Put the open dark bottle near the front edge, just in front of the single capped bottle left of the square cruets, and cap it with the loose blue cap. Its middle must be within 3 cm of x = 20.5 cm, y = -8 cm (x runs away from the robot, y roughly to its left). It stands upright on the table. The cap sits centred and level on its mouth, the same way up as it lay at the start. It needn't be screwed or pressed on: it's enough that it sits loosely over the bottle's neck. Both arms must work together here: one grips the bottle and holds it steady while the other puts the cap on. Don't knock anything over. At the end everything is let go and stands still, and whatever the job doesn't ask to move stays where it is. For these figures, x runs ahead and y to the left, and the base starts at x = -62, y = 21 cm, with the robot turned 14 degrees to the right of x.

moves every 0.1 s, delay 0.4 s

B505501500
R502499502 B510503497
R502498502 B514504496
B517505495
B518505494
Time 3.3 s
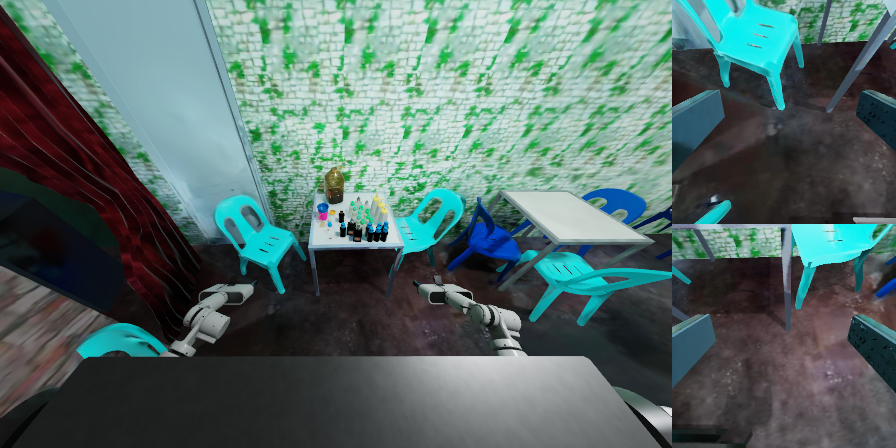C543 R601701364498570571600502501094e606642238 L393699364498569573600502500094e389642237 E500543

B518506494
B518506494
B518506494
B518506494
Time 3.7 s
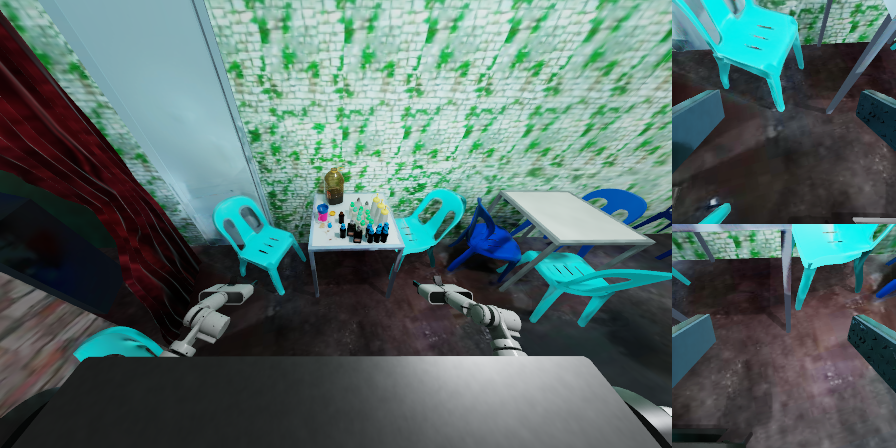C542 R606698369498570571600502501094e611640243 L398697369498569573600502500094e394640242 E500543

B518506493
B518506493
B518505493
B518505493
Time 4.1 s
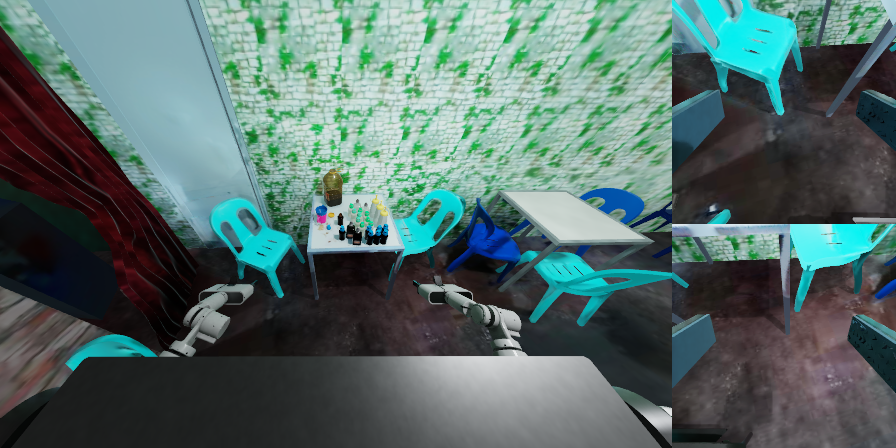C543 R605699363499570571600502500094e608641237 L396698366500569573600502499094e391641239 E500543

B518505494
B518506494
B518506494
B518506493
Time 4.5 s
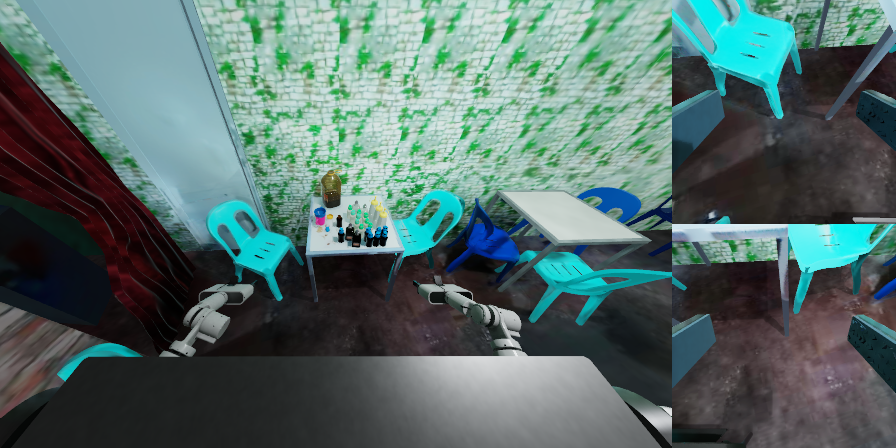C543 R607700365498570571600502502094e613642239 L399699363498569573600502501094e396642236 E500543

B518506493
B518506493
B518506493
B518506494
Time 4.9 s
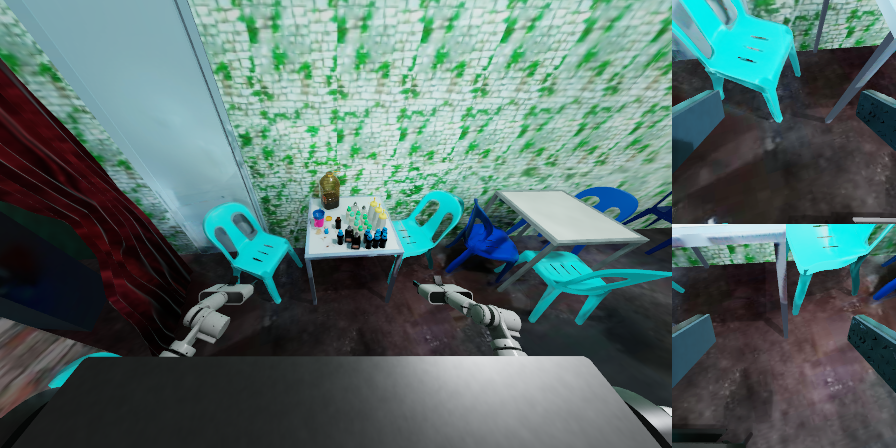C543 R604701364498570571600502502094e609643238 L395700362498569573600502501094e392643236 E500543

B518506494
B518505494
B518505493
B518505493
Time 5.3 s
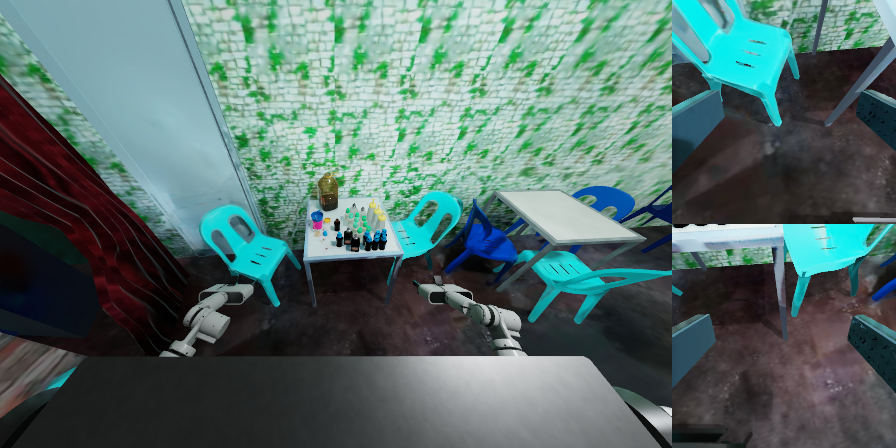C543 R605701360499570571600502500094e608643234 L396700362499569573600502499094e391643235 E500543

B518506493
B518506493
B518506494
B518506494
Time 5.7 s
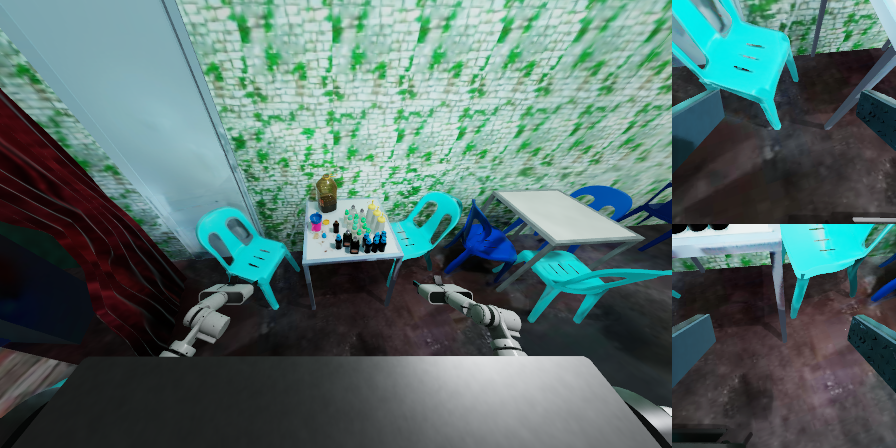C543 R602699365498570571600502501094e607640239 L394697364498569573600502500094e390640238 E500543

B518506494
B518506493
B518506493
B518506493
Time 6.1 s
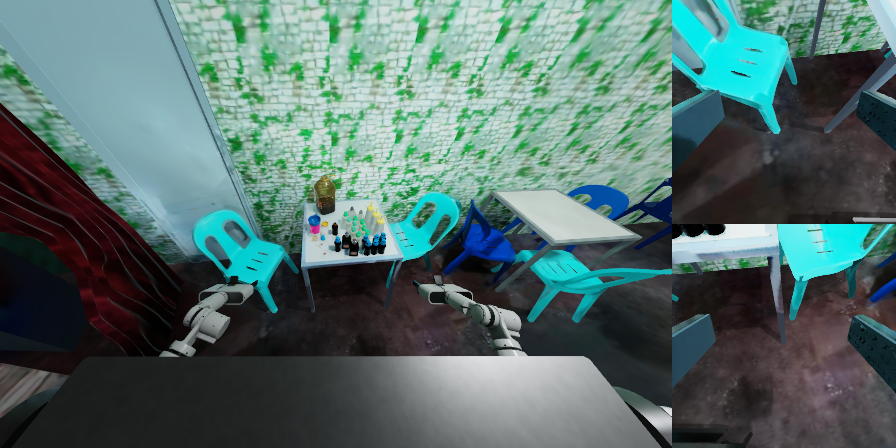C544 R604702362499570571600502500094e607644236 L395701364499569573600502499094e390644237 E500543

B518506493
B518506494
B518506494
B518505494
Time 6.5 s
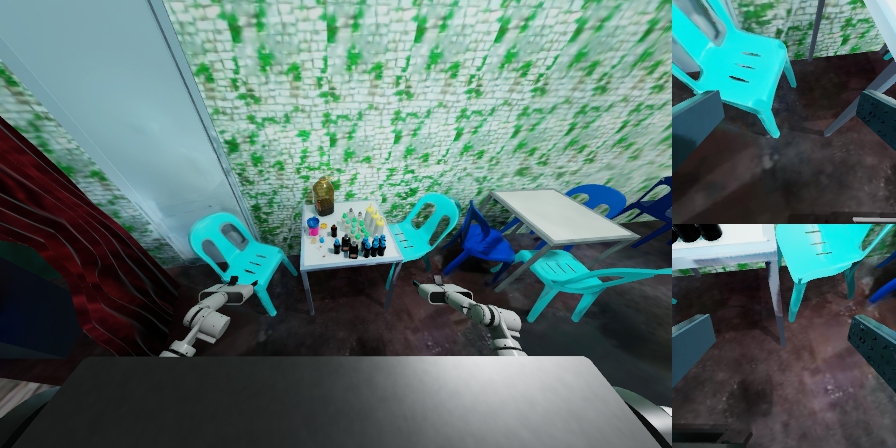C543 R605699363498570571600502501094e610641237 L397698363499569573600502500094e393641236 E500543

B518505494
B518505493
B518506493
B518506493
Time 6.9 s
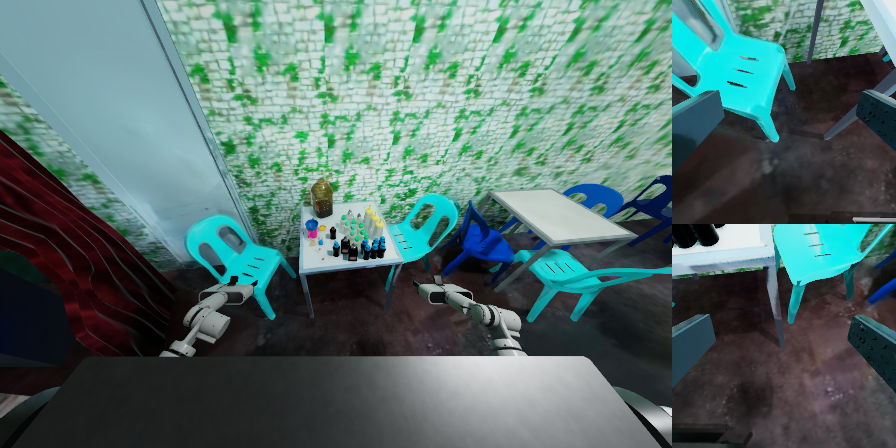C542 R600697366499570571600502500094e603639240 L392696369500569573600502499094e386639242 E500543

B518506494
B518506494
B518506494
B517506493
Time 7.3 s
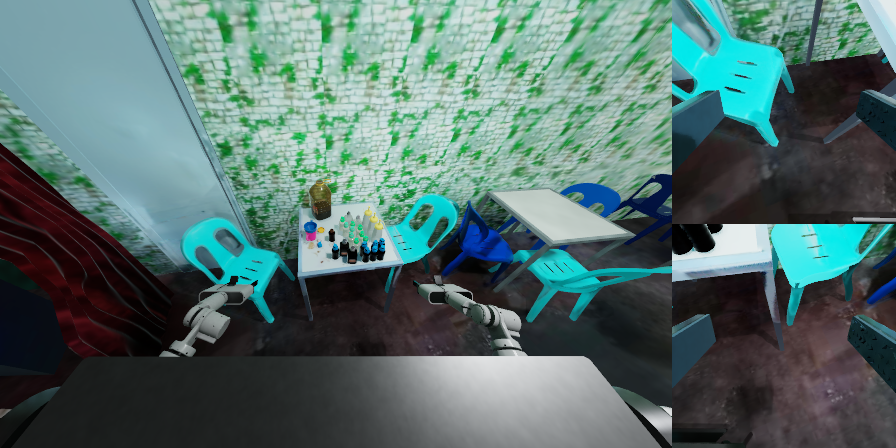C543 R603703362499570571600502500094e606644236 L394701364499569573600502499094e389644238 E500543

B517506493
B517506493
B518506493
B518506494
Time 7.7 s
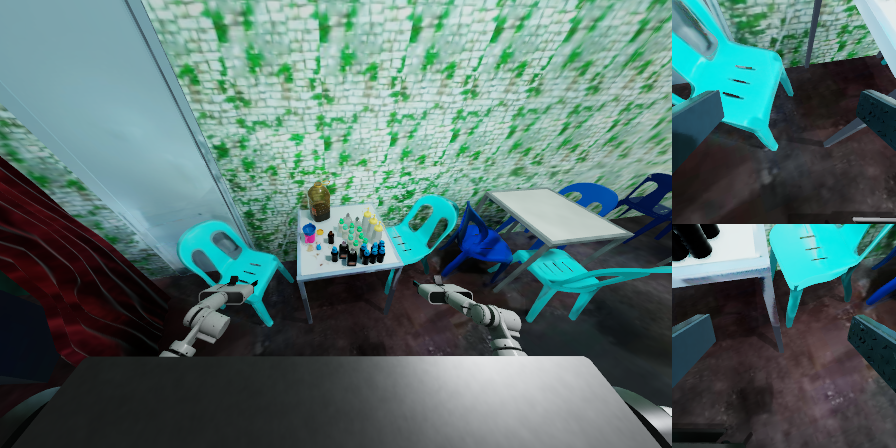C543 R603698363499570571600502500094e607640237 L395697365499569573600502499094e390640238 E500543

B518506494
B518506494
B518506493
B518506493
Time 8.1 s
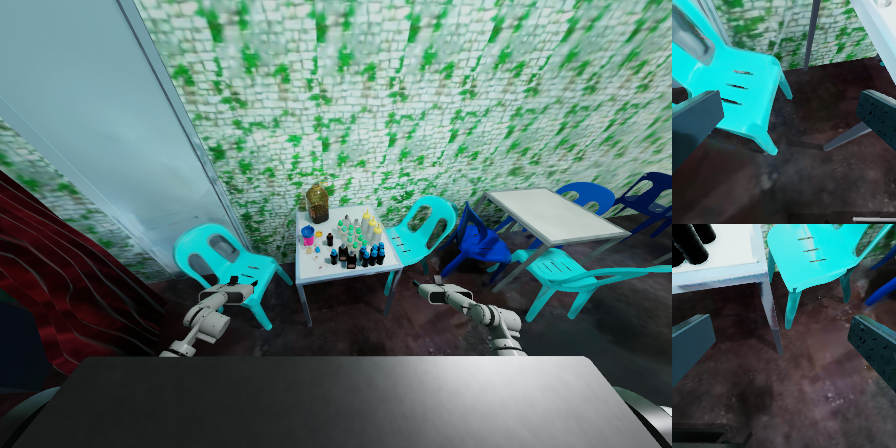C544 R605701366498570571600502502094e610643240 L396700365498569573600502501094e393643238 E500543

B518505493
B518505494
B518505494
B518506494
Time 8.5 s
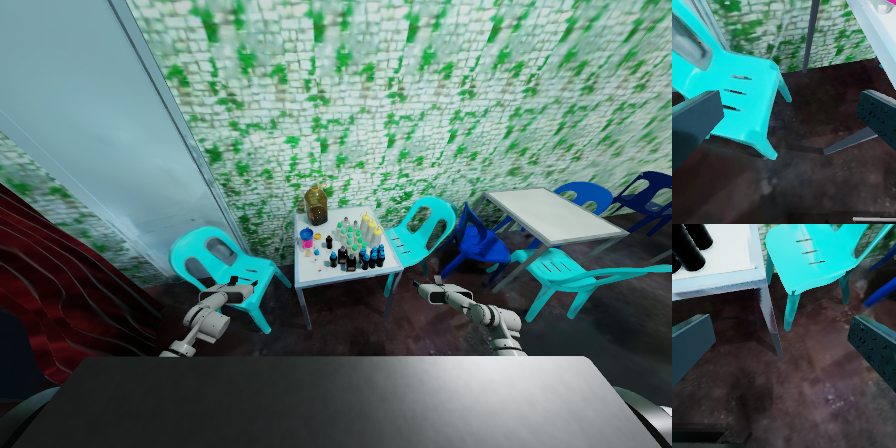C543 R603698366498570571600502501094e608640240 L394697366498569573600502500094e391640239 E500543

B518506493
B518506493
B518506493
B518506493
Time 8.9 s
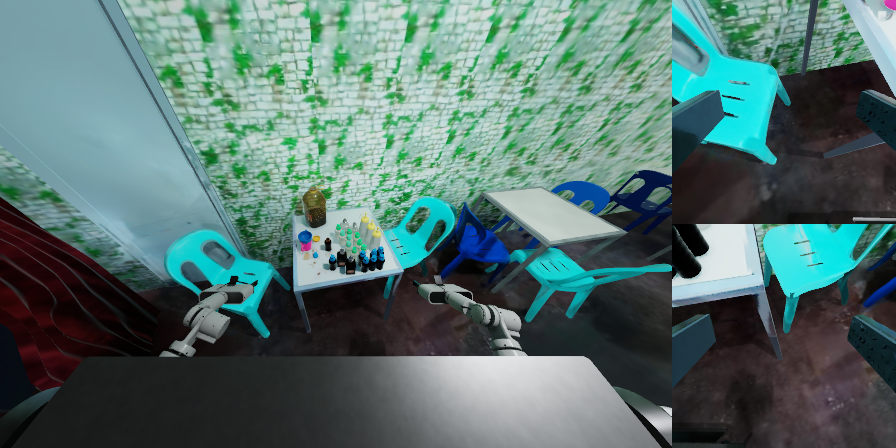C543 R600701364499570571600502500094e604643238 L392700365499569573600502499094e387642238 E500543

B518506494
B518506494
B517506494
B517506494
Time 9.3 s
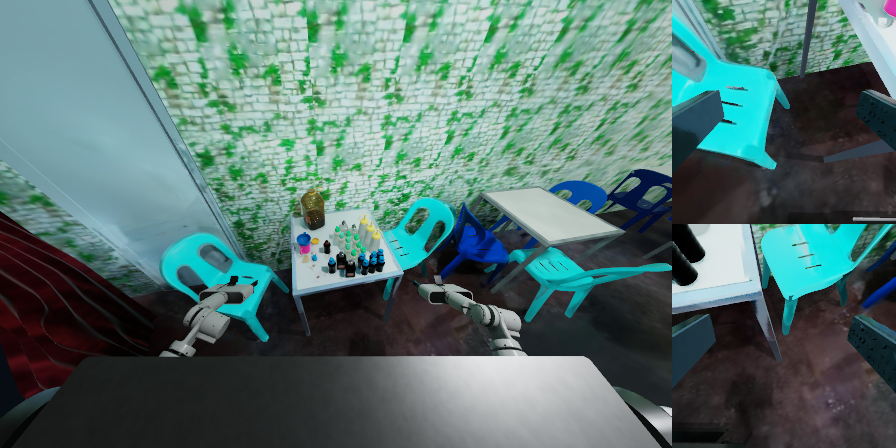C543 R603700366498570571600502501094e608642240 L395699366499569573600502500094e391642239 E500543

B517506493
B518506493
B518506493
B518506493
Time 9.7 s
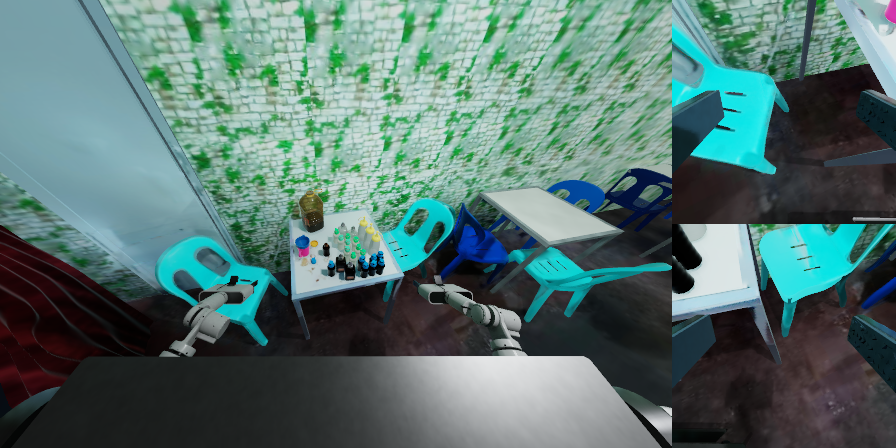C543 R602701363499570571600502500094e607643237 L394700364499569573600502499094e389643237 E500543

B518506494
B518506494
B518506494
B518506493
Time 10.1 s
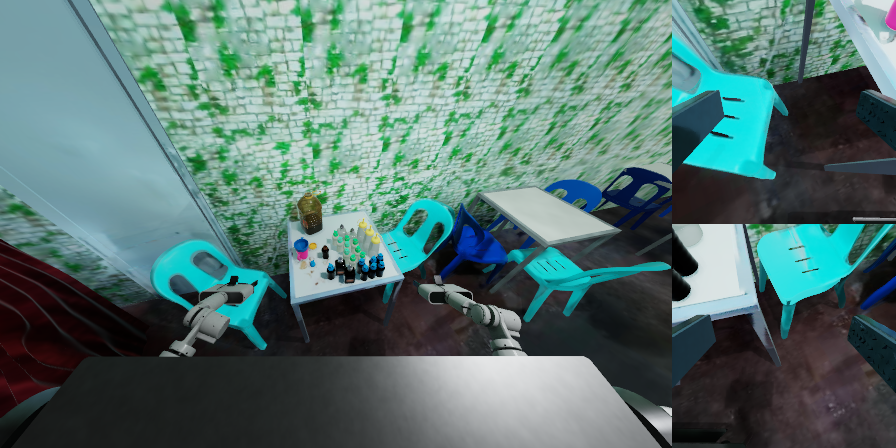C544 R606701364498570571600502502094e612643238 L397700362498569573600502501094e395643235 E500543

B518506493
B518506493
B518506493
B518506494
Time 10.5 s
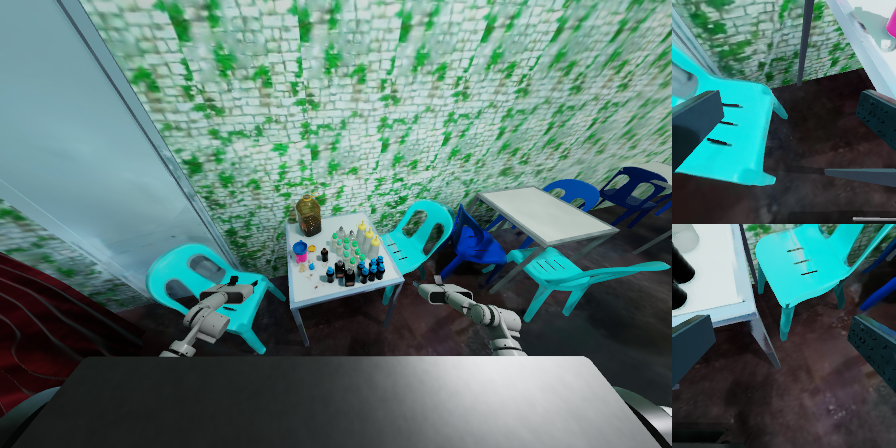C543 R601699363498570571600502501094e605641237 L392698364499569573600502500094e388641237 E500543

B517505494
B517505493
B517505493
B518506493
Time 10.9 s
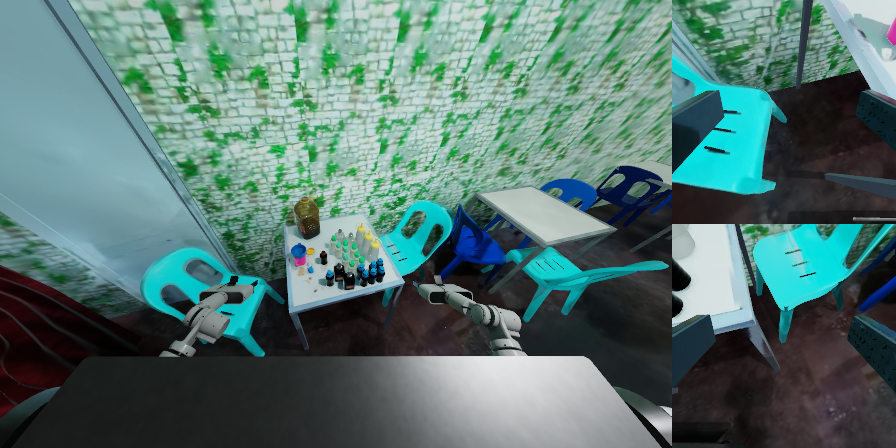C543 R600700368499570571600502500094e604641242 L391698370499569573600502499094e387641243 E500543

B518506493
B518506494
B518506494
B518506494
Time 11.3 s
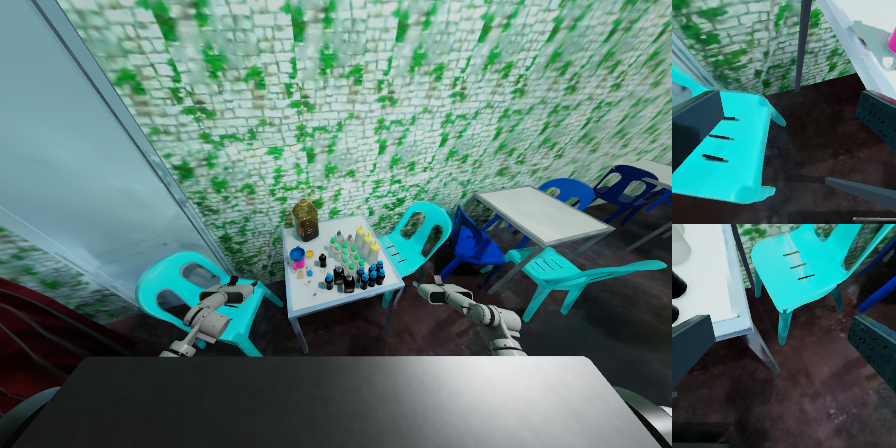C543 R605702363498570571600502501094e610643237 L397700363499569573600502500094e393643236 E500543

B513505495
B508503497
hold
hold
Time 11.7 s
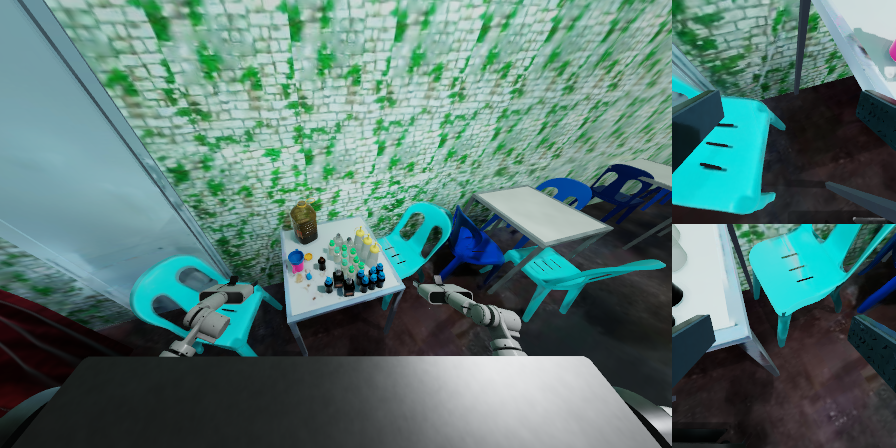C543 R601701363498570571600502501094e607643237 L393700362498569573600502500094e390643235 E500543

hold
hold
R494500498501499500469 L506498500500501500460
R489500495501499500469 L512496501500501500460
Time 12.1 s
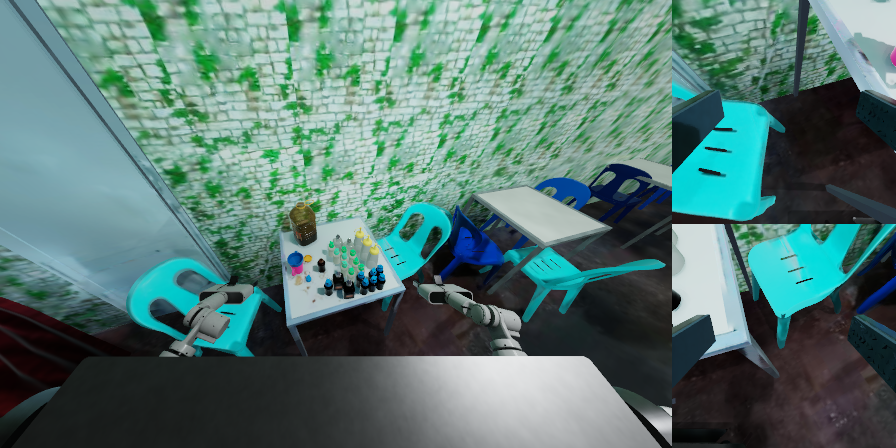C543 R602700362499570571600502499094e605641236 L393698365500569573600502498094e388641238 E500543

R487500494501499500480 L513496501500501500466
R487500495501498500493 L513497501500502499479
R487500495 L513497501500502499492
R487499494501499500500 L513496501
R489500495 L511497501500501500500
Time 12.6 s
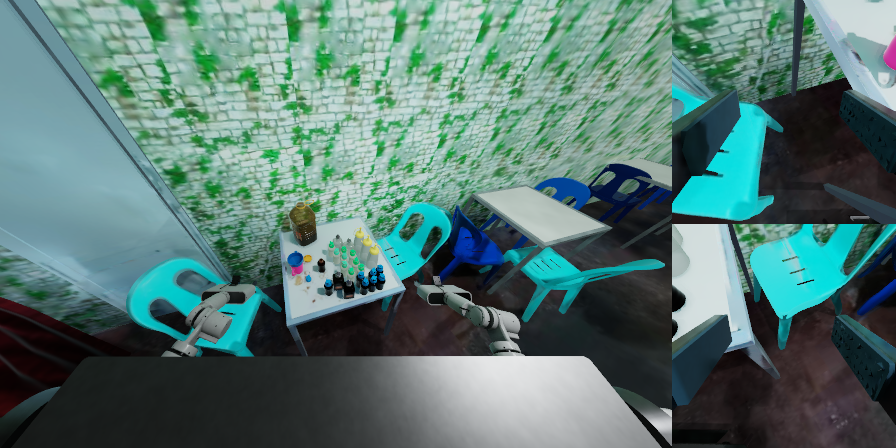C543 R600699361499569572600501500071e604641234 L396698365500569572600502498070e389641238 E500543

R490500496501498500500 L511497501500502500500
R488499496 L512497501
R487500494501499499500 L513497502499502500500
R487500494501498500500 L513497502
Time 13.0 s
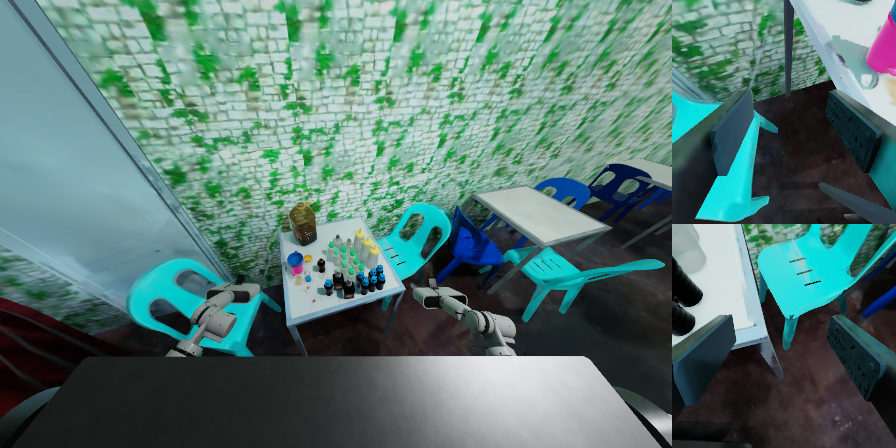C543 R594699359497568573600501502065e601642231 L402696365503569572600501495051e391642239 E500543

R487500494501498500500 L513496502500501499500
R488500495 L513496501500502499500
R489500496501499500500 L511497501
R489500496501498500500 L511498502
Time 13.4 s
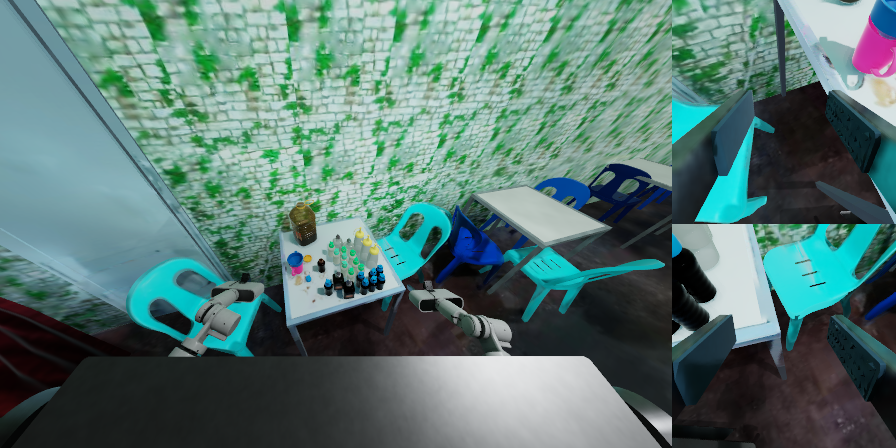C543 R589699357496567574600501505065e598642228 L407695365504569572600501492050e393642240 E500543

R488500495501498500500 L512498502500501500500
R487500495 L513498502500502500500e498500504
R487500495501498500500 L512497502e497500505
R487500495 L512497502500502500500
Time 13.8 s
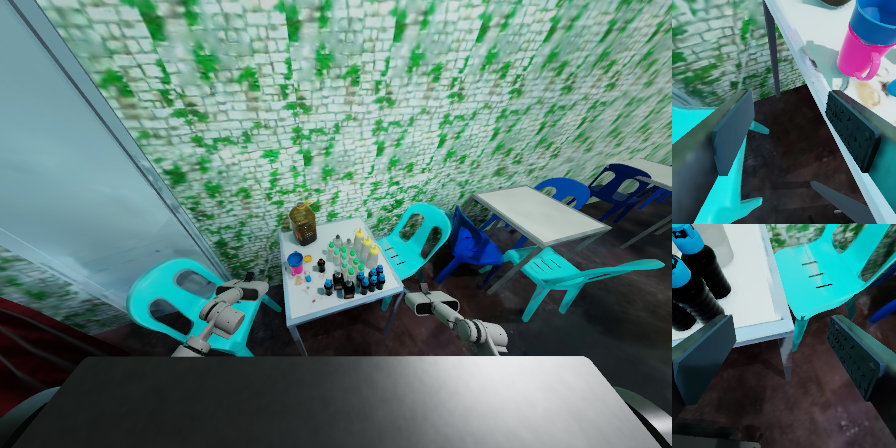C543 R584699355494566575600501507065e596641226 L412694366507569572600501490050e395642241 E500543

R487500495502498500500 L512498502
R489499496 L510498502
R489500496e492499495 L511498503499501499500
R487500496501498500500 L512498503499502499500
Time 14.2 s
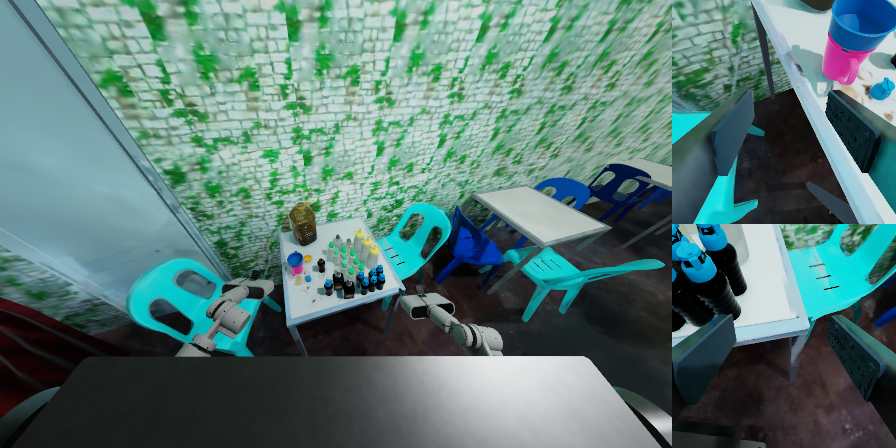C543 R578699353493565576600500509065e594641224 L418693367508569572599500488050e396642243 E500543

R487500496 L512498503
R487500495501498500500e491499494 L512499503500502500500
R487500495 L512499504e497499507
R487500495501499501500 L511498504e497499508
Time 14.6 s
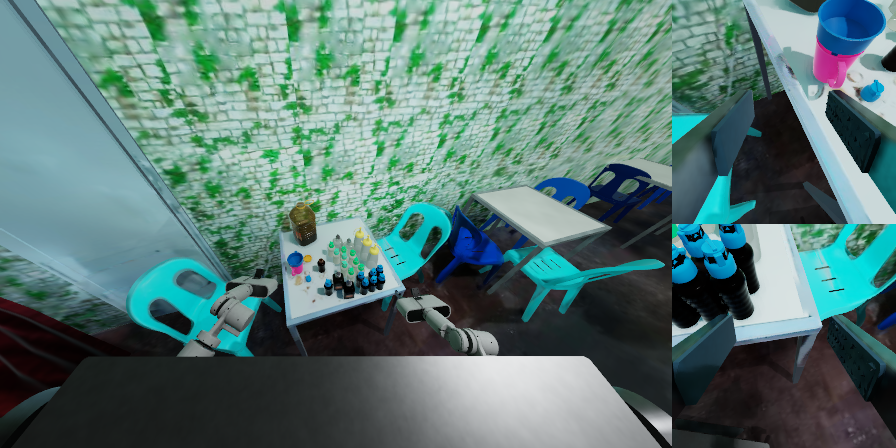C543 R574699351491564577599500511065e592641222 L422692368510570571599500487050e397642245 E500543

R489500496501498500500 L510498503500501500500
R489500496501498500500 L509499503500502500500
R488500496501498500500 L511499504
R487500495501498500500 L511499505
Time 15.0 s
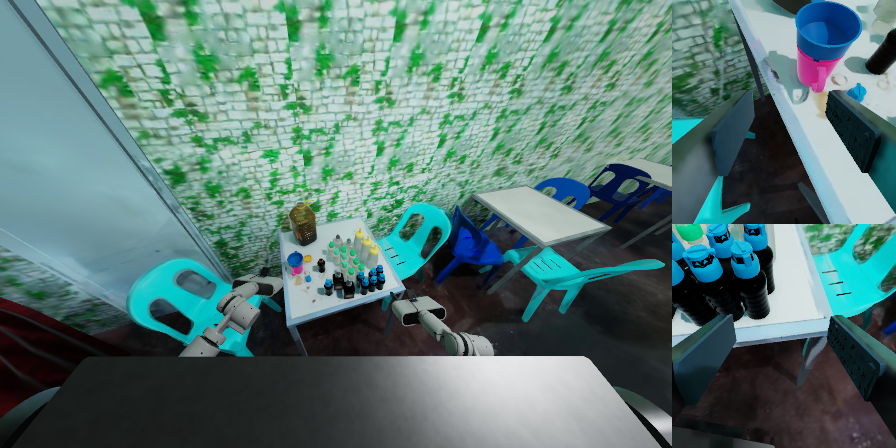C543 R567698349489562578599500514065e589640219 L429691369512570570599499484050e398642247 E500543

R487500495501498500500 L511499505500501500500
R487500495501498500500 L511499505499502500500e496498511
R487499496501498500500 L511499505e495498512
R489500496 L509499504
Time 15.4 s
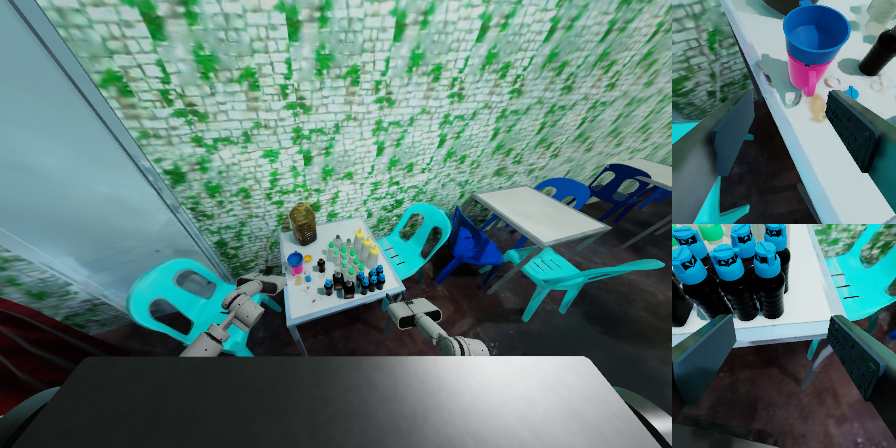C543 R562698348486561578598500517065e588640218 L433691370513570570598499482050e399641250 E500543

R489500496501498501500 L508500504500501500500
R487501496 L510500505
R487501496501498500500e494498497 L511500506500502500500
R487500496502498500500 L511500506e497497512
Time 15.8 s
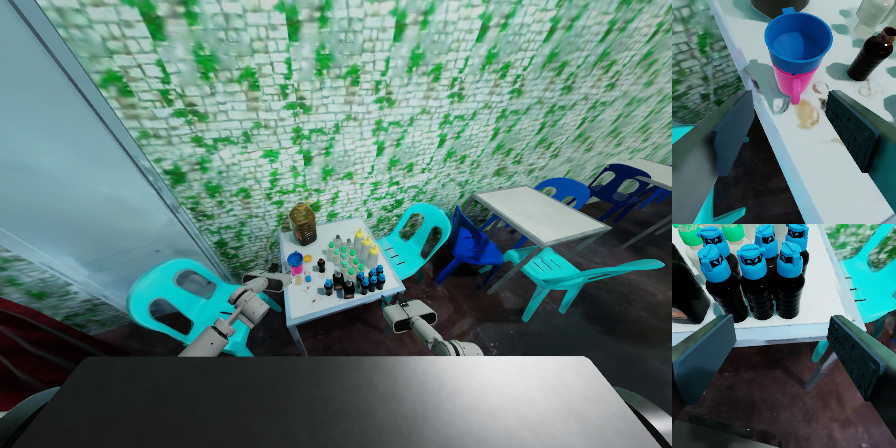C543 R556698346484559579598500520065e586639216 L438691372515571569598499480050e400641254 E500543

R487501495501498500500 L511499505e497497512
R487501495501498500500 L511499506500502501500
R489500496 L508500505
R489501496501498500500 L509499505
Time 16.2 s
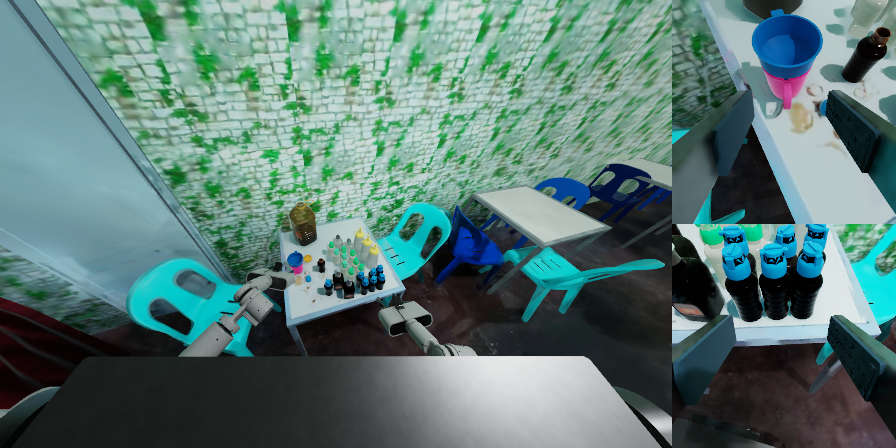C543 R551698344481558579597500523065e585639215 L442691374516571569598499478050e401640257 E500543

R487502497501497501500 L510500506500501500500
R486502497 L511500506499502500500e498496512
R487501496501498500500 L511500505e497496513
R486501496502498500500 L510500506
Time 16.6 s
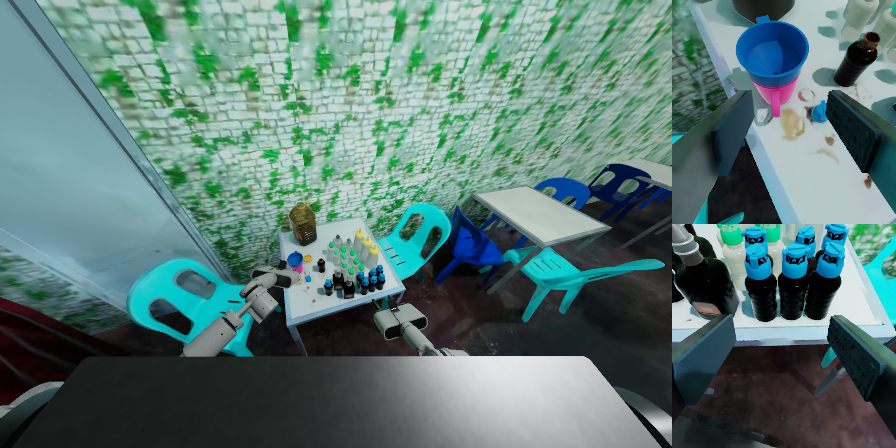C543 R545699342479557580597500525065e583638214 L446691376517571568597500477050e401639261 E500543

R487502496501498500500 L510500506500501500500
R489502496501498500500 L509501504
R488502497501498500500 L509500505500502500500
R487503497501498501500 L511500505e497495512
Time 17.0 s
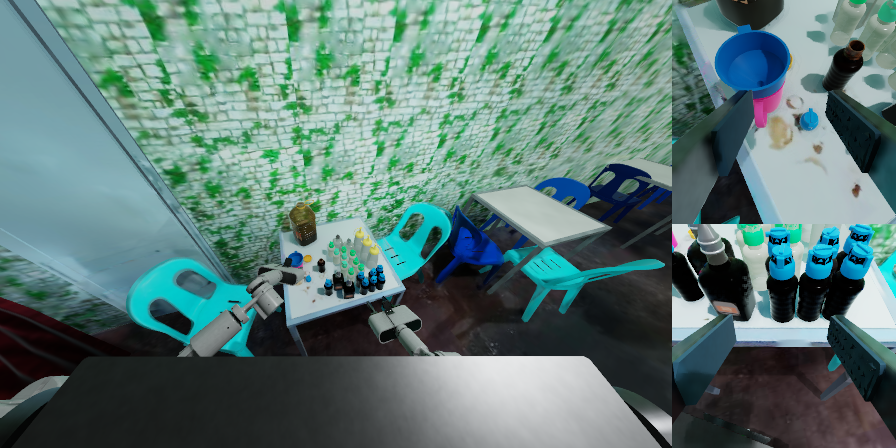C543 R540699341476555580596500528065e583638214 L451691379518572567597499475050e402637266 E500543

R487502497501498501500 L511500506e498494514
R487502496501497500500 L510501506499502500500
R487502497 L510501505
R487503497501498500500 L511500506
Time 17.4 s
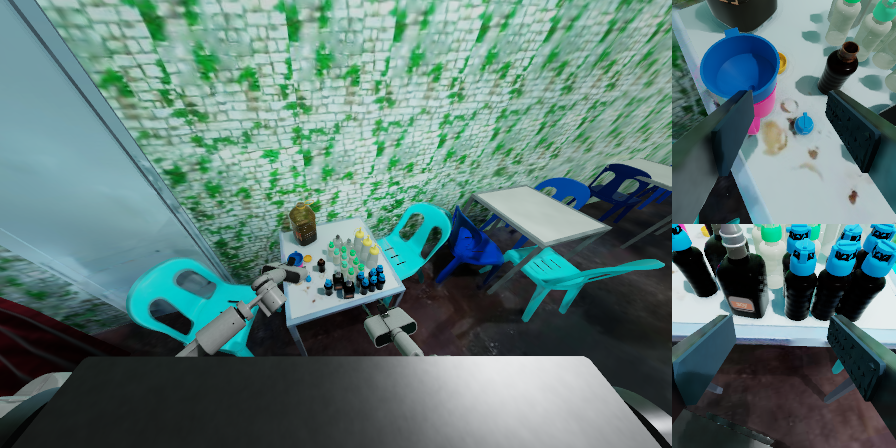C543 R534701339474554580595500531065e583638214 L455692381519572567596499473050e404636269 E500543

R487502497 L510500505500501500500
R488502497501498501500 L510500505e500494512
R487503497501497501500e503501504 L510501506500501500500e499493513
R487504497 L510501506500502501500
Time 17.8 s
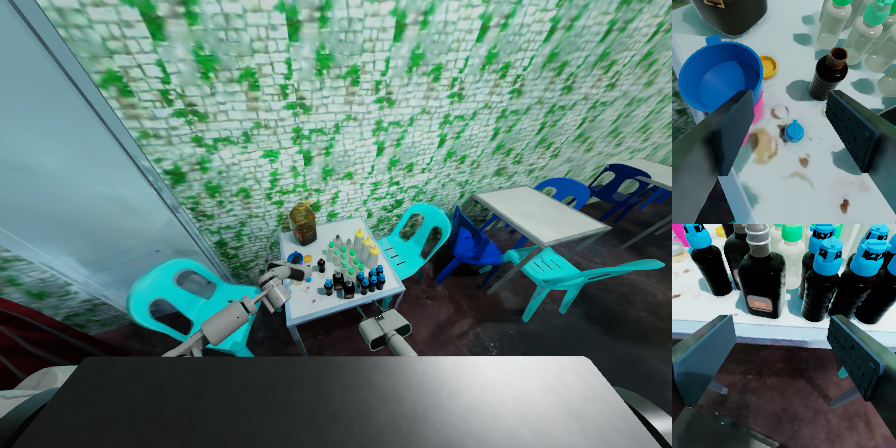C543 R529702337471553580594500535065e582638214 L459692383520573566596499471050e404634274 E500543

R487503497501498500500 L510501506
R487502497502497501500e502501505 L511501506500501500500
R488503497 L510501505499502500500e501492512
R489503497500499501500 L509500505e499492513
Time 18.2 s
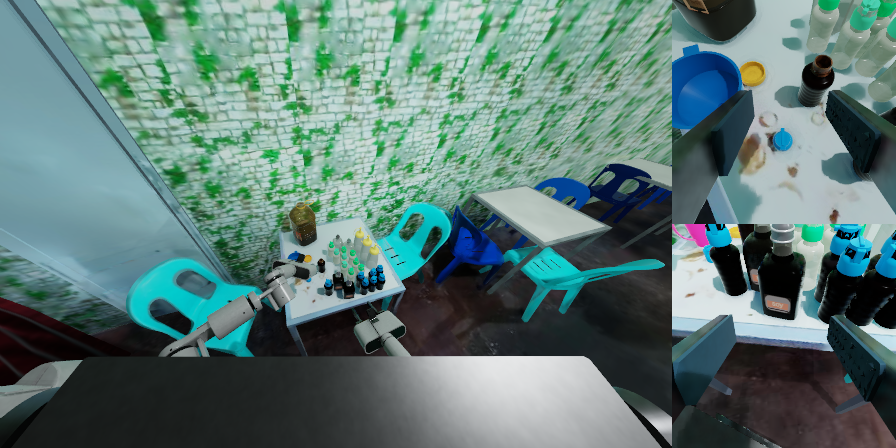C543 R523703336468551579593500538065e582638216 L464693385521573565595500469050e406631278 E500543

R492501498 L506499504
R493501499501499500500 L506500503
R492502498501498500500 L506502503
R492502498 L506501503500501500500e498493510
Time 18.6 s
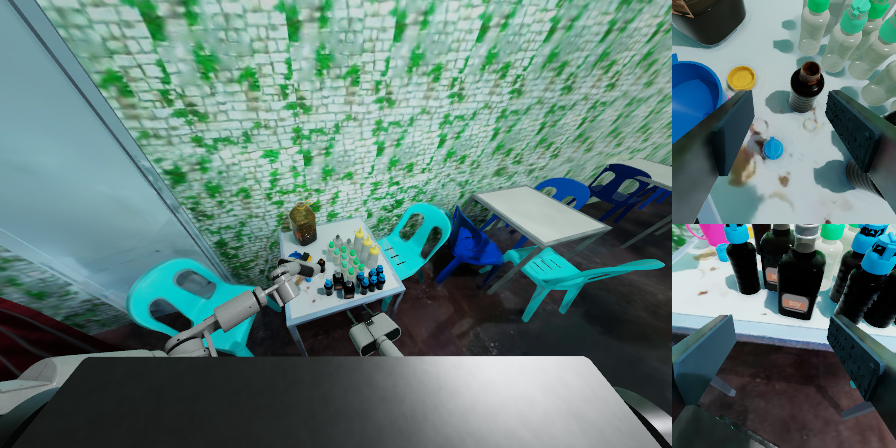C543 R518705335465550579591500541065e582638217 L469693387523573564594499467050e408629282 E500543

R492501499 L506501503e496493511
R494502499501499500500 L504500504
R494502499e504501505 L505500503500501500500
R495501499500499501500 L505501502
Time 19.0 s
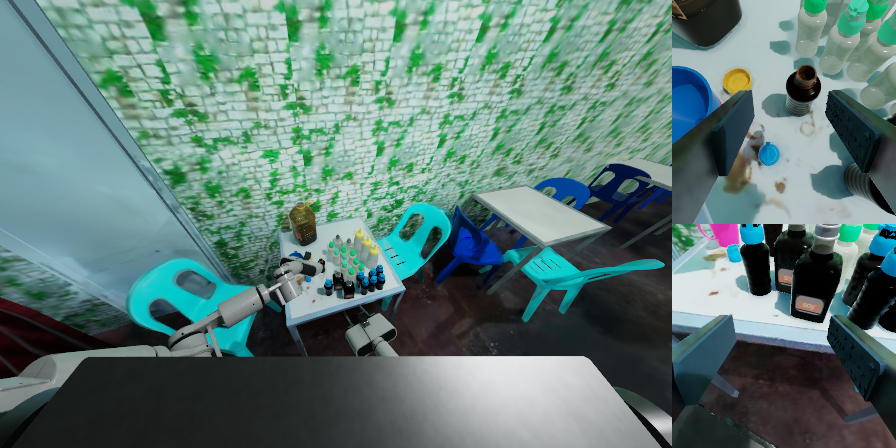C543 R514705334463549579590500543065e581638219 L471694388523574564594499467050e410627285 E500543

R495501499 L504501502
R496501499501499500500 L503500502
R496501499 L503500502
R496500500 L503500501e499495506
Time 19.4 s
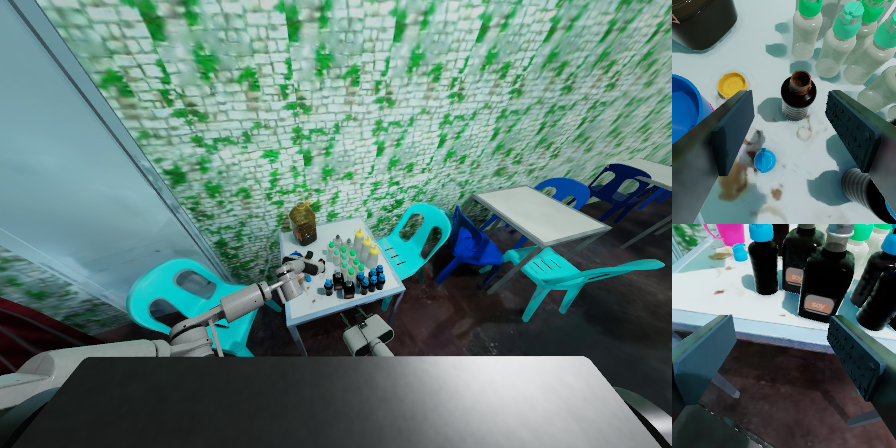C543 R512706333462548579590499544065e581639220 L473695390523574564594500466050e409625288 E500543

R497500500 L503500501499501500500e498495506
R497500499500499500500 L502500502
R497501499 L502500502
R498501500 L502500501
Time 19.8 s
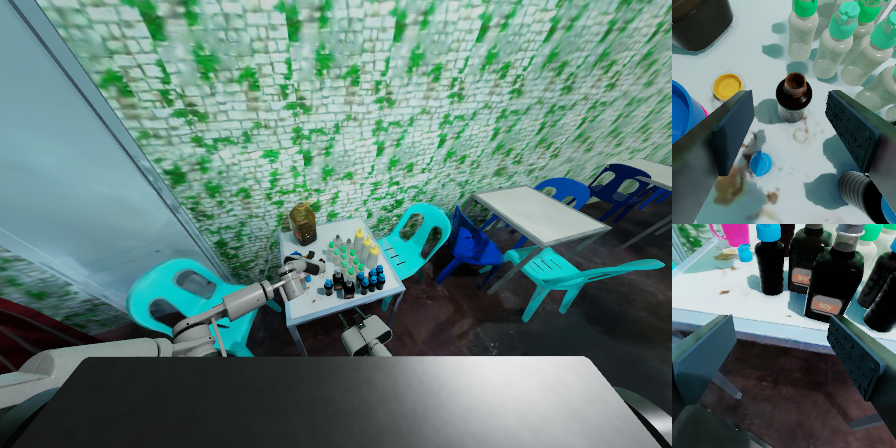C543 R510707333461548579589500545065e581639221 L475695390524574563594499466050e411624289 E500543

R497500500 L502500501
R497500499500499500500 L502500501
R497501499 L503500501
R497501500 L502501501
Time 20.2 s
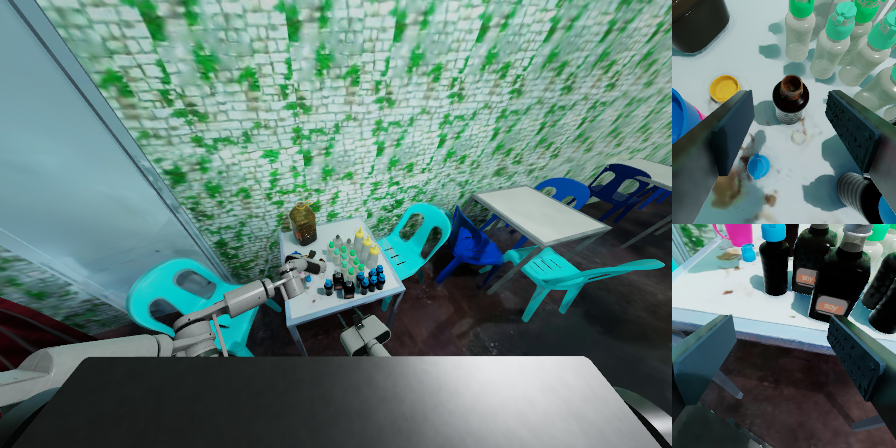C543 R508707333460548578589500546065e581639221 L475695391524574563593500465050e411622290 E500543

R498501500 L502500501
R498500499501499501500 L502500501
R497500499 L502500501
hold
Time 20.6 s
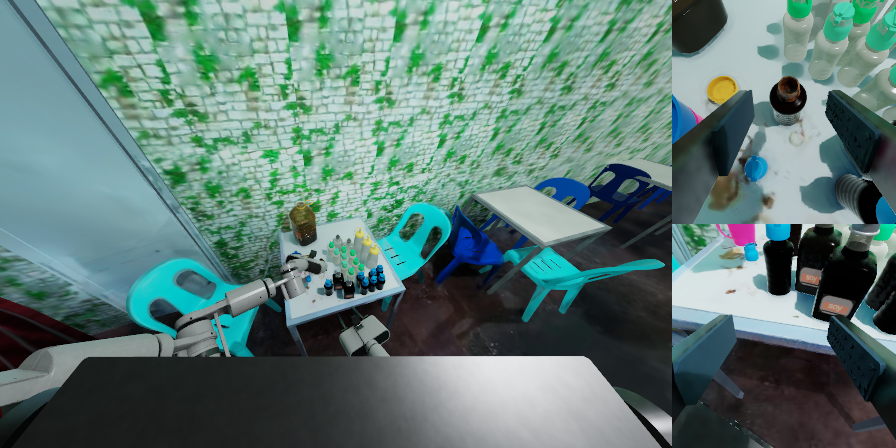C543 R507707333459548578589500546065e580639222 L476696391524574562594499465050e412622291 E500543

hold
hold
hold
L502504504500501500495
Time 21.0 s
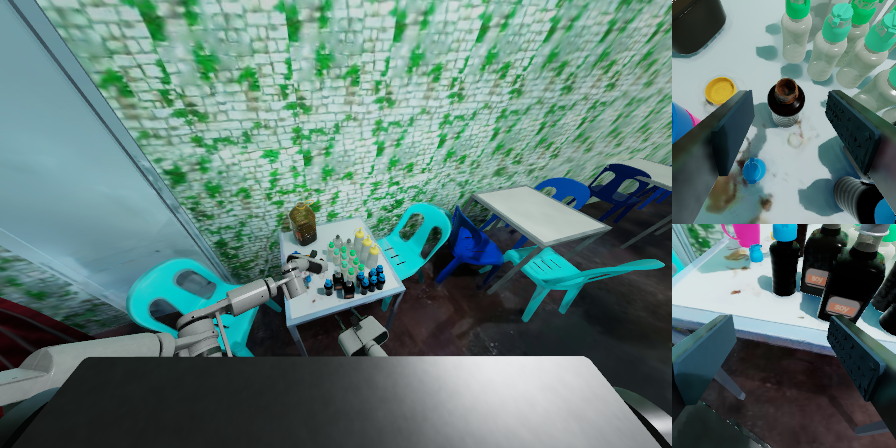C543 R506708332458547578588500548065e581639223 L477696391524574562593499465050e414621291 E500543

L503508509500501500495
L503508510
L502505508
L502505507
L503506507
L502507507
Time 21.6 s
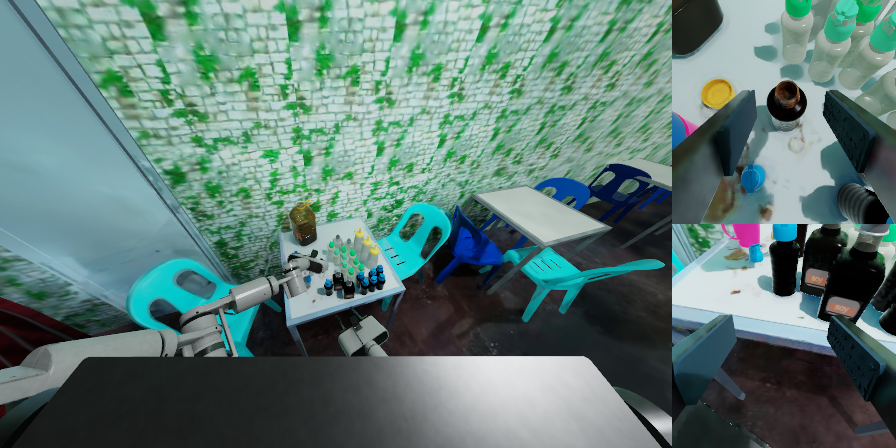C543 R506708332458547578588500548065e581639223 L478698394525574562593499464047e416619293 E500543

L503505507
L502504506
L503502504
L503501503501501500495
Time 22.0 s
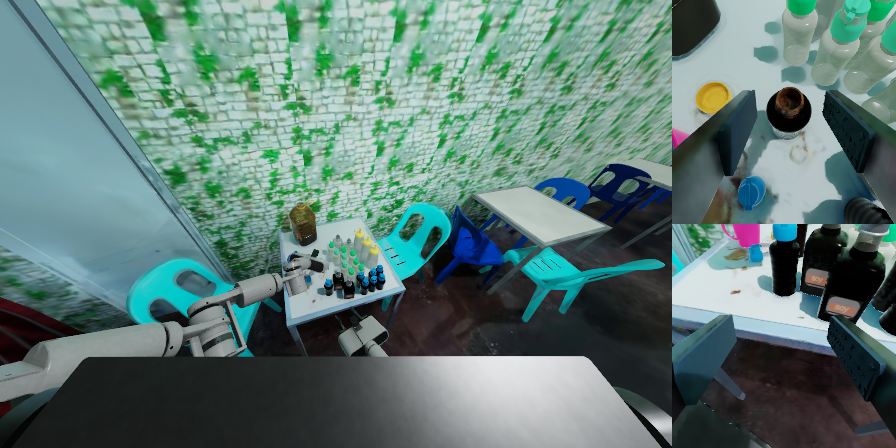C543 R506708332458547578588500548065e581639223 L478701397524574562593499464046e421614296 E500543

L502502503501502500495e500503503
L501503502500501500491
L499501501500500500491
L499500501500500501491e498504499
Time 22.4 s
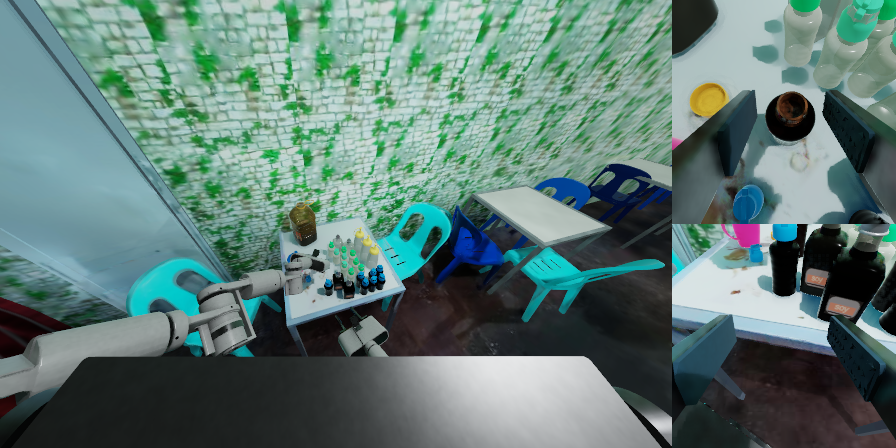C543 R506708332458547578588500548065e581639223 L479703399524574562594498465046e428606300 E500543

L500501500500500500491
L500502499500499499491
L499501499500500500491
L499500500500500500491e502497501
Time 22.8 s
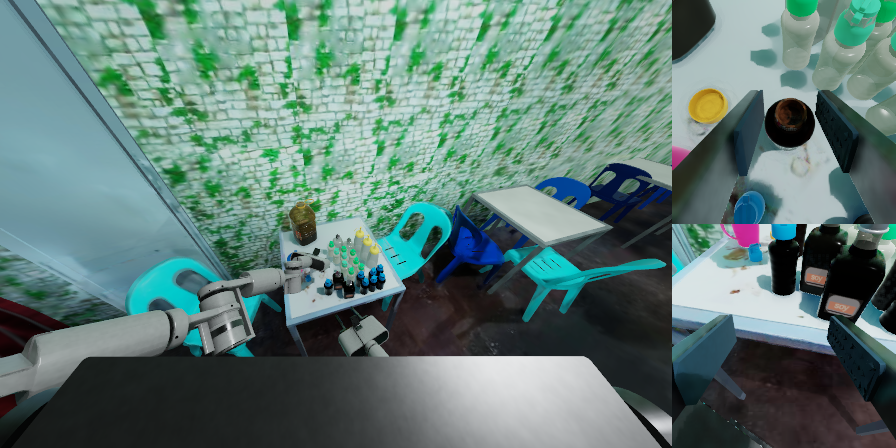C543 R507708333457547577587500549065e584640225 L480703400524574563593500464034e430606301 E500543

L500501500499499500491e504495502
L501497501500501501495
L501500500500500500495
L499498500500500500495e495506497
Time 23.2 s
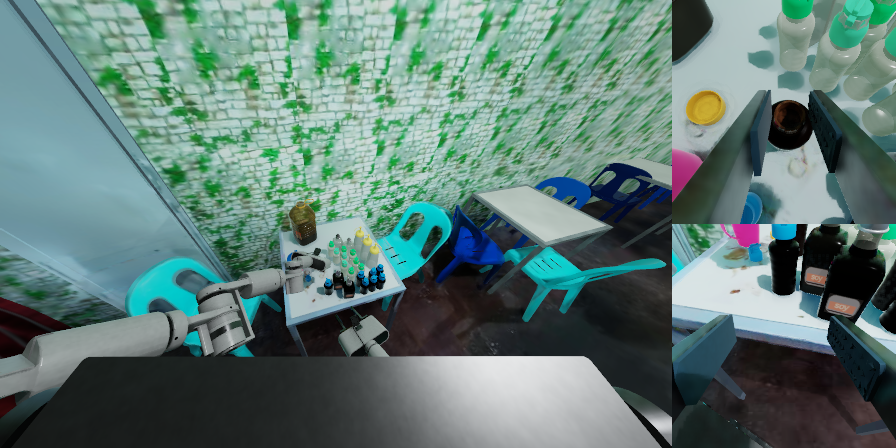C543 R507707333457547577587500549065e584640225 L480703400525574563594498465025e429607300 E500543

L500492501501501501506
L499489498
L499484498
L500491498
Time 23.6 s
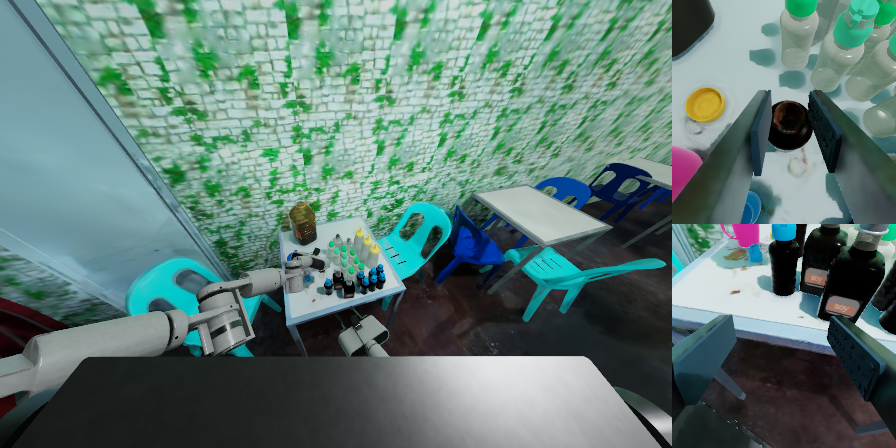C543 R507707333457547577587500549065e584640224 L481702400525574563594499465025e429608300 E500543

L501499498
L501501498
L502501498
L502501498
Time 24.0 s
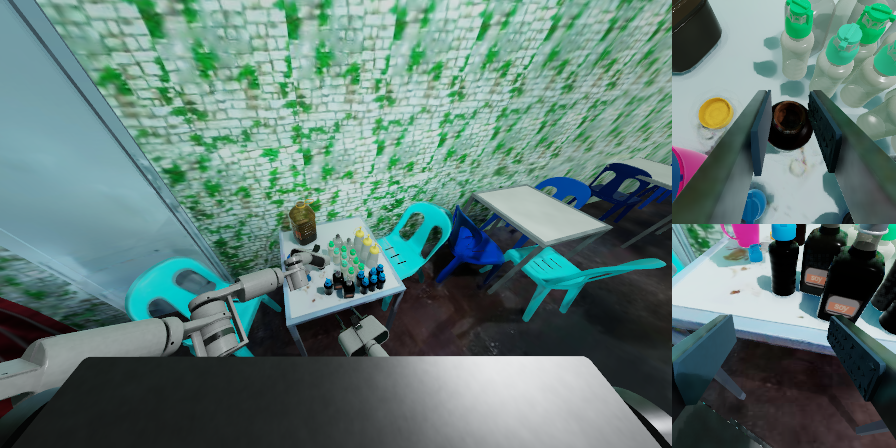C543 R507707333457547577587500549065e584640224 L480696401524573564594500465025e423613298 E500543

hold
hold
hold
hold
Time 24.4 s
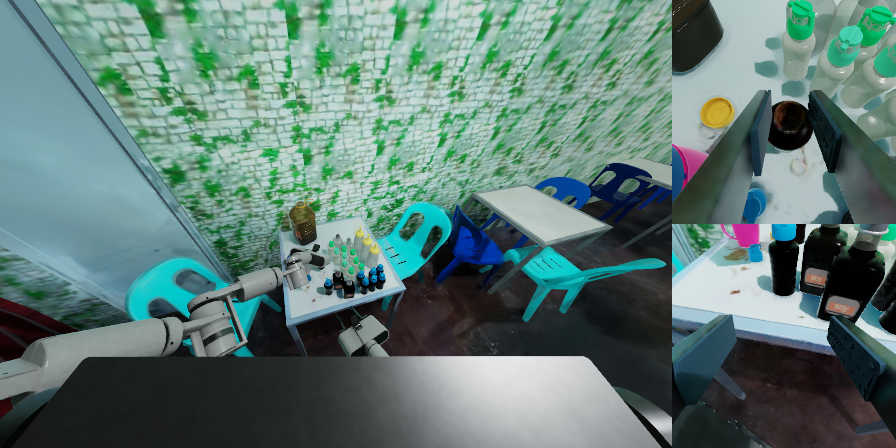C543 R507707333457547577587500549065e584640224 L480696401524574563594499465025e423613298 E500543

L497501494
L495501489
L493503487499501500500
L493502487
L493502487
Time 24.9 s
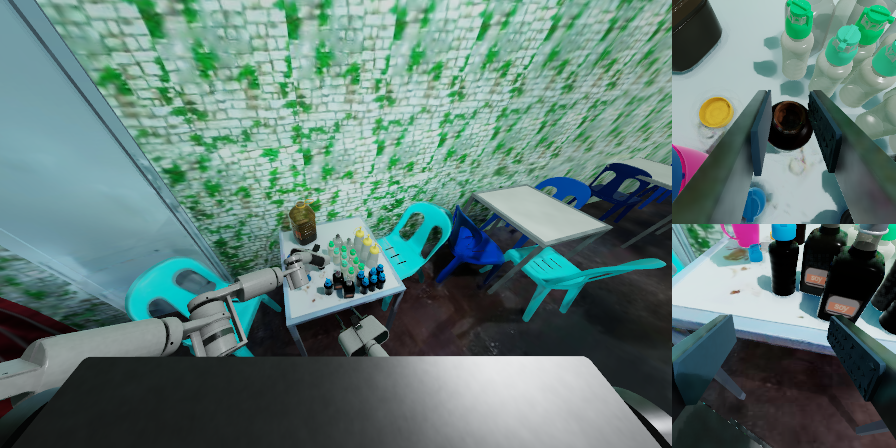C543 R507707333457547577587500549065e584640224 L480696400524574563594499465025e422614297 E500543

L495502491
L496503490500501500500
L497502487500502500500
L496501487
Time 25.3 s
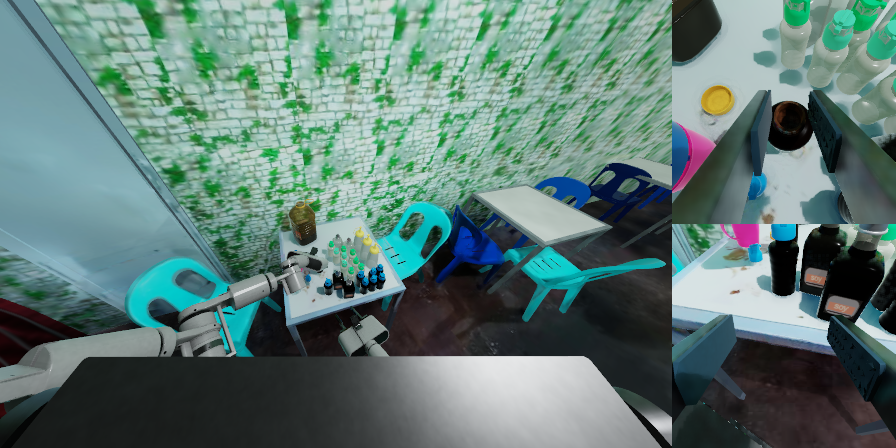C543 R507707333457547577587500549065e584640224 L478696395525574562593499464025e416620294 E500543

L495501486499502500500
L496501487
L497502491
L498501491500501500500
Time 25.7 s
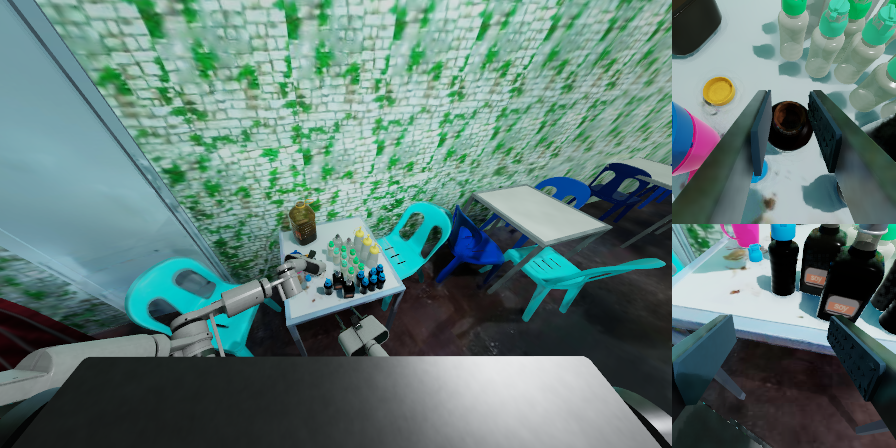C543 R507707333457547577587500549065e584640224 L476696390526574562593499462025e411624290 E500543

L498501487500502500500
L498502486e496511485
L498502486500502500500e498511484
L498502485
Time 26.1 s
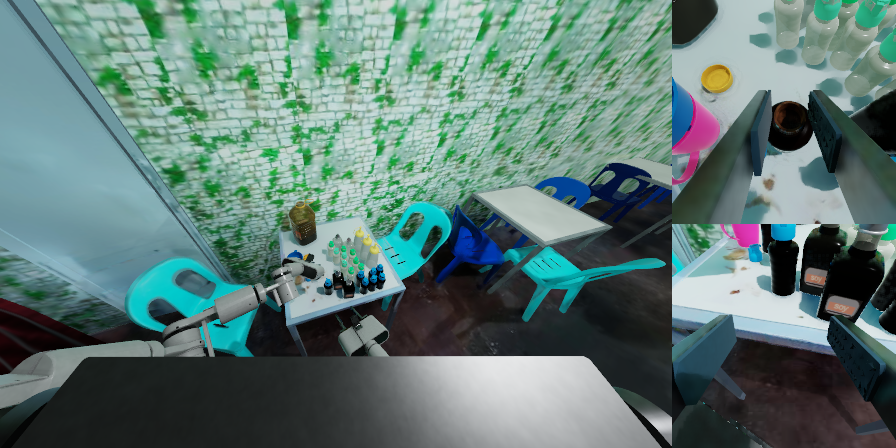C543 R507707333457547577587500549065e584640224 L475696385528574561592498461025e407627286 E500543

L499501490
L499502490500502500500
L500501487
L499501486500502500500
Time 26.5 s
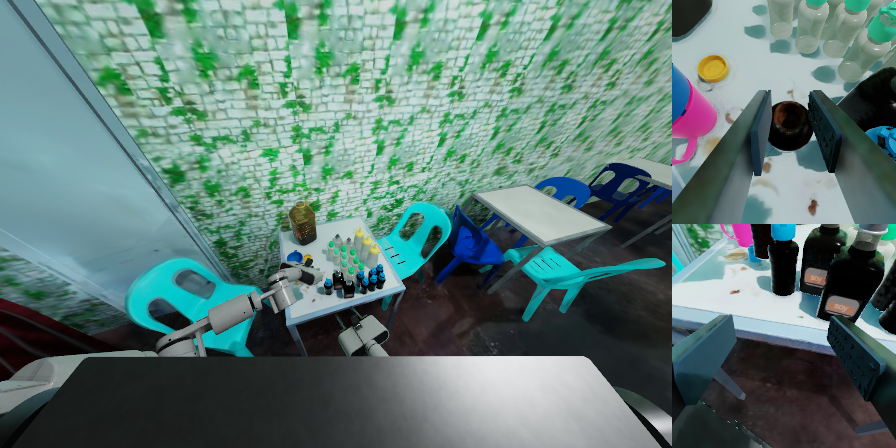C543 R507707333457547577587500549065e584640224 L474697380529574560591499458025e404630282 E500543

L500501486e499508486
L500501486500502501500e502509484
L501502489
L500502490499502500500
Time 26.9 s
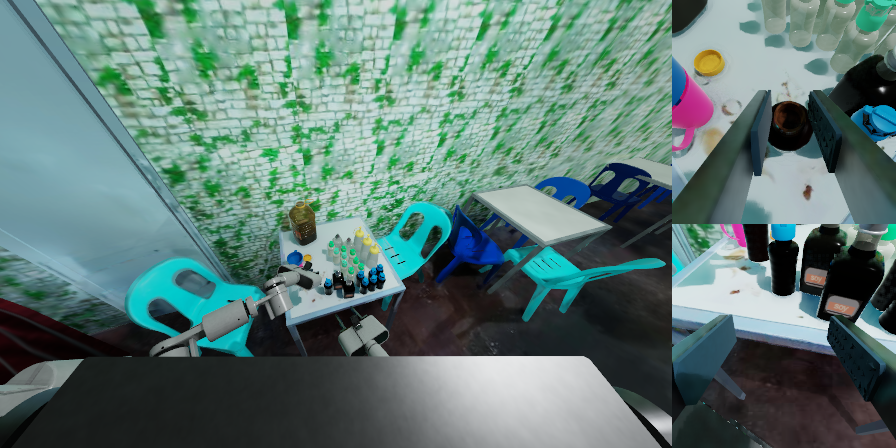C543 R507707333457547577587500549065e584640224 L474696374531574560590498456025e402633278 E500543

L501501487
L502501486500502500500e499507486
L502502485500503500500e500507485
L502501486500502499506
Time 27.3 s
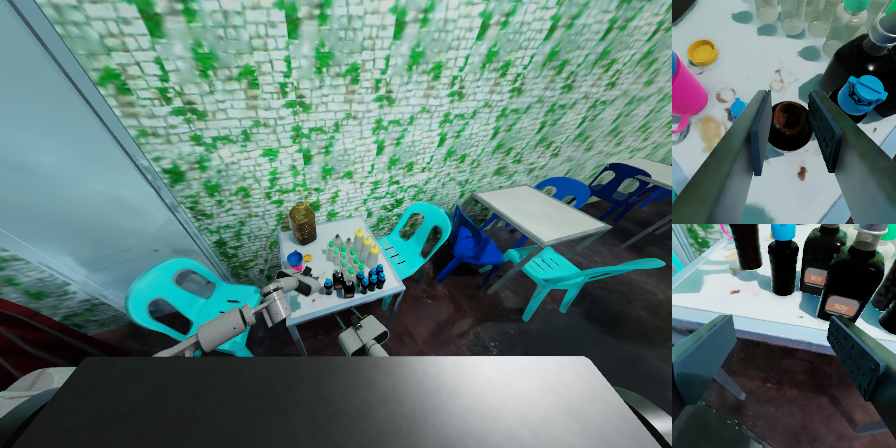C543 R507707333457547577587500549065e584640224 L474697369532574559588499453025e401636273 E500543

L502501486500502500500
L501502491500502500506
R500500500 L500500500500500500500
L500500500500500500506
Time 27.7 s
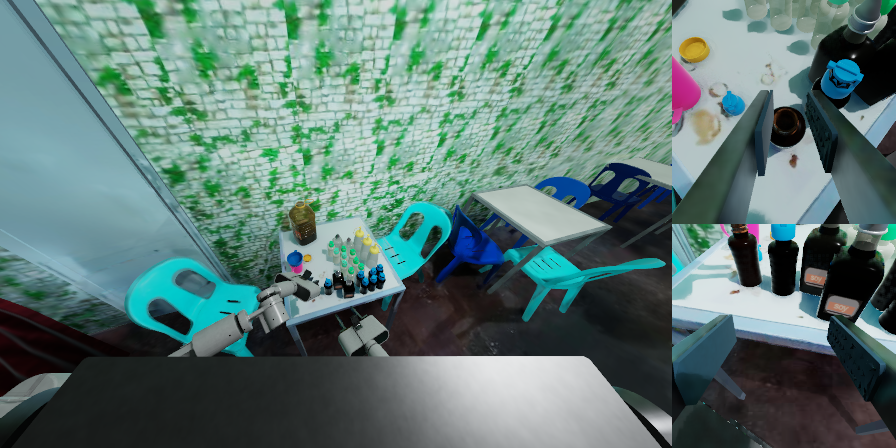C543 R507707333457547577587500549065e584640224 L475696363535574558587499450022e400637268 E500543

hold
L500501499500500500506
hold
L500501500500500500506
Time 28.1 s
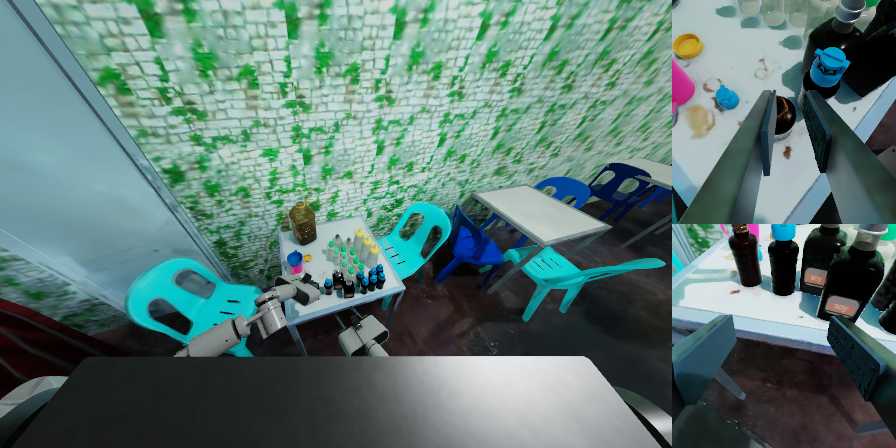C543 R507707333457547577587500549065e584640224 L475696360535574557586499448018e399638266 E500543

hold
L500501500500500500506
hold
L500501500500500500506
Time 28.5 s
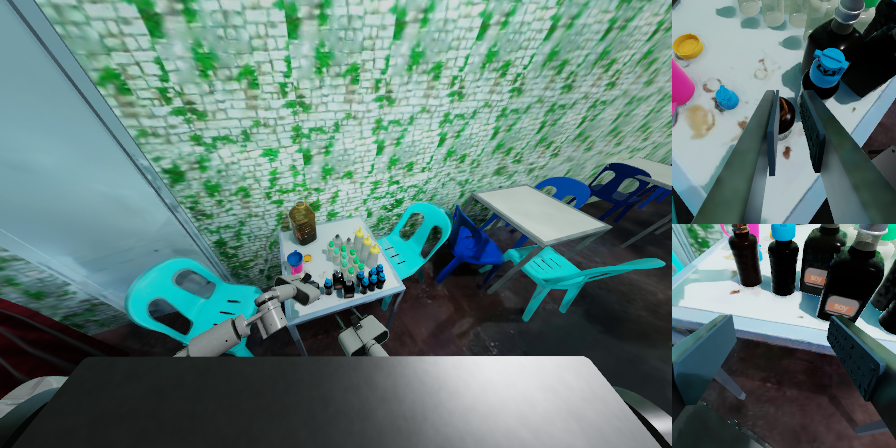C543 R507707333457547577587500549065e584640224 L476696360536574557586499448013e399638266 E500543

hold
L500500500500500500506
hold
L500501500500500500506
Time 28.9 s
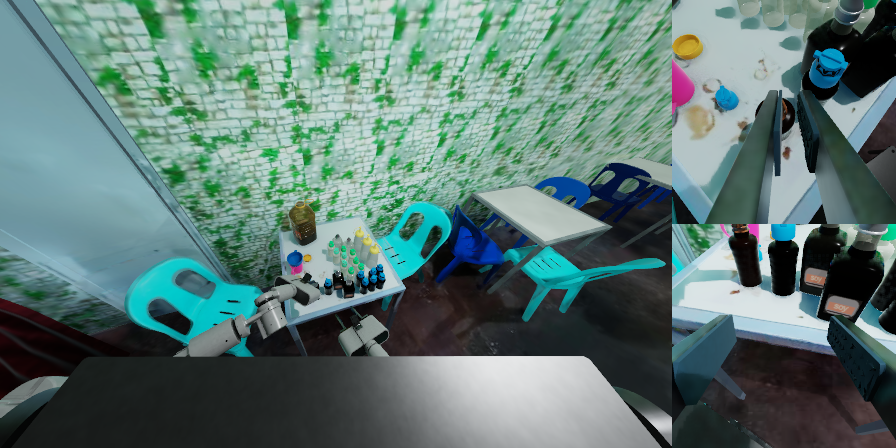C543 R507707333457547577587500549065e584640224 L476696360536574557586499448009e399638266 E500543

hold
L500500500500500500506
hold
L500501500500500500506
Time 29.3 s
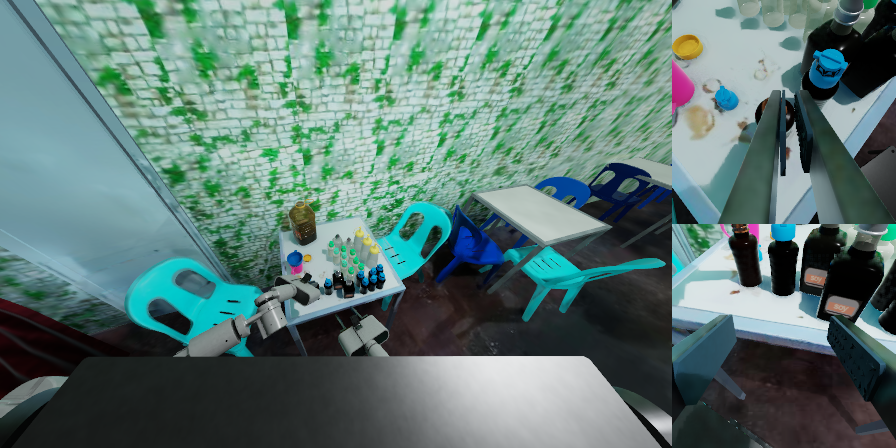C543 R507707333457547577587500549065e584640224 L476696360536574557586499448006e399638266 E500543

hold
L500501500500500500506
hold
L500500500500500500540
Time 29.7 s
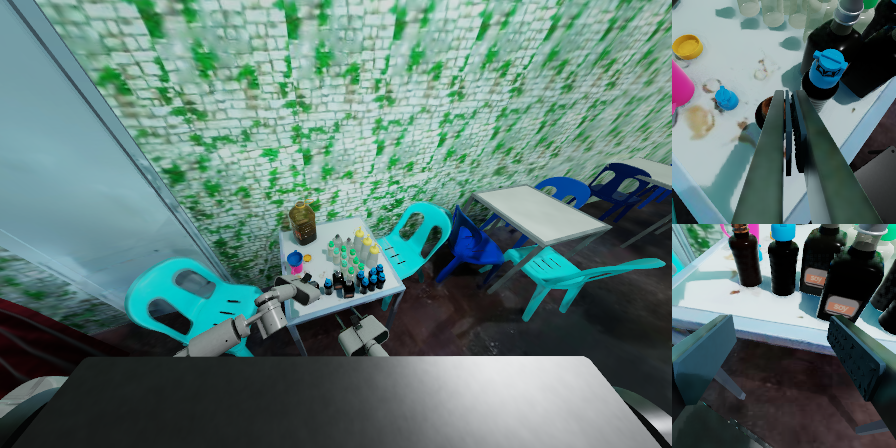C543 R507707333457547577587500549065e584640224 L476696360536574557586499448002e399638266 E500543

L500500500500500500540
L500501500500500500540
L500501500500500500526
L500500500500500500513
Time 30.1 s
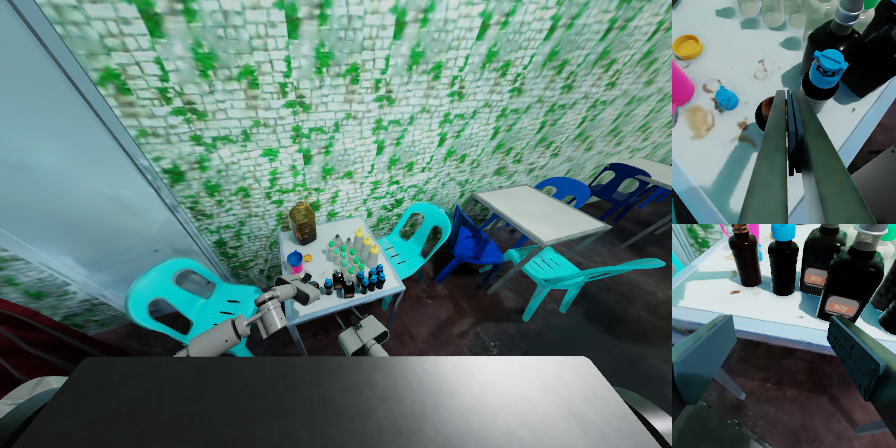C543 R507707333457547577587500549065e584640224 L476696360536574557586499448005e399638266 E500543

hold
hold
hold
L498505504
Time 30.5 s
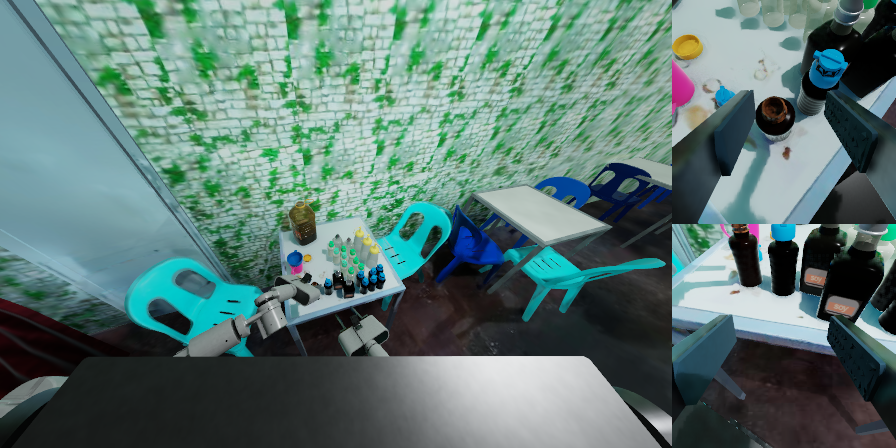C543 R507707333457547577587500549065e584640224 L476696360536574557586499448049e399638266 E500543

L495509508
L497506506
L498506505e506501499
L497508506e507501499
L498505504
L501506502500499501495
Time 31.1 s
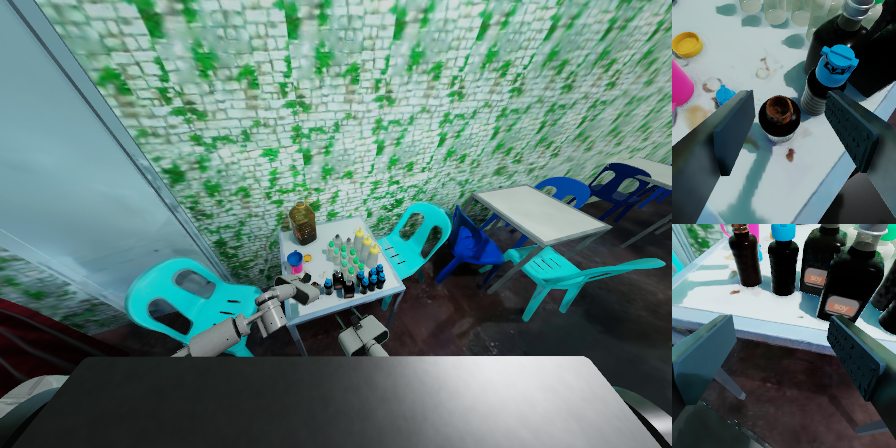C543 R507707333457547577587500549065e584640224 L475698362536574557585499448049e398638267 E500543

L502508502500499501495
L501507503
L501506502
L502506502
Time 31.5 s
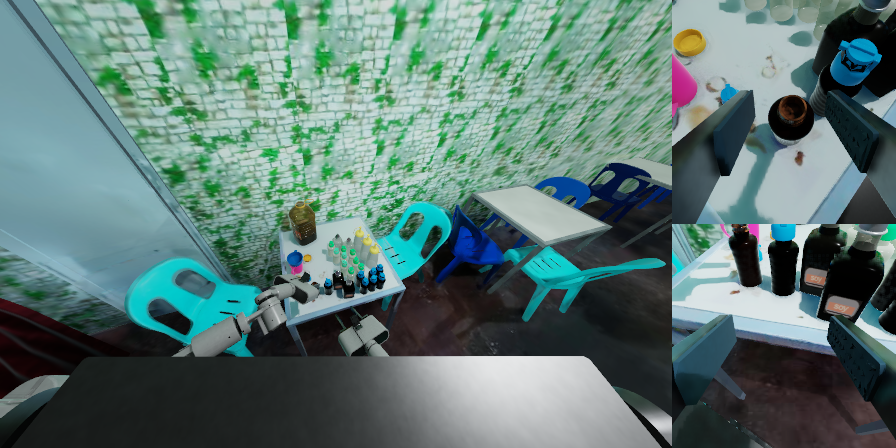C543 R507707333457547577587500549065e584640224 L473700364535574557586499448049e399638267 E500543

L501504502
L501501501500500500494
L501500500500500500494
L500500500500500500488
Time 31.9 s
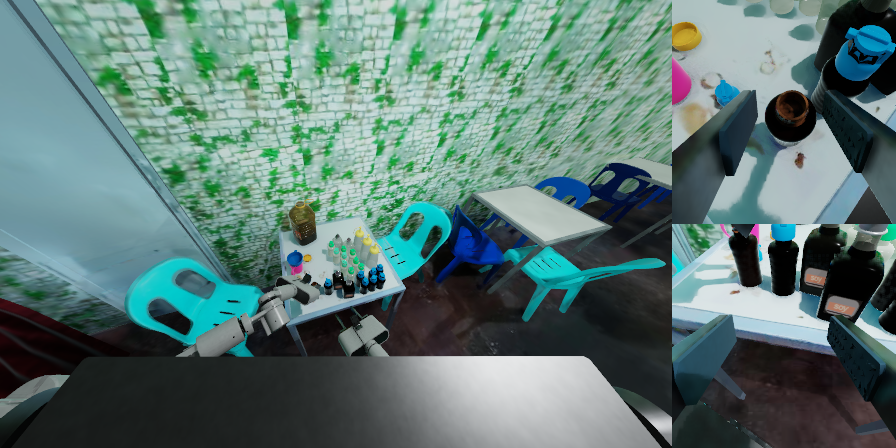C543 R507707333457547577587500549065e584640224 L474704364534575557586500449045e402638267 E500543

L500500500500500500488
L500500500500500500488
L500500500500500500488
L500501500500500500488
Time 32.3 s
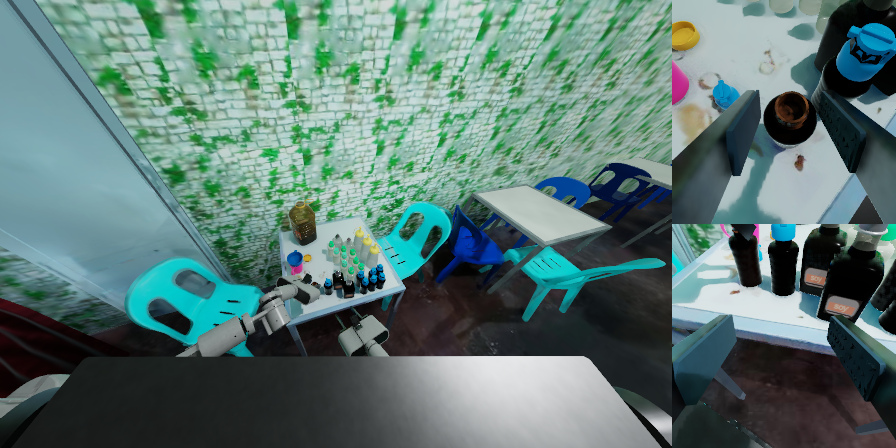C543 R507707333457547577587500549065e584640224 L474705365534575557586500449041e402638267 E500543

L500501500500500500488
L500500500500500500494
L500501500500500500494
L500497500500500500494
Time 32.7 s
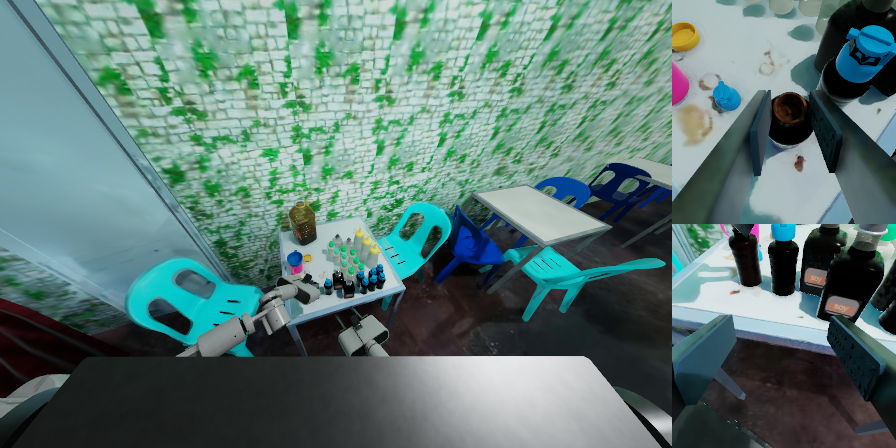C543 R507707333457547577587500549065e584640224 L474704365535574557586500449025e402638267 E500543

L500493500500500500504
L500487500
L500482500
L499490500
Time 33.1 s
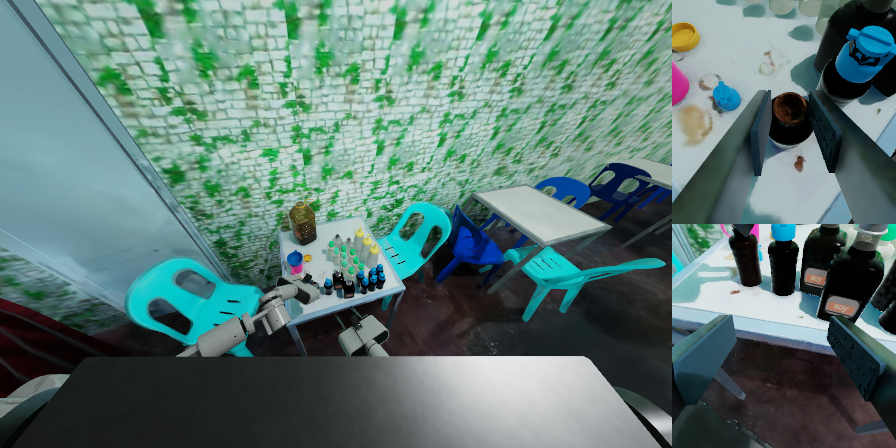C543 R507707333457547577587500549065e584640224 L474704365534574557586500449025e402638267 E500543

hold
hold
hold
hold
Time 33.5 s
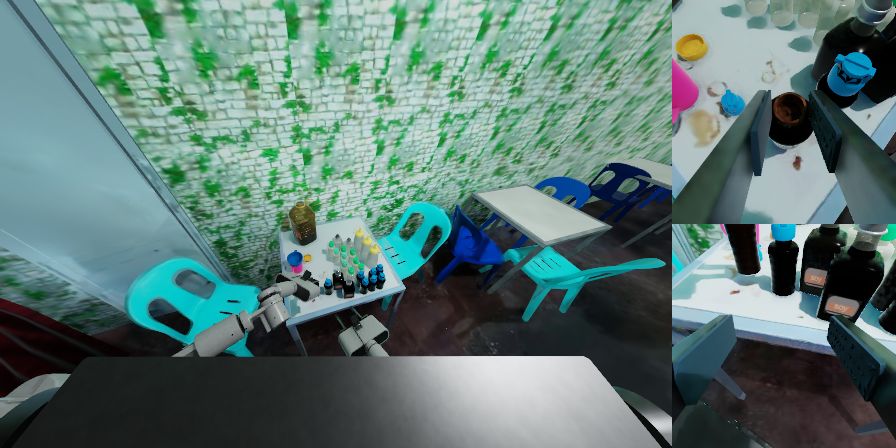C543 R507707333457547577587500549065e584640224 L474698365534574557586499449025e401638268 E500543

L501500494500502499500
L502501488500504499500
L501501487500505500500
L501501491500503500500
L504501492
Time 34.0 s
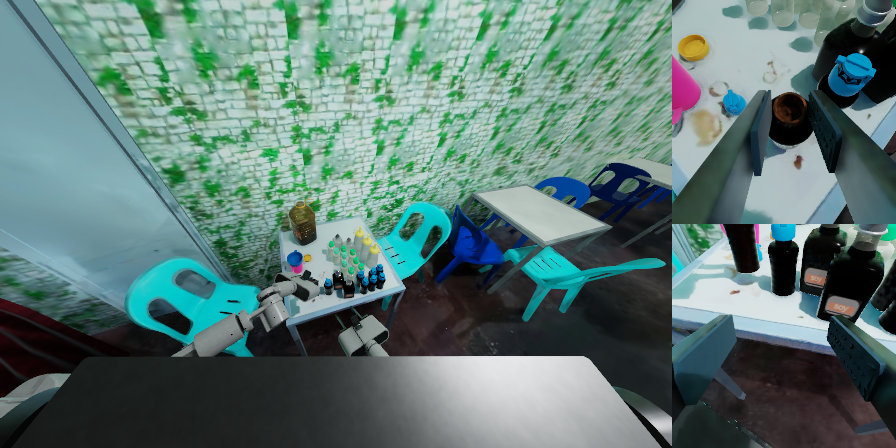C543 R507707333457547577587500549065e584640224 L474698365535574557586499449025e401638268 E500543

L507501490500502500500
L508501489
L508500489500502500500e507505489
L508501489e507505488
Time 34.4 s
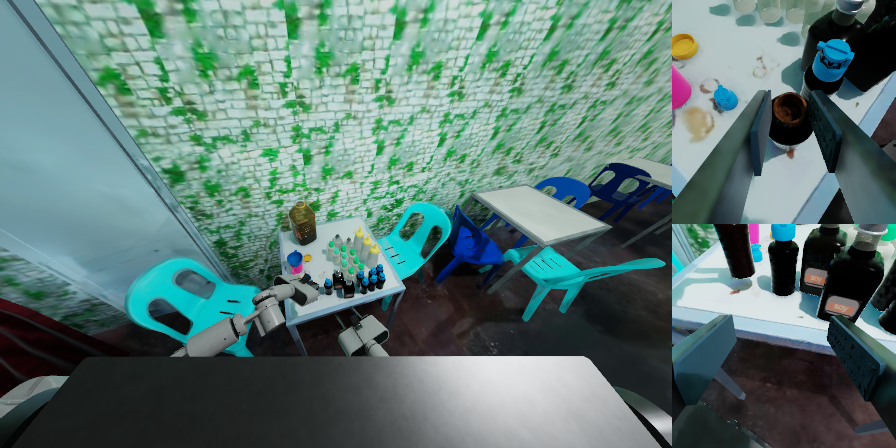C543 R507707333457547577587500549065e584640224 L475698360538574555583499444025e398638266 E500543

L508501490500502499500
L510500493
L512501495500502500500e511502496
L513500497
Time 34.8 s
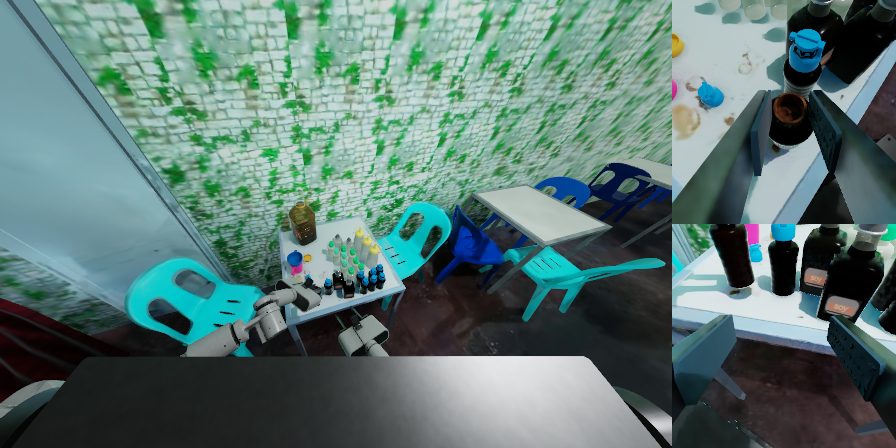C543 R507707333457547577587500549065e584640224 L478698356539574554581500442025e399639263 E500543

L514500496500502500500
L514500496
L512501497500501500500
L512501501
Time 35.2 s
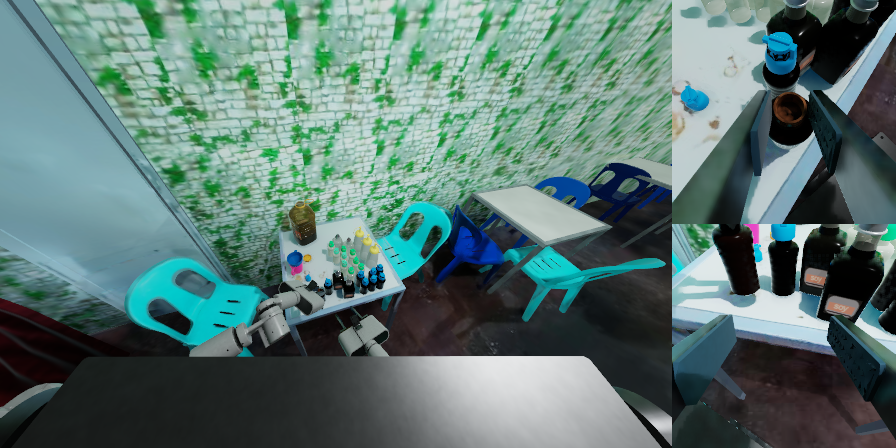C543 R507707333457547577587500549065e584640224 L483698353542574553579499439025e402640261 E500543

L512502504500501500500
L513502505
L513502505500501500500
L513502504
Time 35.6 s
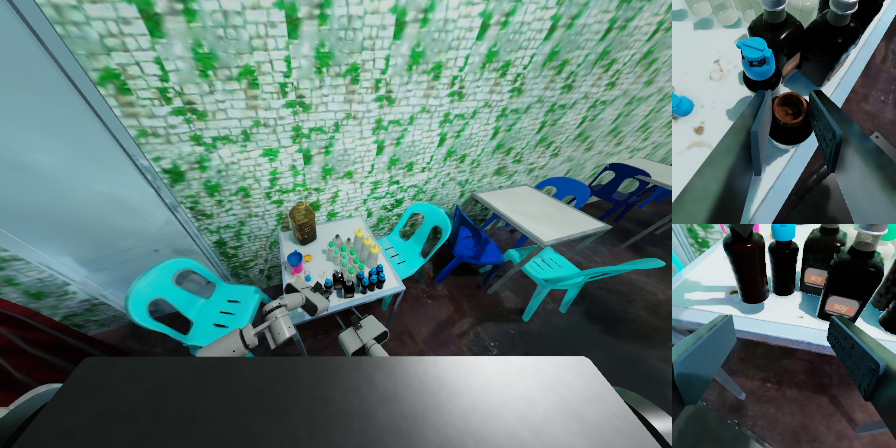C543 R507707333457547577587500549065e584640224 L488698351542574552578499438025e406640261 E500543

L512503505
L512505505
L512505505500501500500
L507506503
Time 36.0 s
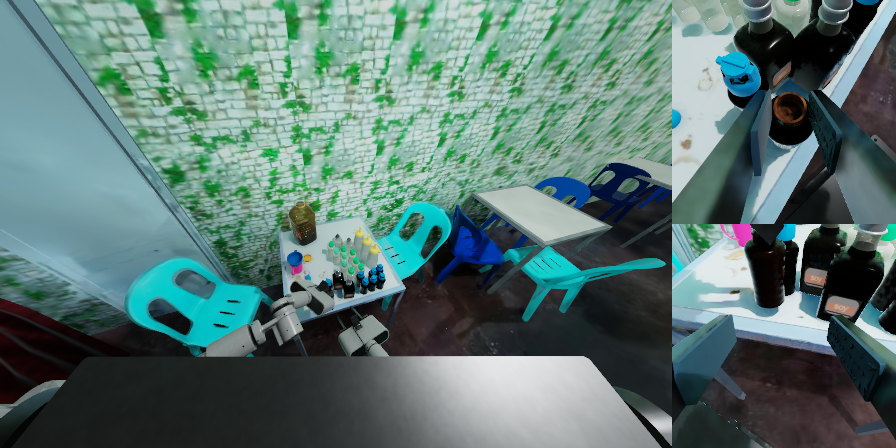C543 R507707333457547577587500549065e584640224 L494699353543574552577499437025e410639264 E500543

L501507502
L500507501
L500506500
L500503500500500499514e495500504
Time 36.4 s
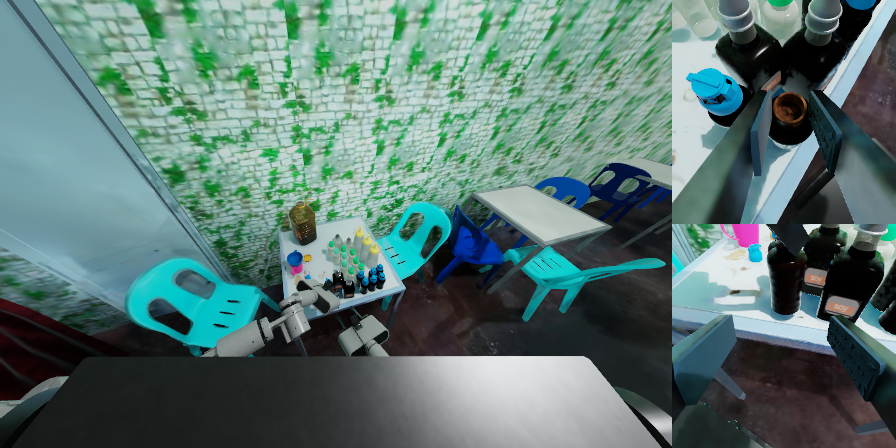C543 R507707333457547577587500549065e584640224 L499701355544574551576500436025e414637266 E500543

L500500500500500499514e495499505
L498495498500500500508
L497490496
L497489495500499500500
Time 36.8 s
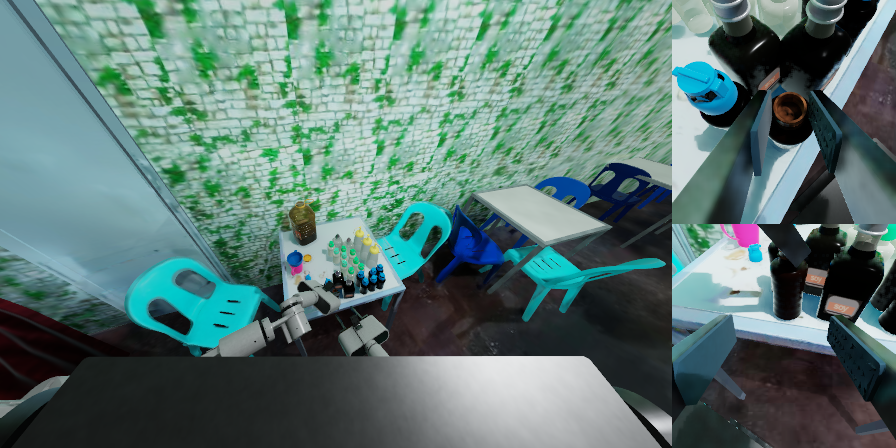C543 R507707333457547577587500549065e584640224 L499704355544574551576499436028e415637266 E500543

L496490494
L494491494500498500500
L493491494
L495493495500498500500
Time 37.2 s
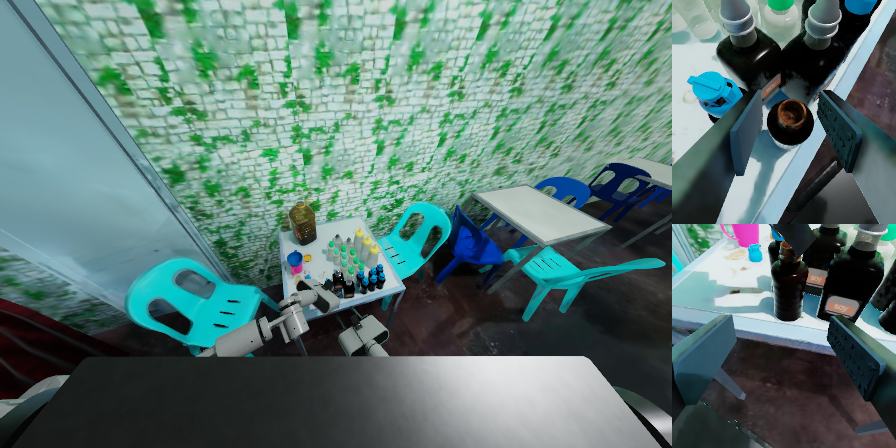C543 R507707333457547577587500549065e584640224 L499700355544573551577499436038e413637267 E500543

L492498498500497500500
L488501500500496500500
L486501500500496500500
L487501500500496500500
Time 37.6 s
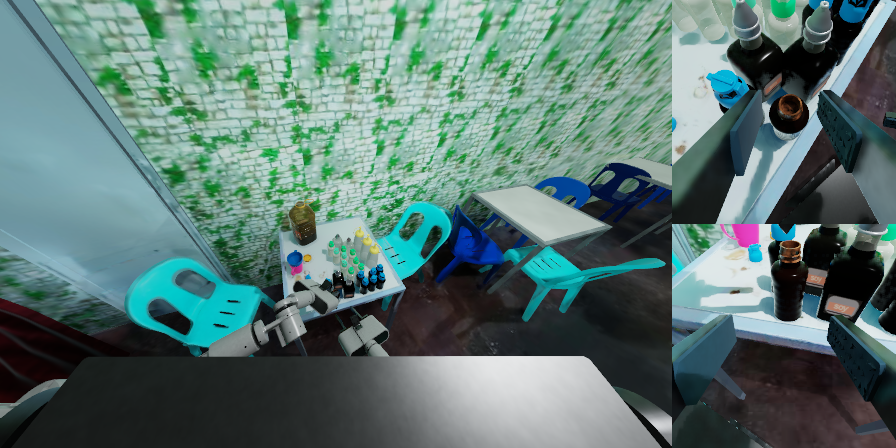C543 R507707333457547577587500549065e584640224 L496696352543573553578499438038e411639264 E500543

L487502501500496500507
L487502503500496500507
R500501501 L486501503499496500500
L486501503500496500500
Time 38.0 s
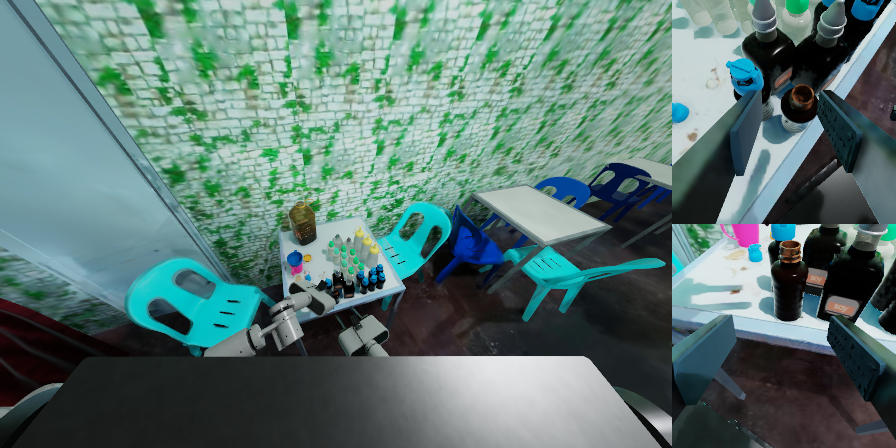C543 R507707333457547577587500549065e584640224 L492695352540573555581499442038e410640261 E500543

R499501501 L486502504500495500500
L488502503500496501500
R499501502 L489501504500496500500
R499501502 L488502506500495500500
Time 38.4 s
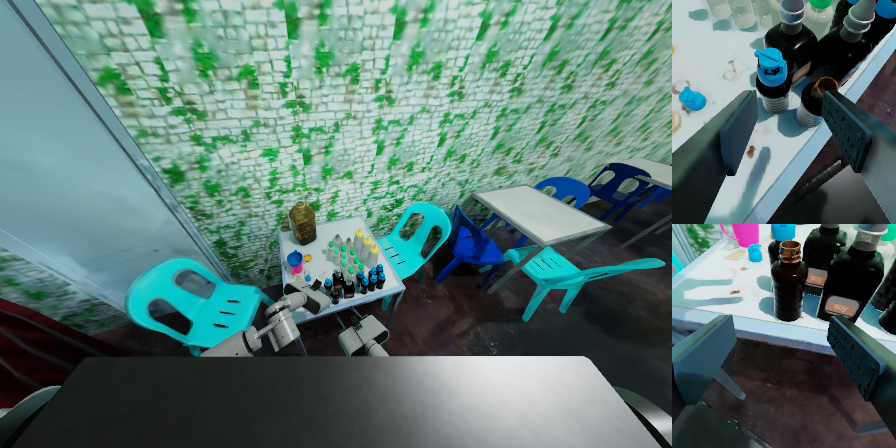C543 R507707333457547577587500549065e584640224 L486696353537573557585499447045e408641259 E500543

R499501503500501500500 L488502507500495500500
R499502503 L487501507500495500500
R499502502 L489501506500495500500e495500505
R499501503 L491503508500495500500e495499508
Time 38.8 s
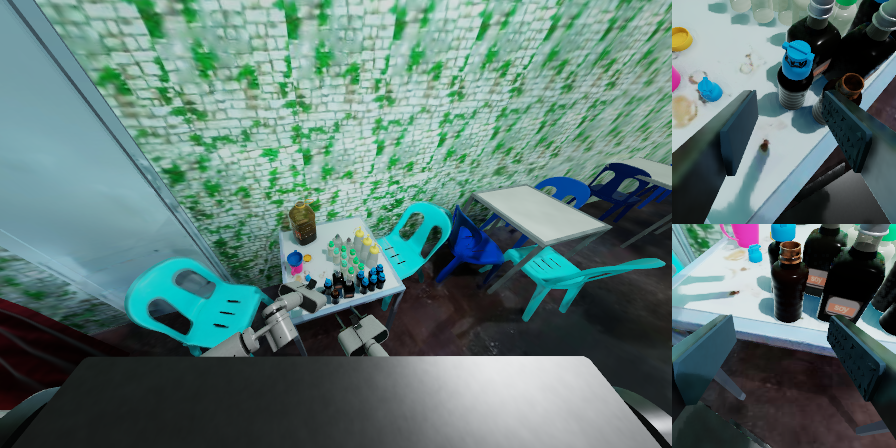C543 R507707334457547577587500549065e584640225 L480696355533574559588499453045e408641257 E500543

R498502505 L490505510500495501500
R497502505500501500500 L491505510500495500500
R498502504 L492504509500495500500
R498502504 L493506508500496500500
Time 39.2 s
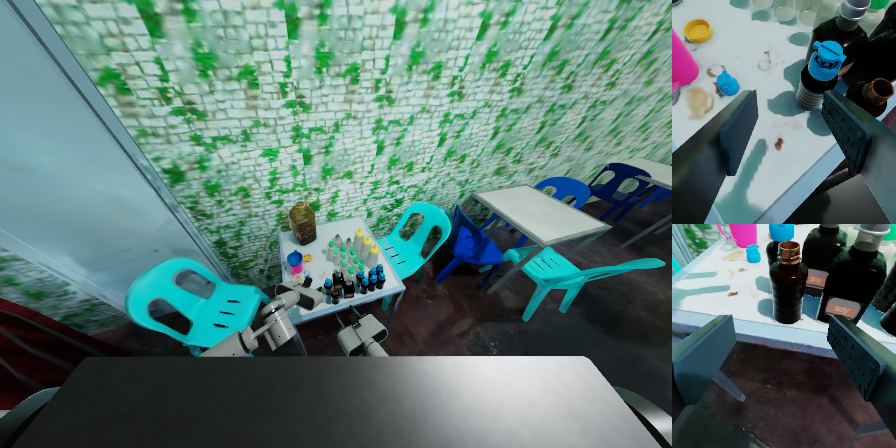C543 R506707335457547577588500548065e583640226 L475697357528574561592498460045e407641257 E500543

R498502505 L493507509500496500500e497498509
R498502505500501500500 L493508509500495500500e496498511
R497502505 L493508510501496500500
R498502504 L494506508500497500500
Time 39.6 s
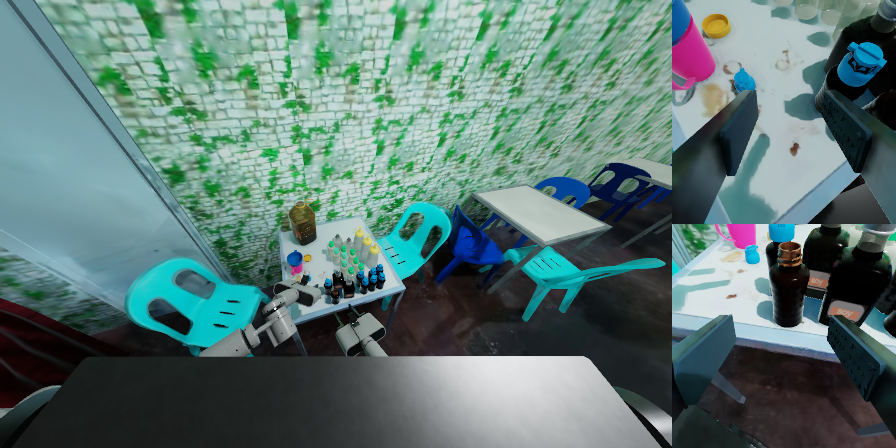C543 R505708336458547578588501547065e581640227 L471699361523574563594499467045e408640259 E500543

R498501505 L495506507500497500500
R498502505 L495508508500497500500
R498502505500501500500 L495509508500497500500e498497510
R499502504 L496508508500497500500e497497511
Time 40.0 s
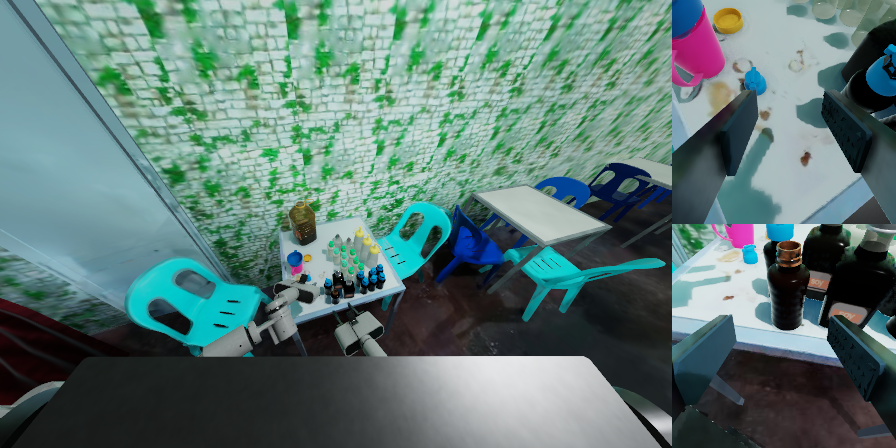C543 R504709338459547578589500547065e579640229 L468703365519574565596499473045e408639262 E500543

R498501504 L495507507500498501500
R498501503 L496506506500497500500
R499501502 L498504504
R500501502500501500495 L498504503
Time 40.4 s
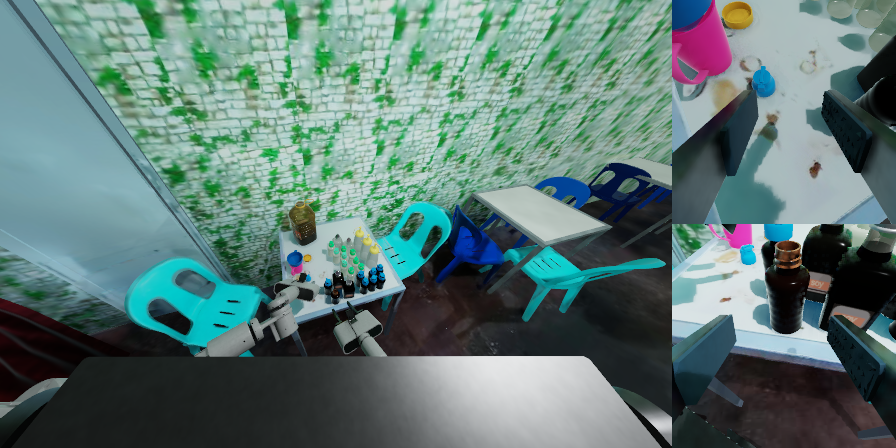C543 R504710340459547578589500546065e578639231 L466706368516574565598498478045e409638265 E500543

R499501503500501500495 L497505504500499500500e495498508
R499501503 L497505504500498500500e496497510
R499501502 L498504505
R499501502 L498504504500499500500
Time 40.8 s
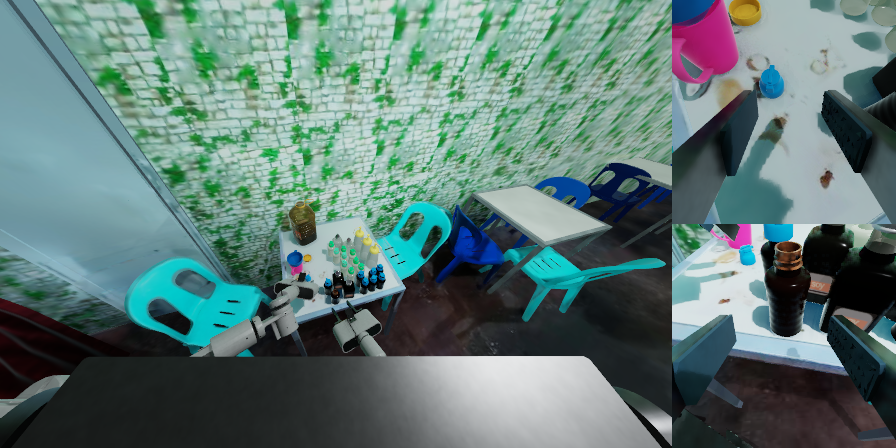C543 R503710341460547578589500546065e577639233 L465708370514574566598499481045e409638267 E500543

R499501502 L498504503
R499501502 L499504503500499500500
L499503503
L499502502501499500500e497498506
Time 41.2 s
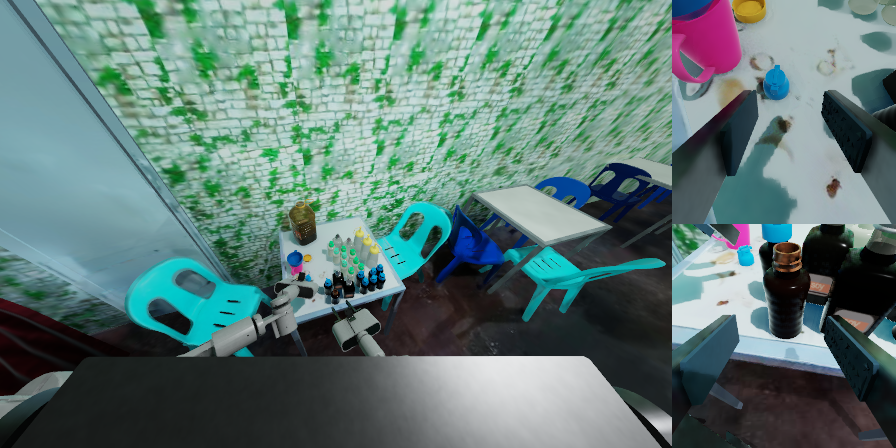C543 R503710342460547579589500545060e576639233 L463710372512574566599499483045e409636270 E500543

R500501502 L498503502e497498506
R500501502 L499503502
L499502502500499500500
R499501501 L499502502
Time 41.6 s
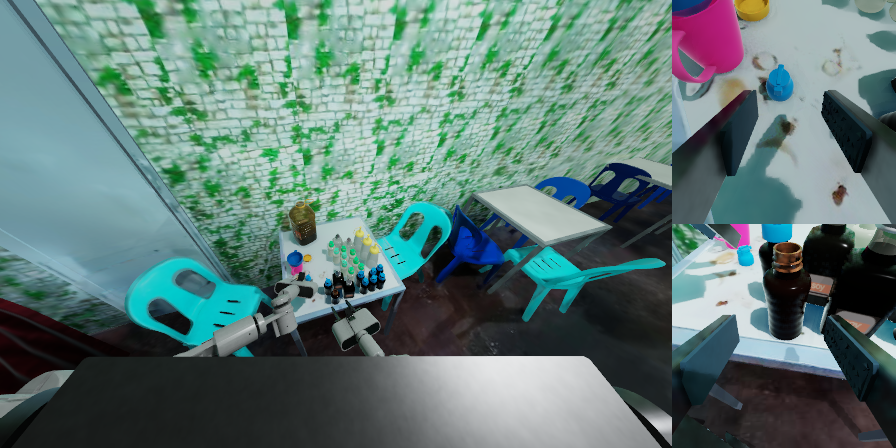C543 R503710342460547579589500545060e576639234 L463711373512574566599499484045e409636271 E500543

R499501501 L499502502
R500501501 L499502502
R500501501 L499503501500499500500
R499501501 L499503501
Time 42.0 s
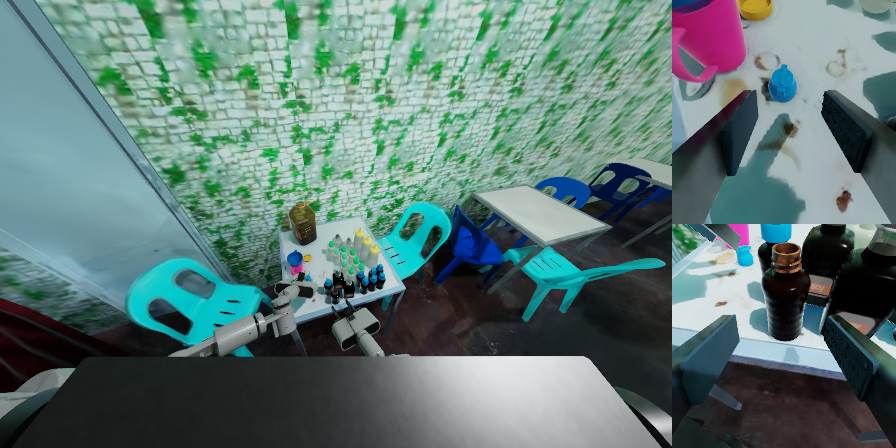C543 R503710343460547579589500545060e576639235 L462713374511574567599499485045e409635272 E500543

R499501502 L500502502
R499501502500501500500 L499502502500499500500
L499502502
Le498498505
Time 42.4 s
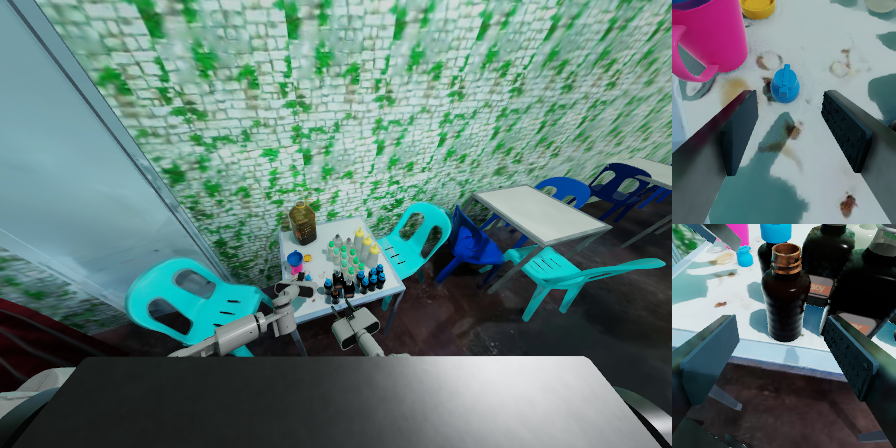C543 R502711343460547579589500545060e576639235 L462714374510574567599499486045e409635273 E500543

Le497499505
hold
hold
hold
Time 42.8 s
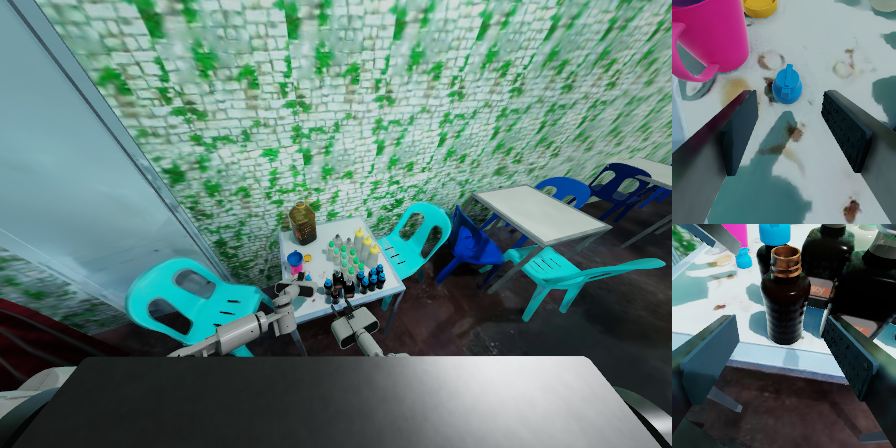C543 R502710344461547579590500544060e575639236 L462714375509574567599499487045e410635273 E500543

hold
R499501505 L500505504
R497502510 L499510508
R496501511 L499510509500499500500
R498500508 L500507507
R497501509 L501507508
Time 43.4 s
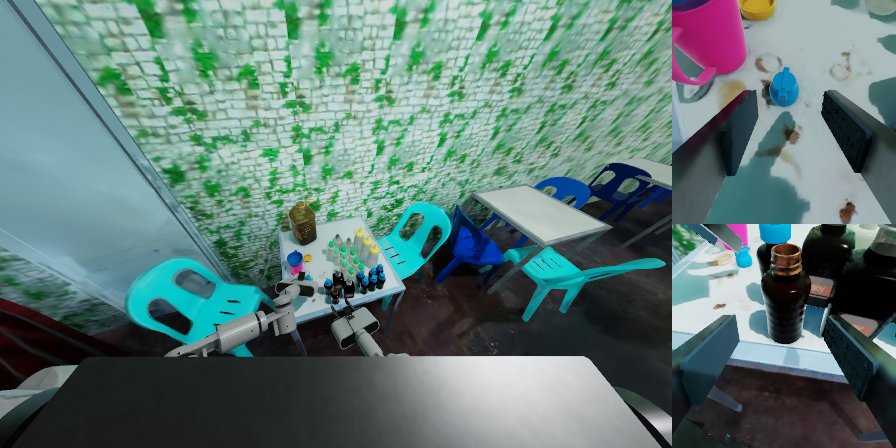C543 R502711344461547579590500544060e575639236 L462715376509574567599499487045e410634275 E500543

R495502512 L500509509
R496502510 L499507507
R496501510 L501505507
R495502511 L501505507
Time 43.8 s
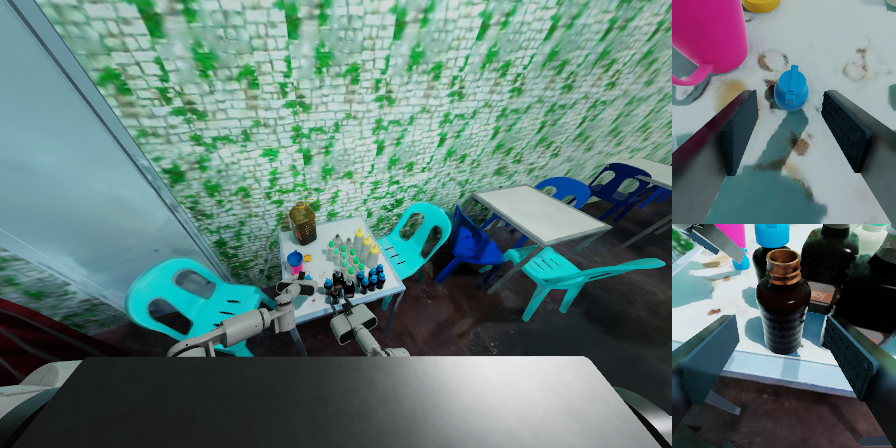C543 R501711348461547579590500544060e573638241 L461719379509574567599499488045e413632278 E500543

R495501510 L501504507
R496500509 L501503506e505491513
R496501508 L502502506
R498500505501500500495 L500501504500500500495
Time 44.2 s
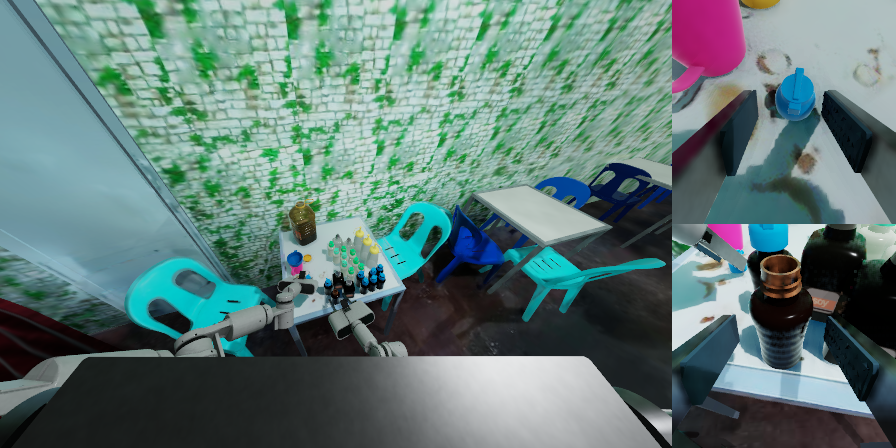C543 R499712352461547579590500544060e572637247 L461722382509574567599499488045e416629282 E500543

R500500502501500500495 L499501501499500500495
R500501501500500500493 L500501500499500500493
R500500500500500500493 L500500500500500500493
R500500500500500500493 L500500500500500500493
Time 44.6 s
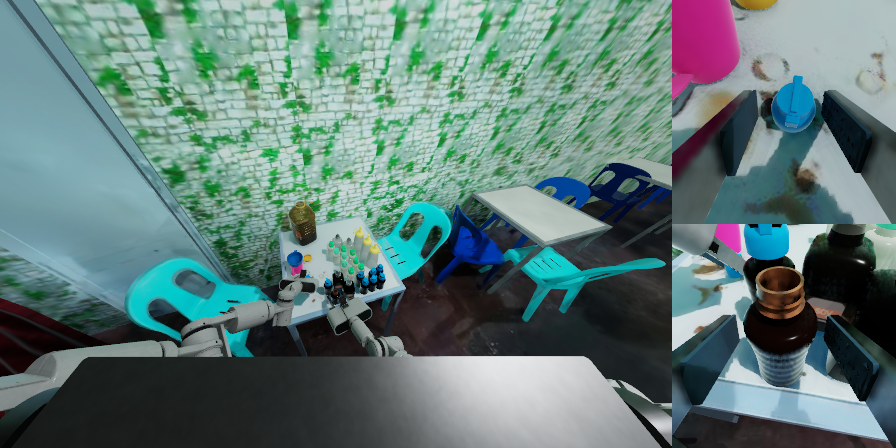C543 R497713356461547579590500544059e570635252 L461723384509574567599499488044e419625287 E500543

R500501500500500500493 L500501500500500500493
R500500500500500500493 L500501500500500500493
R500500500500500500493 L500500500500500500493
R500501500500500500493 L500500500500500500493
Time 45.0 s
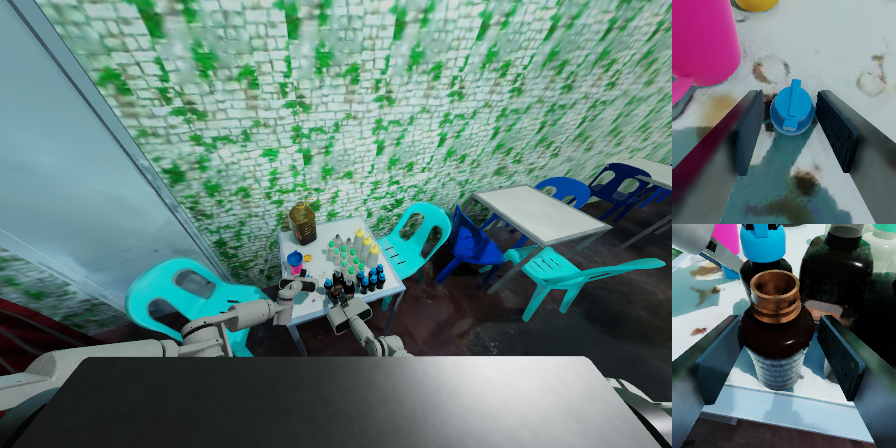C543 R497713356461547580590500544050e570635253 L462723384509574566599499488035e419625287 E500543

R500500500500500500495 L500501500500500500495
R500500500500500500495 L500501500500500500495
R500501500500500500506 L500497498500500500506
L500494497
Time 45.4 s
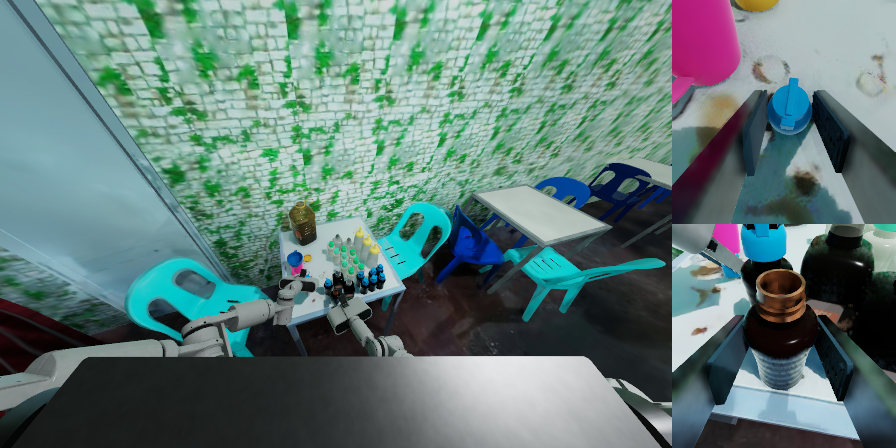C543 R497713356461547579590500544043e570635253 L462723384509574566599499488030e419625287 E500543

L499496495
L498498496
L499498497
L500497497
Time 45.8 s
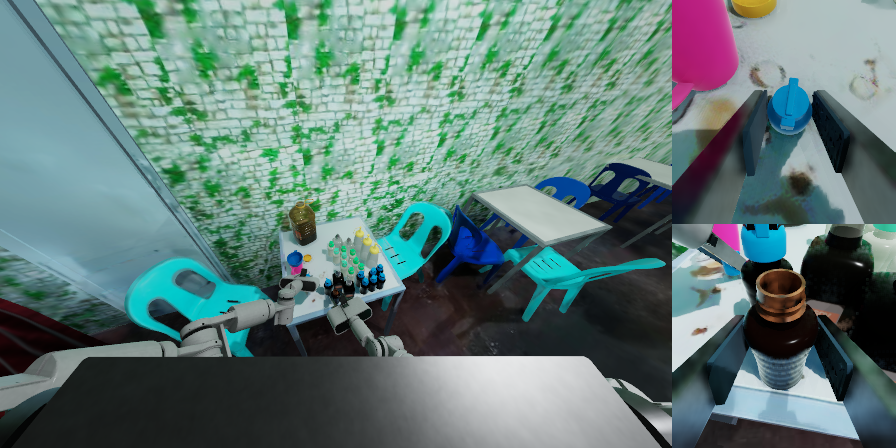C543 R497713356461547579590500544043e570635253 L463721384509574566599499487030e418625286 E500543

L499497497
L499497498
L500498498
L500498498
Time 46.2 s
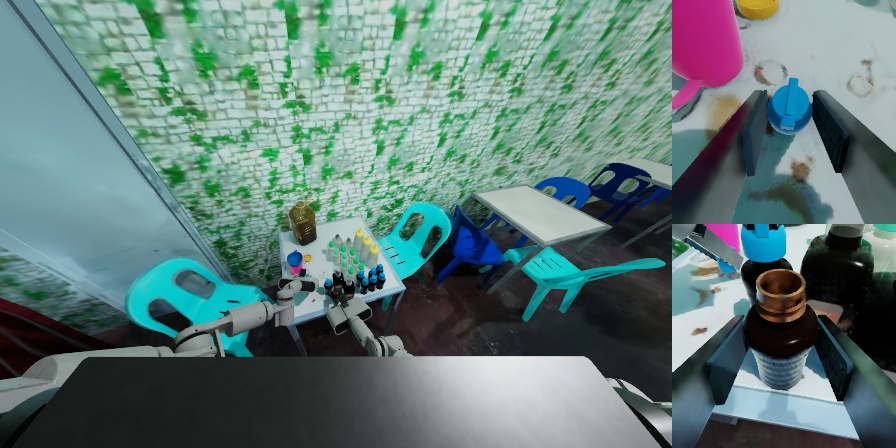C543 R497713356461547579590500544043e570635253 L462719383509574566599498488030e415628284 E500543

L499498498
L499498498
L499499498
L500499498
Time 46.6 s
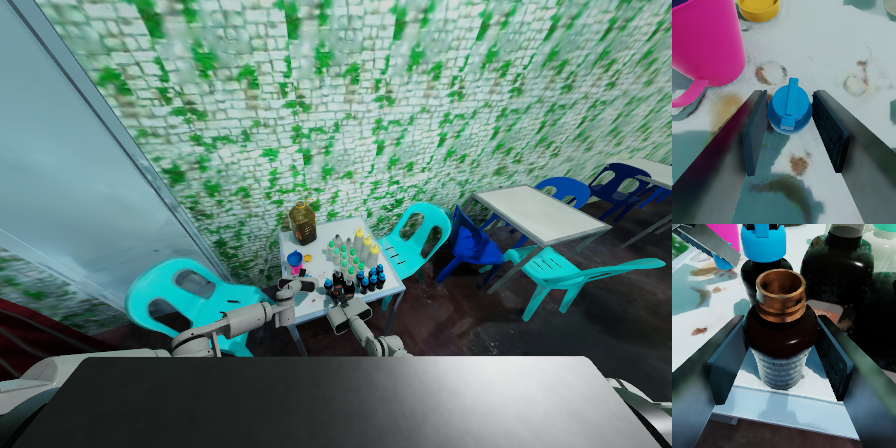C543 R497713356461547579590500544043e570635253 L462718382509574566599498488030e414629282 E500543

L500499498
L499499498
L499498499
L500498499
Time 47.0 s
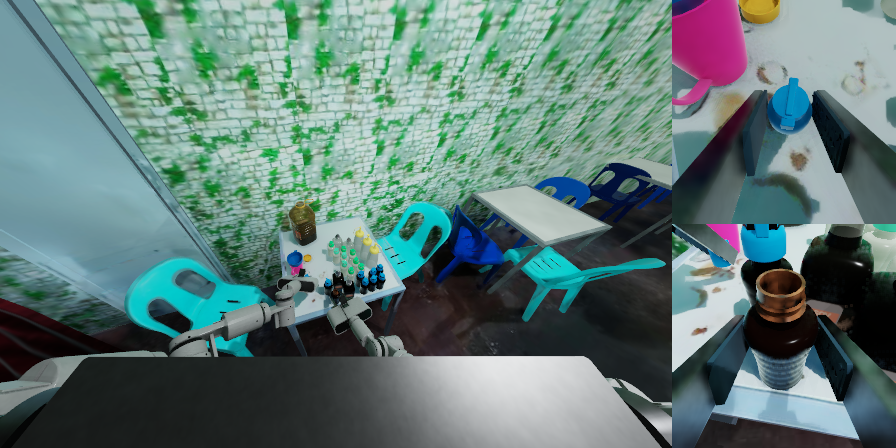C543 R497713356461547579590500544043e570635253 L462717381509574566599498488030e412630281 E500543

L500499498
L499499498
L499498499
L500499499
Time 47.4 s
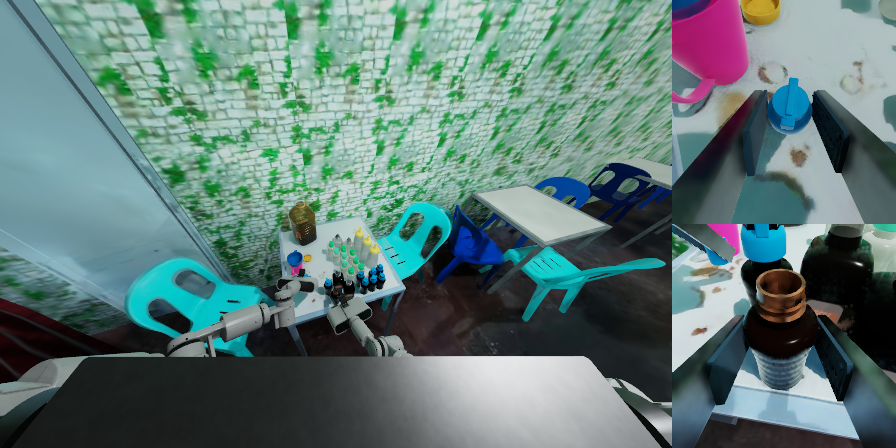C543 R497713356461547579590500544043e570635253 L461716381509574566599498488030e411631281 E500543

hold
hold
hold
hold
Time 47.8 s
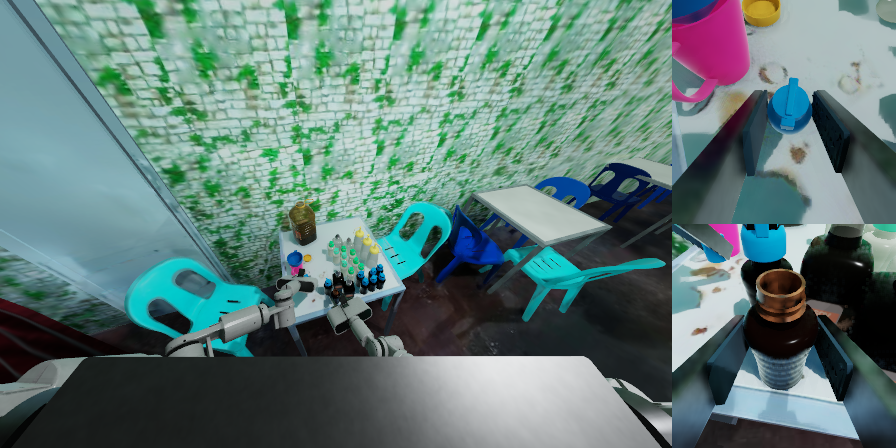C543 R497713356461547579590500544043e570635253 L461715380509574566599498488030e410631280 E500543

L506490489501505500500
L513478478501511501500
L514477476500512500500
L515478477500511499500e486510481
L513482477500511500500e492510480
L514485477499511500500
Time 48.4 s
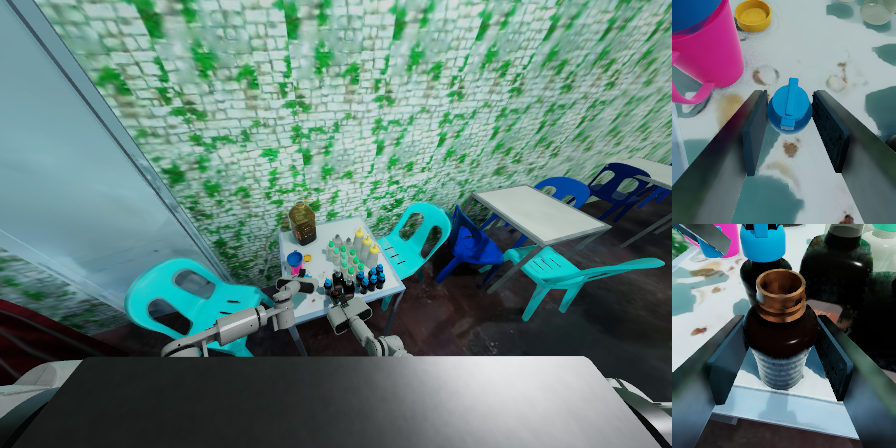C543 R497713356461547579590500544043e570635253 L464711377513574566598499482030e407633277 E500543

L511490483499509500500
L508494489500506500500e500505488
L506495490500506500500e504507485
L507496490500505499500
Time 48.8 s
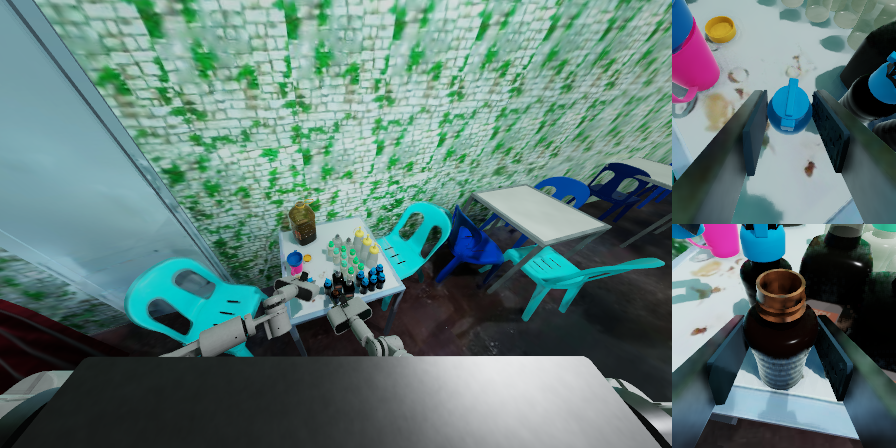C543 R497713356461547579590500544043e570635253 L470702366524574563594499465030e400637270 E500543

L508497490500505500500
L509497490500507500500
L509497490500507500500e501504492
L508498490500506500500e505505489
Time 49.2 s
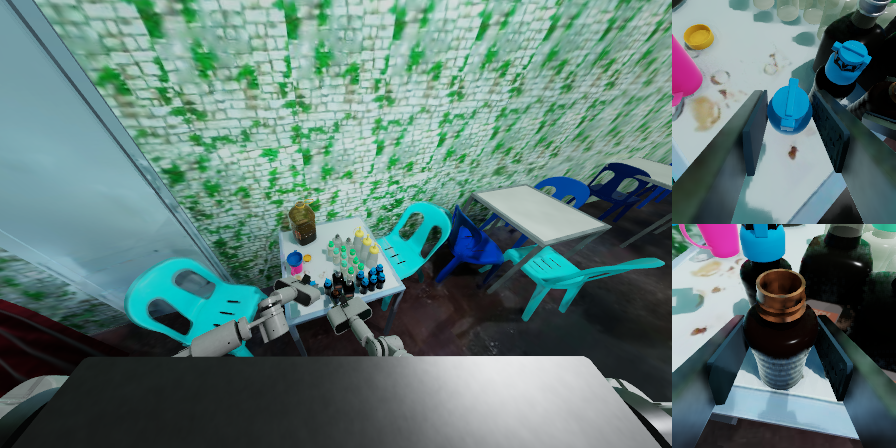C543 R497713356461547579590500544043e570635253 L474698361531574560589500454030e398638267 E500543

L510498490499506499500
L510498491499506500500
L509498492500506500500e503502495
L510498491500506500500e505504492
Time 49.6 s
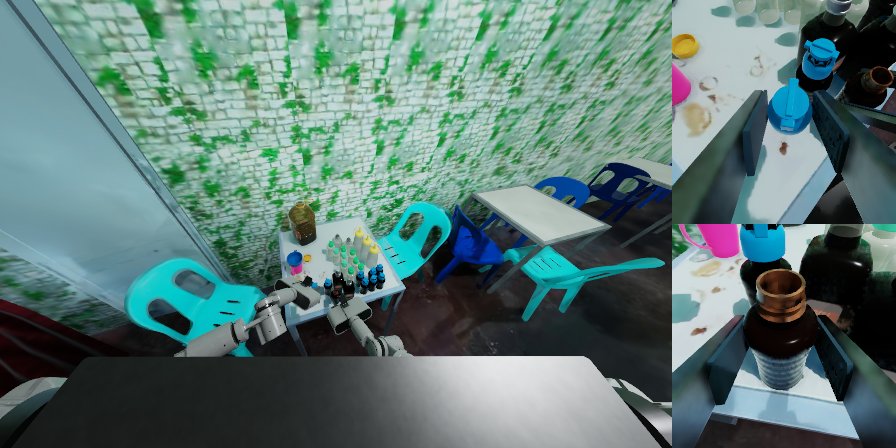C543 R497713356461547579590500544043e570635253 L477697357536574557584501446030e397638266 E500543

L507500493500503499500
L508499495500504500500
L511499493500507500500
L512498494500507500500e505501498
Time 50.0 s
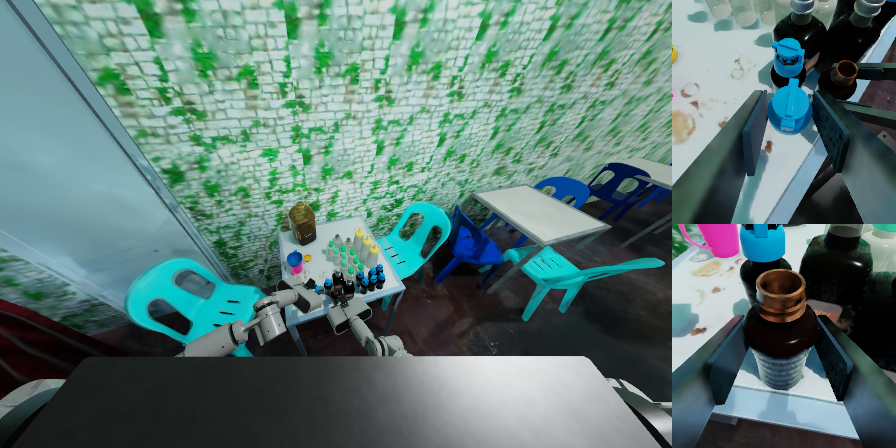C543 R497713356461547579590500544043e570635253 L481696353542574553579500438030e397639265 E500543

L509499495500505500500e509503495
L511498497500505499500
L512500498500506500500
L511499500500506500500
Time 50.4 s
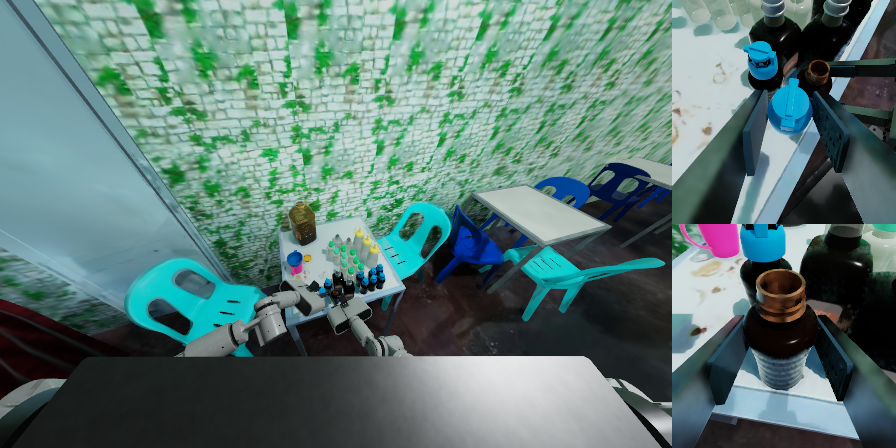C543 R497713356461547579590500544043e570635253 L485695350546574549573500432030e397639265 E500543

L509500502500505500500
L508501504500503500500e512500500
L507502505500502500500e514501498
L508501504499502499500
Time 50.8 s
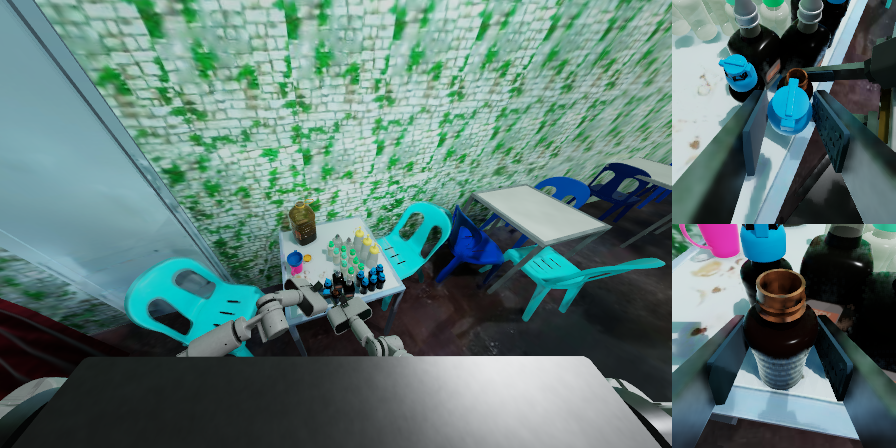C543 R497713356461547579590500544043e570635253 L490694349550574545567499426030e400638266 E500543

L506501504
L504500503500501500500
L503501502
L503502503500501500500e506500499
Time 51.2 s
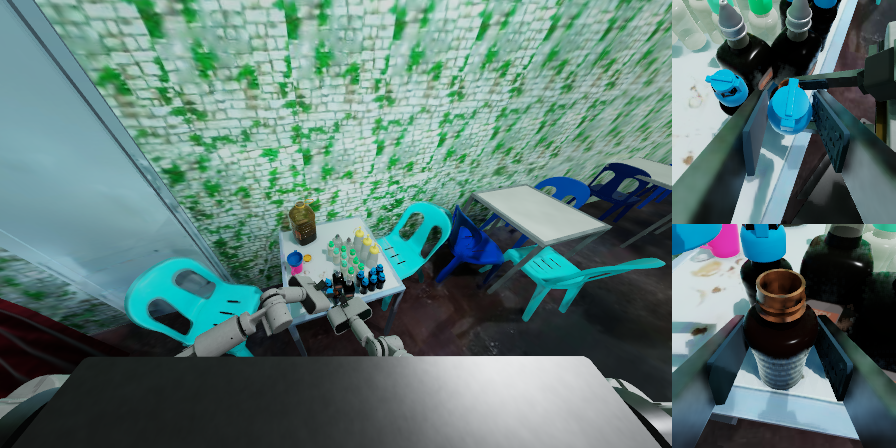C543 R497713356461547579590500544043e570635253 L494695350553574542563500422030e402638268 E500543

L504502503e507500500
L504501503500501500500
L503501502
L503501502
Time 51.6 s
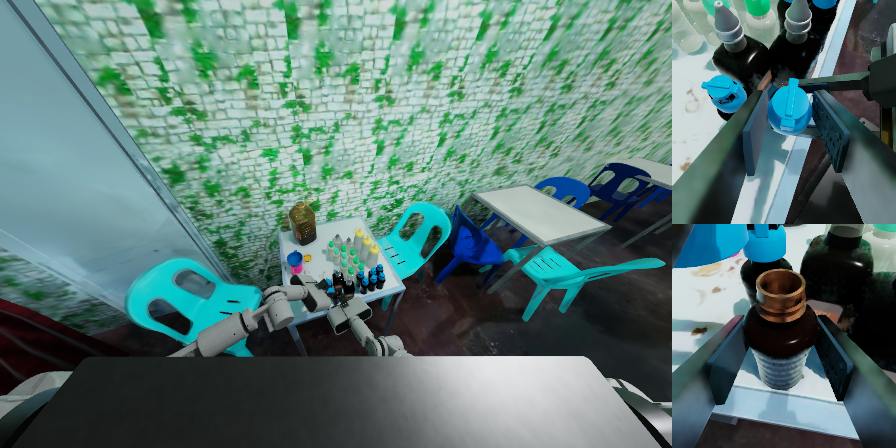C543 R497713356461547579590500544043e570635253 L495696351553574541561500421030e403637270 E500543

L503501502
L502501502
L502501502500501500500
L502501502
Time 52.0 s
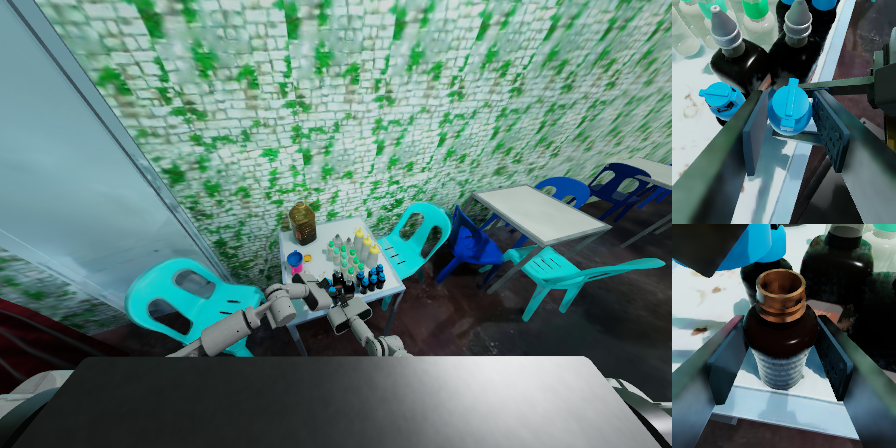C543 R497713356461547579590500544043e570635253 L496696352554574540561500421030e405636271 E500543

L502501502
L502502502
L502501502
L502501502500501500500
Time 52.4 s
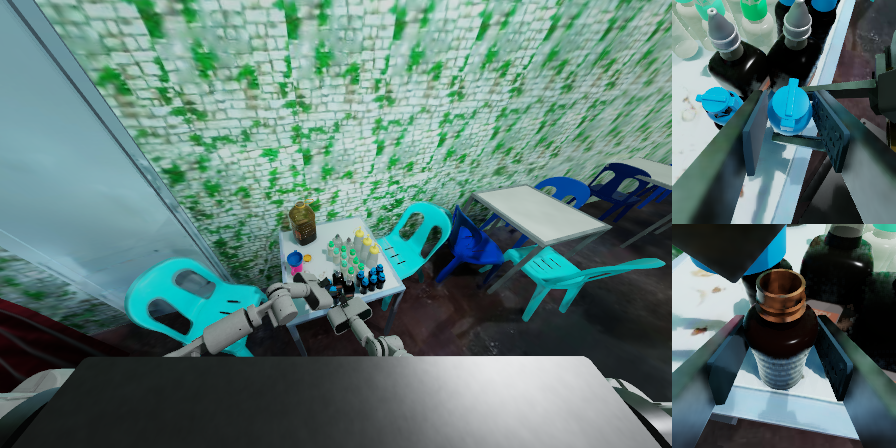C543 R497713356461547579590500544043e570635253 L497697353554574540560500420030e406636272 E500543

L503501502
L502501502
L502501501
hold
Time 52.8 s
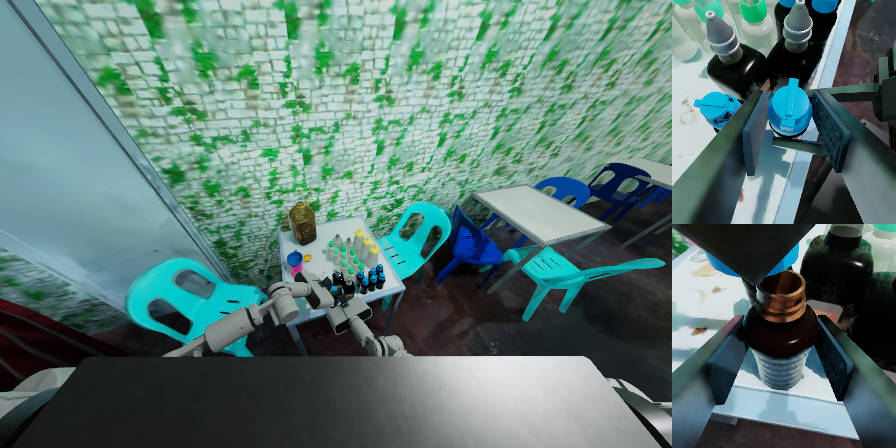C543 R497713356461547579590500544043e570635253 L498697354554574540560500420030e407635273 E500543

hold
hold
hold
L501501500
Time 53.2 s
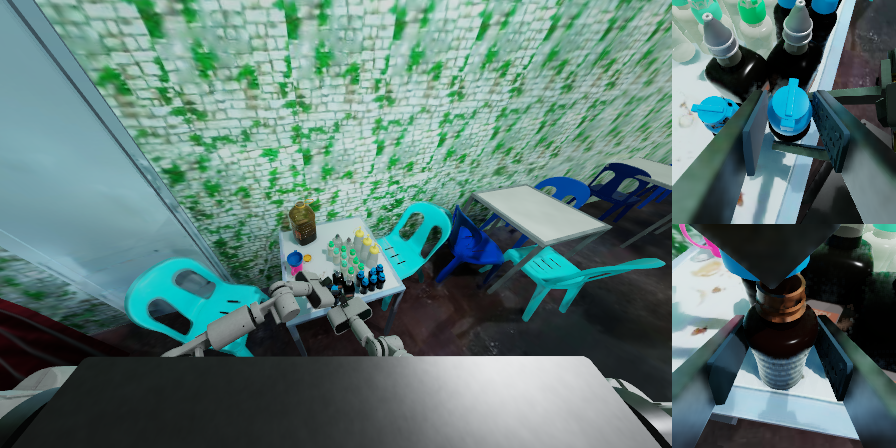C543 R497713356461547579590500544043e570635253 L499697354554574539559500419030e407635274 E500543

L502501501
L503501501500501499500
L502502500
L501503500
L501503501
L500503500
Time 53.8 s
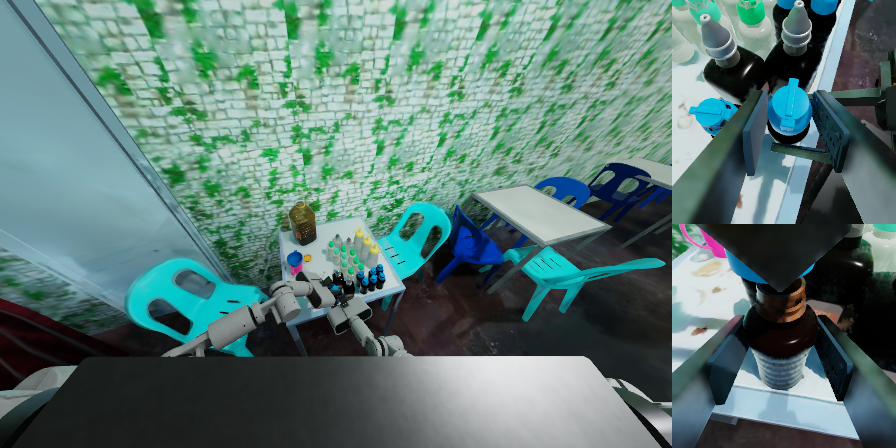C543 R497713356461547579590500544043e570635253 L500697355555574539559499419030e408635274 E500543

L500503500
L500503500
L500502500
L501502500
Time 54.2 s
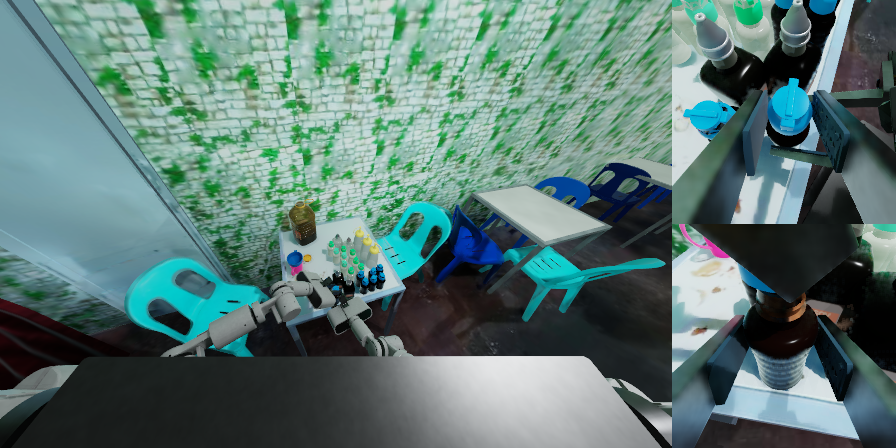C543 R497713356461547579590500544043e570635253 L500698355555574539558499419030e408634275 E500543

L500503500
L500504500
L500503500
L500503500
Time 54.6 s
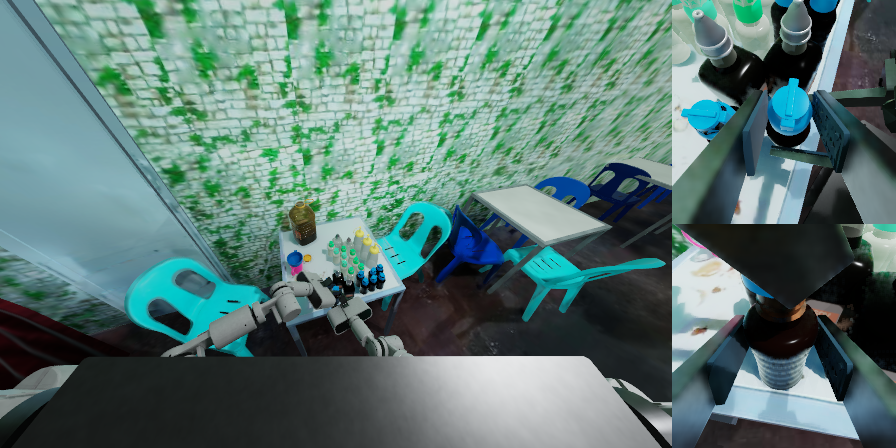C543 R497713356461547579590500544043e570635253 L500699355555574539558499419030e408634275 E500543

L500504500
L500503500
L501502499
L501503499
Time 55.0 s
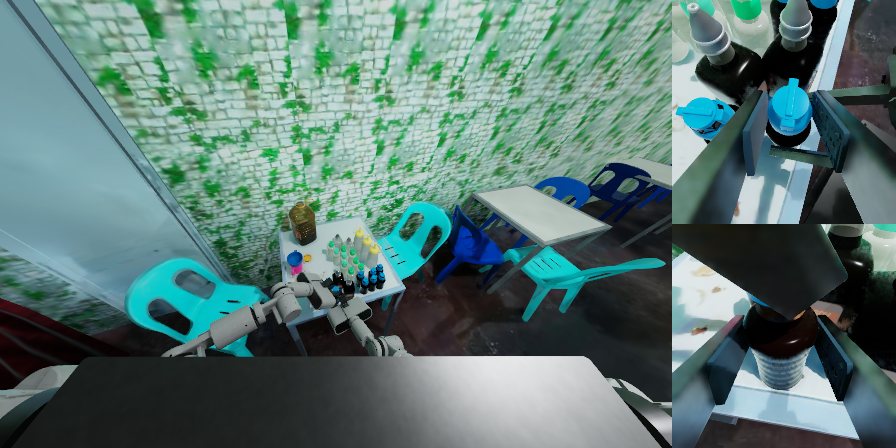C543 R497713356461547579590500544043e570635253 L500700355555574539558499419030e408634275 E500543

L500503501
L500503500
hold
L500502500
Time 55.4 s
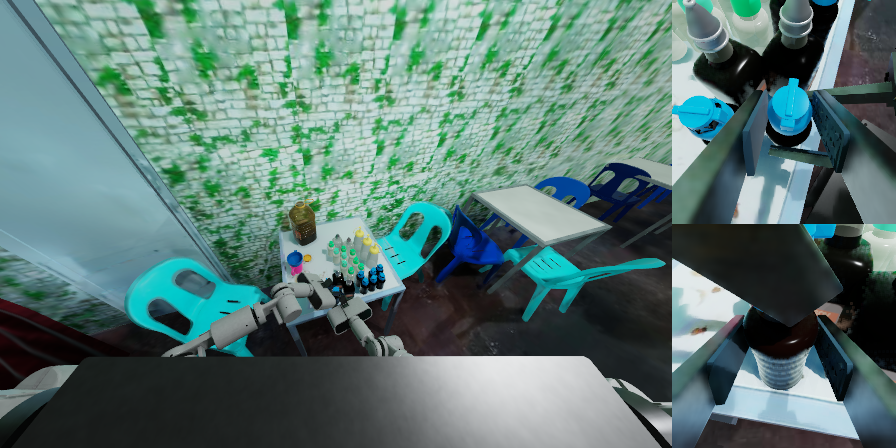C543 R498713356461547579590500544043e570635253 L500701355555574539558499419030e408634275 E500543

L500504500
L500504500
L500500500
L500500500
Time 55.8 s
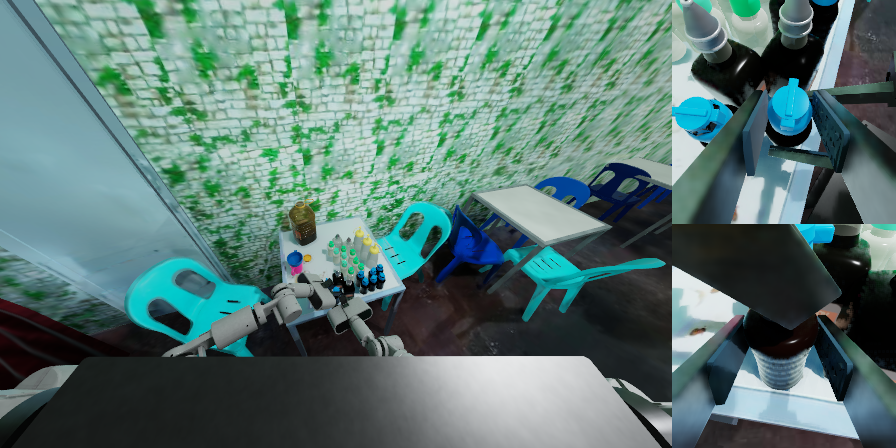C543 R498713356462547580590500543043e570635253 L500701355556573539558499419030e408634274 E500543

hold
hold
L500501500500500500514
L500501500500499501514
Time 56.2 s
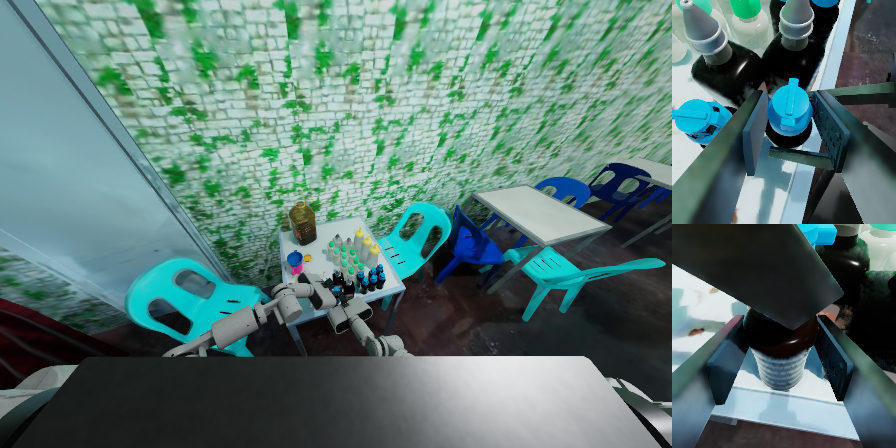C543 R498713356462547580590500543043e570635253 L501701355556573539558499419030e409634275 E500543

R500500500500500500514 L498496498500499501507
R500500500500500500514 L497489497
R500501500500500500507 L498493498
R500500499 L496494498
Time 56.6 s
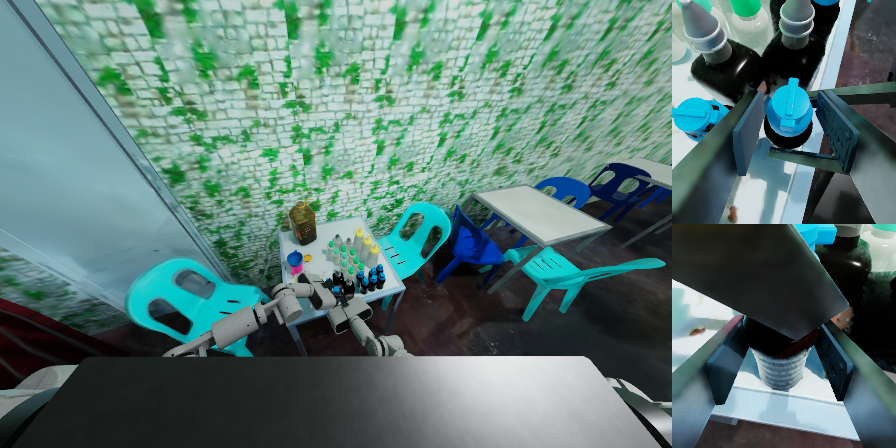C543 R498713356461547580590500544043e570635253 L501702355555573539558500419040e409634274 E500543

R501500498 L495490498
R502501497 L495489497
R501500498 L496491498
R502499495 L496492497
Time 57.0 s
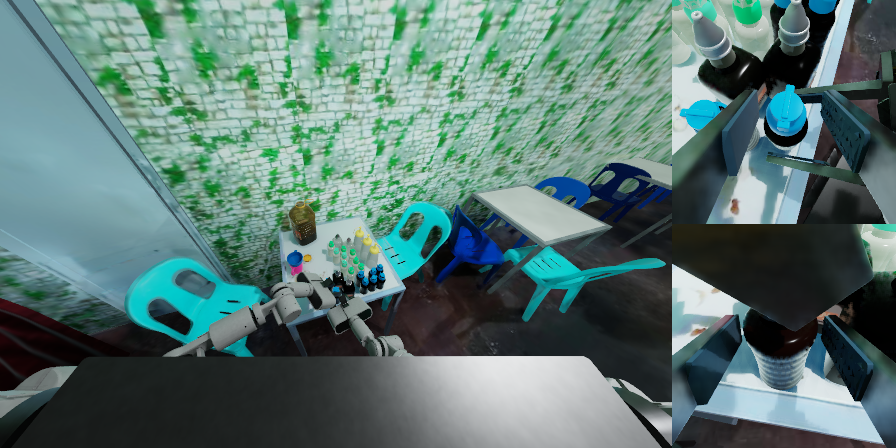C543 R498713356461547580590500544056e570635252 L500698354555574539559499419043e408635274 E500543

R504498492 L495491497
R505499491 L495491497
R505499491 L495492497
R504499491 L496494497
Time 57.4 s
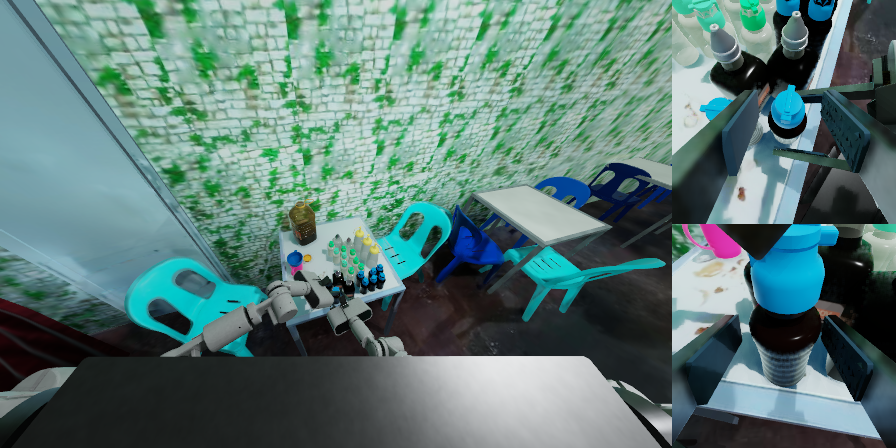C543 R497712355461546580590500544056e570636251 L498694353555574540559500419043e405635273 E500543

R504499491 L496495498
R504499492 L497495498
R503499494 L497496498e503503494
R502500495 L498497499e504503494
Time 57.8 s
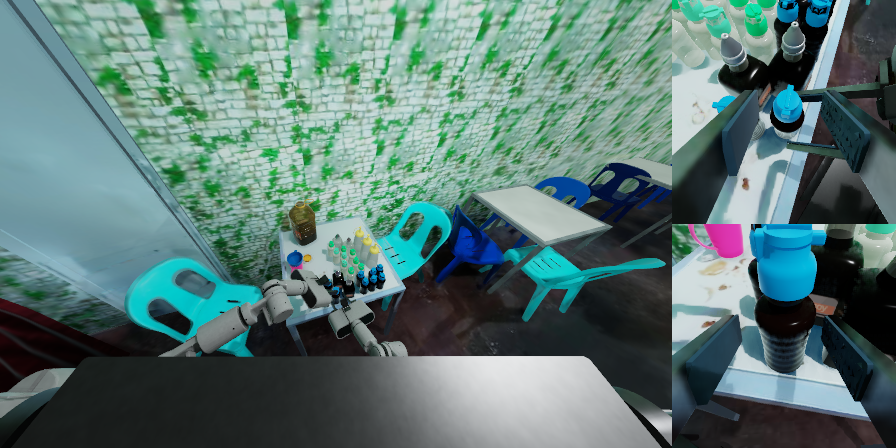C543 R499711351461546579590500544056e572637245 L496690352555574540559500419043e403636272 E500543

R502499496 L498498499
R502499496 L498498499
R502500495 L498499499
R502500495 L498498500
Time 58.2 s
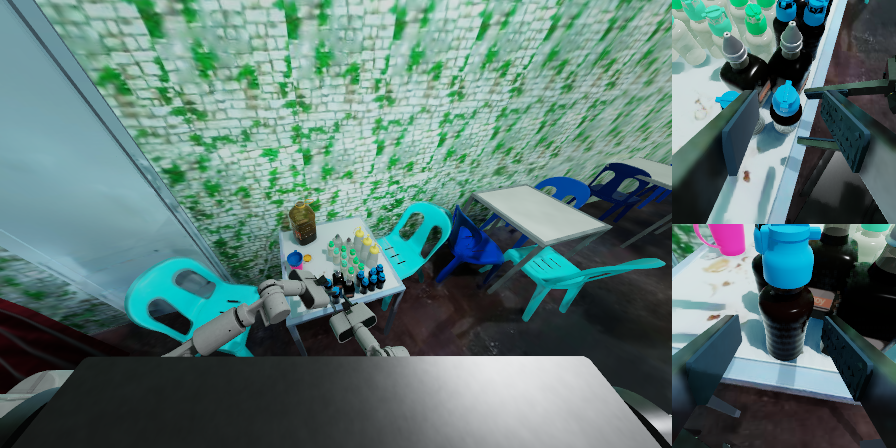C543 R500710348461546579590500544056e573638240 L494688350555574539559500419043e402636271 E500543

R502500496 L498498500
R502499497 L498499500
R502499497 L498499500
R502500497 L499499499
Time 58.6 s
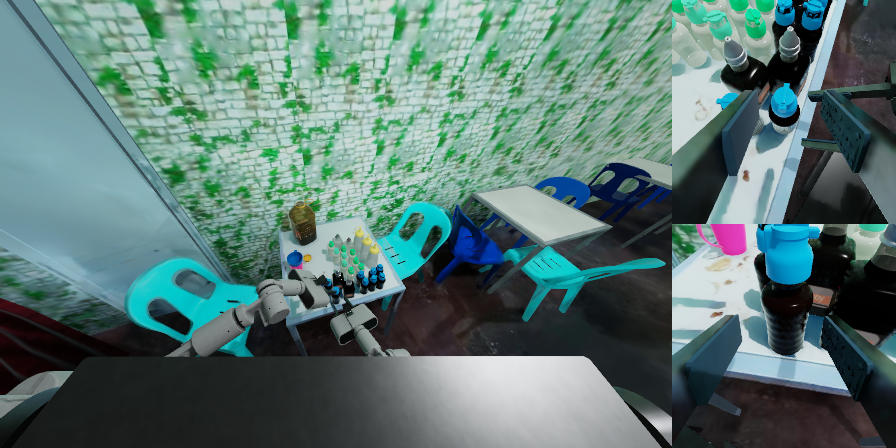C543 R501710346461546579590500544056e574638238 L494687350555574539559499419043e402637270 E500543

R501500497 L499499500
R501500498 L498499500
R502500497
R502500497 L499499500
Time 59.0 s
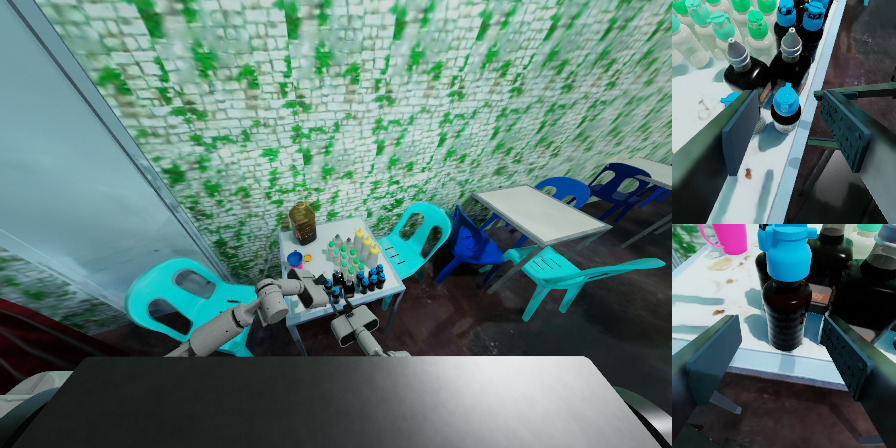C543 R502709345461546579590500544056e574639236 L494686350555574539559500419043e402637270 E500543

R501500497
R501500498 L499500500e504502496
R501500498 L498499500e504502496
R501499497 L498499499
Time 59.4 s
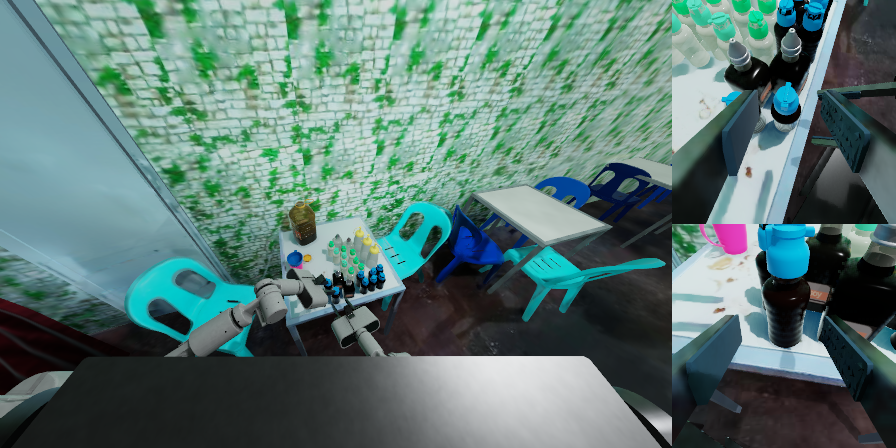C543 R502709344461546579590500544056e575639235 L493685350555574539559500419043e402637270 E500543

R502499497
R501500499
R500501500
hold
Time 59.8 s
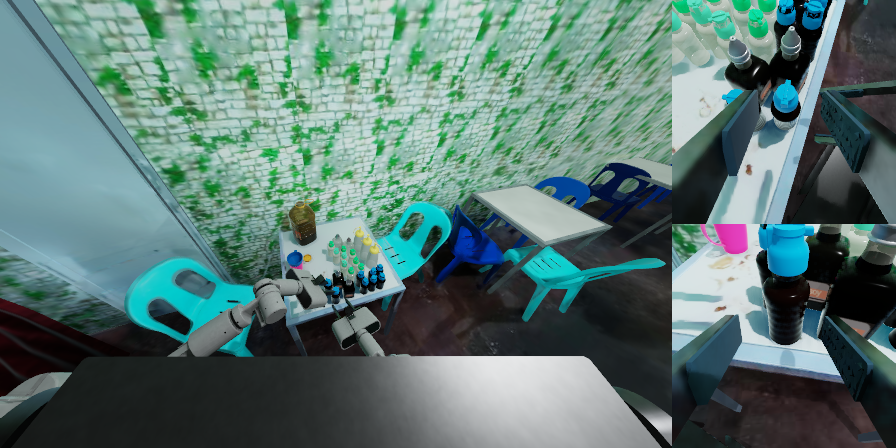C543 R503709343461546579590500544056e575639233 L493685349555574539559500419043e402637269 E500543

hold
hold
R499502504 L502505502499498500500
R497504508 L505510504499496500500
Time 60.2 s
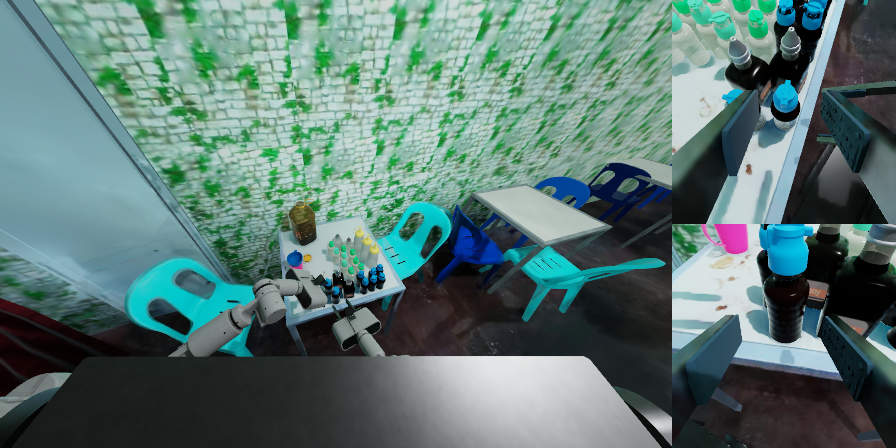C543 R503709342461546579590500544056e576639233 L493685349555574539559500419043e402637269 E500543

R496503510 L506512504500495500500
R497502506 L504507503500497499500
R498502506 L504506502500497499500
R497503507 L504509503500496500500
R497502508 L505509503500497500500
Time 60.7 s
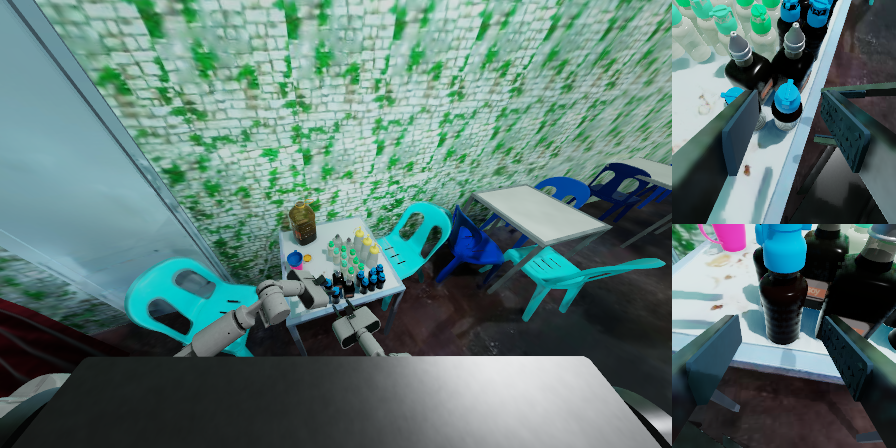C543 R503710345461547579590499544056e575639235 L494688350553574541562499421043e405638268 E500543

R498502506 L504506502500498500500e501499503
R498502505 L503506502500498500500e499499504
R497502506 L502507503500498500500
R497501506 L502507503500498500500
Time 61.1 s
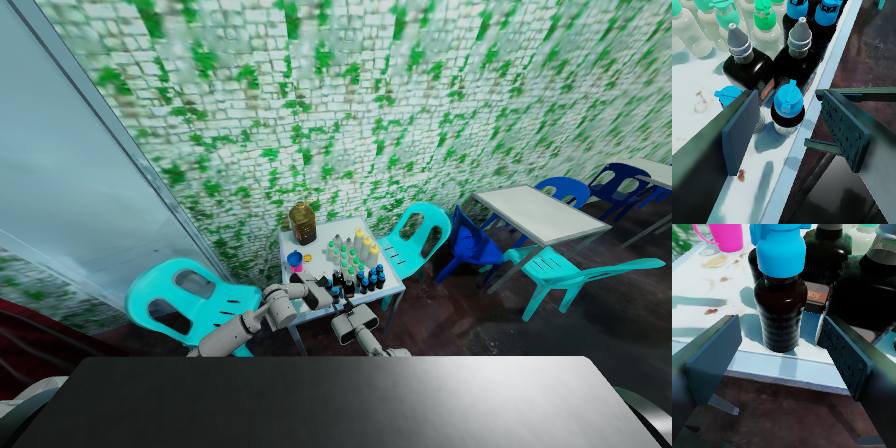C543 R502711347461547579590499544056e574638239 L495690351551574543566499424043e408638266 E500543

R498501505 L503505502
R499501503 L502503501500499500500
R499501503 L502503501
R498501504 L502505502500499500500e498499505
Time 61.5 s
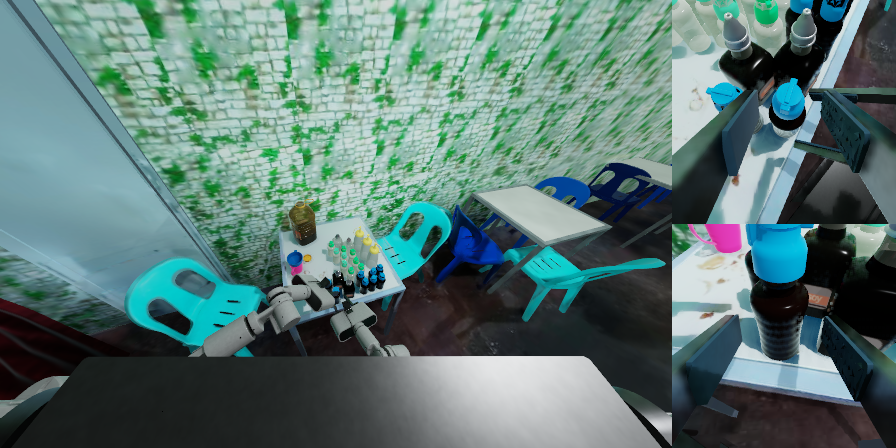C543 R501712350461547579590499544056e573638243 L496694352550574545568498427043e409638266 E500543

R498500504 L502505502e497499506
R498501504 L502503502
R498501503 L501503502500499500500
R499500503 L501503501
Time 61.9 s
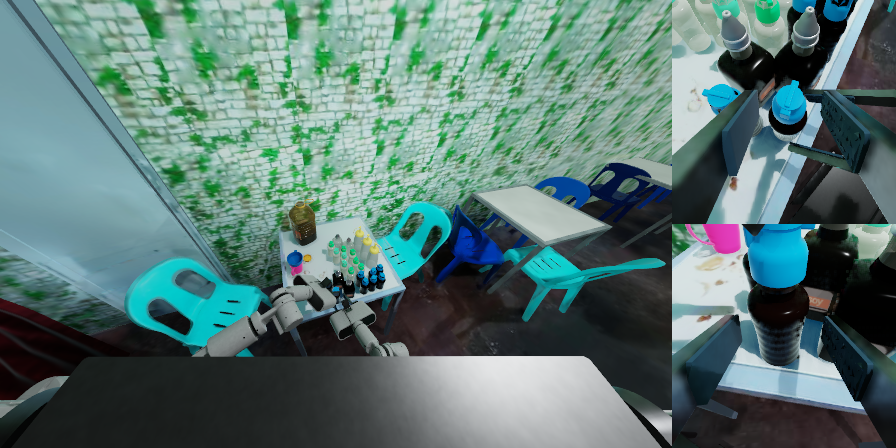C543 R500712351461547579590499544056e573637245 L498695353549574546570498428043e411638266 E500543

R499501503 L501503501
R499501502 L501503501
R499500502 L501503501500499500500
R499501503 L501503501
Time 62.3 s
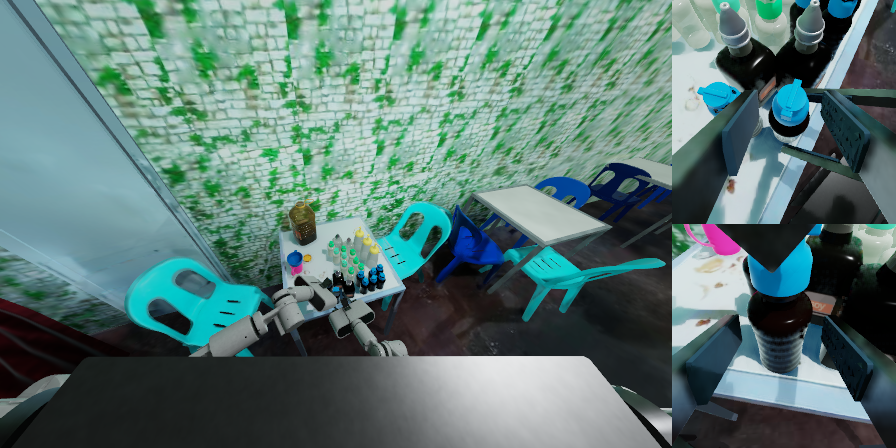C543 R499712353461547579590499544056e572637247 L498697354549574546570499429043e411637268 E500543

R498501503 L501502501e497499504
R498500503 L501503501e497499505
R499500503 L501503501
L500502501
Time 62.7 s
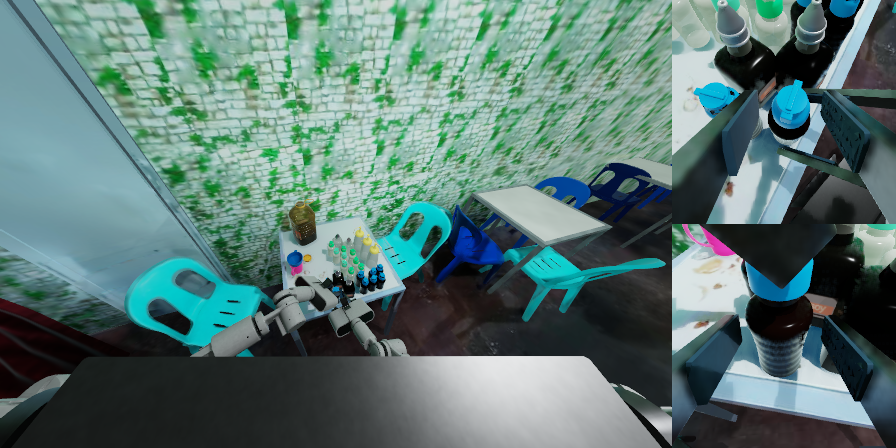C543 R499712354461547579590499544056e572637249 L498698354548574547571499429043e412637268 E500543

R499501502499500499495 L501502501500499500500
R499501502499500499495 L501503501
R499500502 L501503501
hold
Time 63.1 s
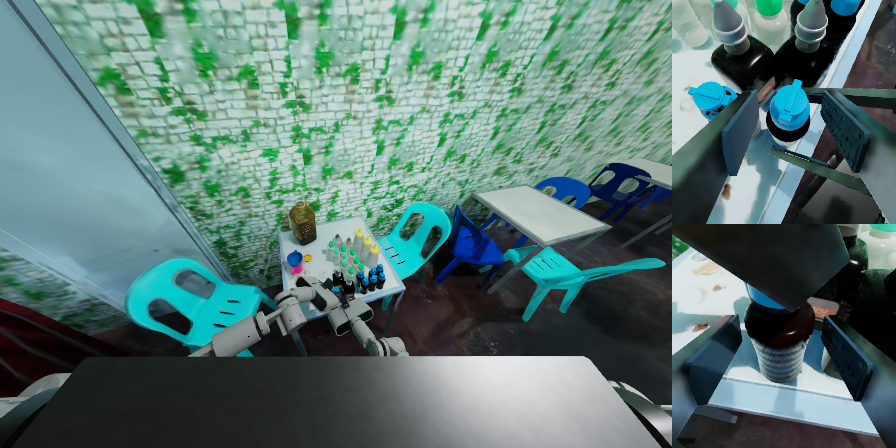C543 R498712355461547579590499544056e571636250 L499699355548574547571498430043e412637268 E500543

R499500501500500501495 L500501500500500500495
R499501500500500501495e503500504 L500501500500499500495
R500501500500500500489 L500500500500499500489
R501500501500500500489 L500500500500500500489e497500503
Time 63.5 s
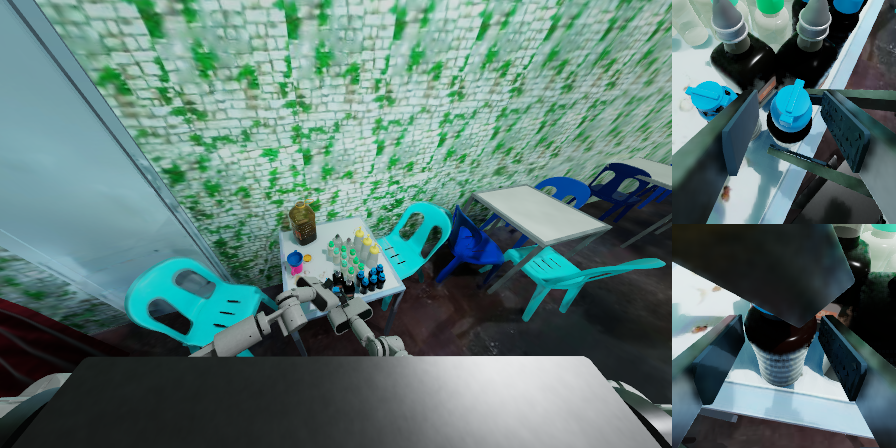C543 R498712356461548579590499544052e570636251 L499700355548574547571499430043e412637269 E500543

R500500500500500500489 L500500500500500500489e496500504
R500501500500500500495 L500501500500500500489
R500501500500500500495 L500501500500500500489
R500500500500500500495 L500500500500500500495
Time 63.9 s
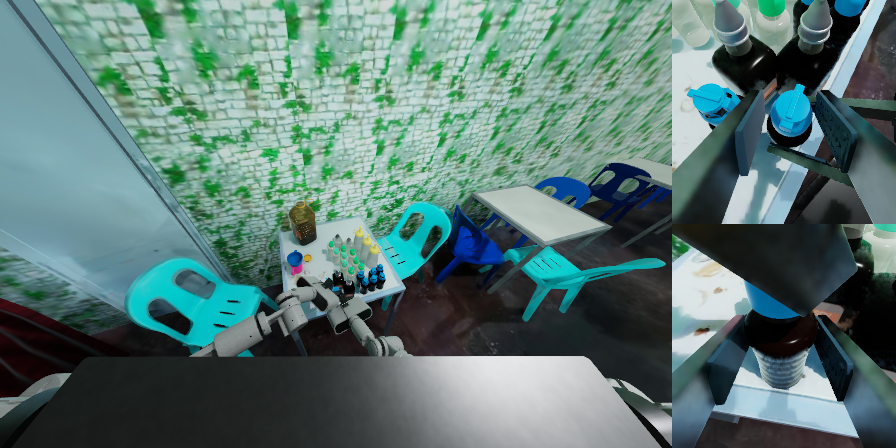C543 R497712356461547579590500544043e570636252 L499700355548574548572498431033e413637269 E500543

R500500500500500500505 L500500500500500500495
L500501500500500500495
L500501500500500500505
hold
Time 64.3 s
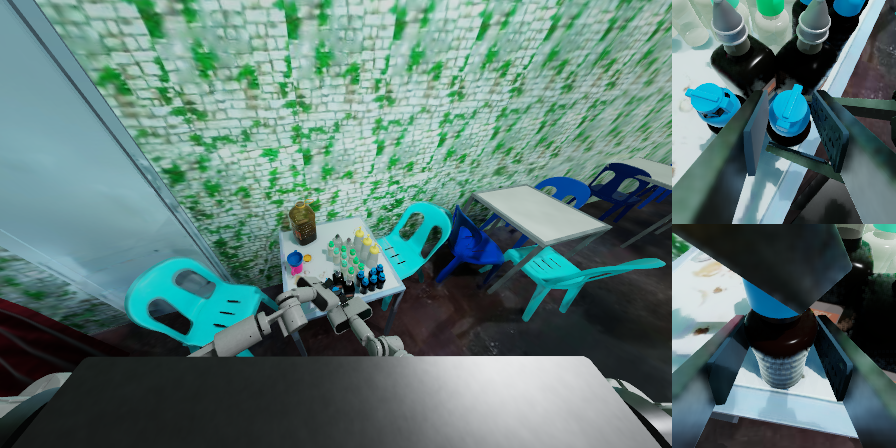C543 R497712356461547579590500544043e570636252 L499700355548574548572498431029e412636269 E500543

hold
L500502500500502500500
L500503500501504501500
L500503499501504501500
L500503499500504500500
L499503500500505500500
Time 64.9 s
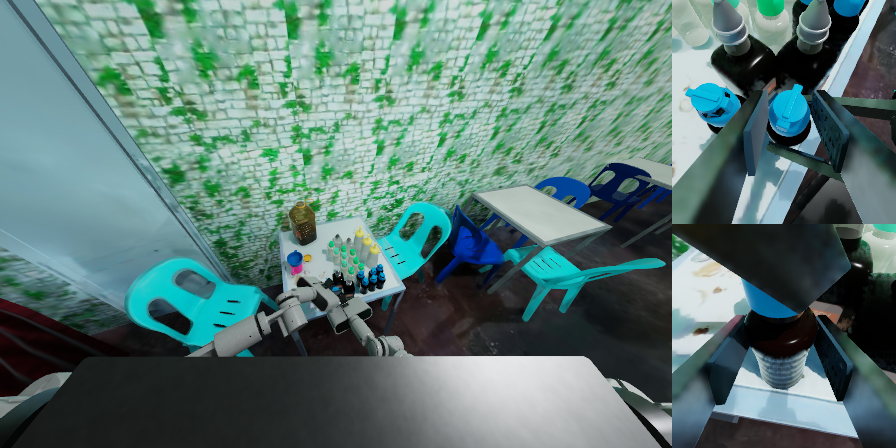C543 R498712356461547579590500544043e570636252 L500700355548574547572498430030e412636269 E500543

L499503500500505500500
L500503500500505500500
L500504500500505501500e499499503
L499504500500505501500e500500502
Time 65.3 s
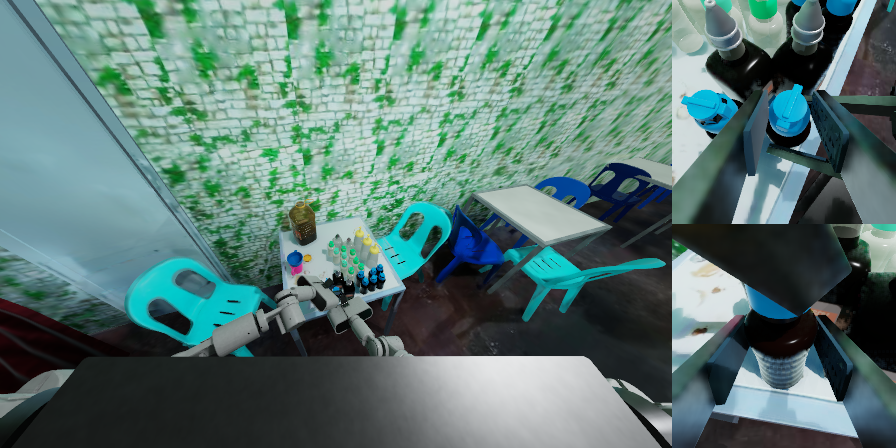C543 R498712356461547579590500544043e571636252 L500700355551573545567499426030e410635272 E500543

L500500500500500500500
L500500500500500500500
L500502499
L499502499
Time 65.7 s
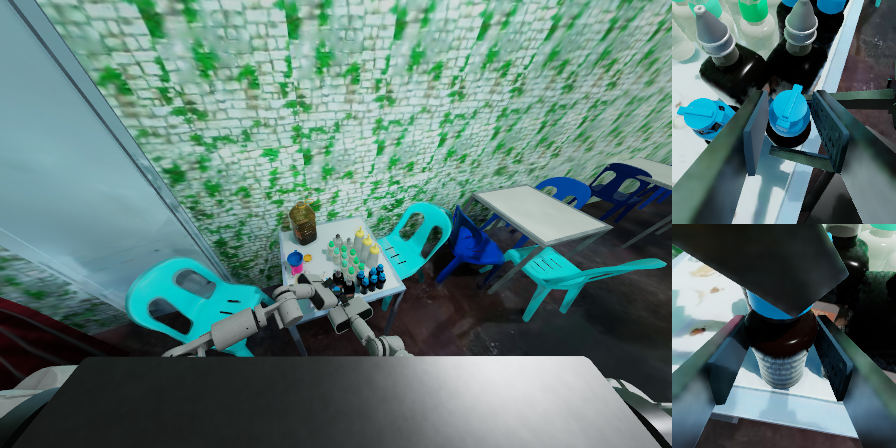C543 R498712356462547579590501543043e571636252 L501700355554573542562500421030e408634274 E500543

hold
hold
L500502499500499500500
L500503498
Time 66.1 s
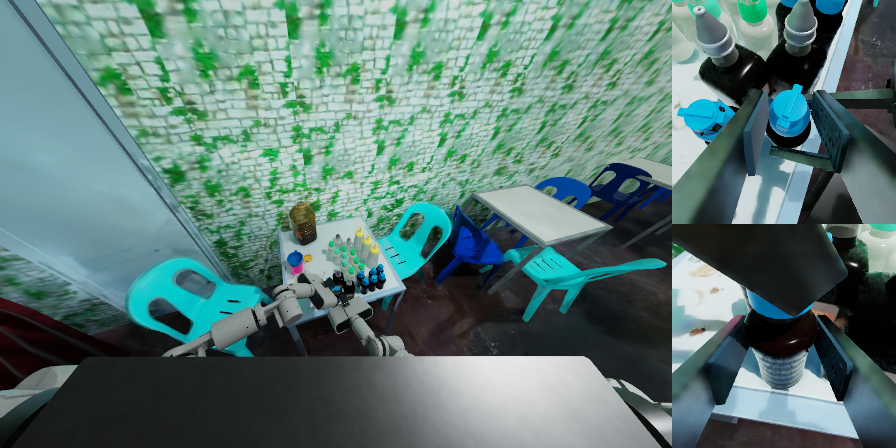C543 R498712356462547579590500543043e571636252 L501700356554573542562499421030e408634274 E500543

L499503497500499501500
L499502497499498501500
L499503497499497500500
L498503499500496500500
L498503499500496500500
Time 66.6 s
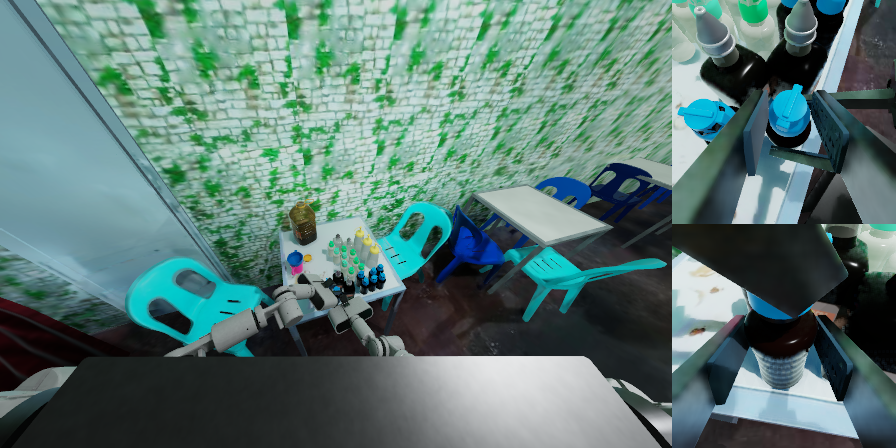C543 R498712356462547579590500544043e571636252 L501700355554573543562500422030e409635273 E500543

L498503499499496500500
L497503500499496501500
L498503500500496501500
L499503501500497500500
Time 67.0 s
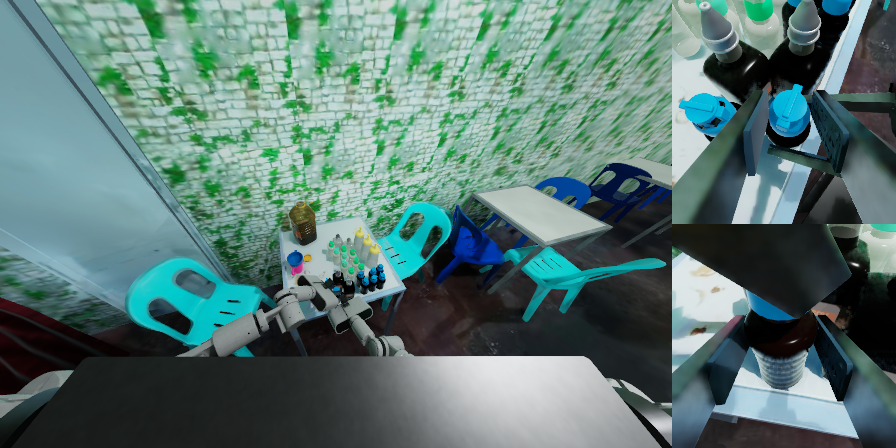C543 R498712356461547579590500544043e571636252 L500700355551573546567500425030e411636270 E500543

L500503501500497500500e500500501
L500502500500497501500
L499502499500498501500
L500502498499498500500
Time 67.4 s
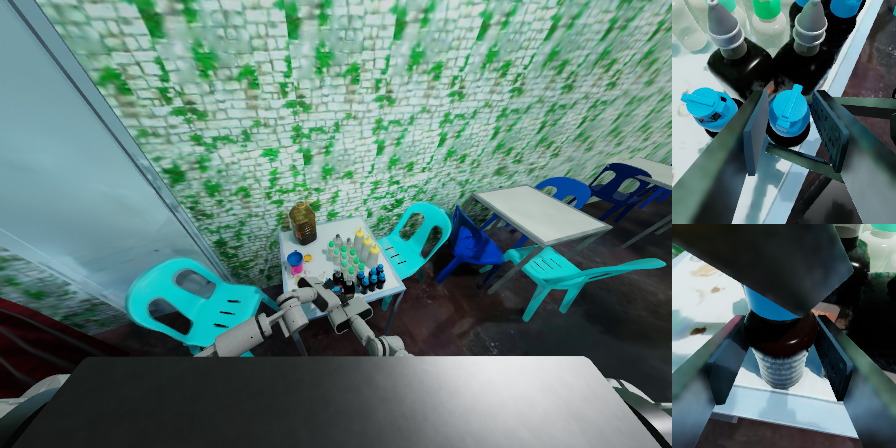C543 R498712356461547579590500544043e571636252 L500700355549573548571499430030e414637267 E500543

L499503498
L499503499
L499502499
L499502499
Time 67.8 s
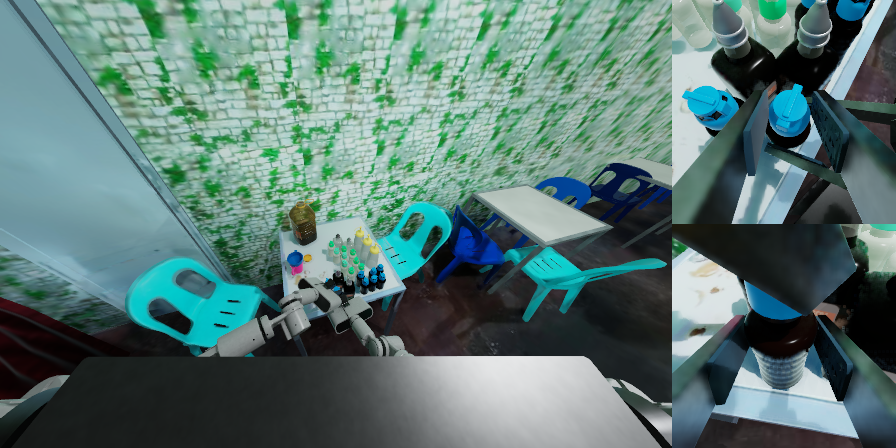C543 R498712356462547579590500543043e571636252 L501700356546573551574499433030e415637267 E500543

L499503499
L499503499
L499503499
L499502499
L499503498500501501490
L499505498500502501490
L499504499
L498505498500503500490
L499505498500504500490e490499508
L499505498499504501490
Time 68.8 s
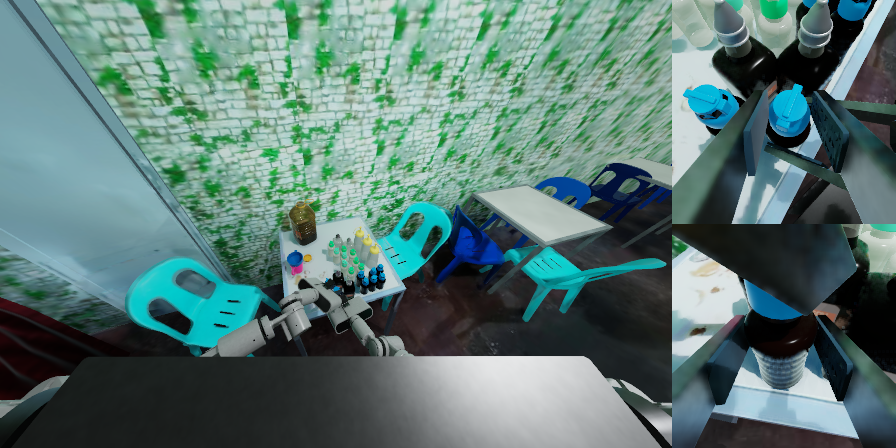C543 R498712356461547579590500544043e571636252 L500700356546573551575499434029e415637266 E500543

L498505498499504501490
L498505499500504500490
L498505498500505501490
L500500500500500500490
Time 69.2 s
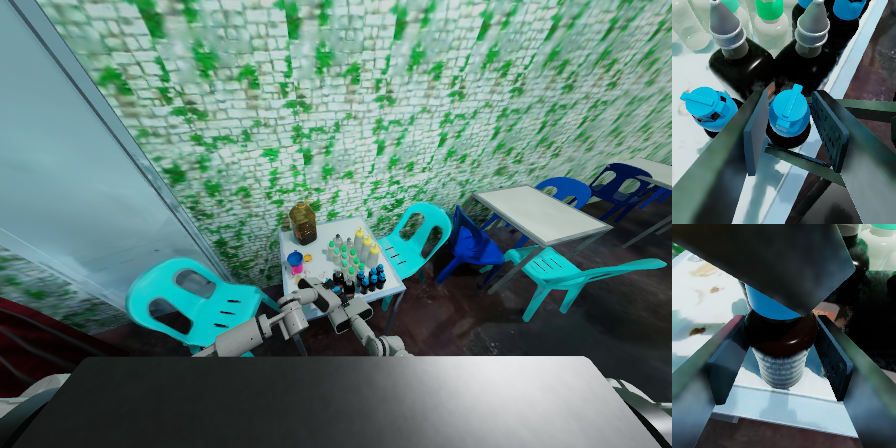C543 R498713356462548579590501543043e571636252 L501700356548572549572499430029e412637269 E500543

L500500500500500500490
L500503497
L498503499
L498503499
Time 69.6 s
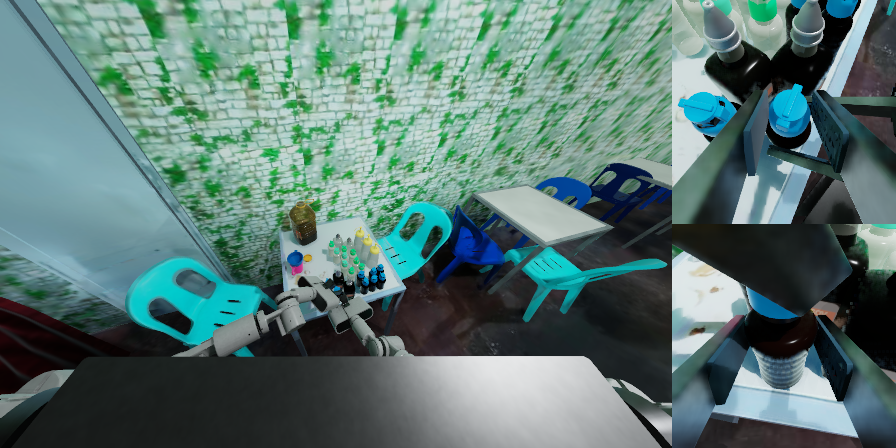C543 R499713356462548579590501543043e571636252 L501700356551572547568500427029e410636271 E500543

L499503499
L499504499
L499503499
L498502498
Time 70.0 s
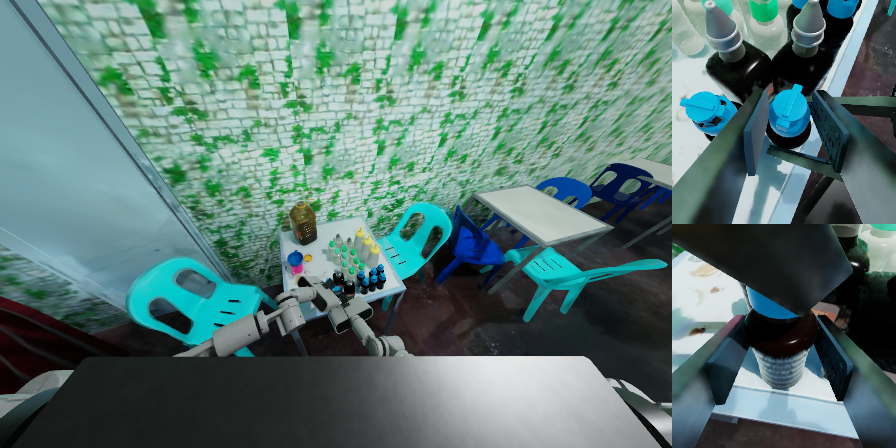C543 R499713356462547579590500543043e571636252 L501700356551572547568499427029e410636271 E500543

L498502498
L499503499
L499503499
L499503498500505501490
L499503498499510501490
L499503499499511500490
L498502500499511500490e492494513
L498502499499510500490e496495510
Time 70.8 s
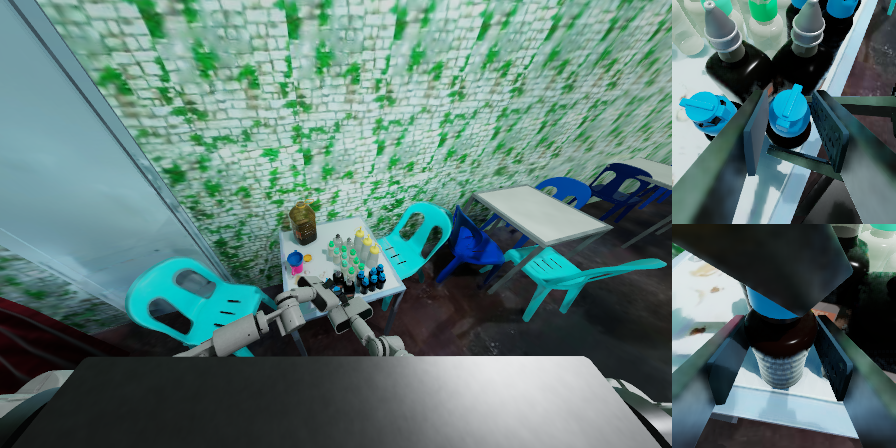C543 R498712356462547579590500544043e571636252 L501700356551572547568500427029e410636271 E500543

L499503498499510500490
L499503499500511501490
L498502499499510501490e499492512
L498502499499510500490e502494509
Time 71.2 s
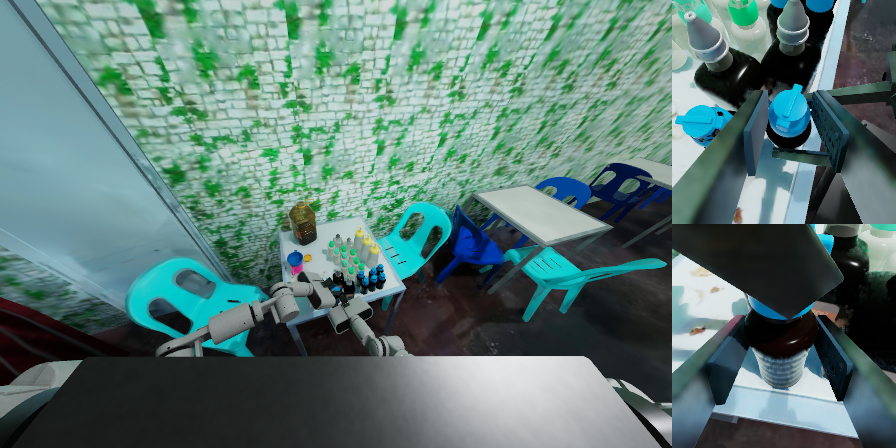C543 R498712356462547579590500544043e571636252 L501700355558572537554500416029e405632279 E500543

L499502498499510500490
L498502499499510500490
L498502500499511500490
L499502500499510501490e511491510
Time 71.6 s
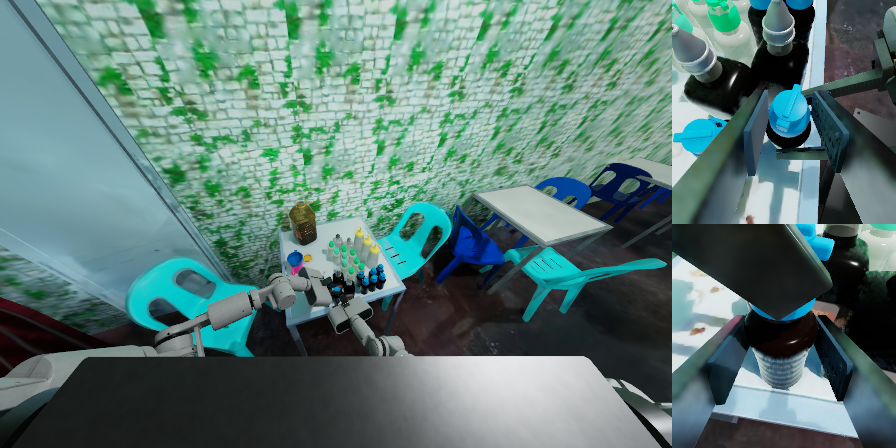C543 R498713356462547579590500544043e571636252 L501700355563573528540501408029e403628285 E500543

L499501499499510500490e514493507
L499502499499506500490
hold
hold
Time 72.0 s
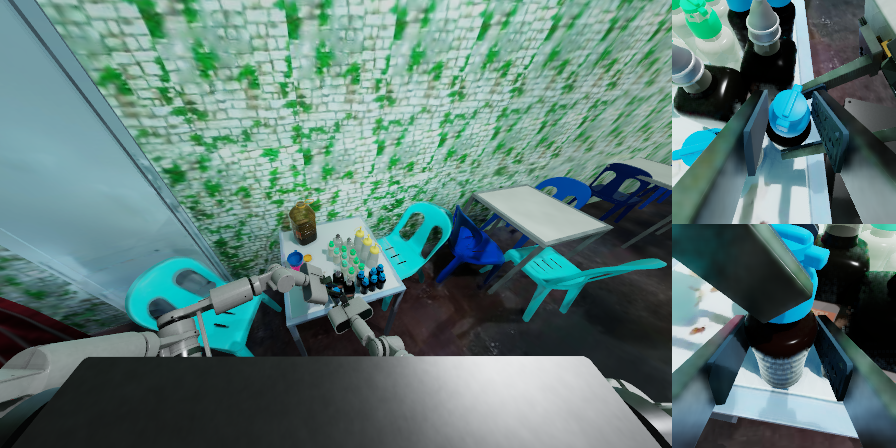C543 R498713356462547579590500544043e571636252 L501700355566573517524501403029e403623292 E500543

L498502499
L498502499
L499502500
L499502500
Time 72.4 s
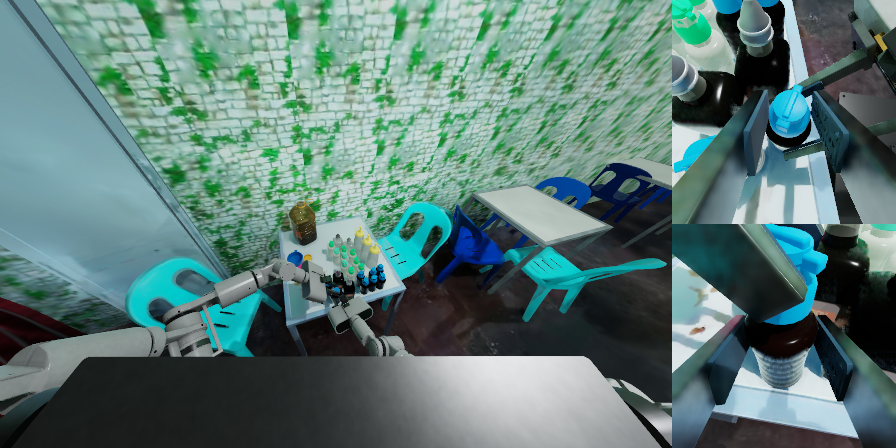C543 R498713356462547579590500544043e571636252 L501700355567573512517500401029e407621294 E500543

L498502499
L498502499
L498502500
L498502500
L498500499
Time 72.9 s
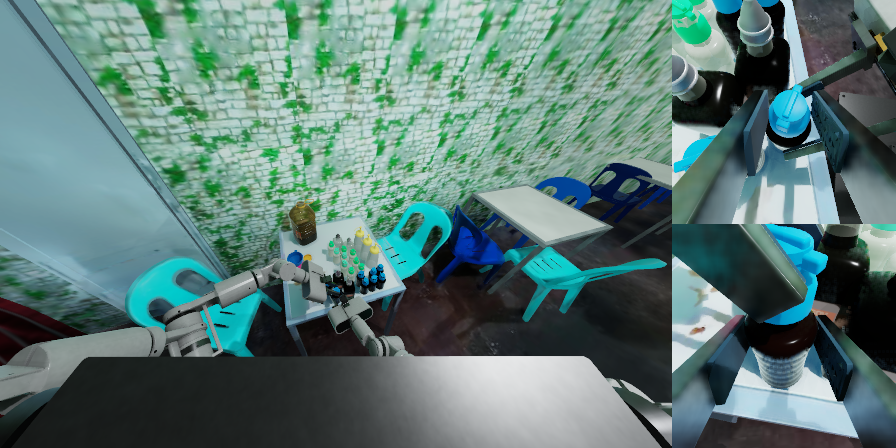C543 R498713356462547579590500544043e571636252 L501700355567573512517500401029e407621294 E500543

L498498499500499500490
L498500500500499500514
L498502499500500500513
R501501501501501500514 L497496499500500500507
R501501501501501500512 L495489500
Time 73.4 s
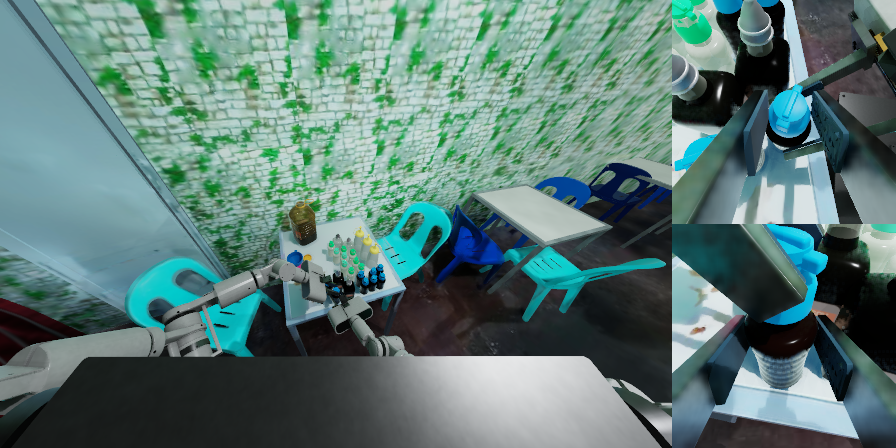C543 R498712356461547579590499544043e571636252 L501700354567573512517500401029e406621294 E500543

R500501498500500500505 L494488500500499500500
R501499498 L494488500
R502499497 L495488499e493507493
R501500498 L496493500501499500500e497507493
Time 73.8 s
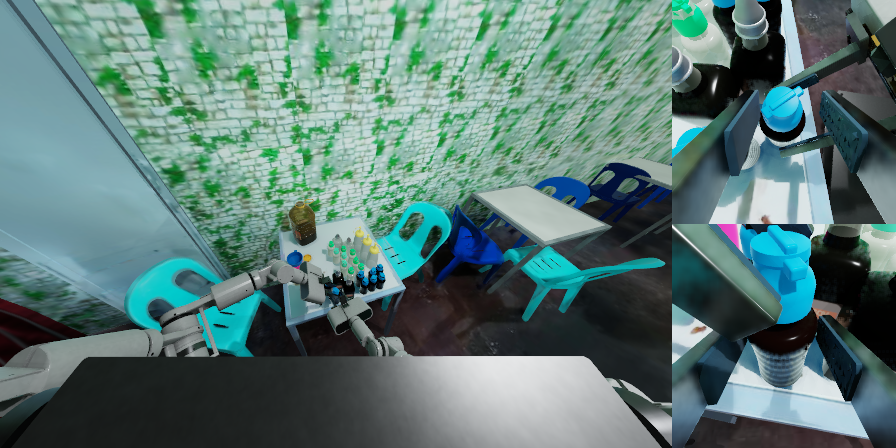C543 R498713355462547579590499544052e570636252 L499700353566574511518499402042e404622293 E500543

R502500495 L495494499500497500500
R505499492 L494491497500497500500
R505499492 L495492498
R504499492 L495493498500498500500
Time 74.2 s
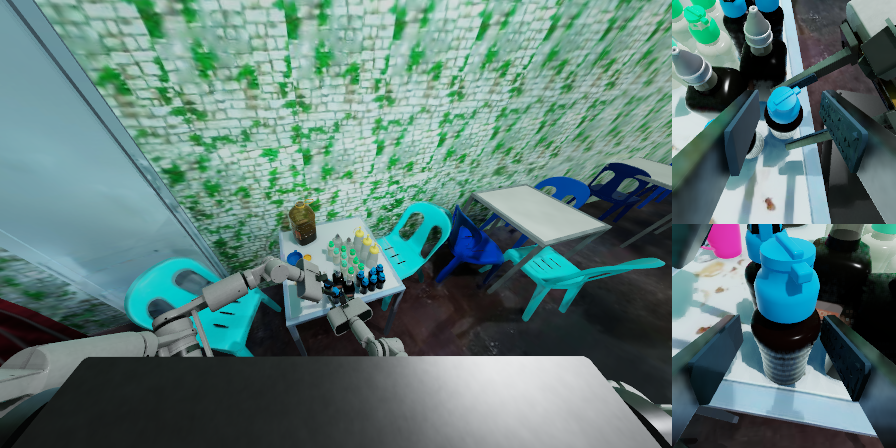C543 R498712355461547579590500544055e571636250 L496695353566574512519499402042e400623291 E500543

R504499492 L496494498500496500500e496508489
R505500492 L496495498501497500500e498509489
R504500493 L497496497500497499500
R503499494 L497496498500497499500
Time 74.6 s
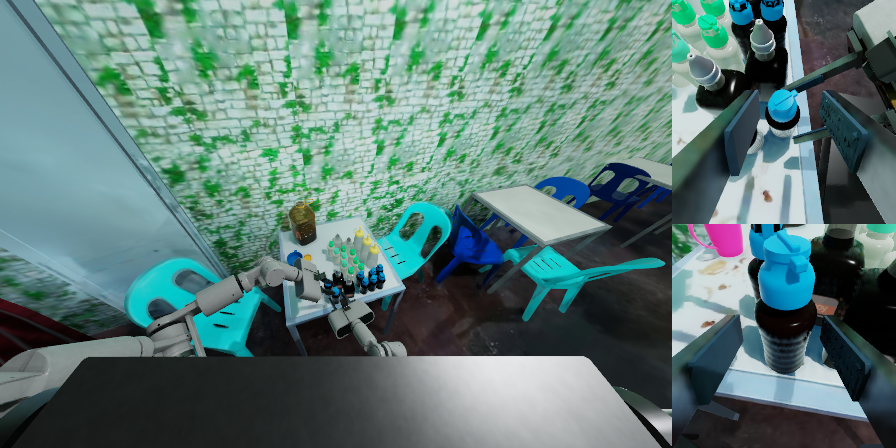C543 R499711352461547579590500544055e572637246 L495691352566574515523499403042e398625289 E500543

R503500496 L498498499
R503500496 L498498499500499500500
R503500496 L498497499500498500500
R502500496 L498498499
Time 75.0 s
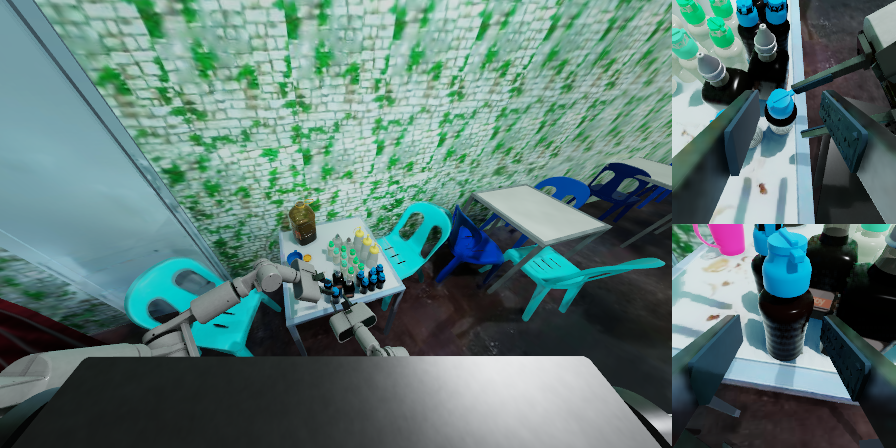C543 R500710348461547579590500544055e573638241 L494688351565574518528499404042e396628285 E500543

R502500497 L498499499500498500500
R502500497 L498499499
R502500497 L499499499
R502501497 L499498499501499500500
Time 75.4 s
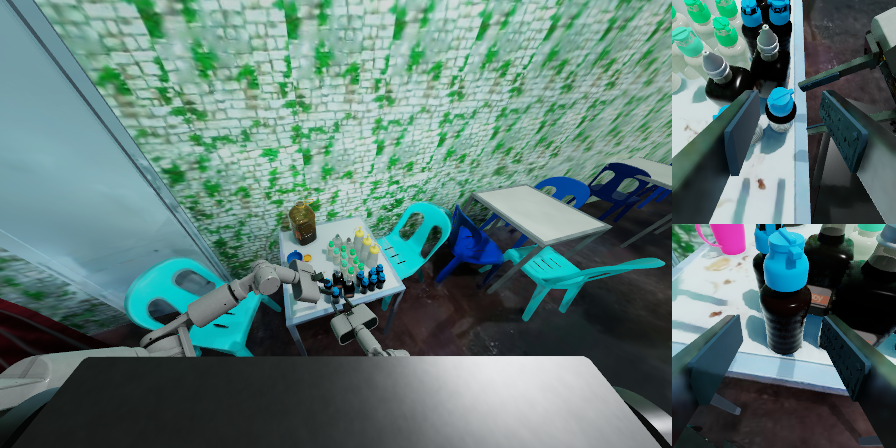C543 R501709346461547579590500544055e574638238 L493687350564574520531499405042e395629283 E500543

R502501498 L499499499
R502501498 L499499499500499500500
R502500498
R502500498 L499499499
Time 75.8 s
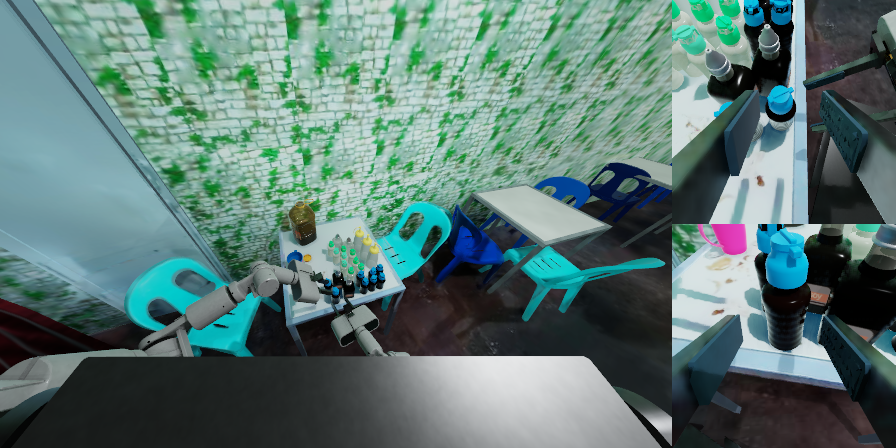C543 R502709345461547579590500544055e575639236 L492686350564574522533499406042e395630282 E500543

R502501498 L499499499500499500500
R502501498 L499500500
R502501498 L499499499500499500500
R502500498
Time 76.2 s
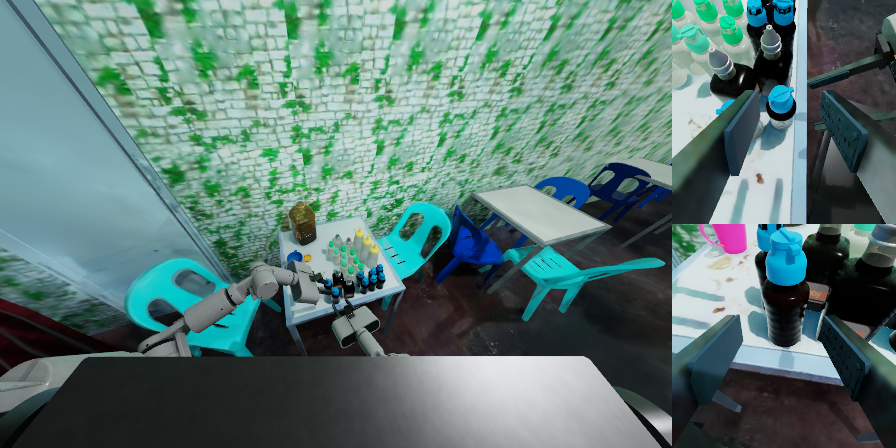C543 R503709344461547579590500544055e575639234 L492686350563574523535499406042e395631281 E500543

R502500498 L499499499
R501501498 L499499499500499500500
hold
hold
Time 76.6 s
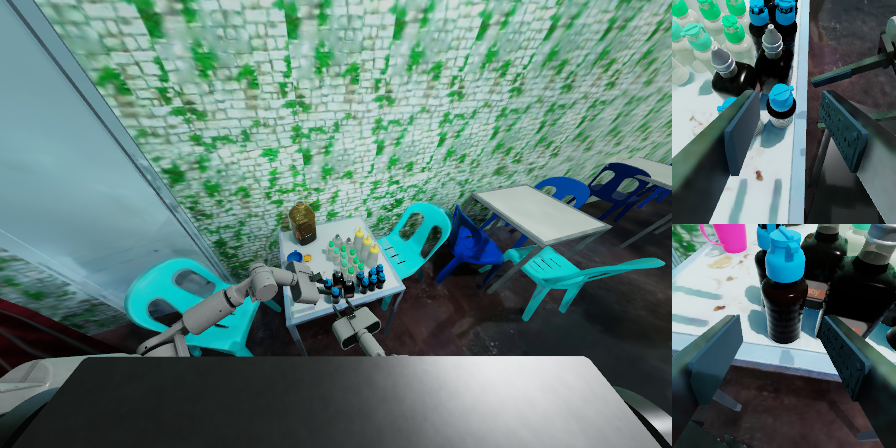C543 R503709343461547579590500544055e576639233 L491685349563574524537499407042e395631279 E500543

hold
hold
hold
hold
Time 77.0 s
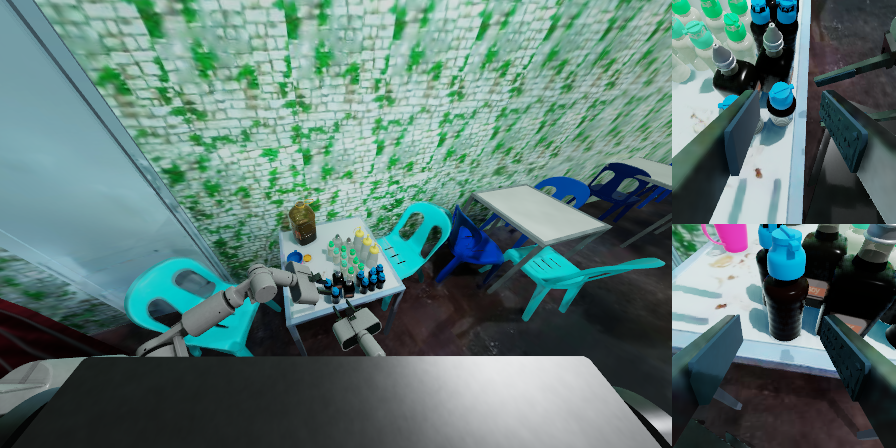C543 R503709342461547579590500544055e576639232 L491685349562574525538499407042e395632279 E500543

hold
hold
hold
hold
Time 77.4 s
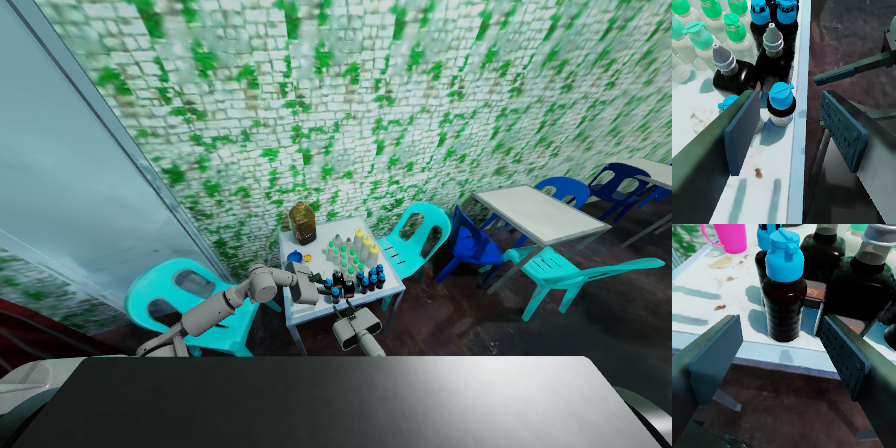C543 R504708342461547580590500544055e576639232 L491685349562574525538499407042e395632279 E500543

hold
hold
hold
hold
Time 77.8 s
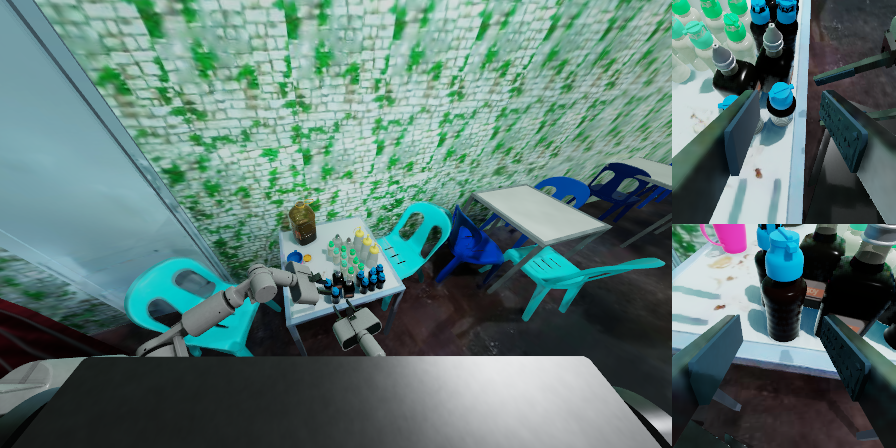C543 R504708342461547580590500544055e576639232 L491685349562574525538499407042e395632279 E500543

hold
hold
hold
hold
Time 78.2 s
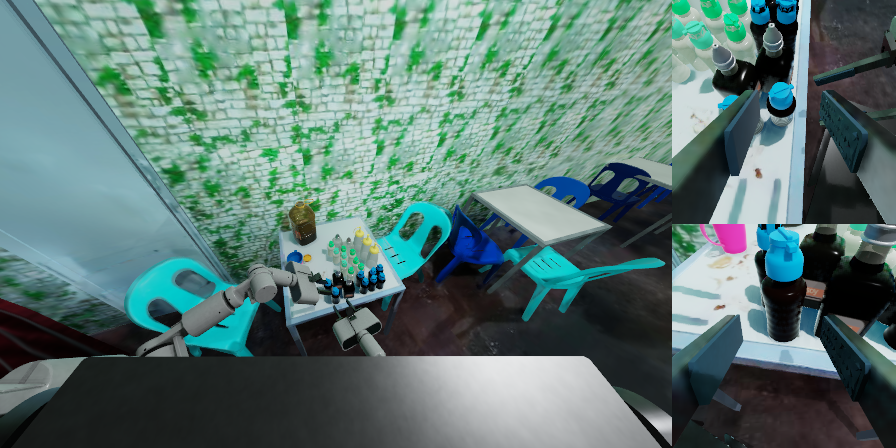C543 R504708342461547580590500544055e576639232 L491685349562574525538499407042e395632279 E500543

done
